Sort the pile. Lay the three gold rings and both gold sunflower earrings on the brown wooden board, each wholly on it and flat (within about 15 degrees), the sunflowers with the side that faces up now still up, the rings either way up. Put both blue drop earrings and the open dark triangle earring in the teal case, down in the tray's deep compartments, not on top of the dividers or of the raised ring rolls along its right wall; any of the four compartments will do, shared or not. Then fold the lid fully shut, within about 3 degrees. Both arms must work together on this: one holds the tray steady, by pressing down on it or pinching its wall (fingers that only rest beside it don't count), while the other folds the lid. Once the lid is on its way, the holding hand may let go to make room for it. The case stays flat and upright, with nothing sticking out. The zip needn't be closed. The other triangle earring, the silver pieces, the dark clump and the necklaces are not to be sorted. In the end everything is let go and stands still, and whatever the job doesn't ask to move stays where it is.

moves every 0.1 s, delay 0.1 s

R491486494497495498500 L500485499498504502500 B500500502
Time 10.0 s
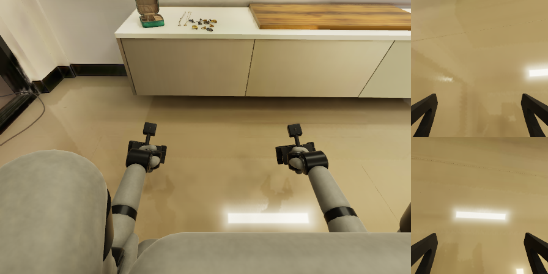C545 R588657385515566573598478499089e575603268 L445657386486567573598522498089e454603270

R484476486494490496500 L501471498496507503500
R480469484493487495493 L500461500496509504492
R482472482492488495493 L501462500495510504492
R482474482491488495493 L502463498494510504492
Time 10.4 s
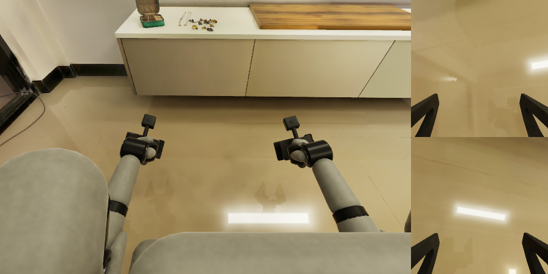C545 R581646381509570571596475513084e581601266 L444646385489570570596527488084e448600270

R481472483492487495500 L501463498495510504500
R481468485493487495494 L500462499495510504493
R482468485493488494500 L501464498494510504495
R482470485493488494494 L501462498495509504494
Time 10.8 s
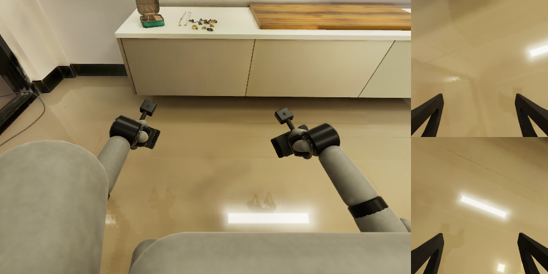C545 R570631374501578563589471534074e590595267 L445630384494576565591531472074e436591273

R481469486493488495500 L501461498495509504500
R483468486493488495494 L501463498495510504493
R482467486493488495500 L500462498495510504495
R483468486493488495494 L500462498495509504493
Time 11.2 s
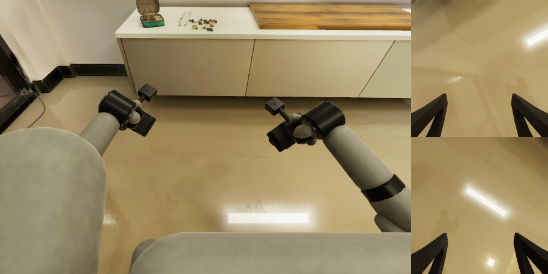C545 R561619369495583556581471550067e596586273 L445617384498579561585534460067e428581277

R482468486493488495500 L500461498495509504500
R484467487493489494494 L501461498495509504494
R483465487493489495500 L500461497494509505500
R489463491495490493494 L500461497494509504493
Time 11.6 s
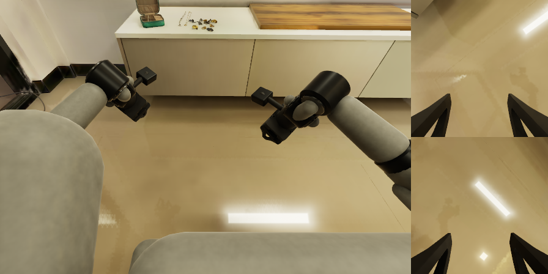C545 R549606362489589544569475568059e601571282 L446602383501583556577535446059e421566281

R490465491495490493500 L498460498495509504495
R486466489494489494495 L497460498496509505494
R486464490494489494500 L498461498495509504500
R486463490494490495494 L498459499495508504493
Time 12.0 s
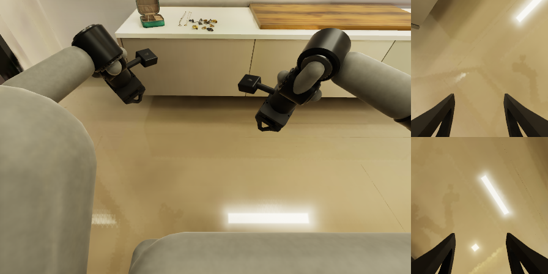C545 R541593357489593534554477581051e603548290 L447588382503588548566534433051e417547283

R485463490495490495500 L497458500496508505495
R483465489494489495494e485432501 L498457500497509505493
R480464490494489496500e480430496 L498458500496509505500
R481458494496489496494 L497458500496508505494
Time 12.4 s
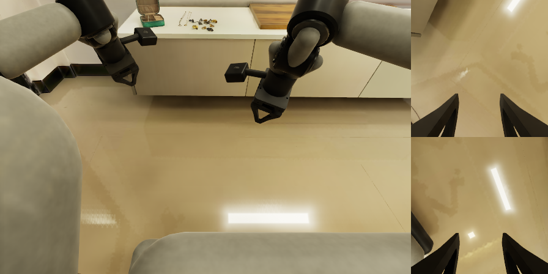C545 R534581350491597521538483591043e598525293 L447573381504591541555532423042e418531283

R479459492496489496500 L498458499496508504500
R479463490495488496494 L500458499496509504493
R479464490495488496500e472453484 L500460499496509505495
R480463490495489495494e471456482 L500461499496509504493
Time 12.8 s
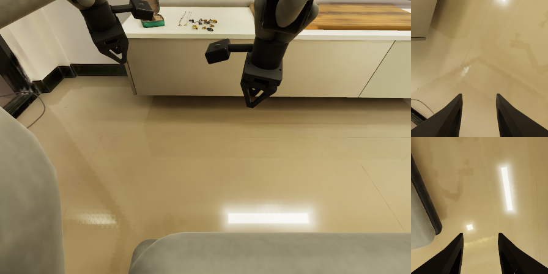C545 R524564344494599509519493598033e587501288 L445555380502594534541530414033e421518282

R479461490496489496500 L504461499496510504500
R479463490495488496494 L503462498495509504494e513474500
R481466489494488495500 L503462498495509504500e515473500
R489479496497493497500 L504473499498505502500
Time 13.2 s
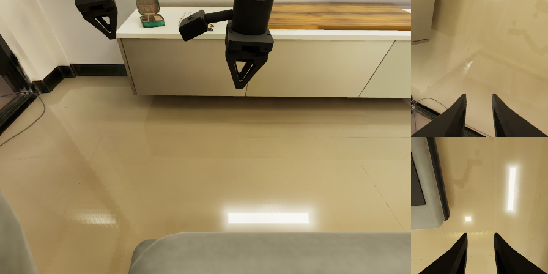C545 R515551339498600500504500600026e578490283 L445543380500596527529526408027e424511281

R497493500 L505488500
R503501503 L503501499
R504502503 L503504499
R504502503 L503503499
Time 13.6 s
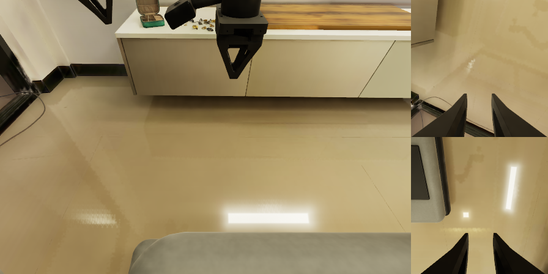C545 R512547338500600500499500600025e574486281 L446537380499596528527527408026e426507281

R504501503 L503504499
R503501502 L501503499
L501501499
hold
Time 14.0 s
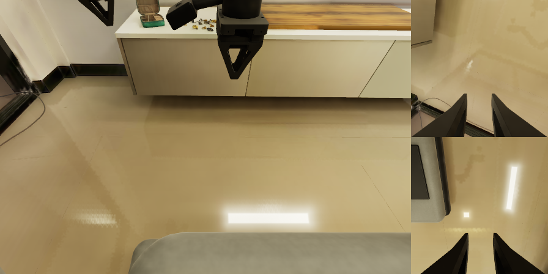C545 R513548338500600499500501600025e574486282 L446538380500596527526526407026e426507281

hold
B505501500
B510501500
B514502500
B518502500
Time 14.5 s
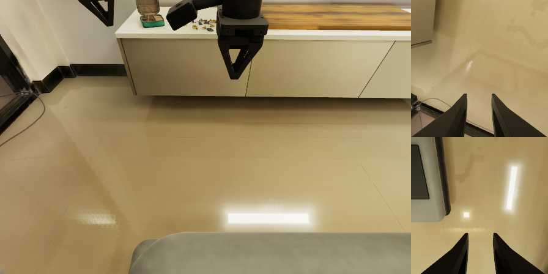C545 R513548339500600499500501600025e574487282 L446538380500596527526526407026e426507282

B519503500
B519503499
B519503499
B519503500
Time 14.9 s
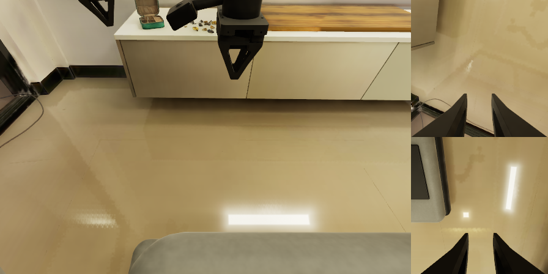C546 R509548339500600499499501600025e571487283 L442538381500596527527526407026e422508283

B519503500
B519503500
B519502500
B519502500
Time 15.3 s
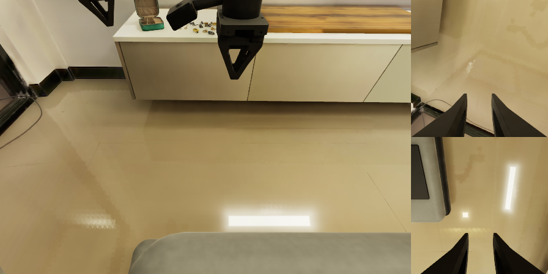C546 R516550336500600499498501600025e578488281 L448540376499596527528526408026e429509278

B519502500
B519503500
B519503500
B519503500
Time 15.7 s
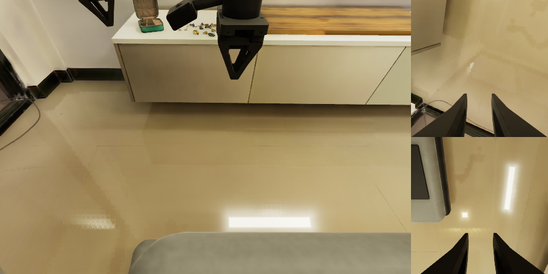C546 R512550338500600499499501600025e574489282 L445540379499596527527526407026e426509280

B519503500
B519503499
B519503499
B519503500
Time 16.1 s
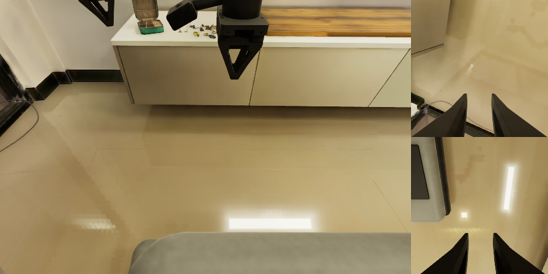C546 R513547337500600499500501600025e575486281 L447537379500596527526526407026e426506281

B519503500
B519503500
B519502500
B519502500
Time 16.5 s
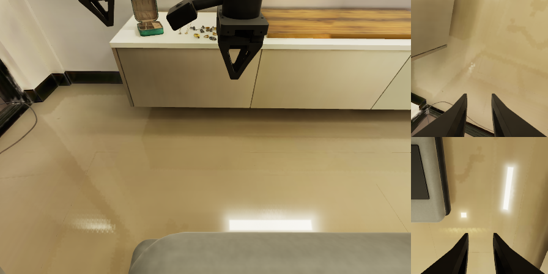C546 R510546337500600499498501600025e572485282 L442536378499596527528526408026e423506279

B519502500
B519503500
B519503500
B519503500
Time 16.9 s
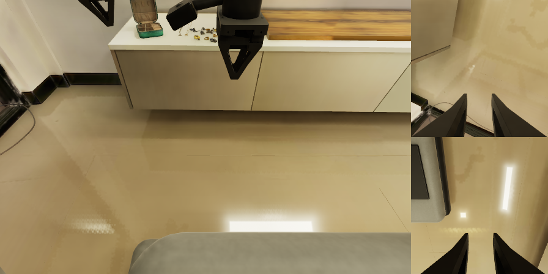C546 R515547335500600499499501600025e576485279 L448537376500596527527526407026e428506278

B519503500
B519503499
B519503499
B519503500
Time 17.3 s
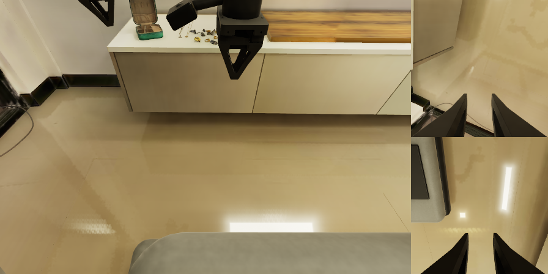C546 R510543336500600499499501600025e572482280 L443533377499596527527526407026e423502278

B519503500
B519503500
B519503500
B519502500
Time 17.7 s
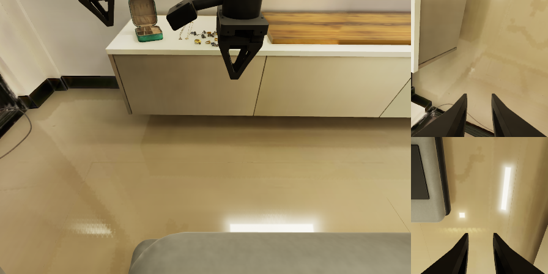C547 R514549336500600499500501600025e575487280 L447539377500596527526526407026e426508279

B519502500
B519502500
B519503500
B519503500
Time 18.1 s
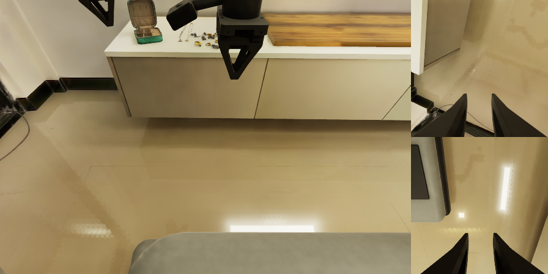C546 R512545335500600499499501600025e574484279 L445535376499596527527526407026e426504277

B519503500
B520503500
B519503499
B519503499
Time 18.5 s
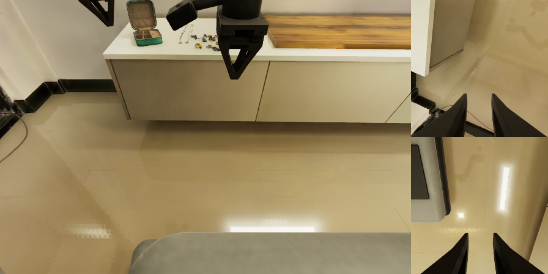C545 R512547339500600499499501600025e574486283 L445537380500596527527526407026e425507282

B519503500
B519503500
B519503499
B519502500
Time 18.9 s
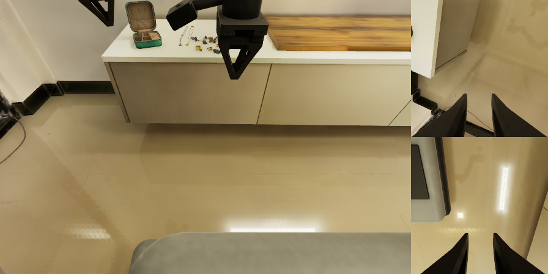C546 R512553335500600499499501600025e574492279 L444543376499596527527526407026e425512278

B519502500
B519502499
B519503499
B519503500
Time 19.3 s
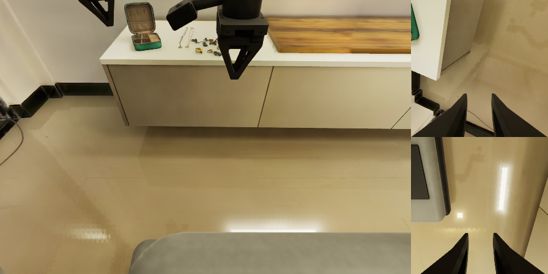C546 R516550338500600499499501600025e577489282 L449541379500596527527526407026e429510281

B519503500
B520503500
B520503500
B520503499
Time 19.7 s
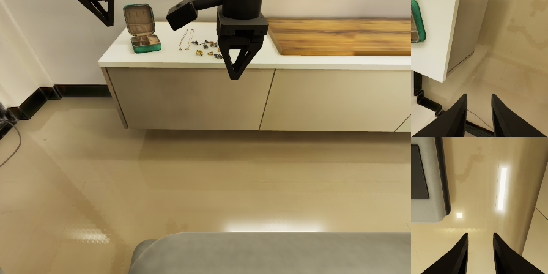C546 R510549337500600499499501600025e572488282 L443539378499596527527526407026e423509280

B519503499
B519503500
B519503500
B519503500
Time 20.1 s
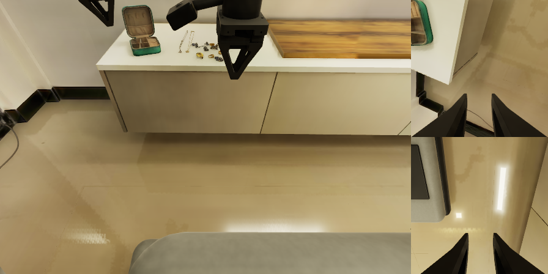C547 R516548334500600499499501600025e578487278 L449538375500596527527526407026e429507277

B519502500
B519502499
B519502499
B519503500
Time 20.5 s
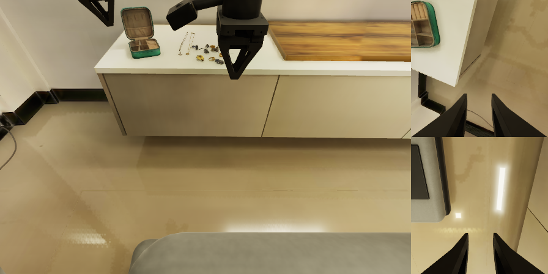C546 R515548339500600499499501600025e577487283 L448538380499596527527526407026e429508282

B519503500
B519503500
B519503500
B519503499
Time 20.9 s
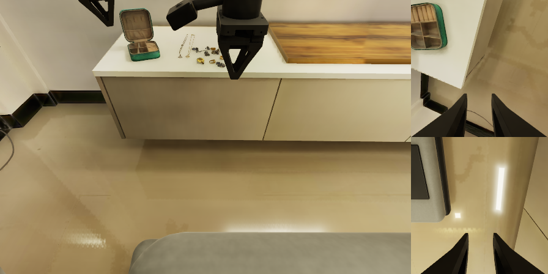C546 R513549339500600499499501600025e575488283 L445539380499596527527526407026e426508281

B519503499
B519503500
B519503500
B519503499
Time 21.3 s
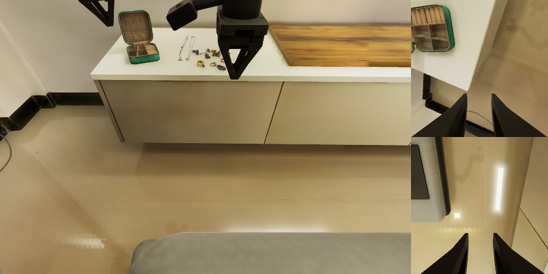C546 R513548337500600499499501600025e575487282 L446538378499596527527526407026e427507279

B519502500
B519502500
B519502499
B519503500
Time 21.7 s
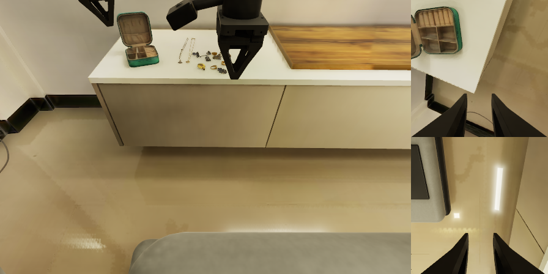C546 R516548335500600499499501600025e578487280 L449538376499596527527526407026e429508278

B519503500
B519503499
B519503500
B519503500
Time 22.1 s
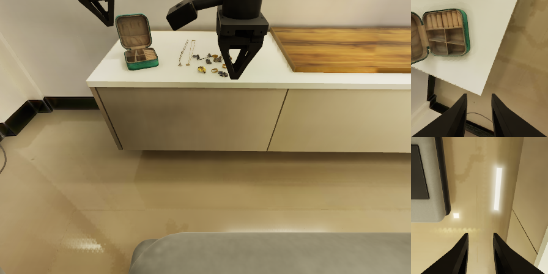C546 R512548338500600499499501600025e574487282 L445538379499596527527526407026e425507281

B519503499
B519503499
B519503500
B519503500
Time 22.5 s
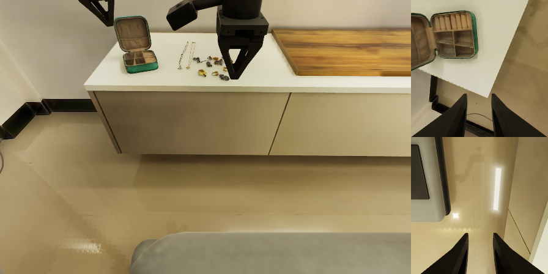C546 R513548336500600499499501600025e575487281 L446538377499596527527526407026e426508279

B519503499
B519502500
B519502500
B519502499
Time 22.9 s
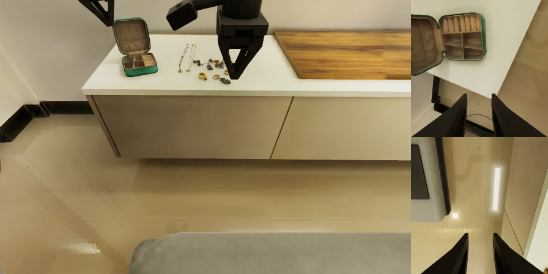C546 R511546337500600499499501600025e573484281 L443536378499596527527526407026e424505279

B519503499
B519503500
B519503500
B519503499
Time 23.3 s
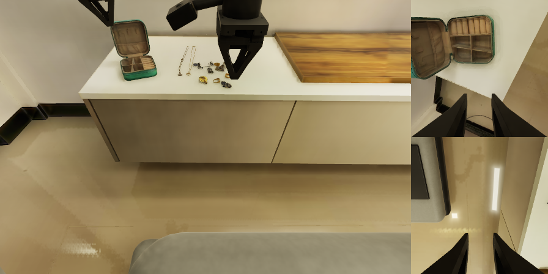C546 R515549336500600499499501600025e577488280 L448539377499596527527526407026e428508279

B519503500
B519503500
B519503499
B519503499
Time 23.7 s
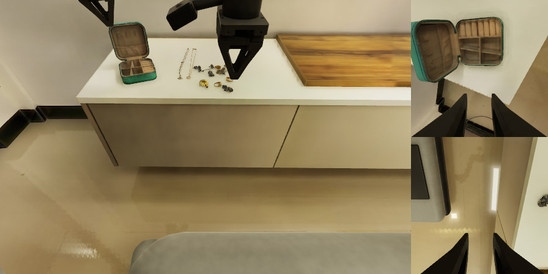C546 R516549341500600499499501600025e578488285 L448539382499596527527526407026e429509284

B519503500
B519503500
B519502500
B519502500
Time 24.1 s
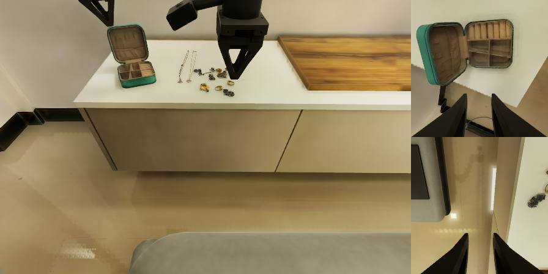C546 R514549338500600499499501600025e576488282 L447539379499596527527526407026e427508281

B519502500
B519503500
B519503499
B519503499
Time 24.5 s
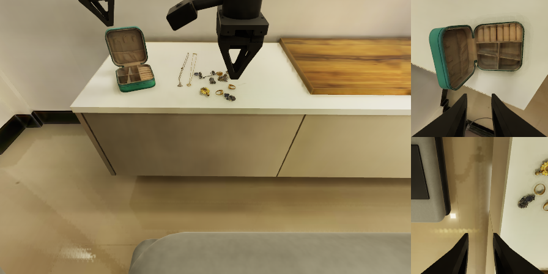C546 R513548338500600499499501600025e575487282 L446538378499596527527526407026e426507280

B519503500
B520503500
B520503500
B520503499
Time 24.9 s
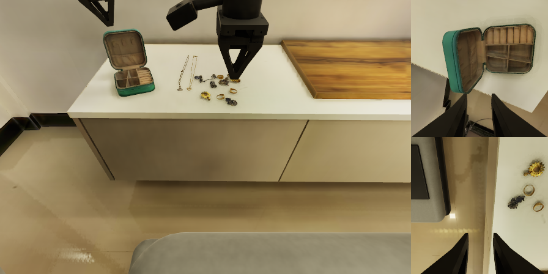C546 R513548337500600499498501600025e576487282 L446538378499596527528526407026e427508279

B519503499
B519503500
B519503500
B519502499
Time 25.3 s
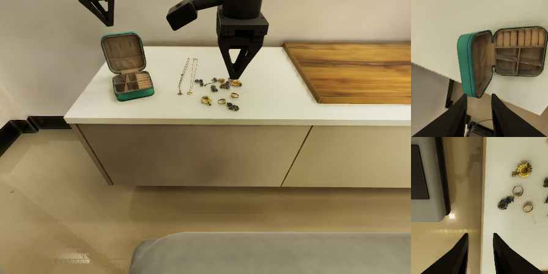C546 R513548336500600499501501600025e574487279 L447538378500596527525526407026e425508281

B519502500
B519502500
B519503499
B519503499
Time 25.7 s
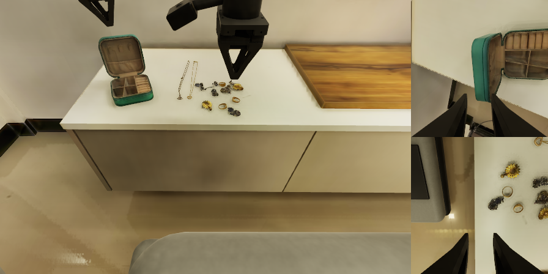C546 R512550337500600499499501600025e574489282 L445540379500596527527526407026e425509280

B519503500
B519503500
B519503500
B519503500
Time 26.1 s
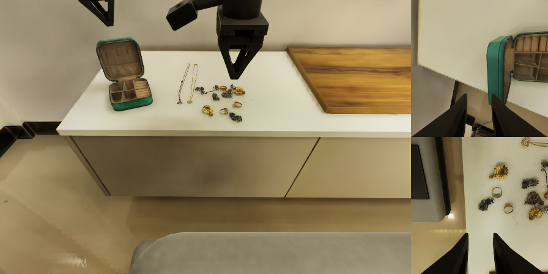C546 R514548338500600499499501600025e576486283 L447538380500596527527526407026e427507281

B519503499
B519503499
B519503500
B519503500
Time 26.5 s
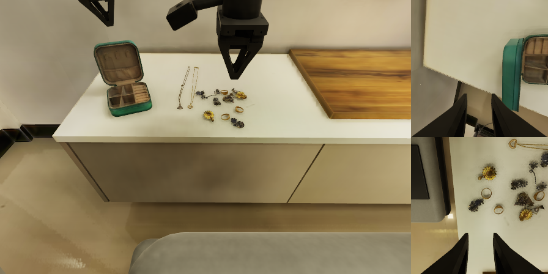C547 R515551338500600499499501600025e576490282 L448541379500596527527526407026e428511281

B519502500
B519502499
B519502499
B519503500
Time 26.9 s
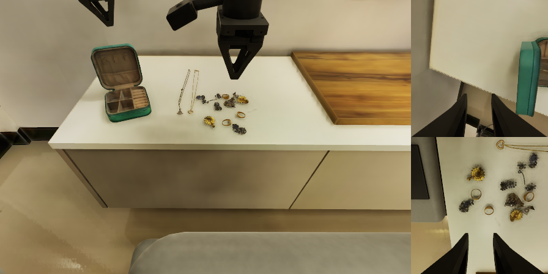C546 R512547335500600499500501600025e574486279 L445537377500596527526526407026e425507279

B519503500
B519503499
B519503500
B519503500
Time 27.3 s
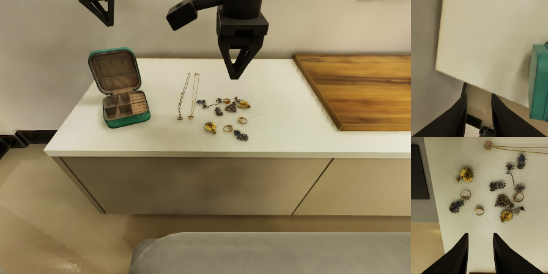C546 R513548338500600499499501600025e575487282 L446539379500596527527526407026e426508281

B514502499
B509502500
hold
hold
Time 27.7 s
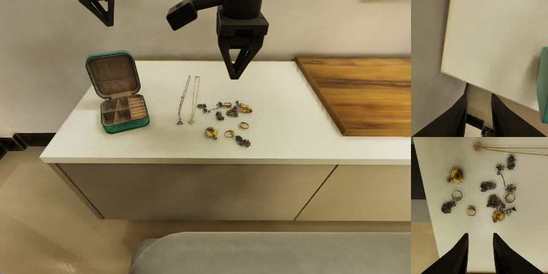C546 R513547337500600499499501600025e575486281 L446537378500596527527526407026e426506280

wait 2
R506510497501498500500
R511521493501497500500
R515529491500496500506
R515528492499496500506
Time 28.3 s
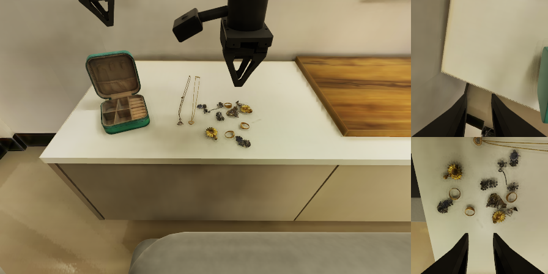C546 R516552336500600501496499600026e578487281 L446537378500596527527526407026e426506280

R513525493499497501507
R510522495500497501500
R508518495
R505515497
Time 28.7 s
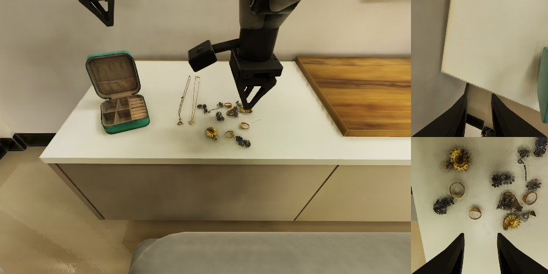C546 R521562333500600500492500600033e584491281 L446537378500596527527526407026e426506280

R502512499
R502511498500499500500
R502509498
R501506499
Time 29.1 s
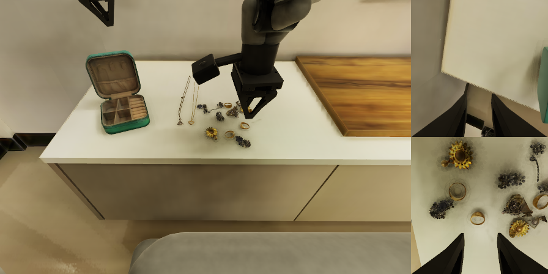C546 R522567333500600500491500600033e585493282 L446537378500596527527526407026e426506280

R500506500
R500507499
R500508499
R500507499
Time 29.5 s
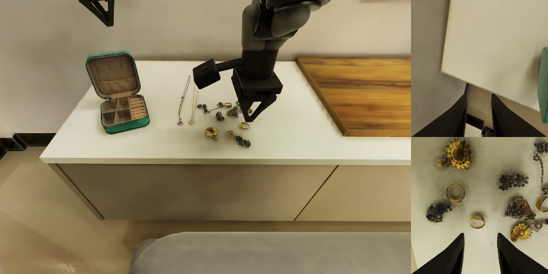C546 R522569333500600500491499600033e586494282 L446537378500596527527526407026e426506280

R500504499
R500502499
hold
hold
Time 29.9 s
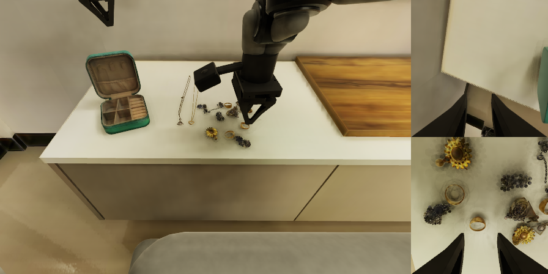C546 R522570333499600500491500600033e586495283 L446537378500596527527526407026e426506280

hold
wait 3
R499502498
R498504496
R498504497
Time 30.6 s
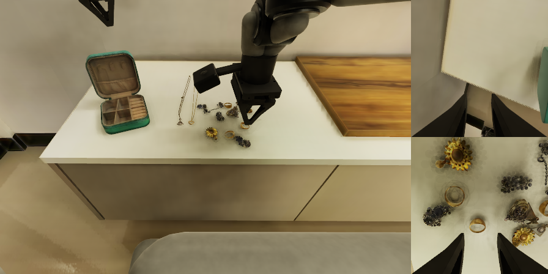C546 R522570333499600501490499599033e586495283 L446537378500596527527526407026e426506280

R500505498
R500506499
R500505499
R499504499
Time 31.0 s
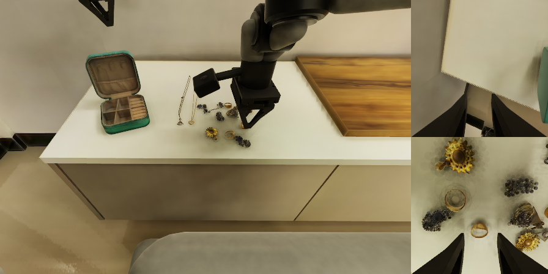C546 R522573332499600501490499600033e586496284 L446537378500596527527526407026e426506280

R499505500
R500505499
R500504499
R500503499
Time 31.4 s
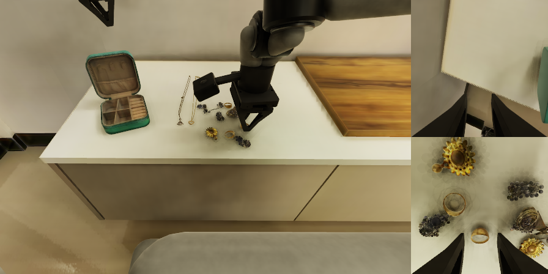C546 R522574332499600501490499600033e586497284 L446537378500596527527526407026e426506280

R499503499
R499504499
R499504499
R500503499
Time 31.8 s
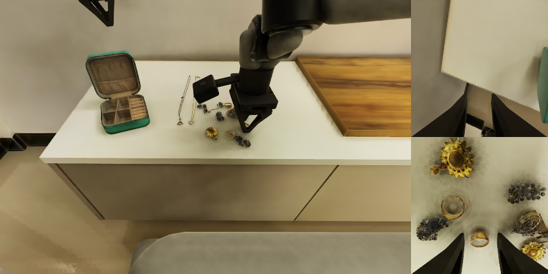C546 R521575332499600501490499599034e586497285 L446537378500596527527526407026e426506280

R500500500
hold
R500499499
R500498499
hold
R500499500500500500477
R500499499500500500477
R500499500500500500489
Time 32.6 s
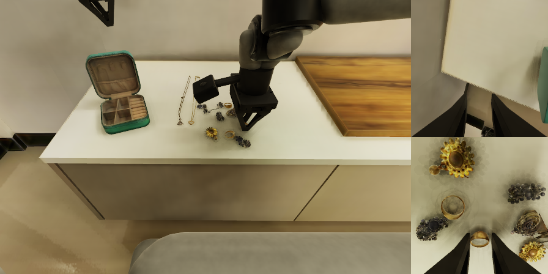C546 R521575332499600501490499599020e586497285 L446537378500596527527526407026e426506280

R500499500500500500493
R500499500500500500494
R500499500500500500494
R499495499
R498490499
R498479500
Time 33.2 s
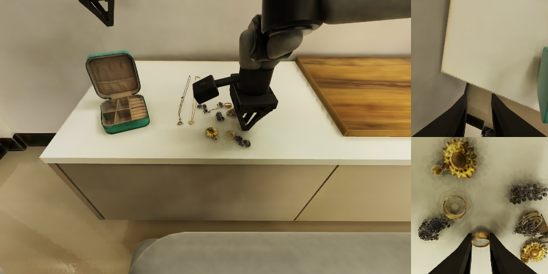C546 R521575332499600500490500599018e586497285 L446537378500596527527526407026e426506280

R499471501
R498478502
R500490504
R500498502
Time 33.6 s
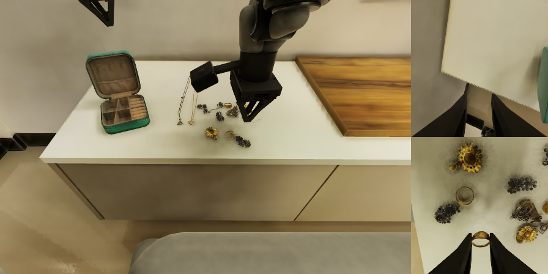C546 R521568331501600500490500599018e586493281 L446537378500596527527526407026e426506280

R500498502
R500498502
R500498501
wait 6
R514497504499500500490
R529494508
R526495509501503499504
R527497508501503499500
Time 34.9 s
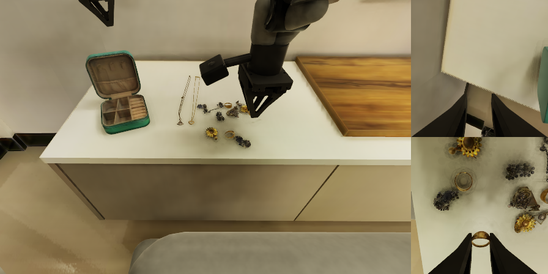C546 R528565333498600499491501600018e589493277 L446537378500596527527526407026e426506280

R529496507
R525497505
R527497507500503499500
R531498508500502499490
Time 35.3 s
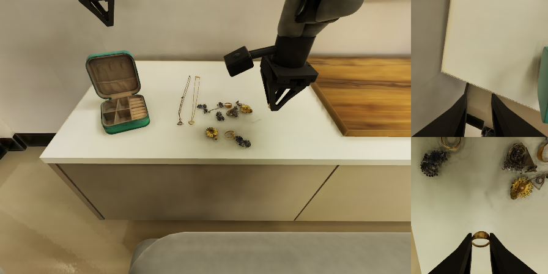C546 R535564335498600499491501600018e593492272 L446537378500596527527526407026e426506280

R525499506500502499504
R527499507
R531499508500501499500
R524501505
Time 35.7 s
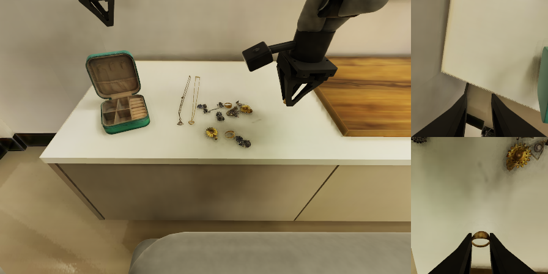C546 R545563338498600499491501600018e596493268 L446537378500596527527526407026e426506280

R528501507501503499490
R531502507
R523502504499501499504
R529502506499503499500
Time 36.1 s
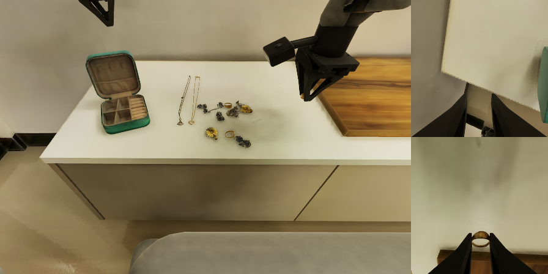C546 R555562341499600501493499600018e599493264 L446537378500596527527526407026e426506280

R532504507
R523505504
R528504505499503499500
R531503506
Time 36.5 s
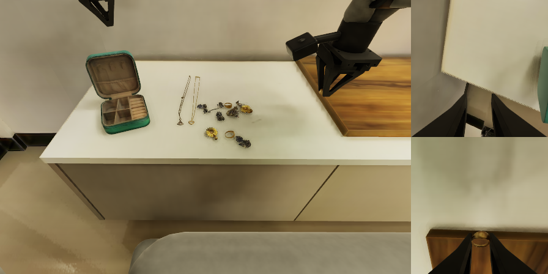C546 R565562344499600500494500600018e601494261 L446537378500596527527526407026e426506280

R524503505
R527502505500503499490
R530502506500502499504
R523503505
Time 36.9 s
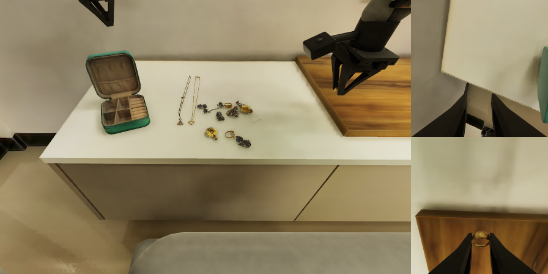C546 R574562346499600500495500600018e603495260 L446537378500596527527526407026e426506280

R524506504
R520507505
R521507505499501500490
R516504503
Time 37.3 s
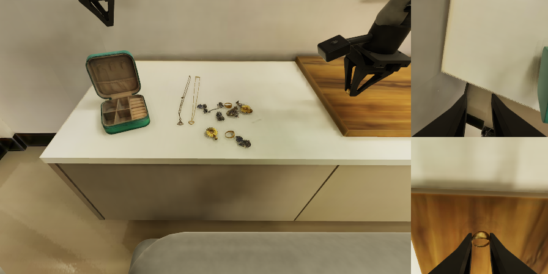C546 R584565348499600499497501600018e604497260 L446537378500596527527526407026e426506280

R509506502500501499504
R506509502
R505511502
R505510502
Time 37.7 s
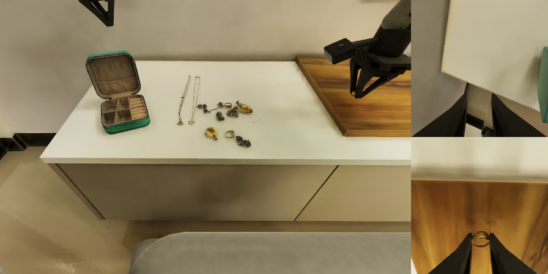C546 R587567349499600499498501600018e605498261 L446537378500596527527526407026e426506280

R505509502500500499490
R505509502500500499504
R503509501
R502508501
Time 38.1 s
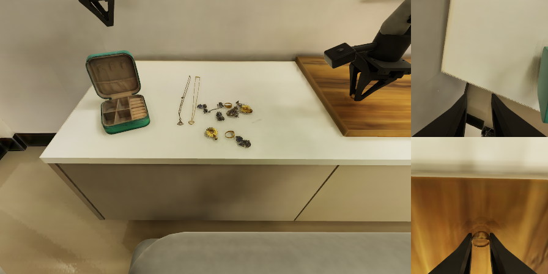C546 R588569349499600499498501600018e605499261 L446537378500596527527526407026e426506280

R501506501501500500490
R501505500
R501503499500500499504
R502503499
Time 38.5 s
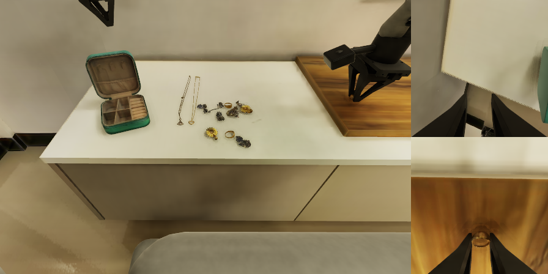C546 R588569350499600500499500600018e605499261 L446537378500596527527526407026e426506280

R502503499
hold
hold
hold
R499500500500500500514
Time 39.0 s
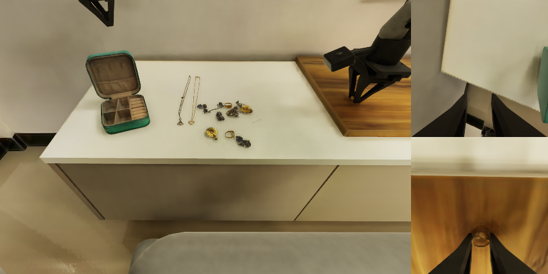C546 R589570350499600500499500600018e605499261 L446537378500596527527526407026e426506280

R499500500500500500512
R500500500500500500508
hold
hold
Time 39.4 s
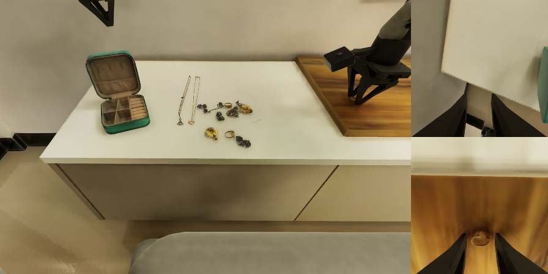C546 R589570350499600500499500600029e605499261 L446537378500596527527526407026e426506280

hold
R500493500
R500486500
R492479497
R484473496500501500500
R474480493
R468489491501501501500
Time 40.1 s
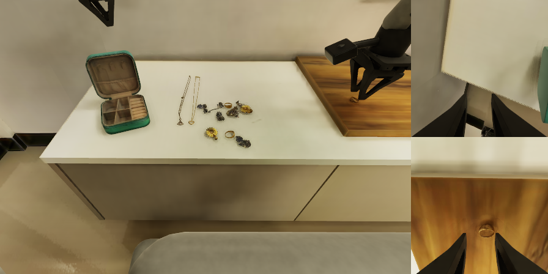C546 R586565348501600499500501600029e604497260 L446537378500596527527526407026e426506280

R462496490500501501500
R463497491
R465499490
R465499489
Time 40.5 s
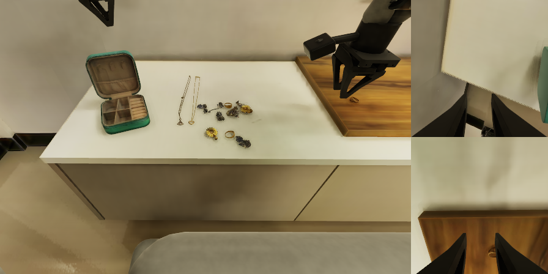C546 R572562344500600500501500600029e602495260 L446537378500596527527526407026e426506280

R465499489500501500500
R464499489
R464499489
R464498490500500500500
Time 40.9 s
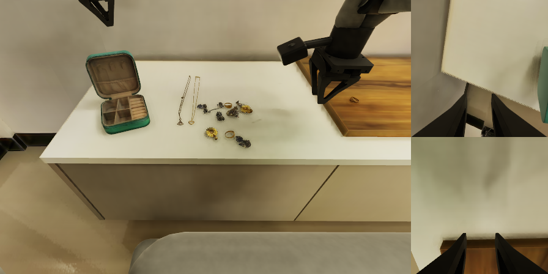C546 R559563339500600500503500600029e599493263 L446537378500596527527526407026e426506280

R464498490
R463497490500501500500
R462496490
R463497490
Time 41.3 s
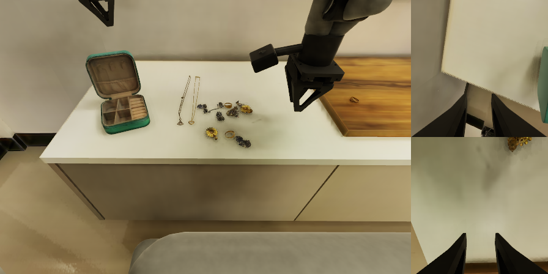C546 R545564335501600498505501600029e595492269 L446537378500596527527526407026e426506280

R463498490501500501500
R463498490
R463498489500500500500
R464501487e484506525
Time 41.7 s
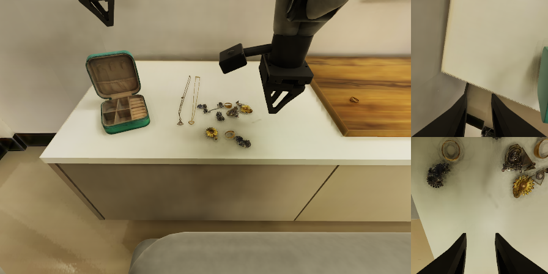C546 R532562332500600501506499600029e590491275 L446537378500596527527526407026e426506280

R465501488499500501505e483506524
R469503489499500501505
R477502492
R482504495
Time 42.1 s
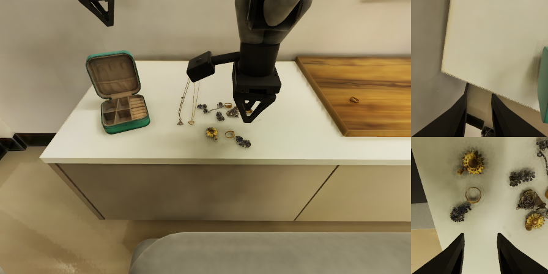C546 R518564327501600501506499600033e583493284 L446537378500596527527526407026e426506280

R487507497e489499506
R489508497e489496502
R492504499
R492502498
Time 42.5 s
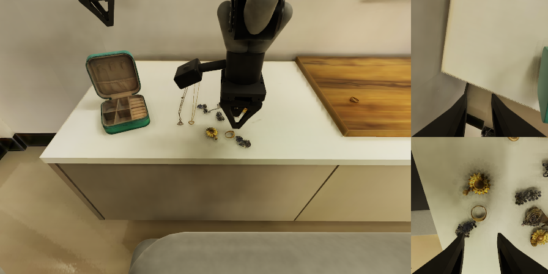C546 R515566326500600500507500600033e580494287 L446537378500596527527526407026e426506280

R496505498
R497506499e493492496
R498507499e492491494
R498503501
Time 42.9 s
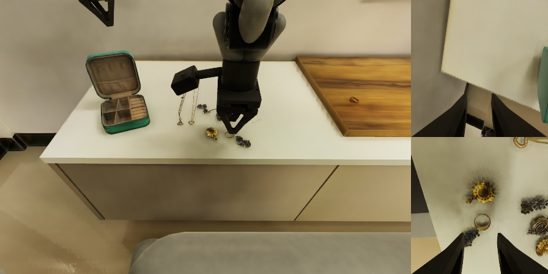C546 R514570325501600499507501600033e578493287 L446537378500596527527526407026e426506280

R496500501
R496499500
R497498500
R497499500
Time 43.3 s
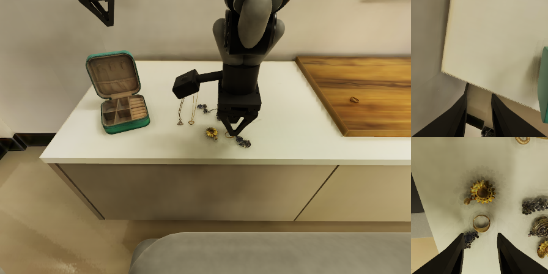C546 R514570325501600500507500600033e577493287 L446537378500596527527526407026e426506280

R497499500
R497498500
R498499500
hold
R498504500499501500500
R498507501
R499510501
R500511500e497499499
R501509500e496496497
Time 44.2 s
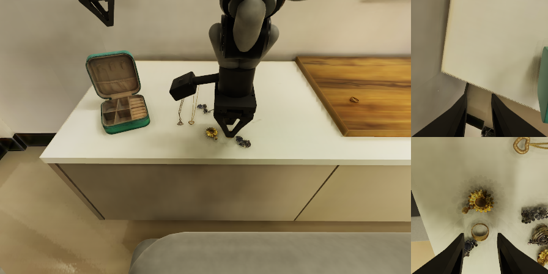C546 R512573326499600499508501600033e576493288 L446537378500596527527526407026e426506280

R502507501
R500504501
R501505500
R502503500500500500477
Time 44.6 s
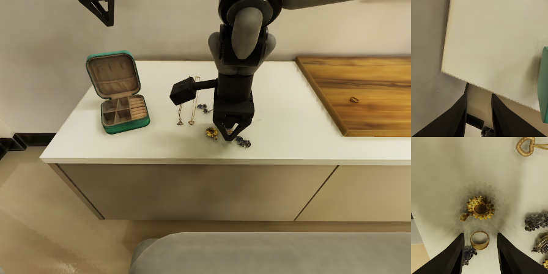C546 R512575326500600500508500600033e575493288 L446537378500596527527526407026e426506280

R501502500500500500477e499497497
R502502499500500500489e499497497
R503502499500500499493
R502502499500500499493
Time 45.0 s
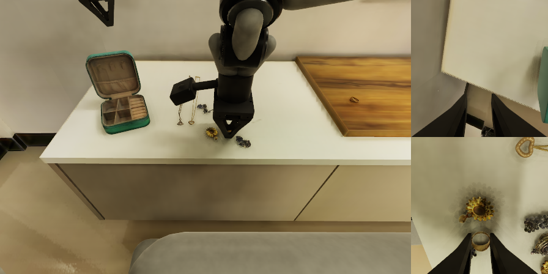C546 R512575326499600500508500600019e575493287 L446537378500596527527526407026e426506280

R502501500500501499493
R501496500
R501491499
R500480499
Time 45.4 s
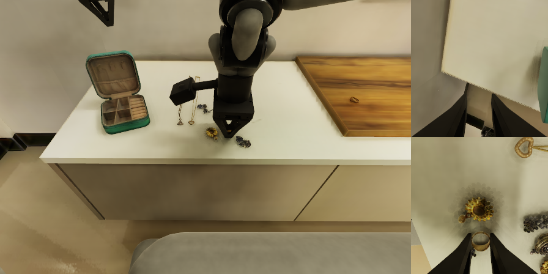C546 R512575326499600500508500600019e575492287 L446537378500596527527526407026e426506280

R500470501
R501478503
R501488504
R501496502
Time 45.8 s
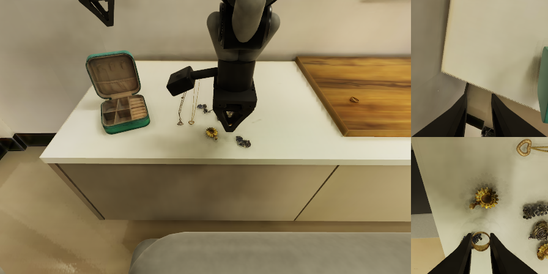C546 R512569325500600498507501600019e574489284 L446537378500596527527526407026e426506280

R501497502
R501496502
R501496502
R501497502
R500497501
hold
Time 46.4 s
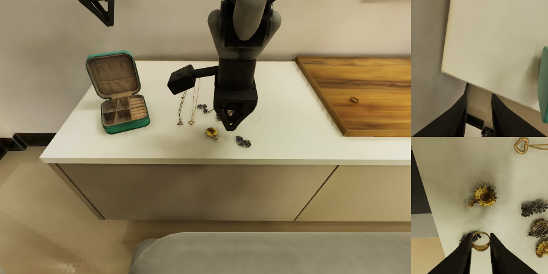C546 R512568325500600499507501600019e575488283 L446537378500596527527526407026e426506280

hold
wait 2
R515497502
R529495504500501500490
R522495504
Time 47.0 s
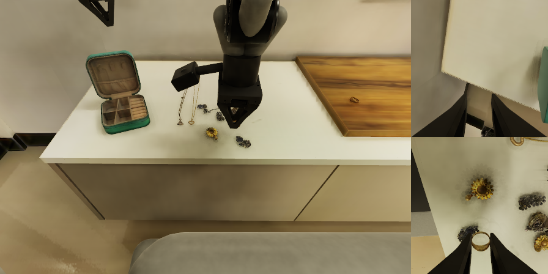C546 R516567326500600499509501600019e576488282 L446537378500596527527526407026e426506280

R522498502500502500490
R527497502
R523498502
R524498503500502500490
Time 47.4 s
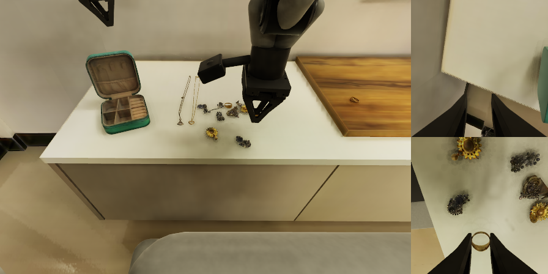C546 R528564328500600500513500599019e583487274 L446537378500596527527526407026e426506280

R528498502
R522499501
R523498503500502501490
R528499502500501500490
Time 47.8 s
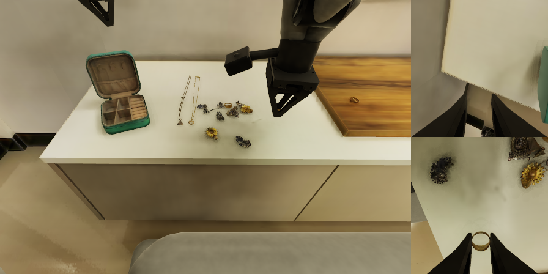C546 R536563329500600500514500599018e588486269 L446537378500596527527526407026e426506280

R524501501
R523500502500502500490
R527500503
R522502501e512505490
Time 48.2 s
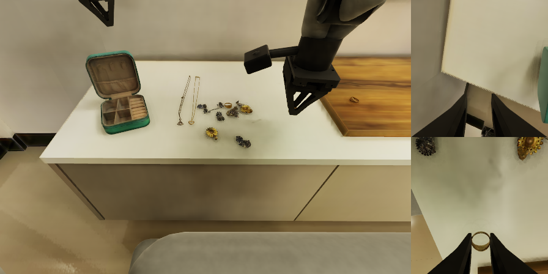C546 R547563330500600499515501599018e592487263 L446537378500596527527526407026e426506280

R524501503500502501490e512506491
R529502503499502501490
R521502501
R524503502
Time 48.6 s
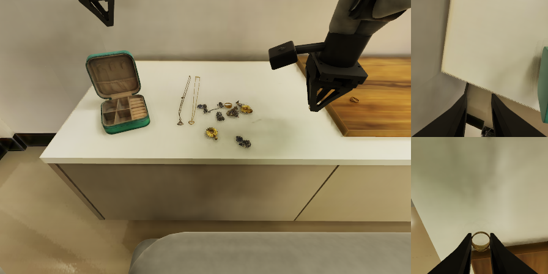C546 R557562332500600500519500598018e596488258 L446537378500596527527526407026e426506280

R529502503499500500490
R523503502
R525502503500503500490
R528502503
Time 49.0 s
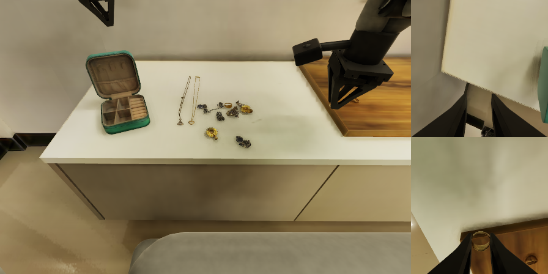C546 R566562334500600501520499598018e598490255 L446537378500596527527526407026e426506280

R520504500
R526503502499503501490
R528503502
R521504500
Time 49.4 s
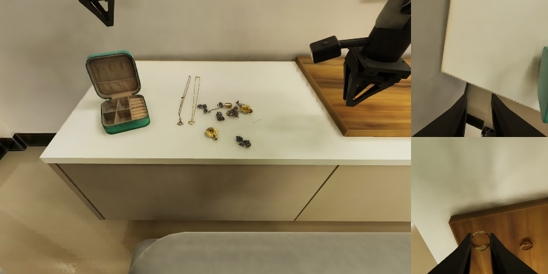C546 R575562336499600501521500598018e600491252 L446537378500596527527526407026e426506280

R521507500499502500490
R519509501
R520510500499501500490
R514508499
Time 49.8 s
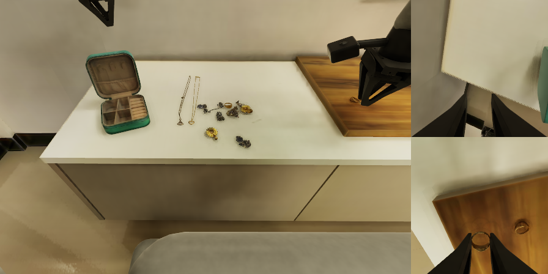C546 R584563337499600501523499597018e601492251 L446537378500596527527526407026e426506280

R507510499
R504513500499500500490
R505514499
R504512499
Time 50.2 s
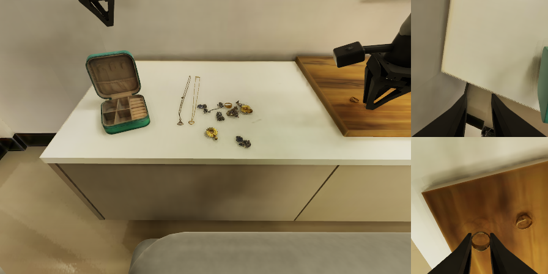C546 R587565337499600500525500597018e602493251 L446537378500596527527526407026e426506280

R503511500
R504510500500500500490
R503511499
R501510499
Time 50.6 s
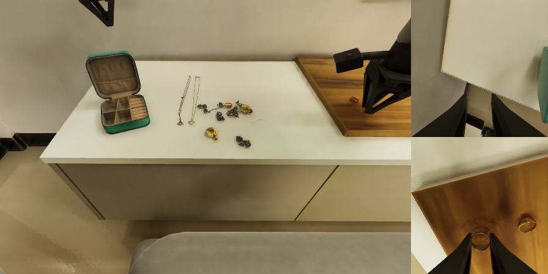C546 R588568337499600500526500597018e603494252 L446537378500596527527526407026e426506280

R500508499
R499505498e504504501
R499504498
R498504498
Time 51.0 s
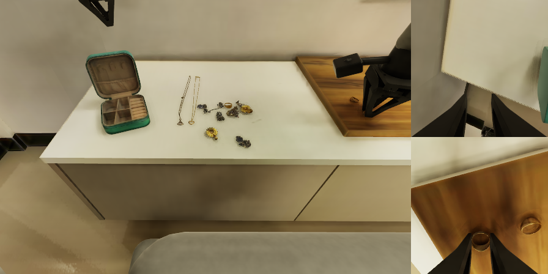C546 R589570337500600500526500597018e603494252 L446537378500596527527526407026e426506280

R499504498
R499503498
R498502499
R498502499
R498502499
R499502499
hold
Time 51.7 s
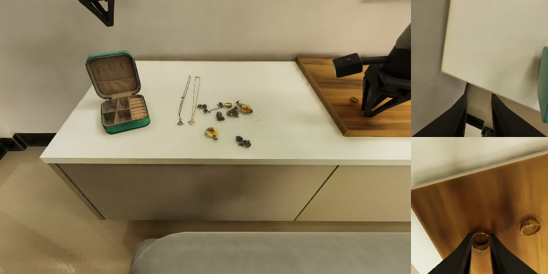C546 R589570338499600500525500597018e604495252 L446537378500596527527526407026e426506280

hold
hold
R500500500500500500514
R500500500500500500512
R500500500500500500509
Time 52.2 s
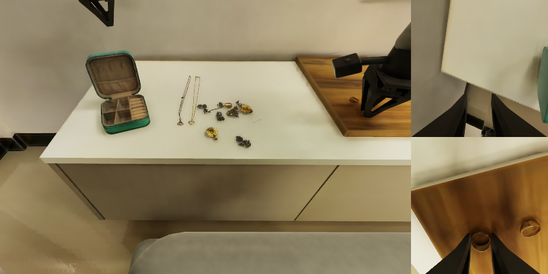C546 R589571338499600500525500597025e604495252 L446537378500596527527526407026e426506280

hold
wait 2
R500492500
R500486500
R493478500500502500500
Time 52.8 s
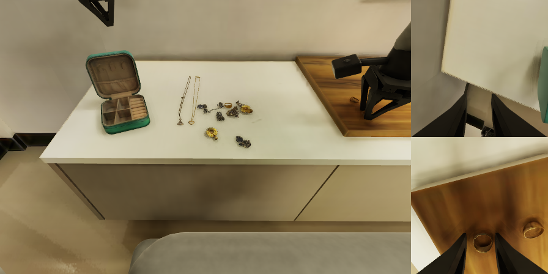C546 R588570337499600499525502597029e604495252 L446537378500596527527526407026e426506280

R487472500501503500500
R476478500502502500500
R464488499502501500500
R462496498
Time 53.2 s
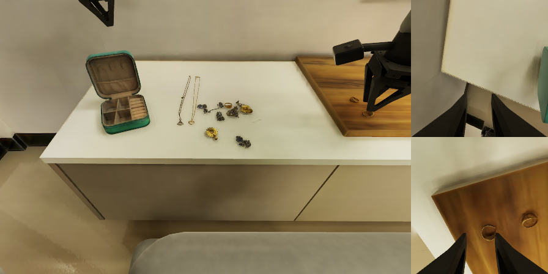C546 R581563335499600498530502595029e602492252 L446537378500596527527526407026e426506280

R464496499501501499500
R464496499
R463495499502501499500
R463496499502502500500
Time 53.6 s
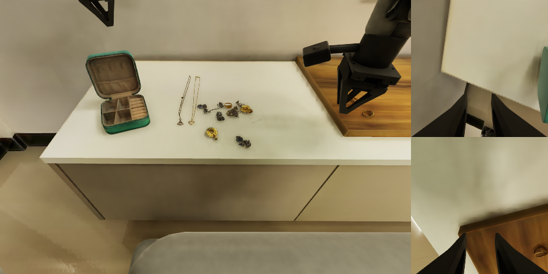C546 R569564333499600498532502595029e599491257 L446537378500596527527526407026e426506280

R464497499
R464498498501501499505
R464500496500501499505e492503525
R463500497500501500500e491504526
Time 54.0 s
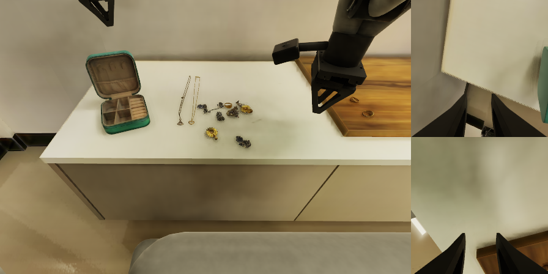C546 R552562332500600500535500594033e595490265 L446537378500596527527526407026e426506280

R464501496
R465501496500502500500
R464499498
R464500497500502499500
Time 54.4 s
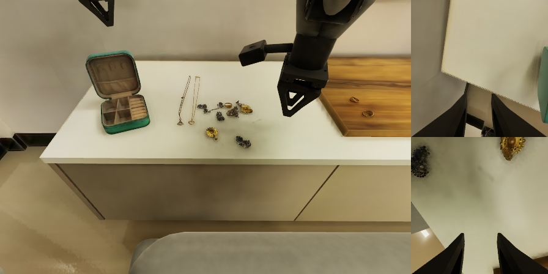C546 R539563330499600500536501593033e591491274 L446537378500596527527526407026e426506280

R465501497e472494517
R464500498501501500500e467486509
R464496499503501499500
R463496499502501500500
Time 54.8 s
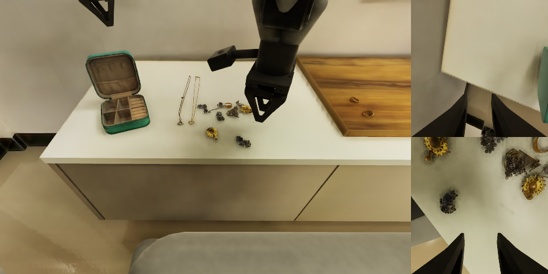C546 R524563328499600499540501591033e579490282 L446537378500596527527526407026e426506280

R464498498501501500500
R467500498501501499505e462485497
R470499499502501499505e464485494
R476498499
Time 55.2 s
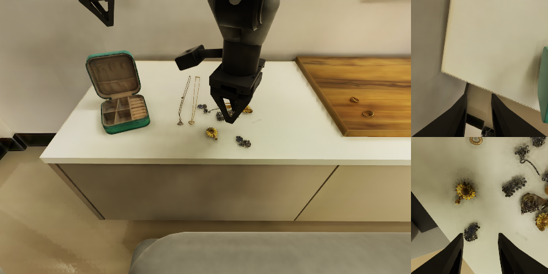C546 R511564326499600498542502591038e567486283 L446537378500596527527526407026e426506280

R483502501
R489507502
R491508501
R491505502502501500500e486495495
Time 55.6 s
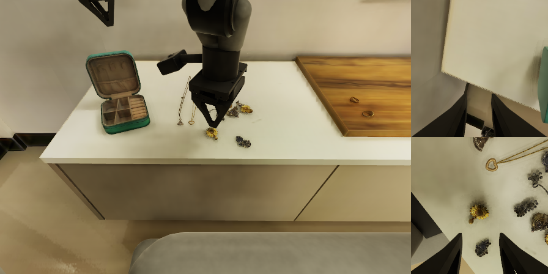C546 R505566326500600498542502591038e561484283 L446537378500596527527526407026e426506280

R494503502e487495494
R496502502
R498505501
R500507502
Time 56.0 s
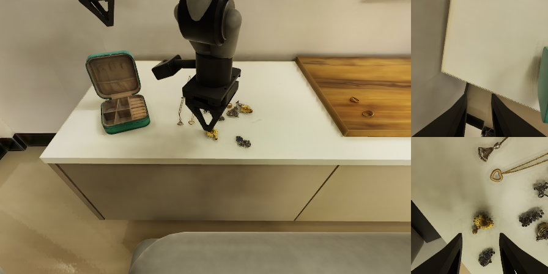C546 R503568326499600499543501590038e558484282 L446537378500596527527526407026e426506280

R500506502
R499503502
R500501502
hold
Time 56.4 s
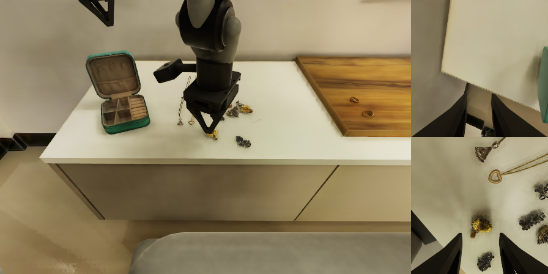C546 R504569326500600500543500590038e557484282 L446537378500596527527526407026e426506280

hold
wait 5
R499503501
R499507501
R499509501
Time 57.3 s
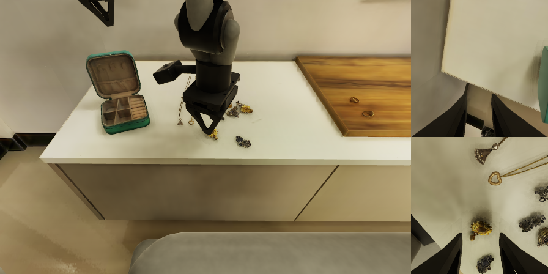C546 R503570327500600500543500590038e557484283 L446537378500596527527526407026e426506280

R500509500
R500506500
R500505500
R500506500
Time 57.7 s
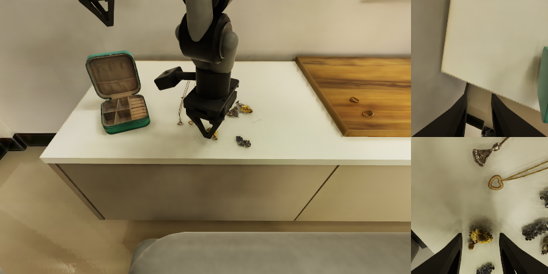C546 R503573327500600501543500590038e556485284 L446537378500596527527526407026e426506280

R500506499
R500504500
R499503500
R500503500
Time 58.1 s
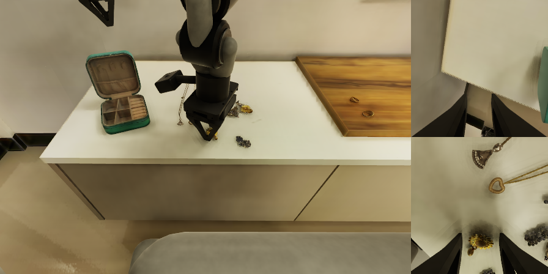C546 R503575327500600501543500590038e556485284 L446537378500596527527526407026e426506280

R500502499
R500502499
hold
hold
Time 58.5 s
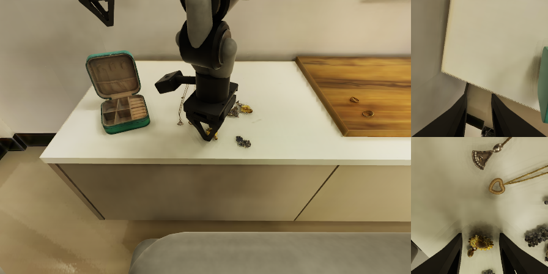C546 R503575327500600501543499590038e556485284 L446537378500596527527526407026e426506280

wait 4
R500502500499500500477
R500502500499500500477
R501502500500500499489
R501502500500500499492
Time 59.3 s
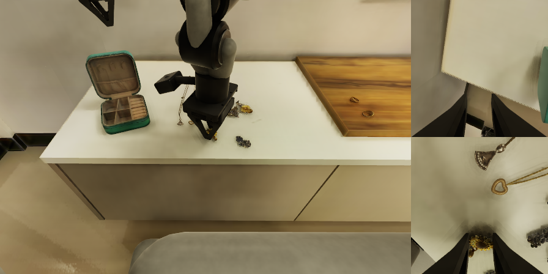C546 R503575326499600500544500590024e556485284 L446537378500596527527526407026e426506280

R501502500500500500492
R501502500500500500492
R501496501
R501490502
R501479500
R501471500
R500476503
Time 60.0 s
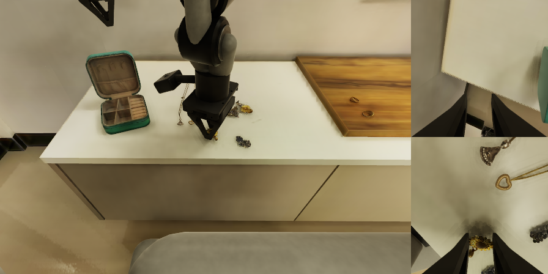C546 R503571325500600498543502590024e556485283 L446537378500596527527526407026e426506280

R501490503
R501497500
R502498500
R501498500
R501498500
R502498500
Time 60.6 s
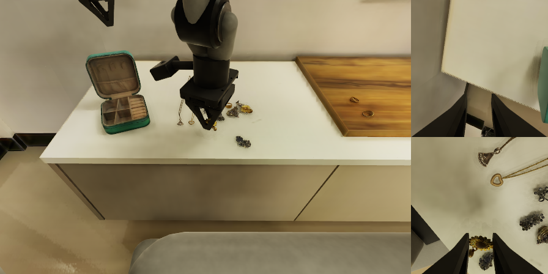C546 R502568326499600500543501590024e556483282 L446537378500596527527526407026e426506280

R502498501
hold
hold
hold
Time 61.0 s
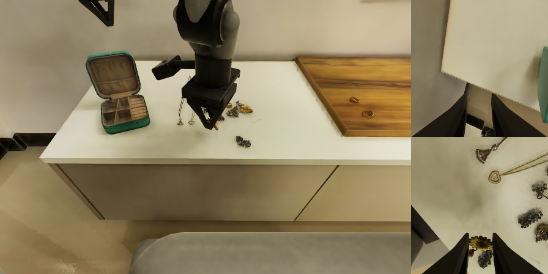C546 R503568326500600500544500590024e558483282 L446537378500596527527526407026e426506280

hold
R514497502
R528496505
R538495506
R537496505
R535495505
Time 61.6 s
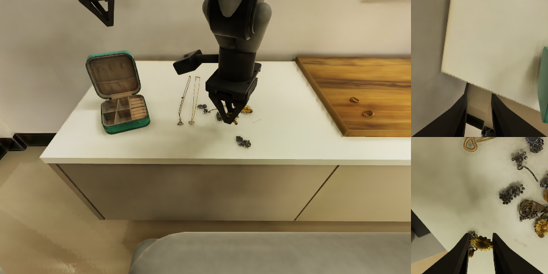C546 R516566329500600500543500590024e567484280 L446537378500596527527526407026e426506280

R535496505
R521498502e511498490
R521498502e509497489
R528497504500500499490
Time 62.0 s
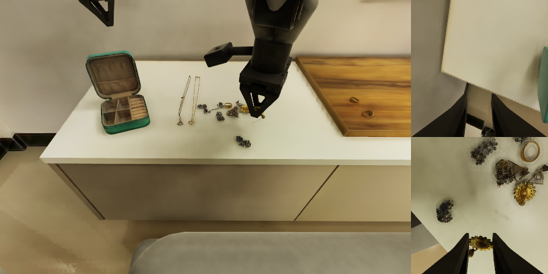C546 R526564330500600499544501590024e576484277 L446537378500596527527526407026e426506280

R521498504
R524500504
R530501505
R537501505
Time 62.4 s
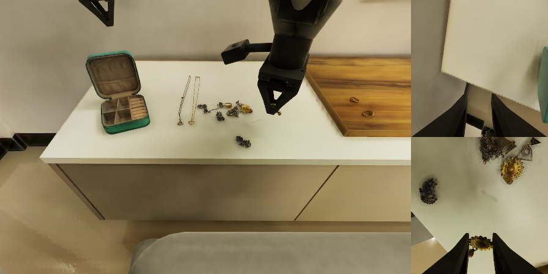C546 R536563332500600499544501590024e580484273 L446537378500596527527526407026e426506280

R538500505
R520500502
R520500503
R528501504500500500490
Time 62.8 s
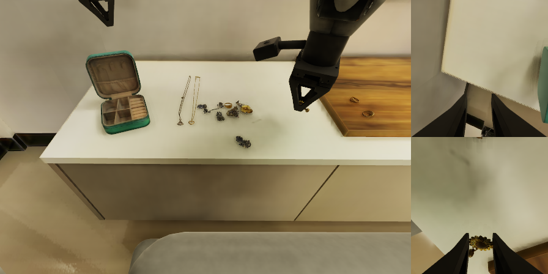C546 R549563334500600499544501590024e586485267 L446537378500596527527526407026e426506280

R522501502
R522500503
R528500506
R523501503
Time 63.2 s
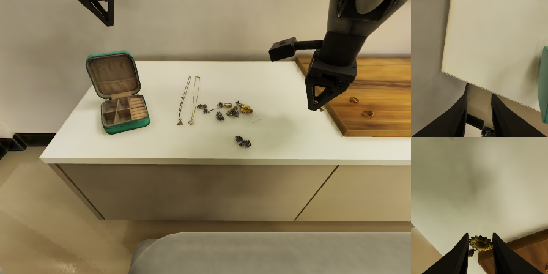C546 R557563335500600499545501590024e589485264 L446537378500596527527526407026e426506280

R525500503
R528499505
R520501503
R525500504
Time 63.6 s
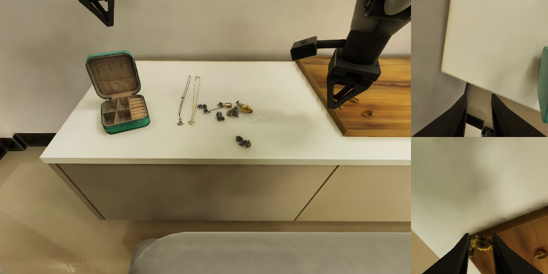C546 R568563337500600499545501589024e591486260 L446537378500596527527526407026e426506280

R529500505
R521501503
R525500503500502501490
R529501504e511507495
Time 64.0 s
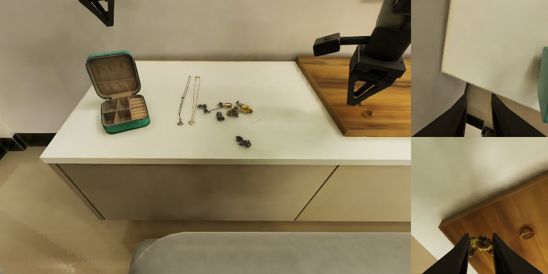C546 R578563339500600500546500589024e594487257 L446537378500596527527526407026e426506280

R537502505e512508495
R539505504
R521502503
R516505502
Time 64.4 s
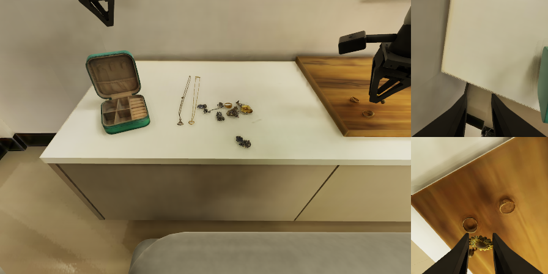C546 R591562341500600500547500588024e597489256 L446537378500596527527526407026e426506280

R517507502500500500490
R520507502
R515505501
R508510500
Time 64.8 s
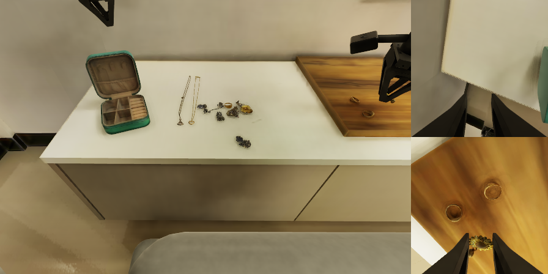C546 R598563342500600501548499588024e598491256 L446537378500596527527526407026e426506280

R505513500
R506513500
R506511500
R505510500
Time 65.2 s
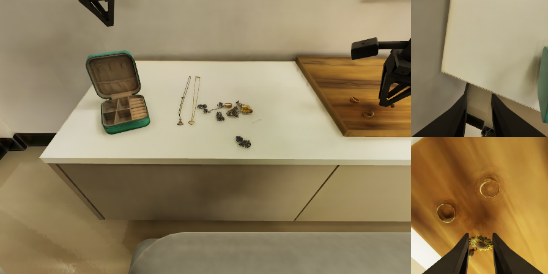C546 R599567342499600500547500588024e599492257 L446537378500596527527526407026e426506280

R505510500
R504509500
R502509500
R501507500
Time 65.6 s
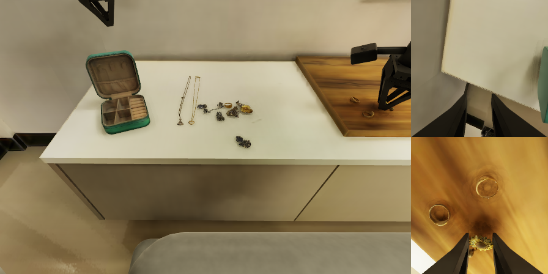C546 R600569343499600500547500588024e599492257 L446537378500596527527526407026e426506280

R501505499
R500503499
R500503499
hold
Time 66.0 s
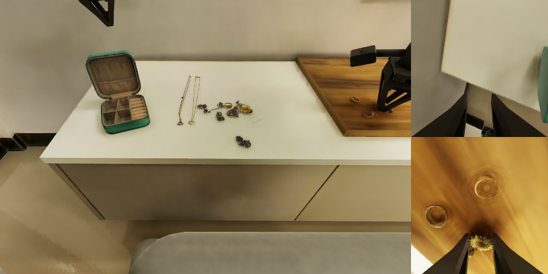C546 R600570343500600500547500588024e600493257 L446537378500596527527526407026e426506280

hold
hold
R500500500500500500514
R500500500500500500512
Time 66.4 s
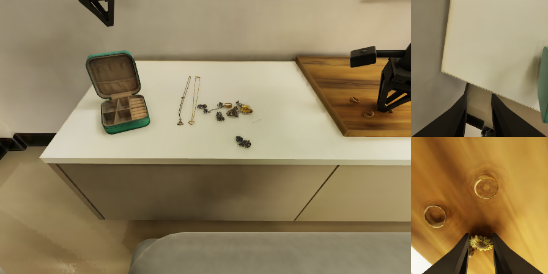C546 R600570343500600500547500588025e600493257 L446537378500596527527526407026e426506280

R500500500500500500508
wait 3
R500493500
R500486500
R490478500
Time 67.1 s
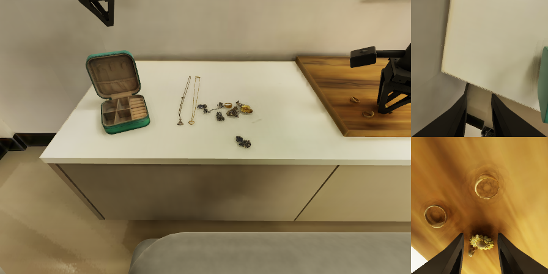C546 R600570342499600500547501588034e599492257 L446537378500596527527526407026e426506280

R483471502
R471480503500501500500
R461490504
R455496504
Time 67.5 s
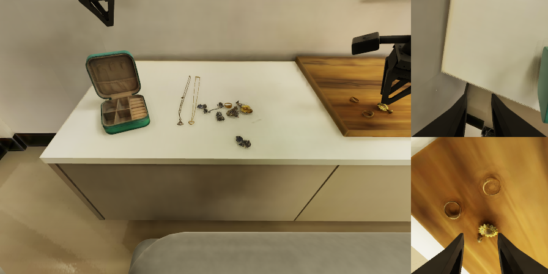C546 R593564342499600499549501587034e597490257 L446537378500596527527526407026e426506280

R458497504
R475496503
R474496503
R467497503501501499500
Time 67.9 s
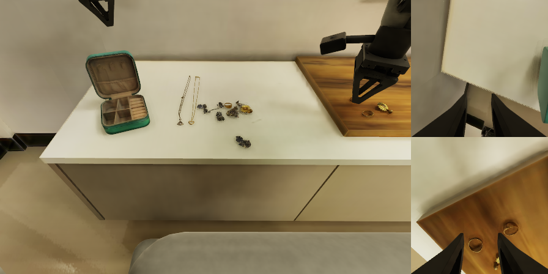C546 R582564343500600499548501588034e594489261 L446537378500596527527526407026e426506280

R474497503
R470498502e496501512
R467497502e495502515
R476498501
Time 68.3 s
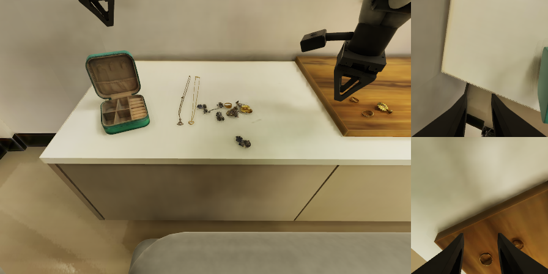C546 R570562344501600501549499587034e592488266 L446537378500596527527526407026e426506280

R474501500499500500500
R467500501
R473498502
R472499501
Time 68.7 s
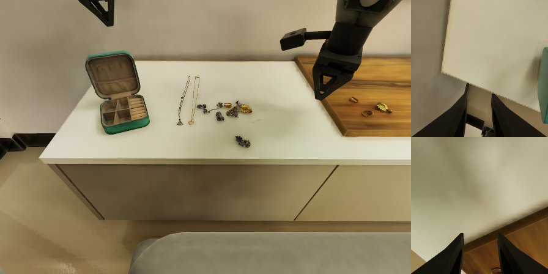C546 R560563345501600500548499587034e589489271 L446537378500596527527526407026e426506280

R468499501
R475498501
R472499501
R469499501500502500500
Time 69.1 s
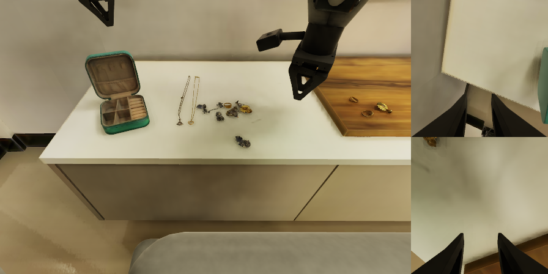C546 R551563345501600500549500587034e585489276 L446537378500596527527526407026e426506280

R475499501
R472500500
R468499501e479498514
R474498501e480495508
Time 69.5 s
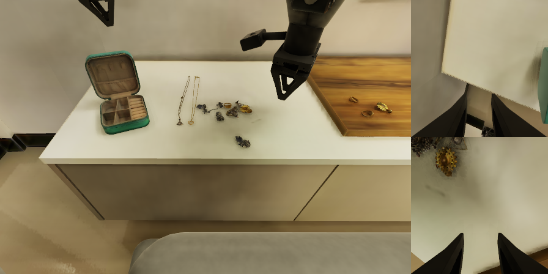C546 R540564346500600500552500586034e581490281 L446537378500596527527526407026e426506280

R473499499
R475498501
R476499502
R477504498499500501505e481497505
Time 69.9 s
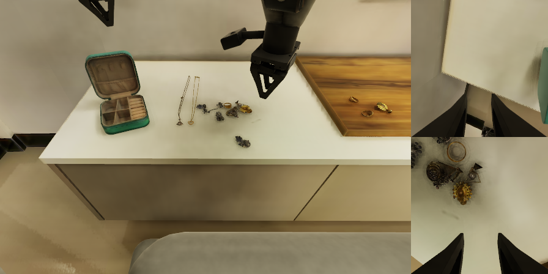C546 R532563346501600501551499586034e575490284 L446537378500596527527526407026e426506280

R484507499499501500505e482495502
R488506501
R487503501
R490502500
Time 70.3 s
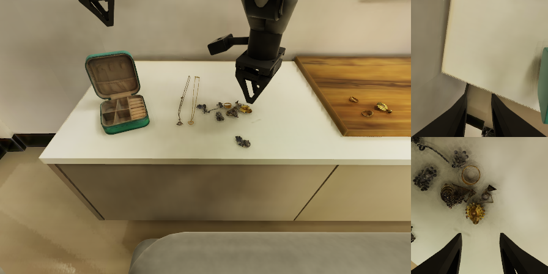C546 R527566346501600499552500586038e570490286 L446537378500596527527526407026e426506280

R494503500e491495497
R495505500e491495496
R497505499
R496504500
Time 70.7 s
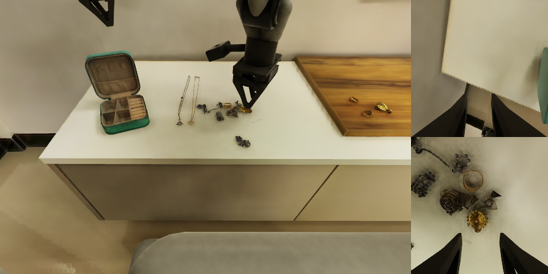C546 R526569346501600499552501585038e567489287 L446537378500596527527526407026e426506280

R495502500
R496501499
R497500499
R497499499
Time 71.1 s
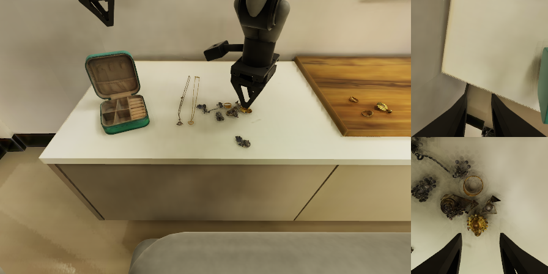C546 R525570346500600500552500586038e567489287 L446537378500596527527526407026e426506280

R497499499
R497500499
R498500499
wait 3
R499503499
R499507498
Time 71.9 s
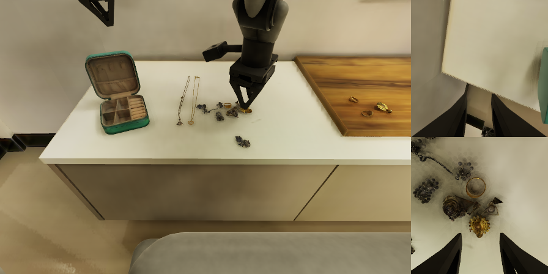C546 R525570346500600500551500586038e567490287 L446537378500596527527526407026e426506280

R500509499
R501510499
R500508499
R499507499
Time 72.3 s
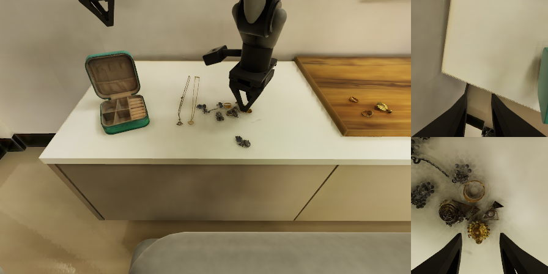C546 R525573346500600500552500586038e567490288 L446537378500596527527526407026e426506280

R500507499
R500507499e497498498
R500505499e497498498
R499503499
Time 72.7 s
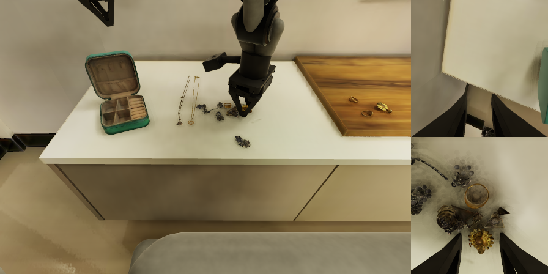C546 R525575346500600500551500586039e567491288 L446537378500596527527526407026e426506280

R500502500
hold
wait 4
R500501500500499501476
R500501500500499501476
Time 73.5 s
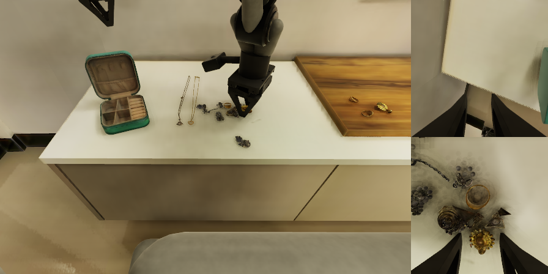C546 R524575346500600500551500586033e566491288 L446537378500596527527526407026e426506280

R502501501500500500489
R503499501501500500493
R502499499500500500493
R501500499500500500493
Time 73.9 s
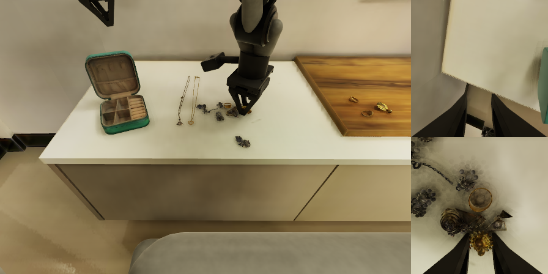C546 R524575346499600500551500586023e566490288 L446537378500596527527526407026e426506280

R501494499
R502488500
R501478499
R502470501
R501476502
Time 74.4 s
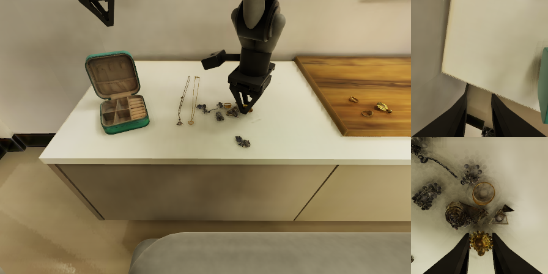C546 R524572345499600498550502586023e566489287 L446537378500596527527526407026e426506280

R501488501
R503496500
R503497500
R502497500
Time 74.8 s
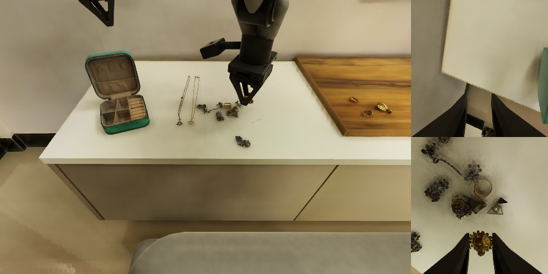C546 R523568345499600500550501587023e566487285 L446537378500596527527526407026e426506280

R502497500
R501498500
hold
hold
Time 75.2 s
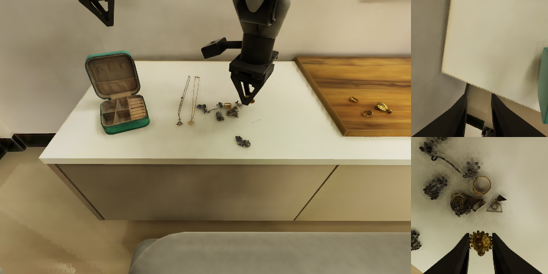C546 R524568345499600499550501586023e566487284 L446537378500596527527526407026e426506280

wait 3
R515497502
R529494504
R524496504
R523497504
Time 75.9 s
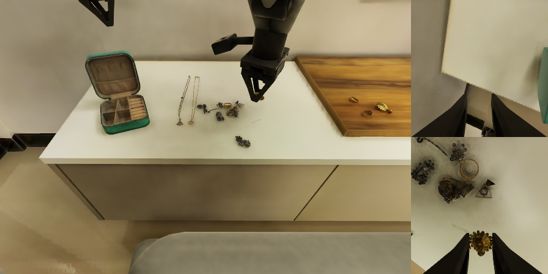C546 R531566346499600499552501586023e570487283 L446537378500596527527526407026e426506280

R528497503
R522497502
R525496504
R529496505
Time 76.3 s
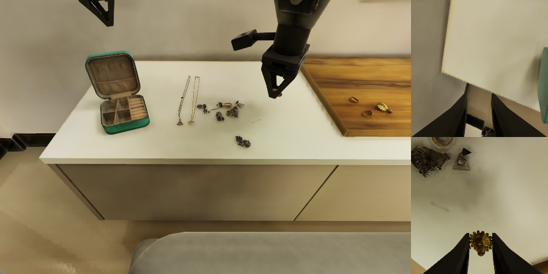C546 R540564347499600499551501586023e574486279 L446537378500596527527526407026e426506280

R522498503
R526498504
R530498505
R522500503
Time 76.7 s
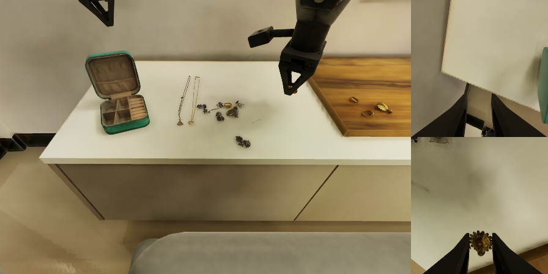C546 R550564349499600499550502587023e578486276 L446537378500596527527526407026e426506280

R527499504
R530499505
R522500503
R527499504500502499490
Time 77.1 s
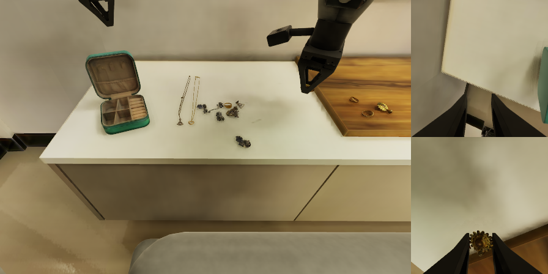C546 R559563350499600499551501586023e581486274 L446537378500596527527526407026e426506280

R530500505
R523501503e511504497
R525501503e513505496
R530503503
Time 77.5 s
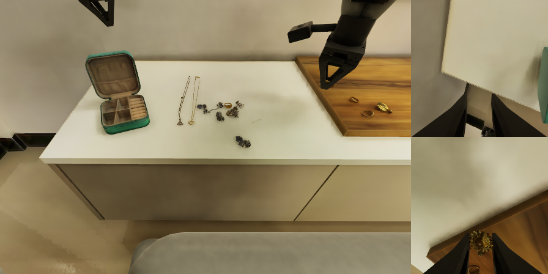C546 R570562353501600500552500585023e584486272 L446537378500596527527526407026e426506280

R521503501499500501504
R525500503500501500490
R531503504499499500493
R524504502499500500494
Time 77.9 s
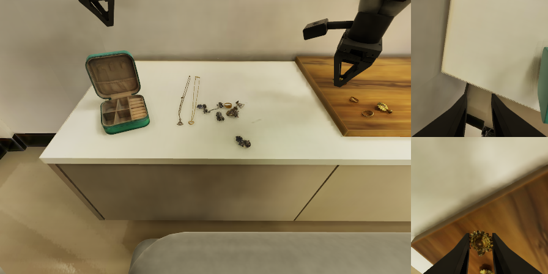C546 R580562355499600500551500586023e587488270 L446537378500596527527526407026e426506280

R527503501500501500493
R529502503
R523503502
R524507500
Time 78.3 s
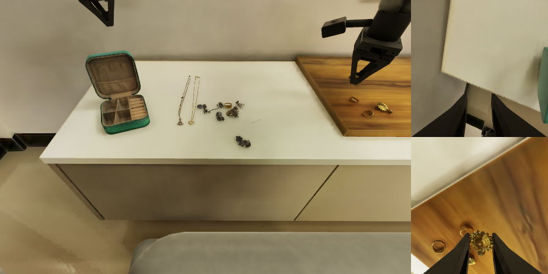C546 R591561356499600502553499585023e589489270 L446537378500596527527526407025e426506280

R521508501
R521509501
R517506499
R510509498
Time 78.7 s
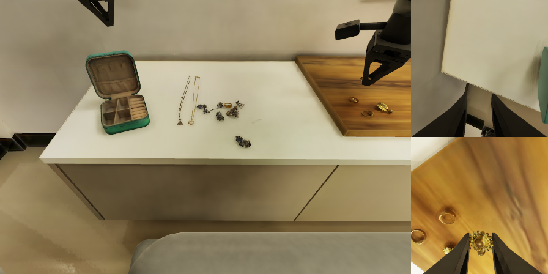C546 R596563357499600501552499586023e591491270 L446537378500596527527526407025e426506280

R506512499
R506513499
R507511500
R506509500
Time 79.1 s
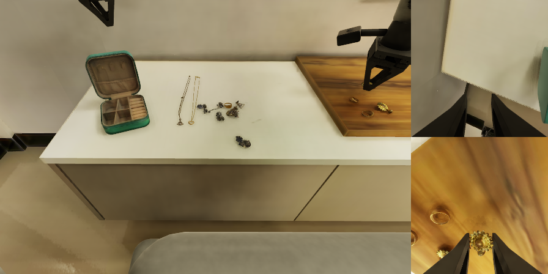C546 R598567357498600501552500586023e592492271 L446537378500596527527526407025e426506280

R506509500
R504509499
R503509499
R503507499
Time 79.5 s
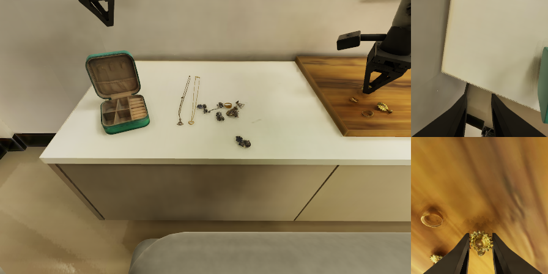C546 R599569358499600501552500585023e592493272 L446537378500596527527526407025e426506280

R502505499
R501503499
R501503499
R501503499
R502502499
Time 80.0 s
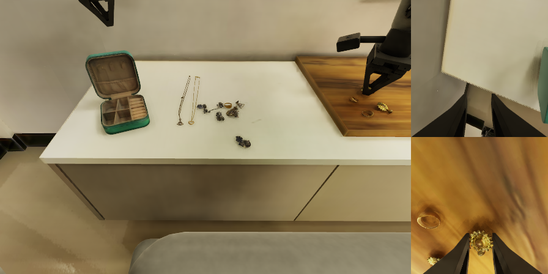C546 R600570358499600501552500585023e593493272 L446537378500596527527526407025e426506280

hold
hold
R500501500499500500514
R500500500500501500512
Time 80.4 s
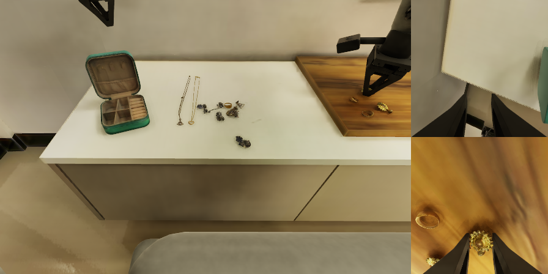C546 R600570357499600500552500586024e593493272 L446537378500596527527526407025e426506280

R500500500500501500508
hold
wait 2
R500493500
R500486500
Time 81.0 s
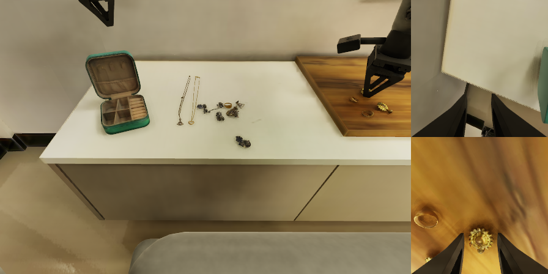C546 R600570357499600500552500585034e593493272 L446537378500596527527526407025e426506280

R491479499
R484473500
R472480499
R463492499
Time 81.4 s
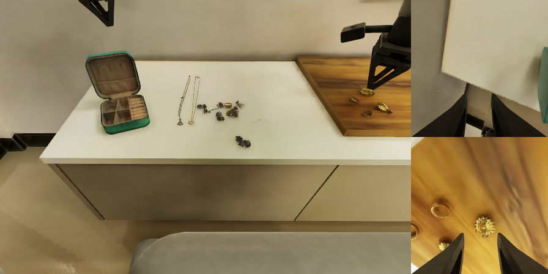C546 R597562356500600500553500584034e591491271 L446537378500596527527526407025e426506280

R459498499
R462498499
R461497499
R460495500
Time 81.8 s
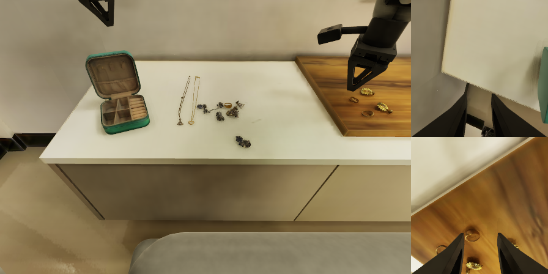C546 R585564355500600499553501585034e588489271 L446537378500596527527526407025e426506280

R460496500
R461497499
R461497499e493501511
R460497499e493502512
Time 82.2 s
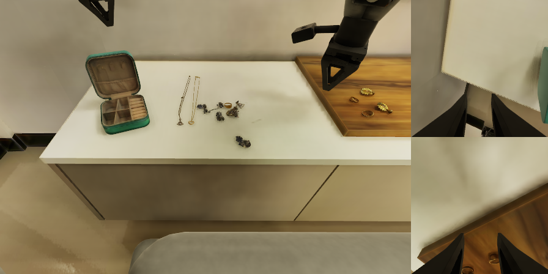C546 R568562354500600500553500585034e584488275 L446537378500596527527526407025e426506280

R462499498
R463503496
R461501497
R459499498500500500500
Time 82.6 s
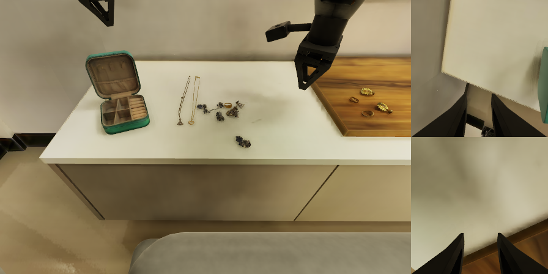C546 R556562354500600501553499585034e581488278 L446537378500596527527526407025e426506280

R460500497
R461501497
R462500497
R463500497
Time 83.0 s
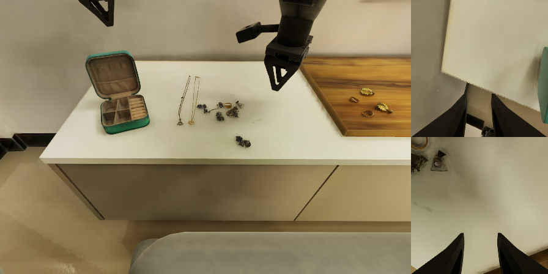C546 R540563353501600500553499585034e574489283 L446537378500596527527526407025e426506280

R462500497
R462500497
R464501497
R468501497e473497504
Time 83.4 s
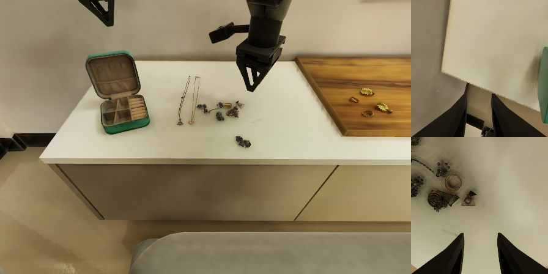C546 R526563352501600501553499585034e567490288 L446537378500596527527526407025e426506280

R476501498e474495500
R483503500
R485505500
R487507499
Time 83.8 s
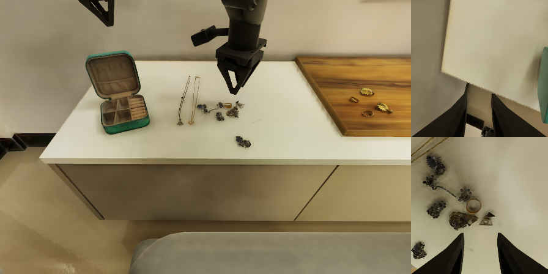C546 R518564351501600500554500584034e560490290 L446537378500596527527526407025e426506280

R489507499e486498499
R492505500e486496496
R495503500
R494503500
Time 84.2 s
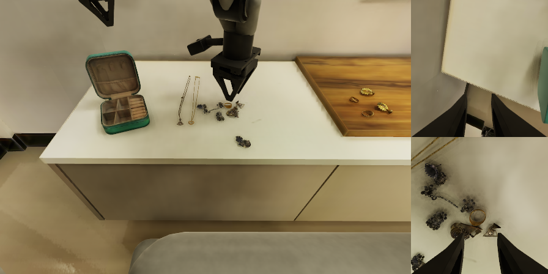C546 R516568351501600499554500584034e556490290 L446537378500596527527526407025e426506280

R496505500
R496505500
R497504500e494498498
R498503499e494498498
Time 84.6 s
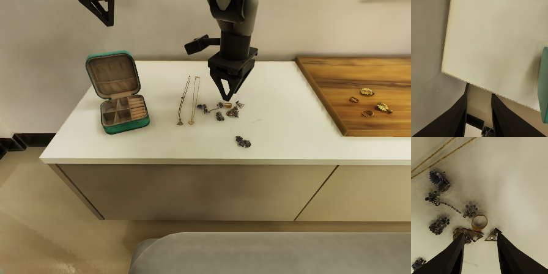C546 R515570351500600500554500584034e556490290 L446537378500596527527526407025e426506280

R497500499
R496497500
R496497500
R496498500
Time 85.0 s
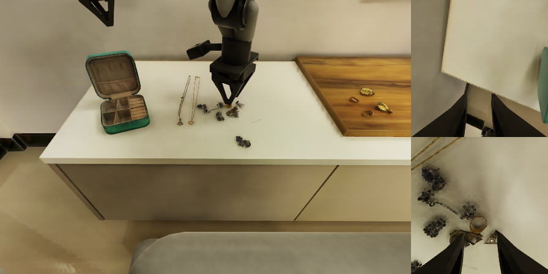C546 R516571351501600500554500584034e555490290 L446537378500596527527526407025e426506280

R497498499
R498498499
R498499500
hold
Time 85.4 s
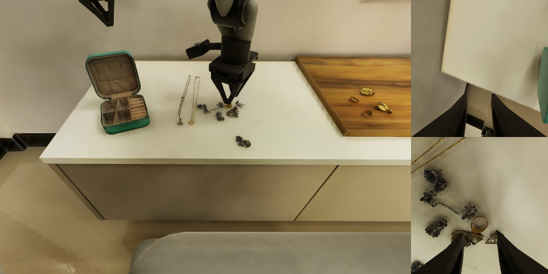C546 R515570351501600500554500584034e555490290 L446537378500596527527526407025e426506280

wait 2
R499501500
R499503499
R499504500
R500505501
R501507500
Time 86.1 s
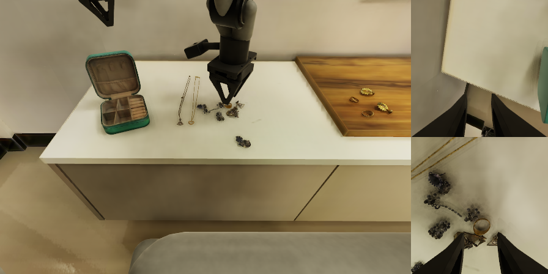C546 R514571351500600500554500584034e555490290 L446537378500596527527526407025e426506280

R502509500
R502508500e496500500
R502508500e495500500
R504508500
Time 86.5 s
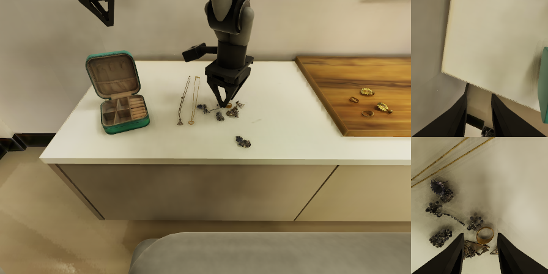C546 R513573350499600499553501585034e554491290 L446537378500596527527526407025e426506280

R503505502
R504506502
R504506501
R504504501
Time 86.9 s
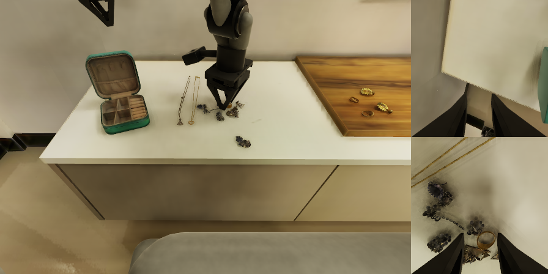C546 R513574351499600500553501585034e554491290 L446537378500596527527526407025e426506280

R505504501
R504504501
R505503501
R503502500
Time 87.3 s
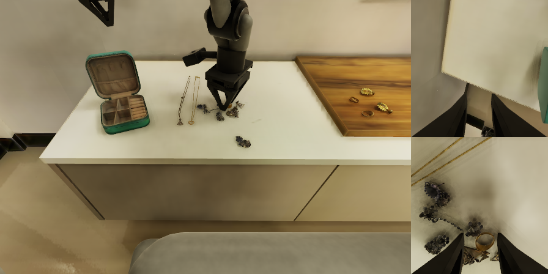C546 R513575351500600500553500585034e554491291 L446537378500596527527526407025e426506280

hold
hold
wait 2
R502500501499500500477
R502500501499500500477
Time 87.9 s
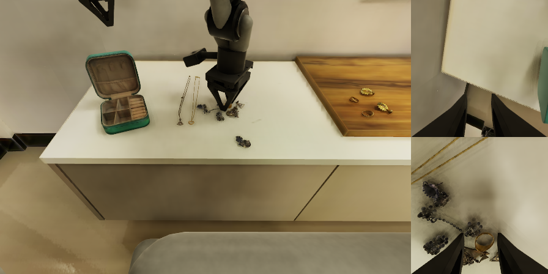C546 R513575351499600500553501585022e554491291 L446537378500596527527526407025e426506280

R501501499500500500489
R500501499500500499493
R501500501500500499493
R501500500499500500493
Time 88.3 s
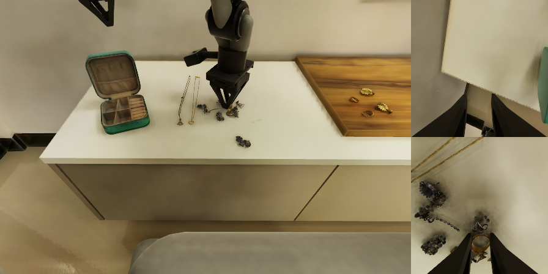C546 R514575351500600500553500584019e554492291 L446537378500596527527526407025e426506280

R499495498
R499490498
R499478500
R500470501
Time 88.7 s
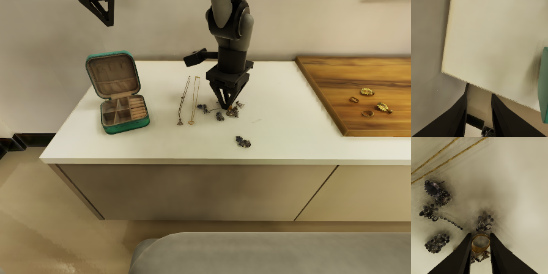C546 R514575350499600497553503585019e553491290 L446537378500596527527526407025e426506280

R499476503
R499487503
R501495502
R501496502
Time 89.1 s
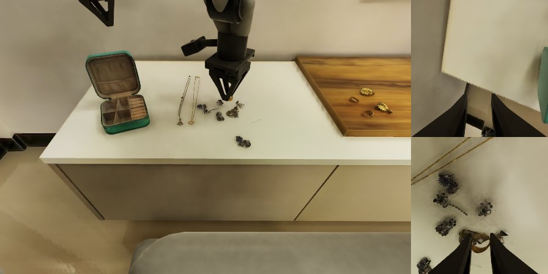C546 R513569350500600498552501585019e552489288 L446537378500596527527526407025e426506280

R501496502
R501496501
R500496501
R499497501
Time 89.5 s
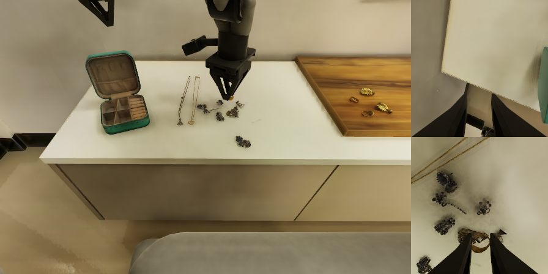C546 R514568350500600498553501585019e553489288 L446537378500596527527526407025e426506280

hold
hold
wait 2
R514497502500498500490
R529495504501496500490
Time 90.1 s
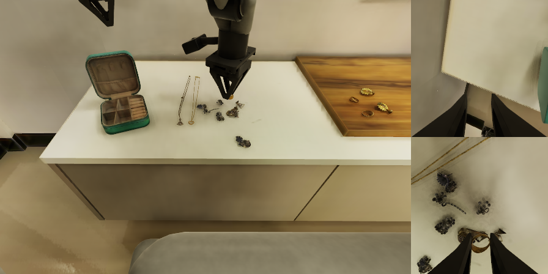C546 R515568350500600498552502585019e555488287 L446537378500596527527526407025e426506280

R539493506501496500490
R540493507501495500490
R538495506500495500490
R537495504500495500490
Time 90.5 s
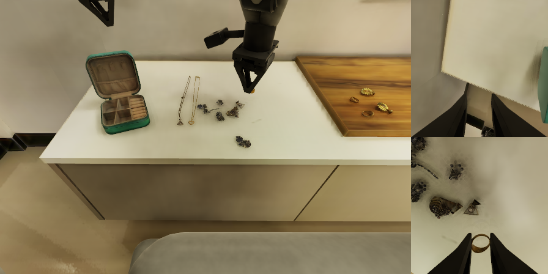C546 R529565353499600499546501589019e562486283 L446537378500596527527526407025e426506280

R537496505500495500490
R538497505500495500490e524500490
R538499505500495500490e524501491
R538501504500495501490
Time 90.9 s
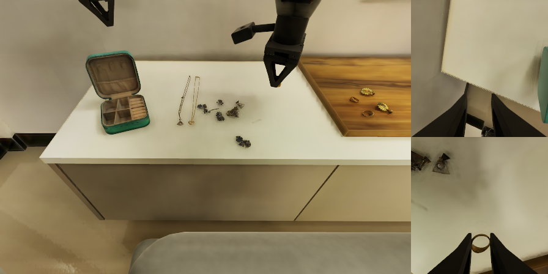C546 R543562356500600500540500592019e569485279 L446537378500596527527526407025e426506280

R537502503500495500490
R539503502499495500490
R537502504499495500490
R537502504499495500490
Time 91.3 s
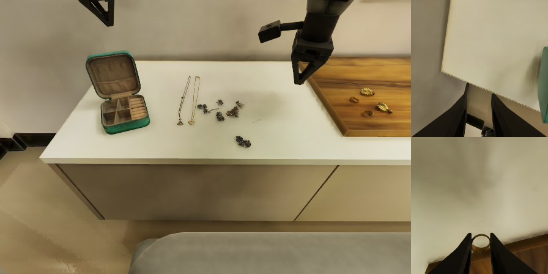C546 R556562357500600500532500595019e576485276 L446537378500596527527526407025e426506280

R539503504500495500490
R540504504500496500490
R540503504499496501490
R538504503499495501490e519509497
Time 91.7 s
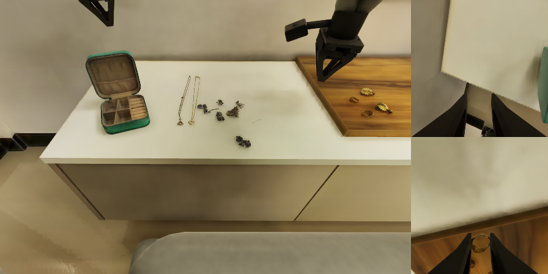C546 R573562360500600501524499597019e582487273 L446537378500596527527526407025e426506280

R525504500e514507498
R519507500499498501490
R517507502499496500490
R519506503500496500490
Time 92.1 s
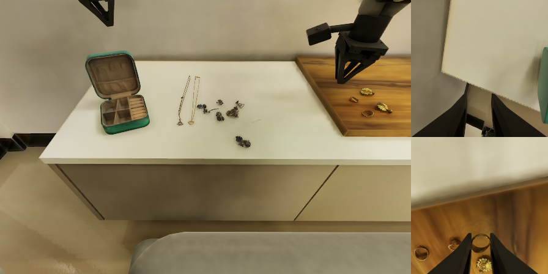C546 R582564361500600500521500598019e587490273 L446537378500596527527526407025e426506280

R514506501
R509509499499498501490
R505511499
R505512499500497500490
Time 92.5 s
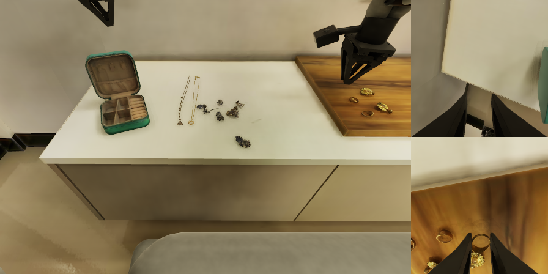C546 R587566361500600500518500598019e588491273 L446537378500596527527526407025e426506280

R505510500
R504508501
R503509500500498500490
R502510500
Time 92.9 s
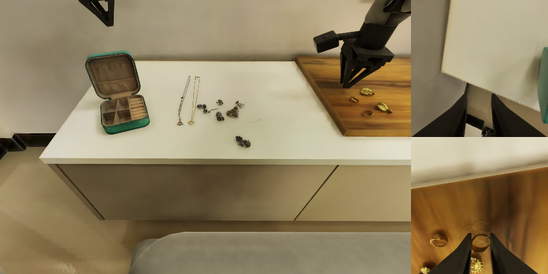C546 R588569362500600500515500599019e589492274 L446537378500596527527526407025e426506280

R501508500
R501506500
R501504499
R501503499
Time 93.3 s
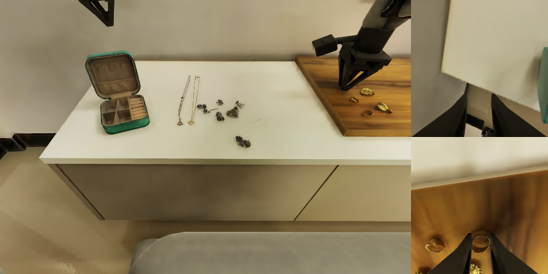C546 R588570362500600500515500599019e589493275 L446537378500596527527526407025e426506280

R501503499
R501502500
R501502500
R501503499
R501502499
hold
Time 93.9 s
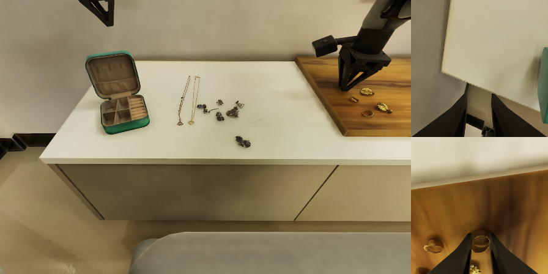C546 R588571362500600500515500599019e589493275 L446537378500596527527526407025e426506280

hold
hold
R500500500500500500514 L512501493499505501500
R500500500500500500512 L523502485498509501500
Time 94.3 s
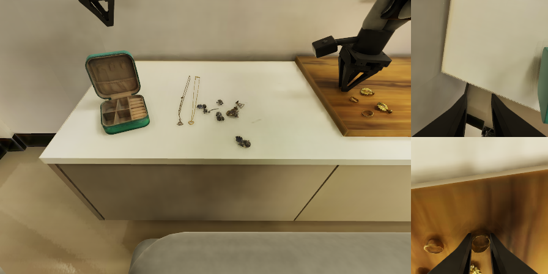C546 R588571362500600500515500599020e589493275 L447537378500596527525526407025e426506279

R500500500500500500509 L530503480497511501500
L526501480497510501500e503486489
R500493500 L525501480497510502500e504484489
R500487500 L526497483499510502500
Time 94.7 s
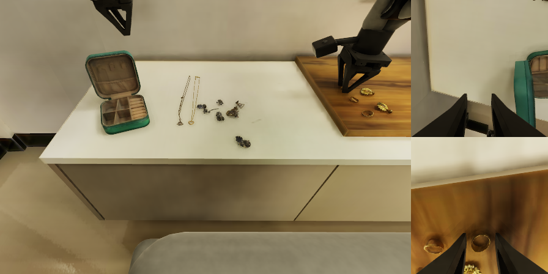C546 R588571362500600500514500599029e589493274 L460541369501598520510520402025e426503277

R500480499499494500500 L528496483500510501500
R500473500500488500500 L527500481499510501500
R500472496501487500500 L526504481498509501500e505489493
R498473493501486501500 L526504481498509501500e506488493
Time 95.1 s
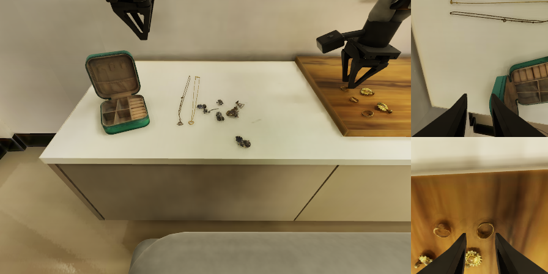C546 R589564360500600498501502600029e590491272 L471541362503598518497518402025e427500275

R497474488501486501500 L527500482499510501500
R495478485501486500500 L531500482500511501500
R495479483500486500500 L530504481499511501500
R496479482500486500500 L529507480498511502500
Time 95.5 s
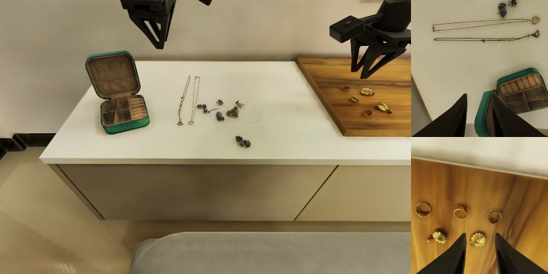C546 R588557356499600499483501599029e591489266 L480541355503599516485516402025e428498273

R499487489500492500500 L528507480498511502500e508491498
R499493497 L528508479497511501500e509490498
R498497500 L527506481498511501500
R498498500 L528507481499512501500
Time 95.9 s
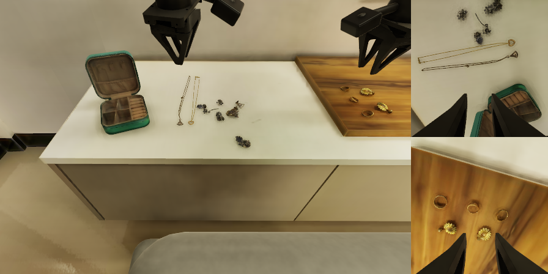C546 R587553352500600500474500596029e593488262 L491545347503599511470511405025e431496273

R498498500 L527510479498512501500
R499497500 L525513479497512501500
R499498500 L524513480498512501505
R498498501 L524514479498512501505e508495503
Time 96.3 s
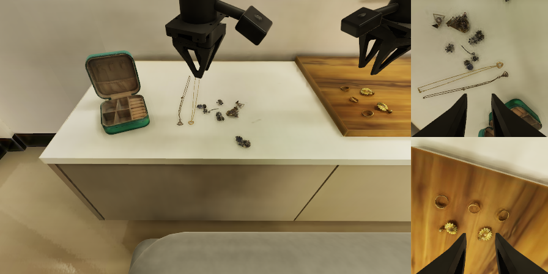C546 R587553352500600499474501596029e593488262 L500549340502600508456508410026e432495275

R499499501 L524516477497512501505e509494503
L524513479498511501500
L525513479498511501500
L524516477498511501500
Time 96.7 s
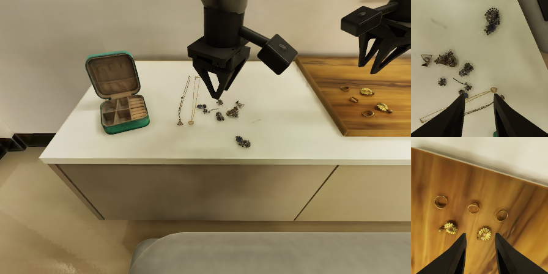C546 R587552352500600499473501596029e593488262 L509555331501600504443504418030e435495277

L522517478498510501500
L519515482498509501500
L514511488499506500500
L510512491499505500500e508497503
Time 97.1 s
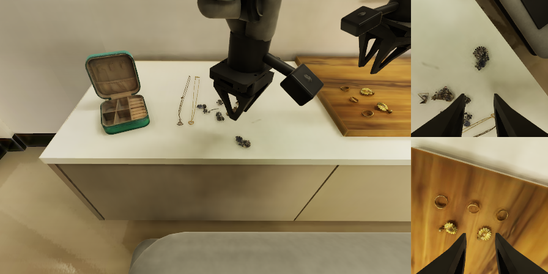C546 R587552352500600499473501596029e592488262 L516561324500600501433501425030e438495280

Re495497500 L507513493499504500500e507496502
Re495496500 L507510495500503500500
L506507498501502500500
L504506498
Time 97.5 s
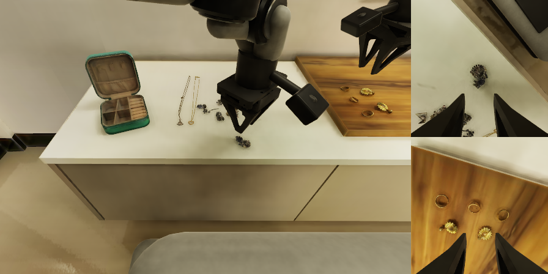C546 R587552352500600499473501596029e592487262 L519565321500600500430500429030e440495281

L502506499
L501506501
L500508501
L501508501
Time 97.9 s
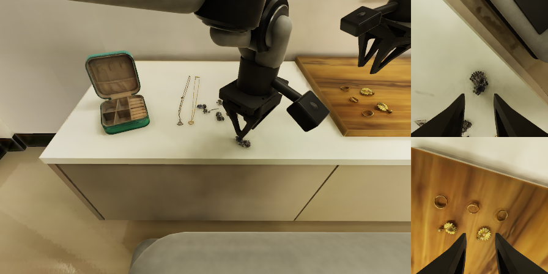C546 R587552352500600499473501596029e592487262 L520568320499600500429499430030e441495282

L501506501
L501503501
hold
hold
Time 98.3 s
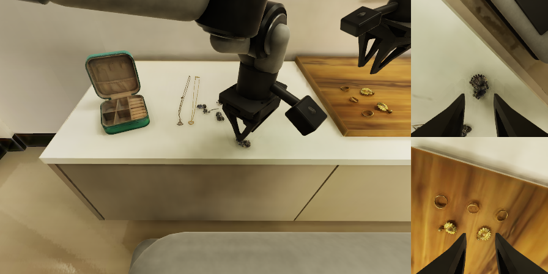C546 R587552352500600499473501596029e591487262 L520569320499600500429500429030e441496283

hold
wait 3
L501502498500500500507
L502504496500500500507
L502504495
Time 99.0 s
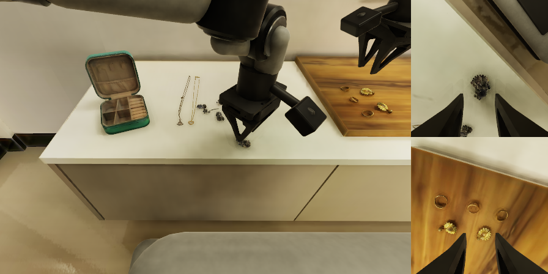C546 R587552352500600499473501596029e591487262 L520570320499600500429500429035e441496283

L501504497
L501506499
L500507499
L500506499
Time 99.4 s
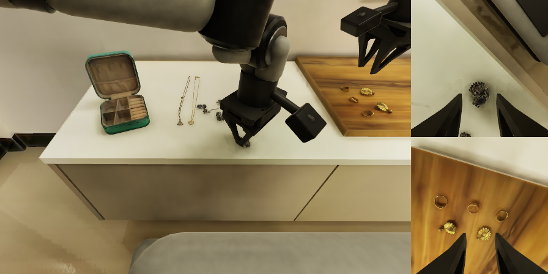C546 R587552352500600499473501596029e591487262 L520573319499600500429500429036e442497284

L500504500
L501504500
L501503500
L500503500e503496498
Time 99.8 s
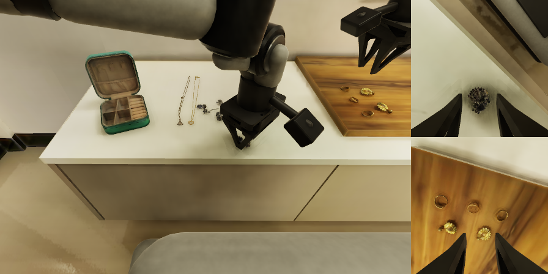C546 R587552352500600499473501596029e591487262 L520575319499600500429500429036e442497285

L500503501e503495497
L500501500
L500502500
L500500500
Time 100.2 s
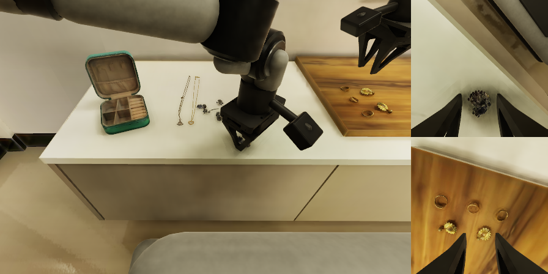C546 R587552352500600499473501596029e591487262 L520575319499600502429500430037e443496285

hold
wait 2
L500500500500500500469
L500500500500500500469
L500501499500500500482
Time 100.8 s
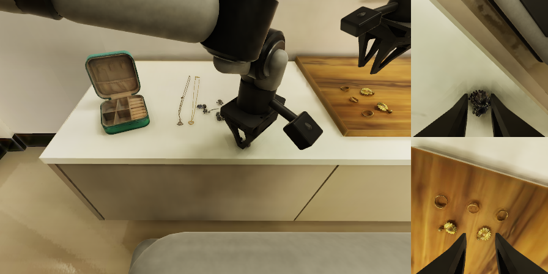C546 R587552352500600499473501596029e591487262 L521575320499600502429501430015e443496284

L500501499500500500493
L500500499500500500493
L500500499500500500493
L500495498
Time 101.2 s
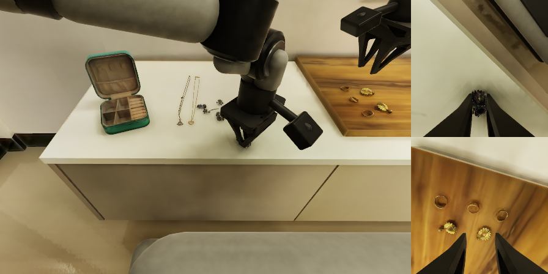C546 R587552352500600499473501596029e591487262 L521575320499600502429501430015e443496284

L500490498499500500490
L500479500
L500470501
L499478502
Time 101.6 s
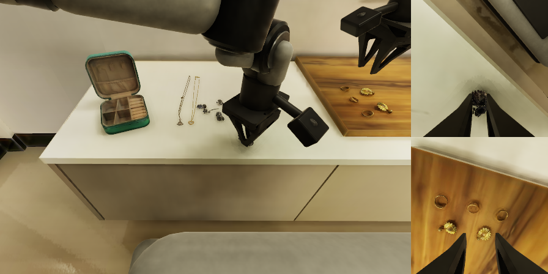C546 R587552352500600499473501596029e591487262 L521571318500600500429500430015e443495283

L498492501
L497498500
L497498500
L498498500
L498498500
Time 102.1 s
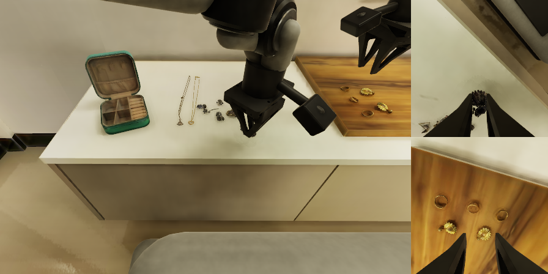C546 R587552352500600499473501596029e591487262 L521567319500600501429501430015e443493282

L499498500
hold
hold
hold
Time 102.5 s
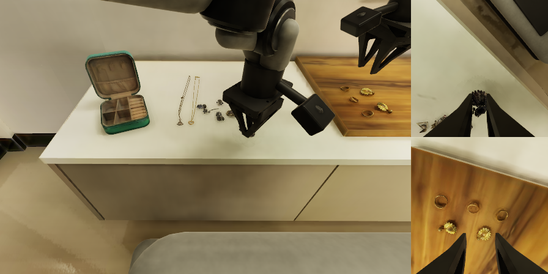C546 R587552352500600499473501596029e591487262 L521567319499600501429500430015e441493280

L486498504500502500490
L473497507501504500490
L464496512502504501490
L464497510502504501490
L465497510502504501490
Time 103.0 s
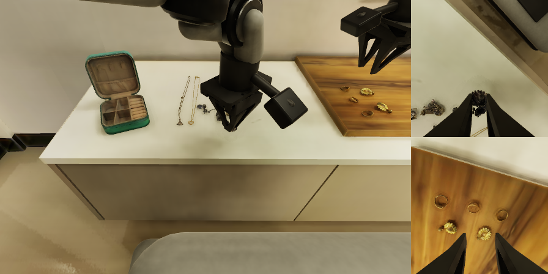C546 R587552352500600499473501596029e591487262 L511566322499600501425501434015e436494275

L464497510502504502490
L465498510502504502490
L464497512502504501490
L463498513502504501490
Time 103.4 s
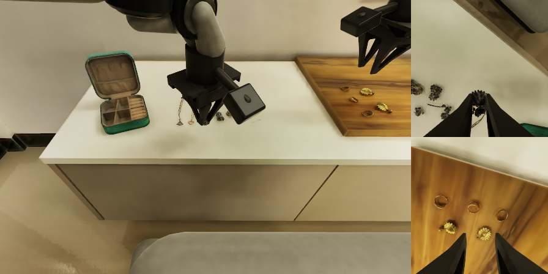C546 R587552352500600499473501596029e591487262 L498564324498600504420501441015e429495266

L463498513502503501490
L464498513502503501490
L464498513502504502490
L464498514502504502490
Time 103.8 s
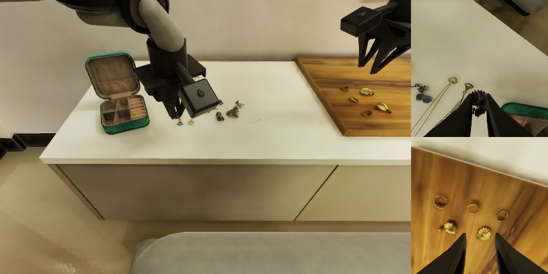C546 R587552352500600499473501596029e591487262 L484564329498600505416501446015e425496260

L465499514502504501490
L465500514502504501490
L466500514503504501490
L466500515503504501490
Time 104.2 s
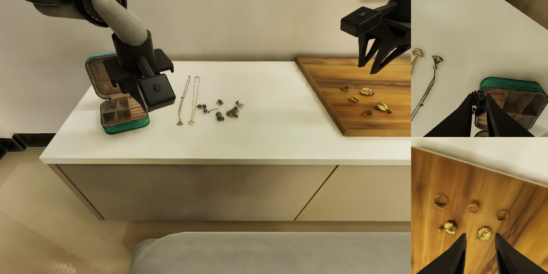C546 R587552352500600499473501596029e591487262 L470563333496600507412500452015e422498257

L467500516502504501490
L469500515502504501490
L474500513502504500490
L481500510502503500490
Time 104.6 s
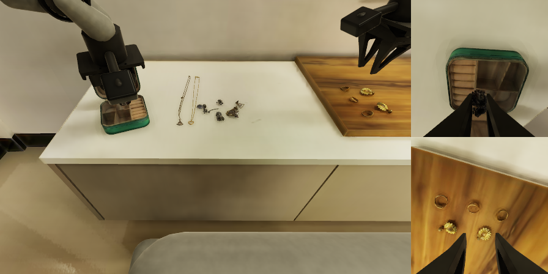C546 R587552352500600499473501596029e591487262 L457563339495599509409499458015e421499257

L484503509502502500490
L487505507502502500490
L487505507501502500490
L490503506
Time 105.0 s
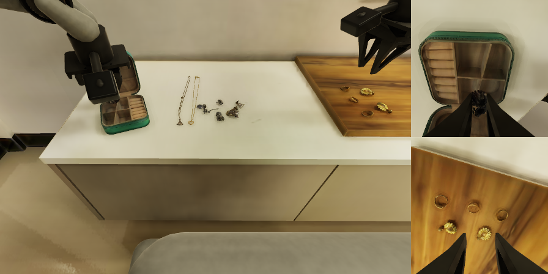C546 R587552352500600499473501596029e591487262 L450565341494599511407499462015e421501258

L494502506
L498504504501502500490
L498505504
L497506504
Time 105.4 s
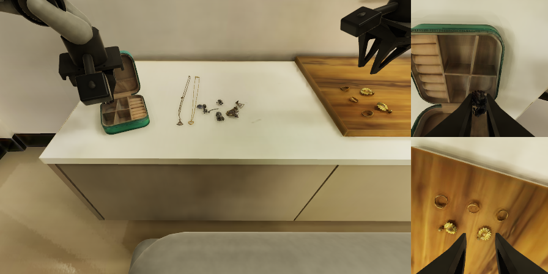C546 R587552352500600499473501596029e591487262 L448566342494599511407499463015e420501259

L496506505502501500490
L498504504
L500502503
L501500502
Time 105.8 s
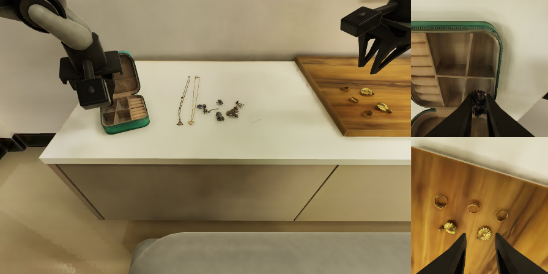C546 R587552352500600499473501596029e591487262 L447568343494599512407499464015e420502259

L502500502
L502500502
L501500502
hold
hold
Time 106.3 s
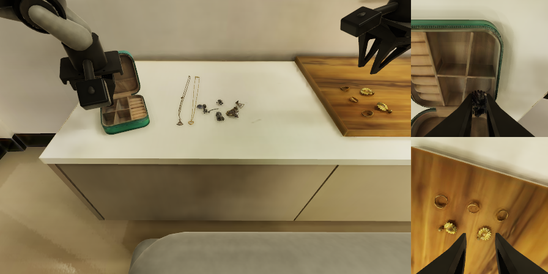C546 R587552352500600499473501596029e591487262 L447568343494599512407499464015e420502259

hold
L501500500
L501501499
L500502498500501499490
L501502498
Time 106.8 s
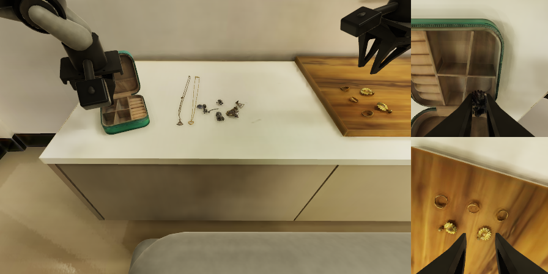C546 R587552352500600499473501596029e591487262 L447568344495599513407500464015e420502259

L500503497
L500502498
L500502499
L499501499
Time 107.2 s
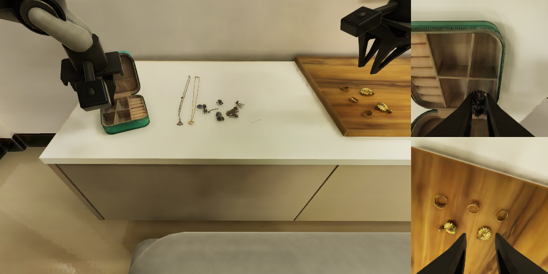C546 R587552352500600499473501596029e591487262 L447568343495599513406500465015e420502259

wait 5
L501500500500500500514
L500500500500500500507
hold
hold
hold
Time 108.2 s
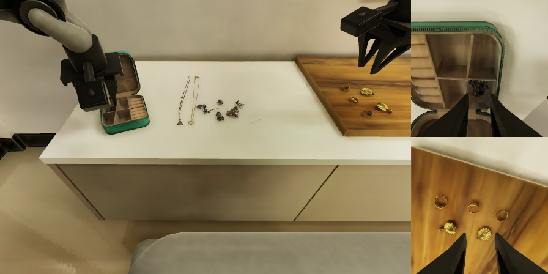C546 R587552352500600499473501596029e591487262 L447568343495599513406500465022e420502259

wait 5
L504491498500502500500
L507483497499504500500
L518483497499507501500
L526486500499510501500
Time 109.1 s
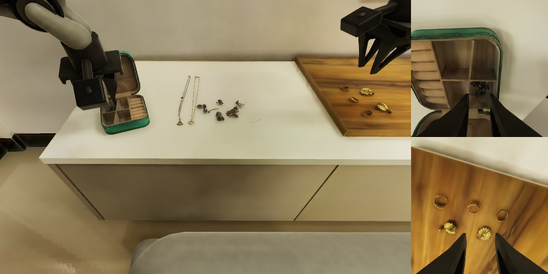C546 R587552352500600499473501596029e591487262 L448566342496599512405500468022e420502259

L534493500498512500500
L536497500498511500500
L536498499498511501500
L536497500498512501500
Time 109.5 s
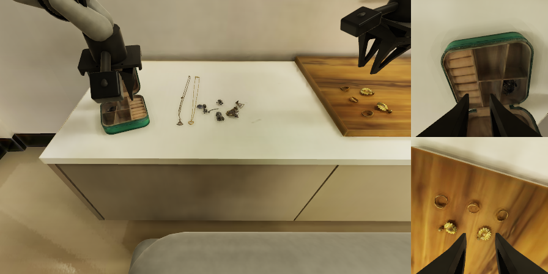C546 R587552352500600499473501596029e591487262 L460564342497599510402499481022e422501264

L536497500499512500500
L536497500499511500500
L536498500498511501500
L536498501498512501500
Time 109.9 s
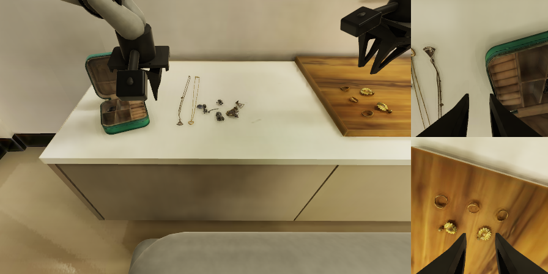C546 R587552352500600499473501596029e591487262 L473564342498600509400499495022e425502271

L535497503498512500500
L533497505498511500500
L534499505498511501500
L535500505498511501500
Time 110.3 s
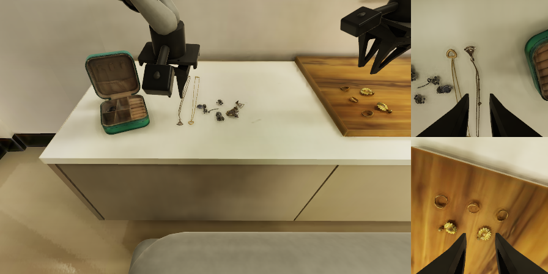C546 R587552352500600499473501596029e591487262 L486563344499600507401498511022e431503280

L535499506498511500506
L535499506498511500506e528498523
L534499506498511500507e532496521
L536497507498511500500
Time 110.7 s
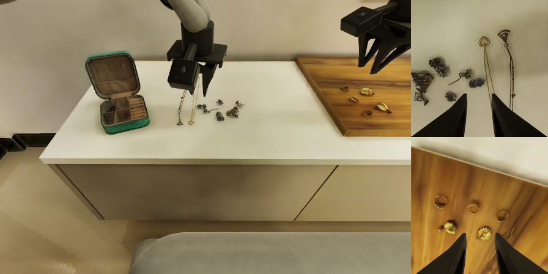C546 R587552352500600499473501596029e591487262 L500564347498600504404497526027e441505291

L538496507498511500505
L536497507499511500500
L534499505499511500505e537497515
L529501504498509501500e537495511
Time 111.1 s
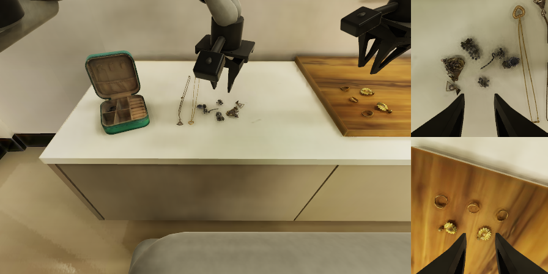C546 R587552352500600499473501596029e591487262 L512563350500600502407499538032e452505298

L525499503499507501500
L519502503500506500500
L513506502500505500500
L509509501499503500500e513502504
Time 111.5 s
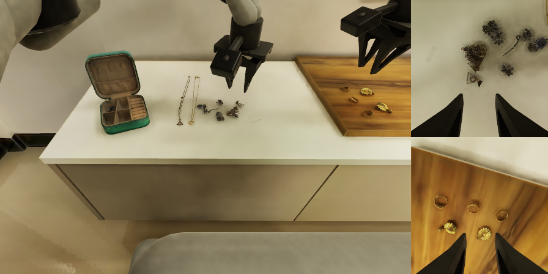C546 R587552352500600499473501596029e591487262 L520564351500600501411500546034e462505301

L507508501500503501500e512500502
L506503500
L506502500
L503504500
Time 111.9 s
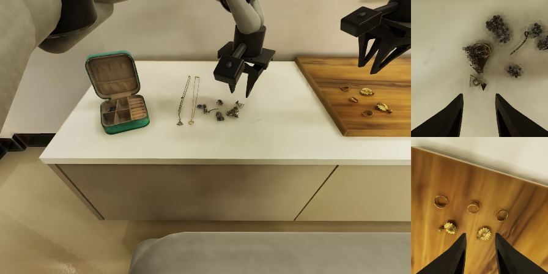C546 R587552352500600499473501596029e591487262 L521567352499600501412499548034e464507302

L503507499
L503507499
L504502499
L503499499
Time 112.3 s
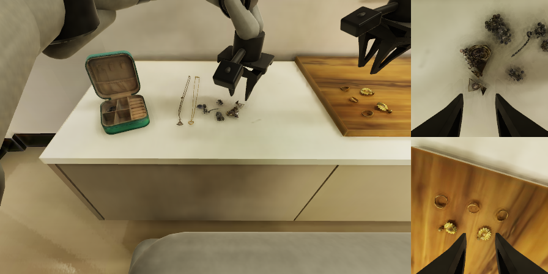C546 R587552352500600499473501596029e591487262 L521570352499600500413499549034e464508303

L503498500
L504498500
L504498500
L503498500
L502499500
hold
L501503501
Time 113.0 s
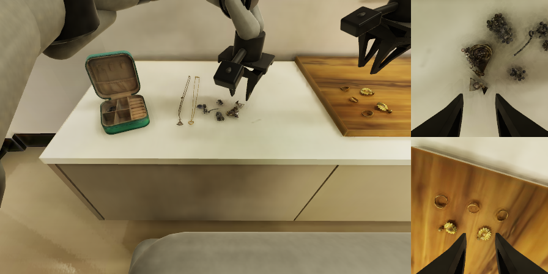C546 R587552352500600499473501596029e591487262 L522570352499600500413499549034e464508303

L501507503
L501511502
L501511499
L501507499
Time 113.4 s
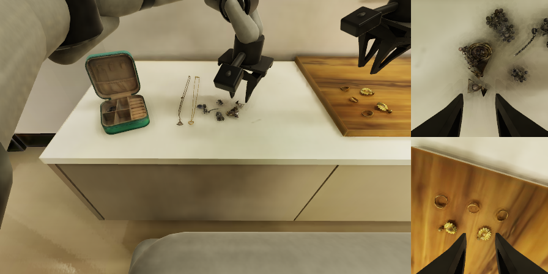C546 R587552352500600499473501596029e591487262 L522573353499600501413499548034e464510304

L501506499
L500506500
L500506499
L500505499
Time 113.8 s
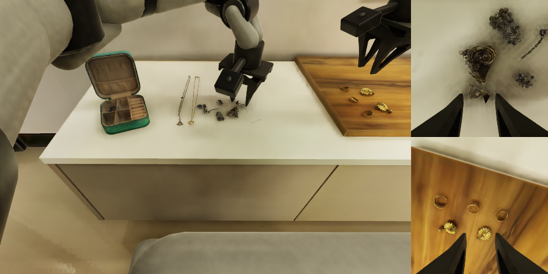C546 R587552352500600499473501596029e591487262 L522575353499600501413499549034e463512305

L500504500
L500504500
L499503500
L499503499
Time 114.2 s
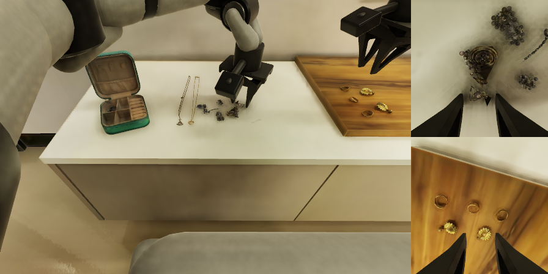C546 R587552352500600499473501596029e591487262 L523575353499600501413499549034e463512305

L499503499
L500503499
L500502499
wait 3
L500501499499500500478
L500501499499500500478
L498501500500500501488
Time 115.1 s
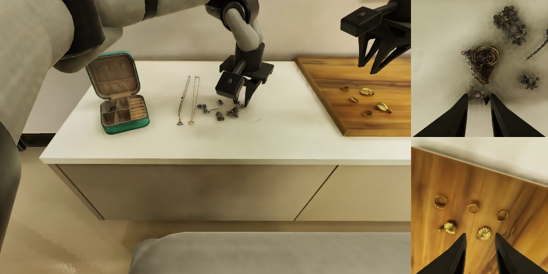C546 R587552352500600499473501596029e591487262 L523575352500600500413500549022e463512305

L498501500500500501491
L498501500500500501491
L498501500500500501491
L497496501
L497490501
L498479501
L500469500
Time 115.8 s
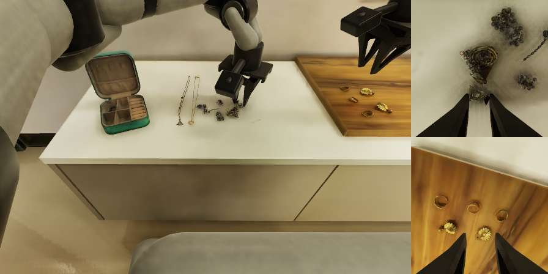C546 R587552352500600499473501596029e591487262 L522573352500600499412500548022e464511304

L501477501
L500491501
hold
L498499500
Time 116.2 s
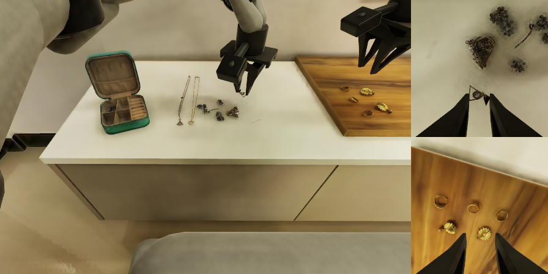C546 R587552352500600499473501596029e591487262 L523567353500600501412500548022e466507303

L498499500
L498499500
hold
hold
hold
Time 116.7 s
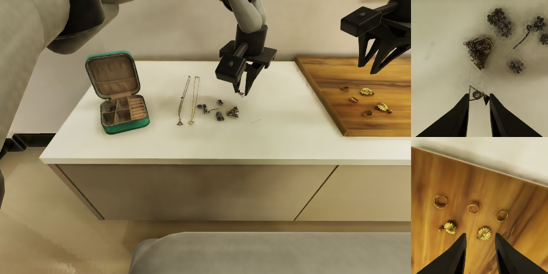C546 R587552352500600499473501596029e591487262 L522567353499600501413499549022e464506302

L493498498500493500490
L486498496500486500490
L481495497500482499490
L481493497501482498490
L482494496501482499490
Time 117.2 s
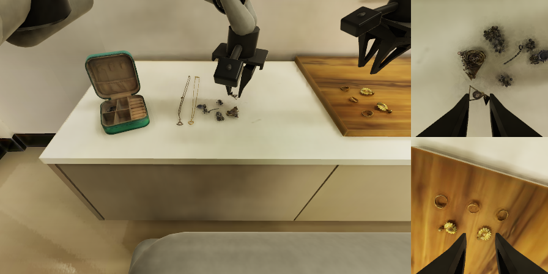C546 R587552352500600499473501596029e591487262 L517568351498600500405498532022e460503299

L482494496501482499490
L482494497501482498490
L483494497501482498490
L483495497501482499490
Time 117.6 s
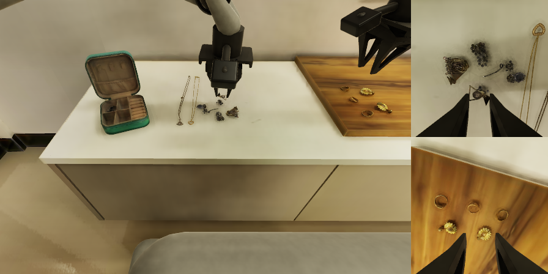C546 R587552352500600499473501596029e591487262 L509567349498600500400498508022e452498292

L483495496501483499490
L483494496501483498490
L482494496501482498490
L482494496501482499490
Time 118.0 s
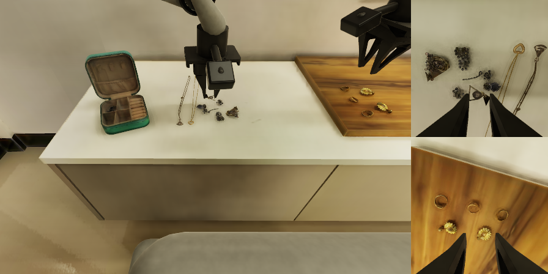C546 R587552352500600499473501596029e591487262 L501566347498600499402498480022e447493284

L482494496501483499490
L482494496502483499490
L481495496502483499490
L482495496501483498490
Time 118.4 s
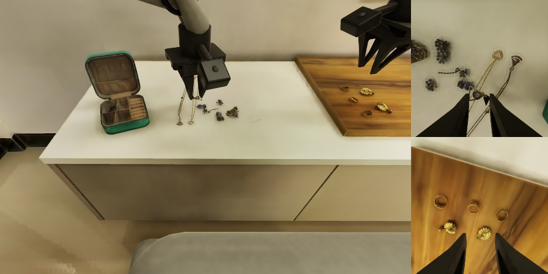C546 R587552352500600499473501596029e591487262 L494565345498600499408497460022e443491277

L483495496501482498490
L483496496502482499490
L483496496502483499490e488498482
L484495496502483499490e488499483
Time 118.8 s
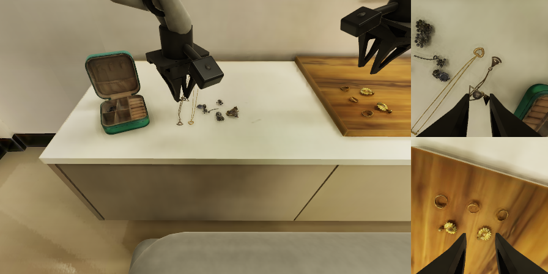C546 R587552352500600499473501596029e591487262 L487564342498600499421498439022e440489271

L483496496501482499490
L483496495501482499490
L482497494501482500490
L484497495501483500490
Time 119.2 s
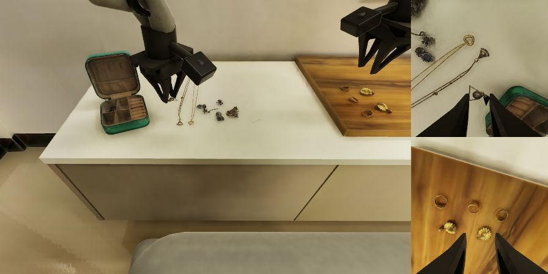C546 R587552352500600499473501596029e591487262 L479564340499600499441499419022e437488264

L485497496501483499490
L485497495501482499490
L484498495502482500490
L485497496502483500490
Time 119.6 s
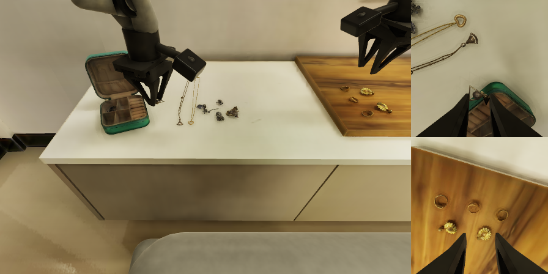C546 R587552352500600499473501596029e591487262 L472563338499600499463498407022e436487259

L485497496502483500490
L484498496502482500490
L484498495502483499490
L483498495502483499490
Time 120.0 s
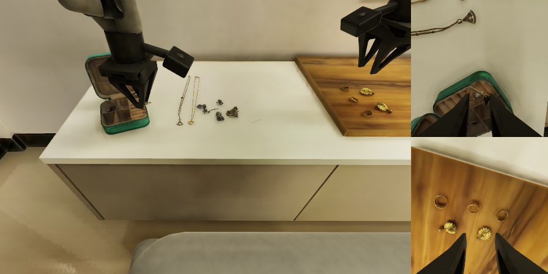C546 R587552352500600499473501596029e591487262 L467563336499600499483498401022e435487256

L482498495502482500490
L484499496502482500490
L486500497502484500490e494504495
L491501499502490500490e494504497
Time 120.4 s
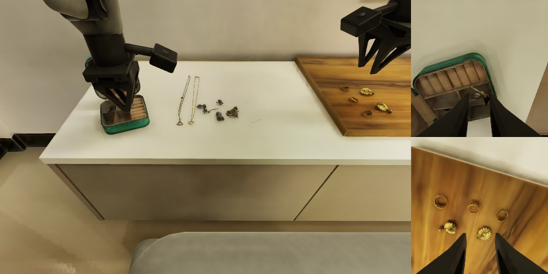C546 R587552352500600499473501596029e591487262 L460563333500600499508499400022e434487253

L493503501502491500490
L492504501501490501490
L493505500501490500490
L496503501501494500490
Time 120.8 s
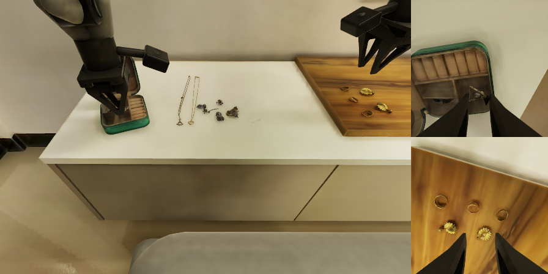C546 R587552352500600499473501596029e591487262 L457565332500600499522499403022e433488253

L497503502501495500490
L496504502501493501490
L495505503502492501490
L496504504502493500490
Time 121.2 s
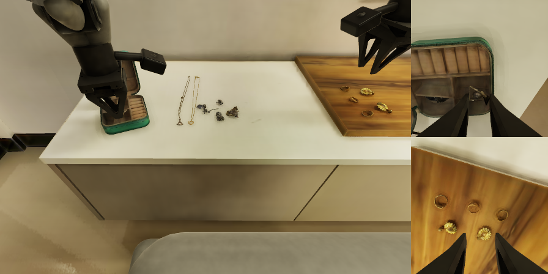C546 R587552352500600499473501596029e591487262 L456567332500600499531499405022e433488253

L498502503501496500490
L498500503
L499498503
L499498502
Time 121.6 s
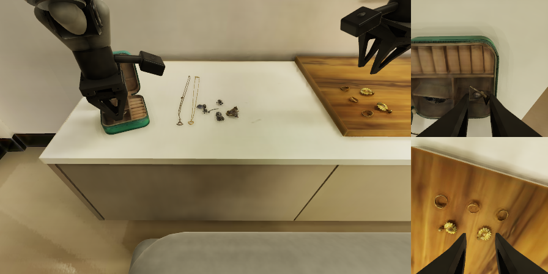C546 R587552352500600499473501596029e591487262 L455568332500600499535499406022e432488255

L499498502
L499498502
L499499502
hold
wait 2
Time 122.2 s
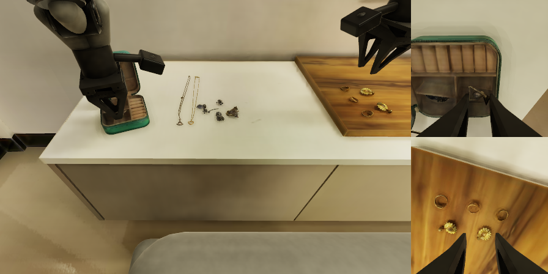C546 R587552352500600499473501596029e591487262 L455568333500600500535500406022e432488255

hold
L501501500
L502503500
L502503500
L502502499
L502501499
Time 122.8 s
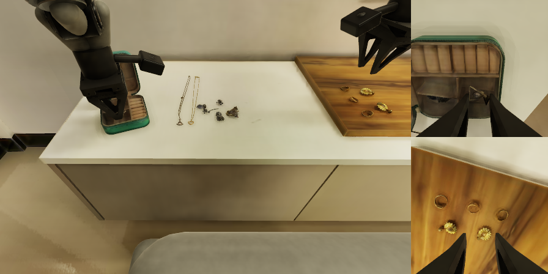C546 R587552352500600499473501596029e591487262 L455568333500600500536500407022e432489255

L502501499
L502501499
L502501499
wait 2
L501500500500500500514
L500500500500500501507
hold
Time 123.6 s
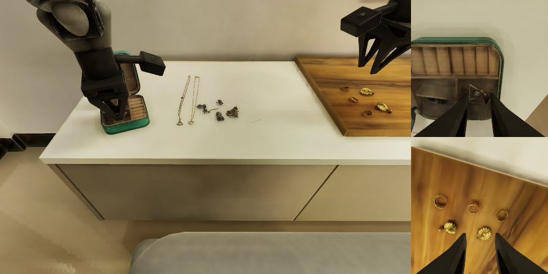C546 R587552352500600499473501596029e591487262 L455569333500600500536500407027e432489255

hold
hold
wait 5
L504491499500503500500
L507482498500505500500
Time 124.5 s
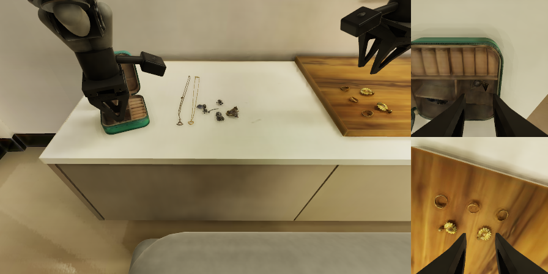C546 R587552352500600499473501596029e591487262 L455568333499600500536500407029e433488255

L517483503500509499500
L527489509500512499500
L531495512500513500500
L530500512499513500500
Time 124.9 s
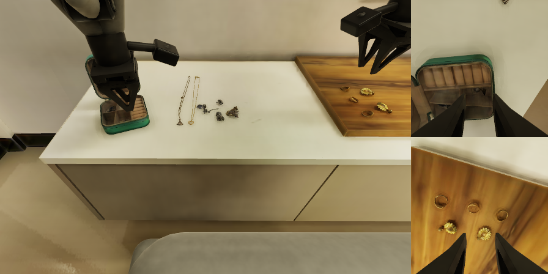C546 R587552352500600499473501596029e591487262 L463563335500600502524502403029e435487256

L528501513499512500500
L528500513499512500500
L530500512499512500500
L531500512498512500500
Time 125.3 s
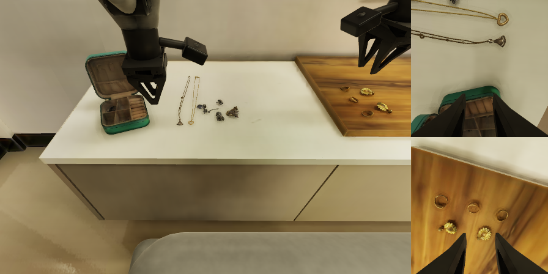C546 R587552352500600499473501596029e591487262 L475563341500600502507502400029e439486264

L532500511498511500500
L531500511499511500500e509505523
L530501510499511500500e508506521
L525503508498509500500
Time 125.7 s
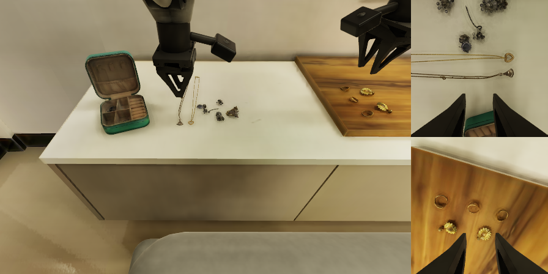C546 R587552352500600499473501596029e591487262 L489562346500600502491502400029e443487272

L518503505498507500500
L514505504499506500500
L510507504499505500500
L508509503499504500500
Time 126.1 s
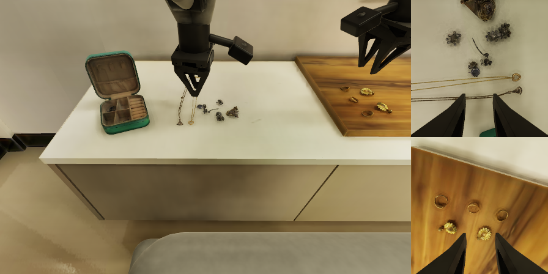C546 R587552352500600499473501596029e591487262 L496564348500600501482501402029e447488277

L506506504
L505503503500502500500
L502503504
L500505503
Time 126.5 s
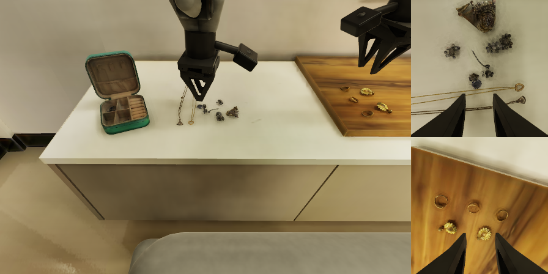C546 R587552352500600499473501596029e591487262 L498567348500600499480499402029e448490280

L500507502
L500507502
L499505501
L498503501
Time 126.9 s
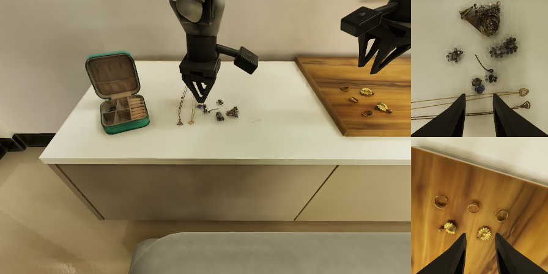C546 R587552352500600499473501596029e591487262 L499569349500600500479500402029e448490281

L498501501
L499500501
L498500502
L498500502
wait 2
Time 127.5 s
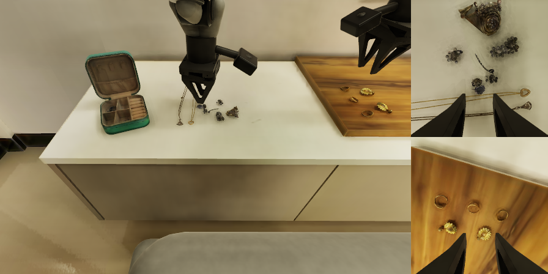C546 R587552352500600499473501596029e591487262 L499569349500600500479500402029e448491281

L499502500
L499504500
L499505500
L499504501
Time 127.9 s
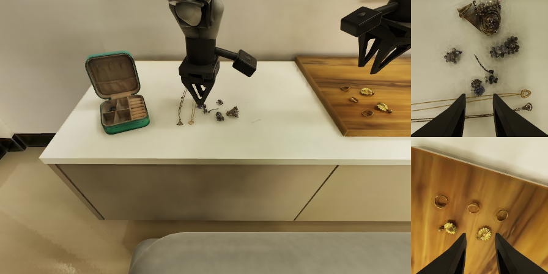C546 R587552352500600499473501596029e591487262 L498570349500600500479500402029e448491281

L500505501
L501506500
L501507499
L501506500
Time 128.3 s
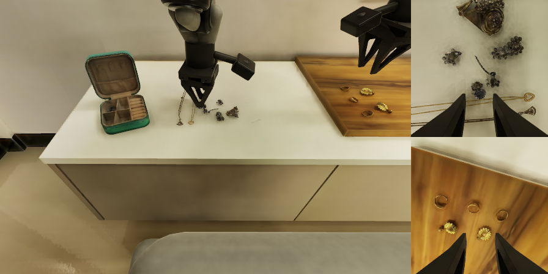C546 R587552352500600499473501596029e591487262 L498572349500600500479500402029e447492282

L500506500
L500507500
L500505500
L501504500
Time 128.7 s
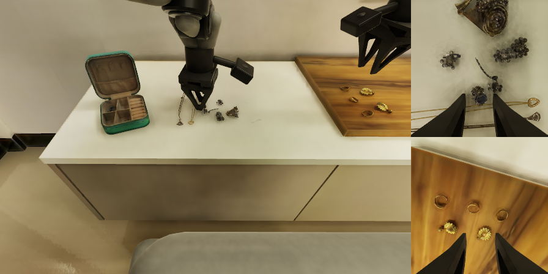C546 R587552352500600499473501596029e591487262 L498575349500600500479500402029e447493283

L501502500
hold
hold
hold
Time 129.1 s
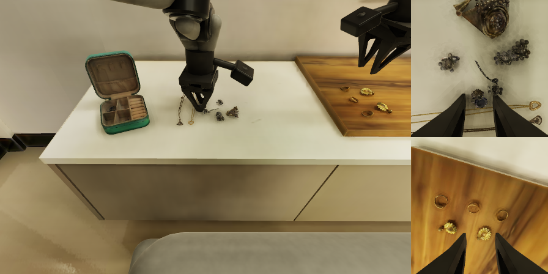C546 R587552352500600499473501596029e591487262 L498575349500600500479500402029e447493283

L501500500500500500471
L501500500500500500471
L500500500500500500487
L500500500500500500488
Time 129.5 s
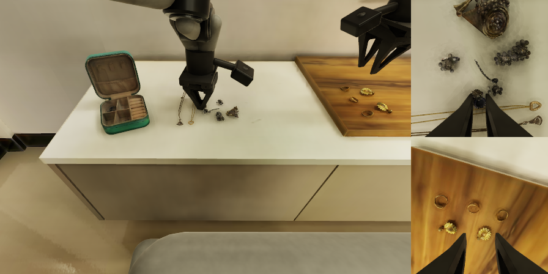C546 R587552352500600499473501596029e591487262 L498575349500600500479500402013e447493283

L500500500500500500488
hold
L500494500
L501489500
L500479500
L500469500
L500477500
L497490500
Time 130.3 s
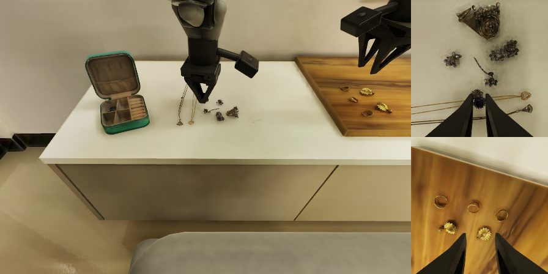C546 R587552352500600499473501596029e591487262 L500567349500600502478501403013e448491282

L497497499
L497498499
L497499499
L498498499
L498499499
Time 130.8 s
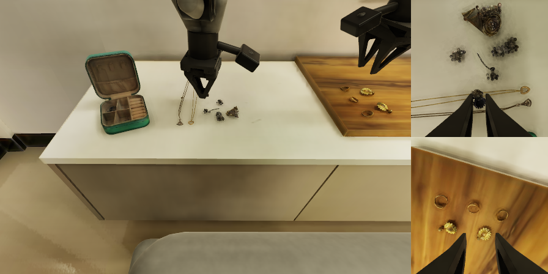C546 R587552352500600499473501596029e591487262 L499567349500600501478501402013e448490281

hold
hold
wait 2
L491498497500507500490
L482497494500513500490
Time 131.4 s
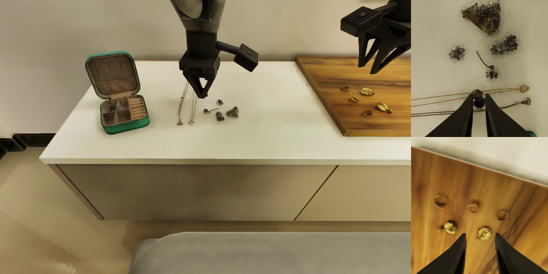C546 R587552352500600499473501596029e591487262 L498567349501600500474500403013e446490279

L475495493501514501490
L476494491501515500490
L477494491500515500490
L475496491500514500490
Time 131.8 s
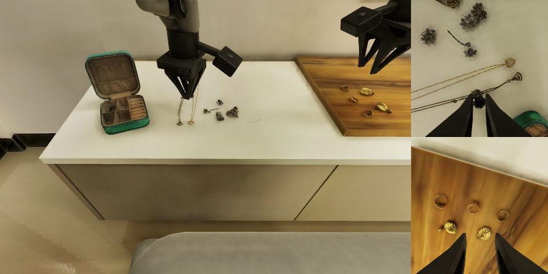C546 R587552352500600499473501596029e591487262 L488565346501600500454500411013e440490272

L476496492501515500490
L476497491500515501490
L477497492500515501490
L477498492500515500490
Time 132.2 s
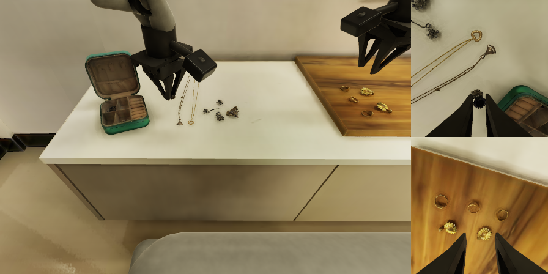C546 R587552352500600499473501596029e591487262 L480564342500600500437500422013e434491266

L477499493500515500490
L477498495501514500490
L479499495501515500490
L480498496501515500490
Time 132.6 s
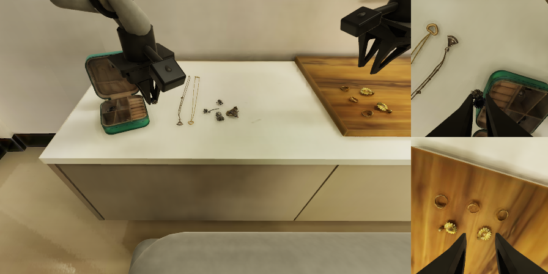C546 R587552352500600499473501596029e591487262 L470564338500600500419500442013e430493262

L480498496500515500490
L481499496500516500490
L480500496500516500490
L480500496500515499490
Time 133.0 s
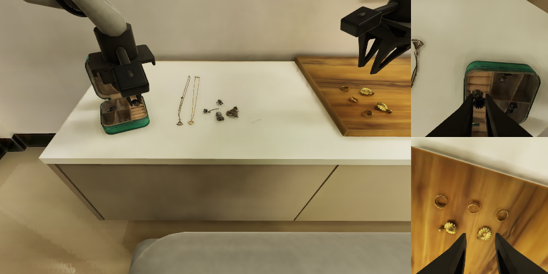C546 R587552352500600499473501596029e591487262 L463563336499600499408499460013e428494261

L479501496501514499490
L483501497501513499490
L489501498500509499490
L493502500501508499490e494507503
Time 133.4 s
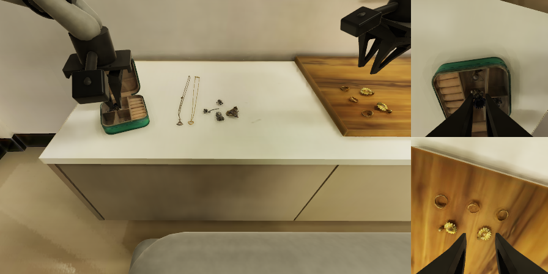C546 R587552352500600499473501596029e591487262 L455564334498600499402498479013e426496261

L494504501501509499490
L494507498499508498490
L498506499499505498490
L499504502501504499490
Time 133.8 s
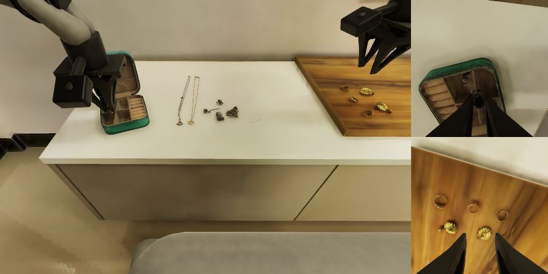C546 R587552352500600499473501596029e591487262 L451565334498600499400498490013e424498262

L500504502501505499490
L499506501500505499490
L499507501500506498490
L501504501500504498490
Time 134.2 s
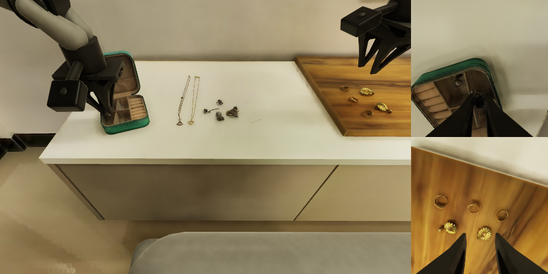C546 R587552352500600499473501596029e591487262 L449567335498600500400498498013e424500264

L502502500
L503500501
L503499501
L503499501
L503499501
L502499501
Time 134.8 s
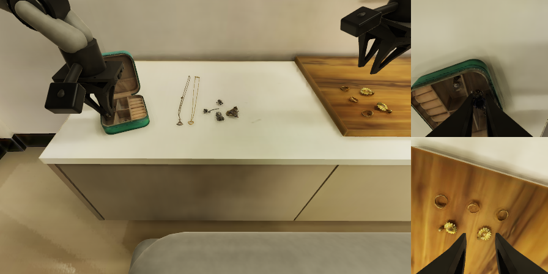C546 R587552352500600499473501596029e591487262 L449568334499600500400499499013e423500264

L502499500
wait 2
L501501500
hold
L500502500
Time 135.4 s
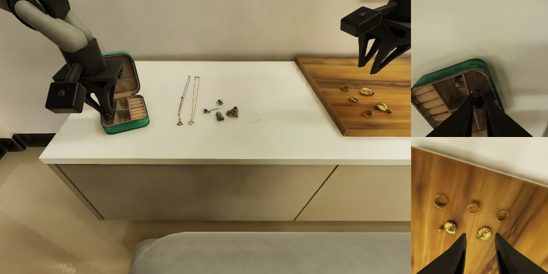C546 R587552352500600499473501596029e591487262 L450568334500600500400500499013e423500264

L499502500
L499503500
L500503500
L500502500500500501514
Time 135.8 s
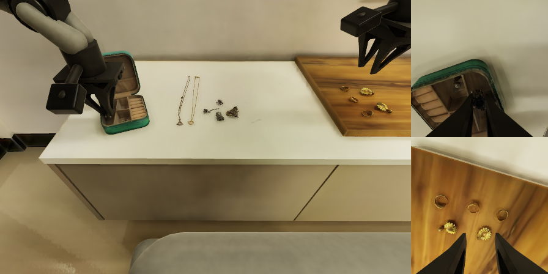C546 R587552352500600499473501596029e591487262 L450569334500600499400500499013e423501264

L499500500500500501507
L499500500501500501505
hold
hold
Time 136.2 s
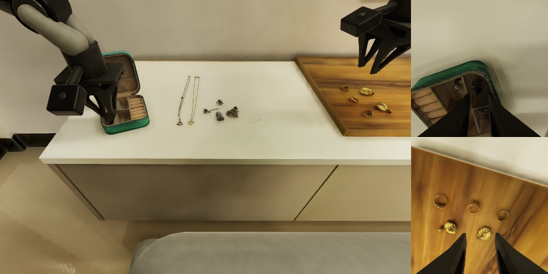C546 R587552352500600499473501596029e591487262 L450569334499600500400499500020e423501264

hold
hold
hold
hold
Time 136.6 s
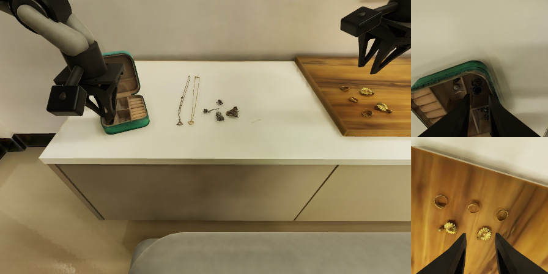C546 R587552352500600499473501596029e591487262 L449569334499600500400499499020e423501264

hold
L500493500
L500486500
L499485499498494498500
L497489496497488496500
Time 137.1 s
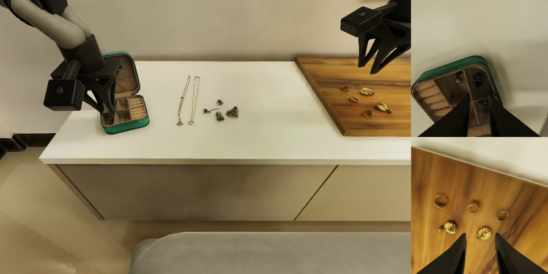C546 R587552352500600499473501596029e591487262 L449566335501600501400501497020e423500263

L496492496496485495500
L495490496497484495500
R486500498500502503500 L492490497497483496495
R472501496500503507500 L493491496496483496495
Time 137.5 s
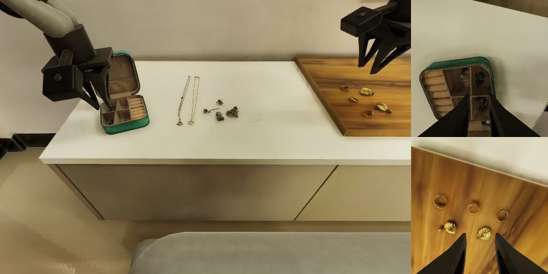C546 R587552352499600499474501596029e591487262 L449562333509600496403508477019e424498260

R465501495500503508500 L493491497496483495500
R467501496500504508500 L493491497497483495500
R467501496500504508494 L492491497497483495500
R466502495500504508494 L493492497496483495500
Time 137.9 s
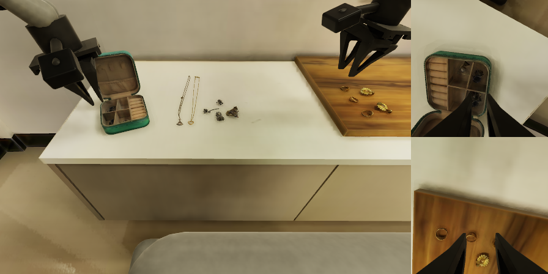C546 R574553350488599499478498598028e591486261 L447559332518598495413514454015e424497255

R466501496500504508500 L493493497496484495495
R466501496500503508500 L493493497496484495495
R466501496500503509500 L493493498496483495500
R464500496500503509500 L494493498496484495500
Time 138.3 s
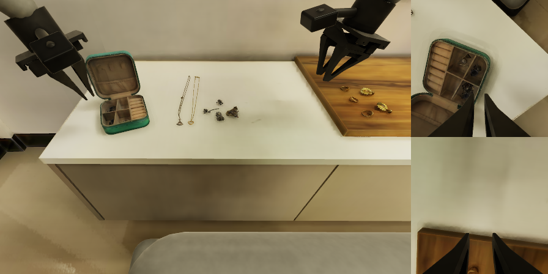C546 R560555348476597499484497599023e590486261 L445556332527596497428518433011e423497251

R465500496500504508495 L495493498495485495500
R465500496500504508495 L495493499495484495500
R464499496500503508495 L495494499496484494500
R465500496500503508500 L495494499496484494500
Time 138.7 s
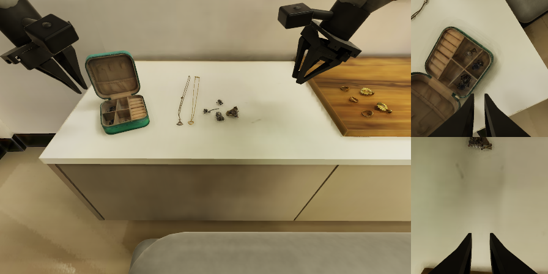C546 R546555346465594500490496599018e590486261 L442553333534594499447519417011e423497247

R465501495500503508500e504504506 L494494500496484494500
R465502495499504508500e505505507 L495494501496484494500
R466504495498504509500 L495494502496484494500
R471504496499505509500 L495494502496484494500
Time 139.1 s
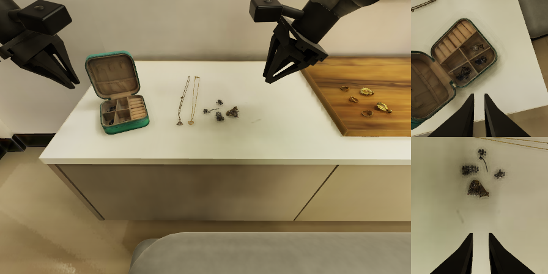C546 R529554344453588503495495600016e590486264 L439550334542591504473516405011e422497243

R469504495499504508495 L496494503497484494500
R465502494499503508495 L496494504497484493500
R465502495499503508500 L496495505497484493495
R466504494499504508500 L496496505497484494495
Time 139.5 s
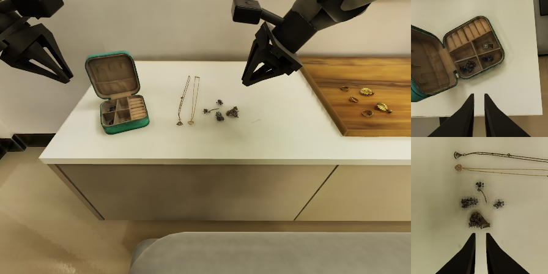C546 R519555343444583506502494600011e590487266 L437548336547588510495514401009e422497240

R466503494499504508500 L496495505497484494500
R465502494499503508500e501508515 L497495505497484493500
R466503495499503508500e501510517 L497496506497484493496
R467505494498503509500 L497497506497484494500
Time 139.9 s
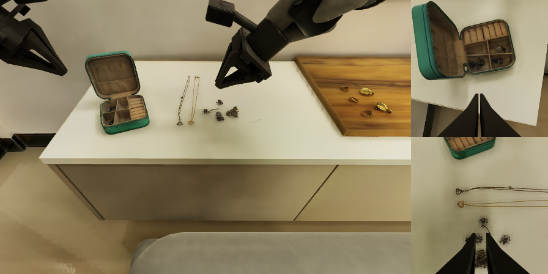C546 R503555342434574509508495600011e589489272 L435546339551584519523508403000e423496240

R467506494498504509500 L495495514498490496500
R464503494499503509500 L492492523499495497500
R463502493499502509490 L491494532
R465504493499503509490 L496499534
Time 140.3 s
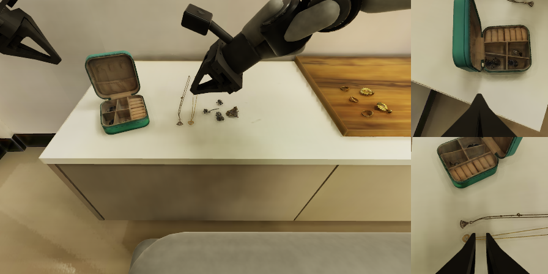C546 R492557340427568512514498599005e587492277 L430544345551582525535507406000e423496243

R478503495499502505500 L502503519498502499500
R477503495 L507505520498503499500
R470503497500500502500e489511520 L508505528
R465505494e486514524 L517511526
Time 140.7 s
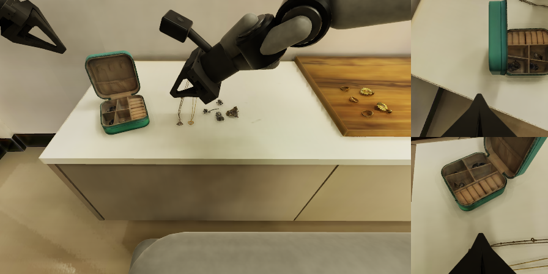C546 R479557338422562514516498599000e583495284 L429543358551582526536507407000e424496255

R473510494 L525516515498503499500
R479509496 L521513511e498505510
R488502500 L513508505e497504505
R490502499 L510508502
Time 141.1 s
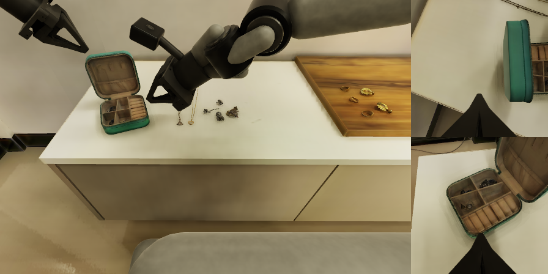C546 R470561336422562512515499599000e578498290 L438547363553582522532505405000e425497261

R490503500 L507509501
R489503499 L509508502
R490502498 L510506501
R493501501 L508506501
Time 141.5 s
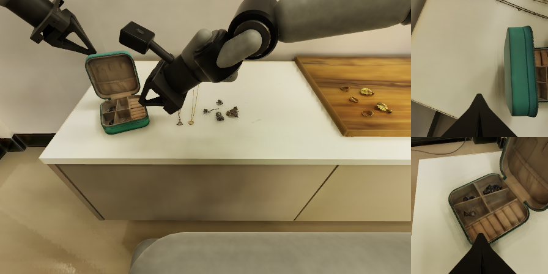C546 R467562336422562512515499599000e576499292 L439549363552582524534506406000e424498262

R493501501 L510507501
R493502500 L510506502
R493502499 L511507501
R495501500 L509506500
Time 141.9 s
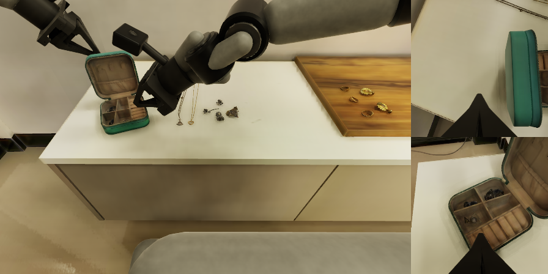C546 R464562335422562512515499599000e574500293 L441551364551582524534507406000e425498262

R498500501 L506504500
L504502500
L504502500
L504502500
L504502500
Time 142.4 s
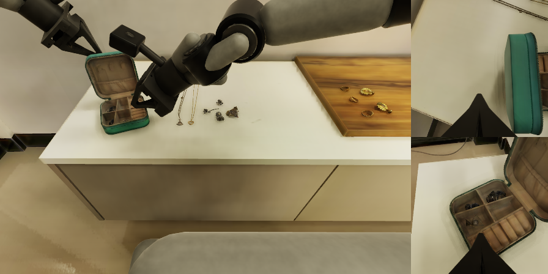C546 R463563335422562512515499599000e573500294 L442551364552582524533506406000e425498262

L502502500
hold
hold
hold
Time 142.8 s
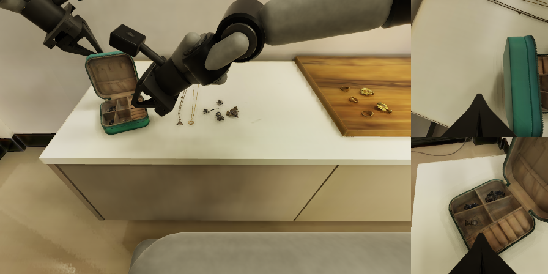C546 R463562335422562512515500599000e573500294 L443552364552582523533505406000e425498263

hold
R499504501
R499509501
R498512501
R498511500
R500508500
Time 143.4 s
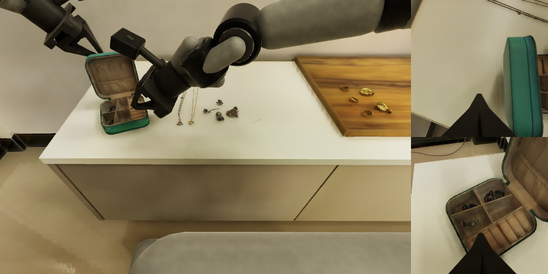C546 R462564336422562512516500599000e573502295 L443552364552582523533505406000e425498263

R501507499
R500506500
R500507500
R500507499
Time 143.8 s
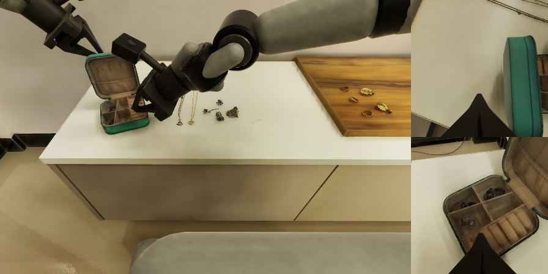C546 R462567336422562512516501599000e572503296 L443552364552582523533505406000e425498263

R501507499
R501507499
R500507499
R500507499
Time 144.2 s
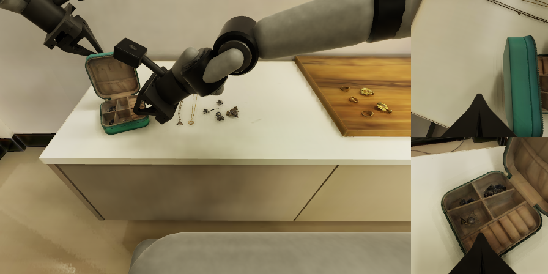C546 R462568336422562512516501599000e572504297 L443552364552582523533505406000e425498263

R500505499
R501505499
R501504499
R501504499
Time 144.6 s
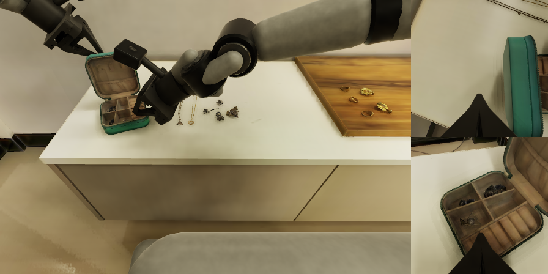C546 R462568336422561513516500599000e572504297 L443552364552582523533505406000e425498263

R501504499
R501504499
R501504499
R502504499
R502504499 L502500497
R502504499 L503499494
R501504499 L503498491
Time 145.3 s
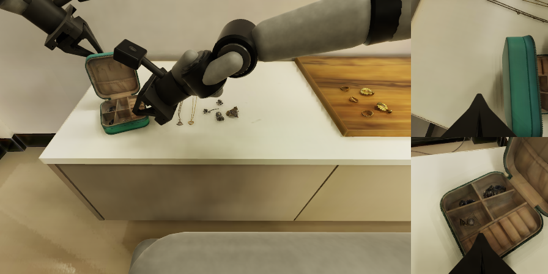C546 R462568336422561513516500599000e572504297 L444553363553582521532504405000e425498262

R502504499 L501494491
R502504499 L500493489
R502504499 L502492487
R502504499 L502492487
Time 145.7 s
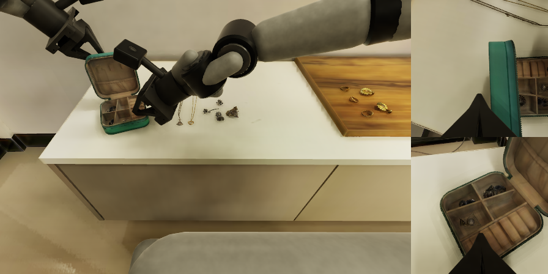C546 R462568336422561513516500599000e572504297 L446552359553582521532504405000e424497259

R502504499 L501492488
R502504499 L501493488
R502504499 L501493488
R502504499 L502494488
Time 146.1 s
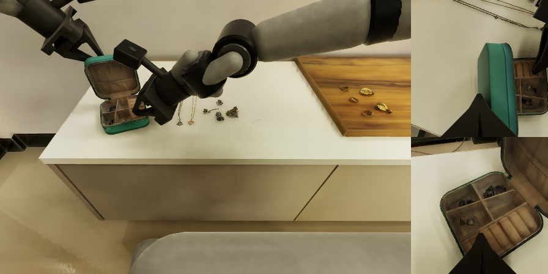C546 R462568336422561513516500599000e572504297 L448551354553582521532504405000e424496253

R502504499 L502495489
R502505499 L500497493
R501504499 L499497494
R502504499 L499498493
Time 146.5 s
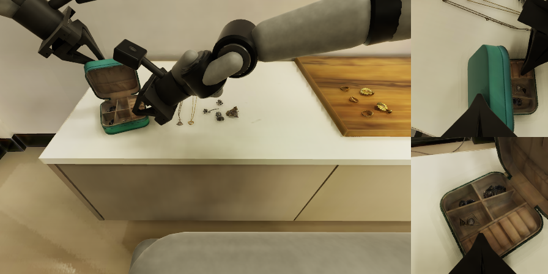C546 R462568337422561513516500599000e572504297 L449550350553582521532504405000e423496249

R501504499 L500498493
R501504499 L499498495
R501504499 L500498495
R501503499 L500499494
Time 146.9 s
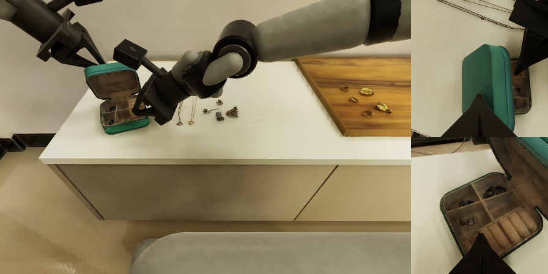C546 R462568337421560513516500599000e572504297 L450550347553582521532504405000e423496247

R501503499 L500499494
R501503499 L499498497
R501503499 L498497500
R501503499 L498497500
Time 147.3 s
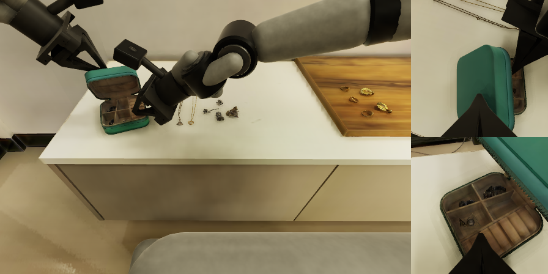C546 R462568337421560513516500599000e572504297 L451551345553582521532504405000e423496245

R501503499 L498498500
R501503499 L498497500
R501503499 L497498500
R501503499 L498498500
R501503499
R501503499
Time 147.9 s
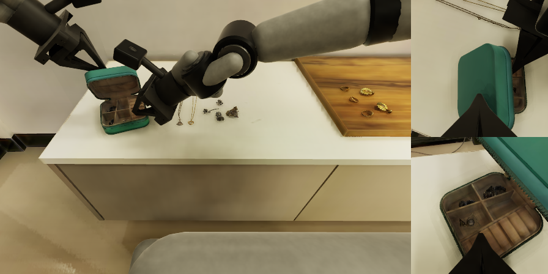C546 R462568337421560513516500599000e573504297 L450550345552582522533505406000e423496244

R501503499
R503496499 L500500499
R505489499 L501500498
R515485500 L501500498
R523483501 L500501498
R530482509 L500501497
R532483513 L501501497
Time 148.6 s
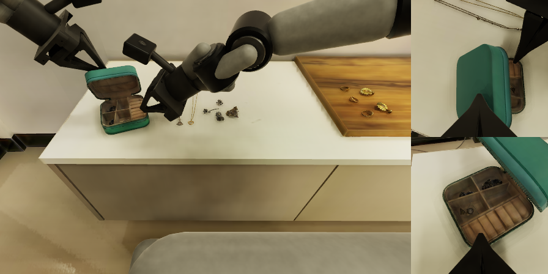C546 R468566337422561512515501599000e577502293 L451550345552582523533505406000e423496244

R533483515 L502502495
R533483514e523498485 L503503493
R520488508e516500491 L503505491
R506491503 L503506490
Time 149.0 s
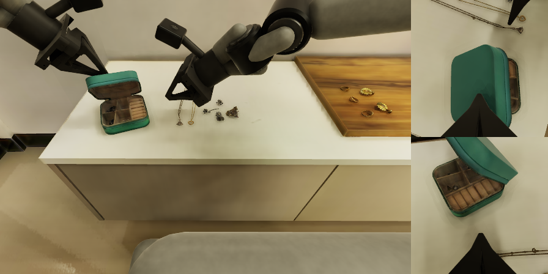C546 R481561342423562513516500599000e584499288 L452551342552582522533505406000e423496242

R498496498 L503508489
R497496497 L503509488
R497496497 L503510489
R497496497 L503510490
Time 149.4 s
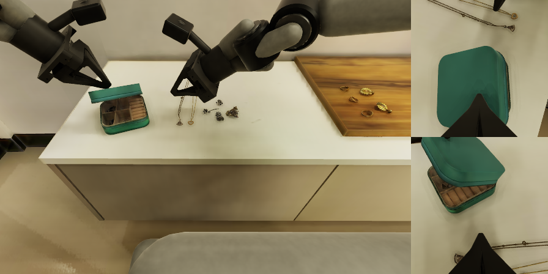C546 R483561343422562514517500598000e586499287 L453555338553582522533505406000e422497238

R498496498 L502510492
R499497499 L501510493
L500506496
L500506497
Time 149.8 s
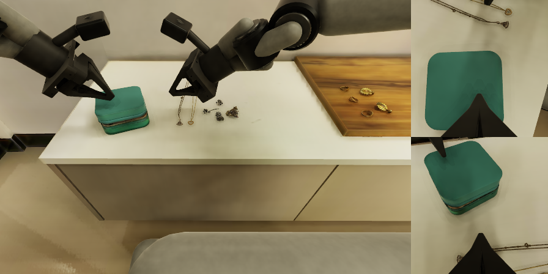C546 R482560342422561513516500599000e586499287 L454559334553582522534503406000e422498235

L501506498
L501506497
L500506498
L500507499
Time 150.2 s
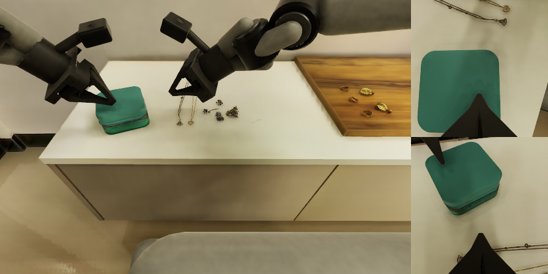C546 R482560342422561513516500599000e586499287 L455561333553582523534504406000e422498235

L500508499
L500507499
L499505500
L499502500
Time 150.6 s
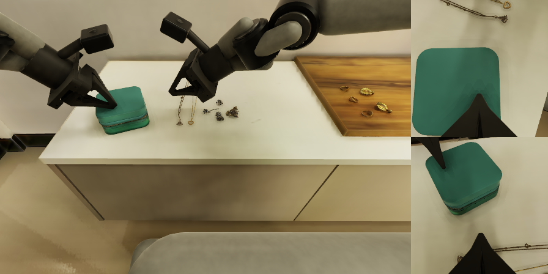C546 R482560342422561513516500599000e586499287 L455563333553582523534504406000e422498235

hold
hold
hold
R506497502500501500517 L497489499501500500514
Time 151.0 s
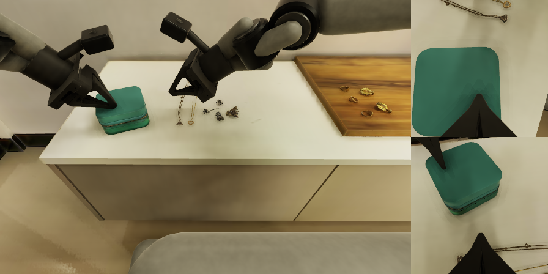C546 R482560342422561513516500599000e586499286 L455563333553582523533505406000e422498234

R512494503500501500517 L494476498501500500508
R515492505500501500529 L490472495500500500526
R514491507501501500518 L489476495500500500520
R510493506501500500509 L486484495499499500512
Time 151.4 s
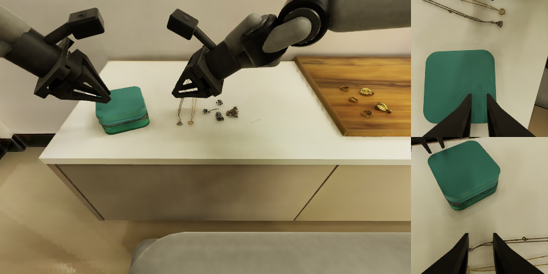C546 R485558342422561512516502599029e588499285 L453556332553581523532506406021e422498232

R507496504 L491491496
R506497504501501500517 L494490497500500500523
R507496504501501500517 L493490496500500500523
R507496504501501500509 L492490498500500501512
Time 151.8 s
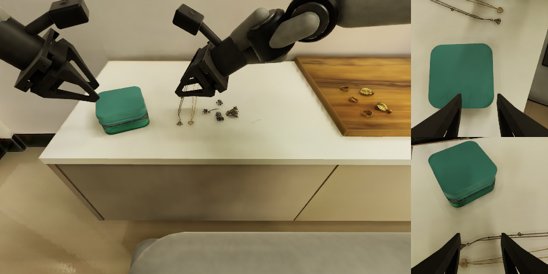C546 R487557343422561511516502599045e589498283 L450552330553581523533505406043e422499229

R506496504 L493491498
R505497504 L495492497
R505497504 L494492497
R505496503 L494492498
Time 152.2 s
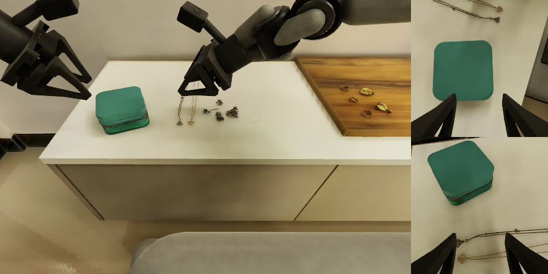C546 R489556343422561512516502599050e589498282 L448550330553582523533505406049e423499228

R505496503 L495493498
R503497503 L497495499
R502499503 L497497499
R502499503 L498498499
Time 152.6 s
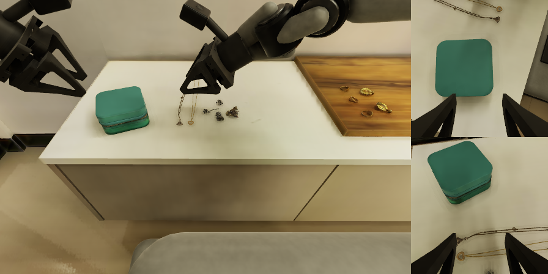C546 R490556344422561512516501599050e590498282 L447548329553582523533506406049e423499227

R502499502 L498498499
R501499502 L498498499
R501499502 L498498499
L499498500
hold
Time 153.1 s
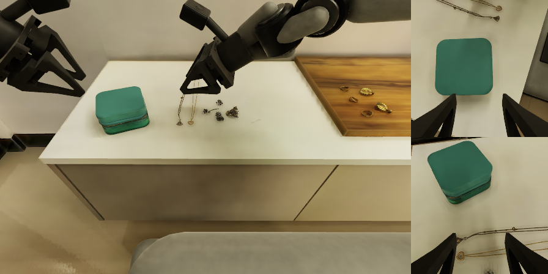C546 R490556344422561512516501599050e590498282 L447548329553582523533505406049e423499227

hold
hold
hold
hold
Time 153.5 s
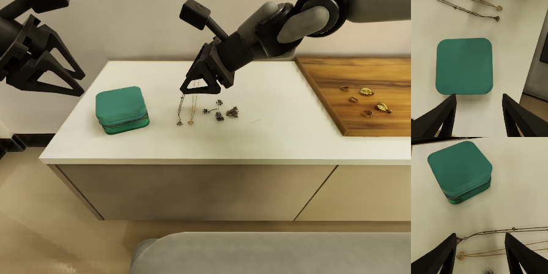C546 R490555344422561512516501599050e590497282 L446548329553582523533505406049e423499227

hold
hold
hold
hold
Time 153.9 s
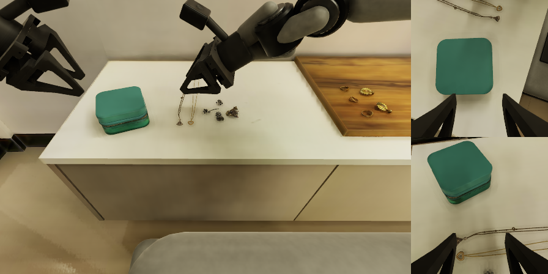C546 R490555344422561512516501599050e590497282 L446548329553582523533505406049e423499227

hold
hold
hold
hold
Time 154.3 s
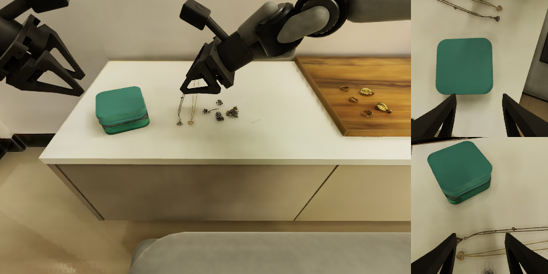C546 R490555344422561512516501599050e590497282 L446548329553582523533505406049e423499227

done
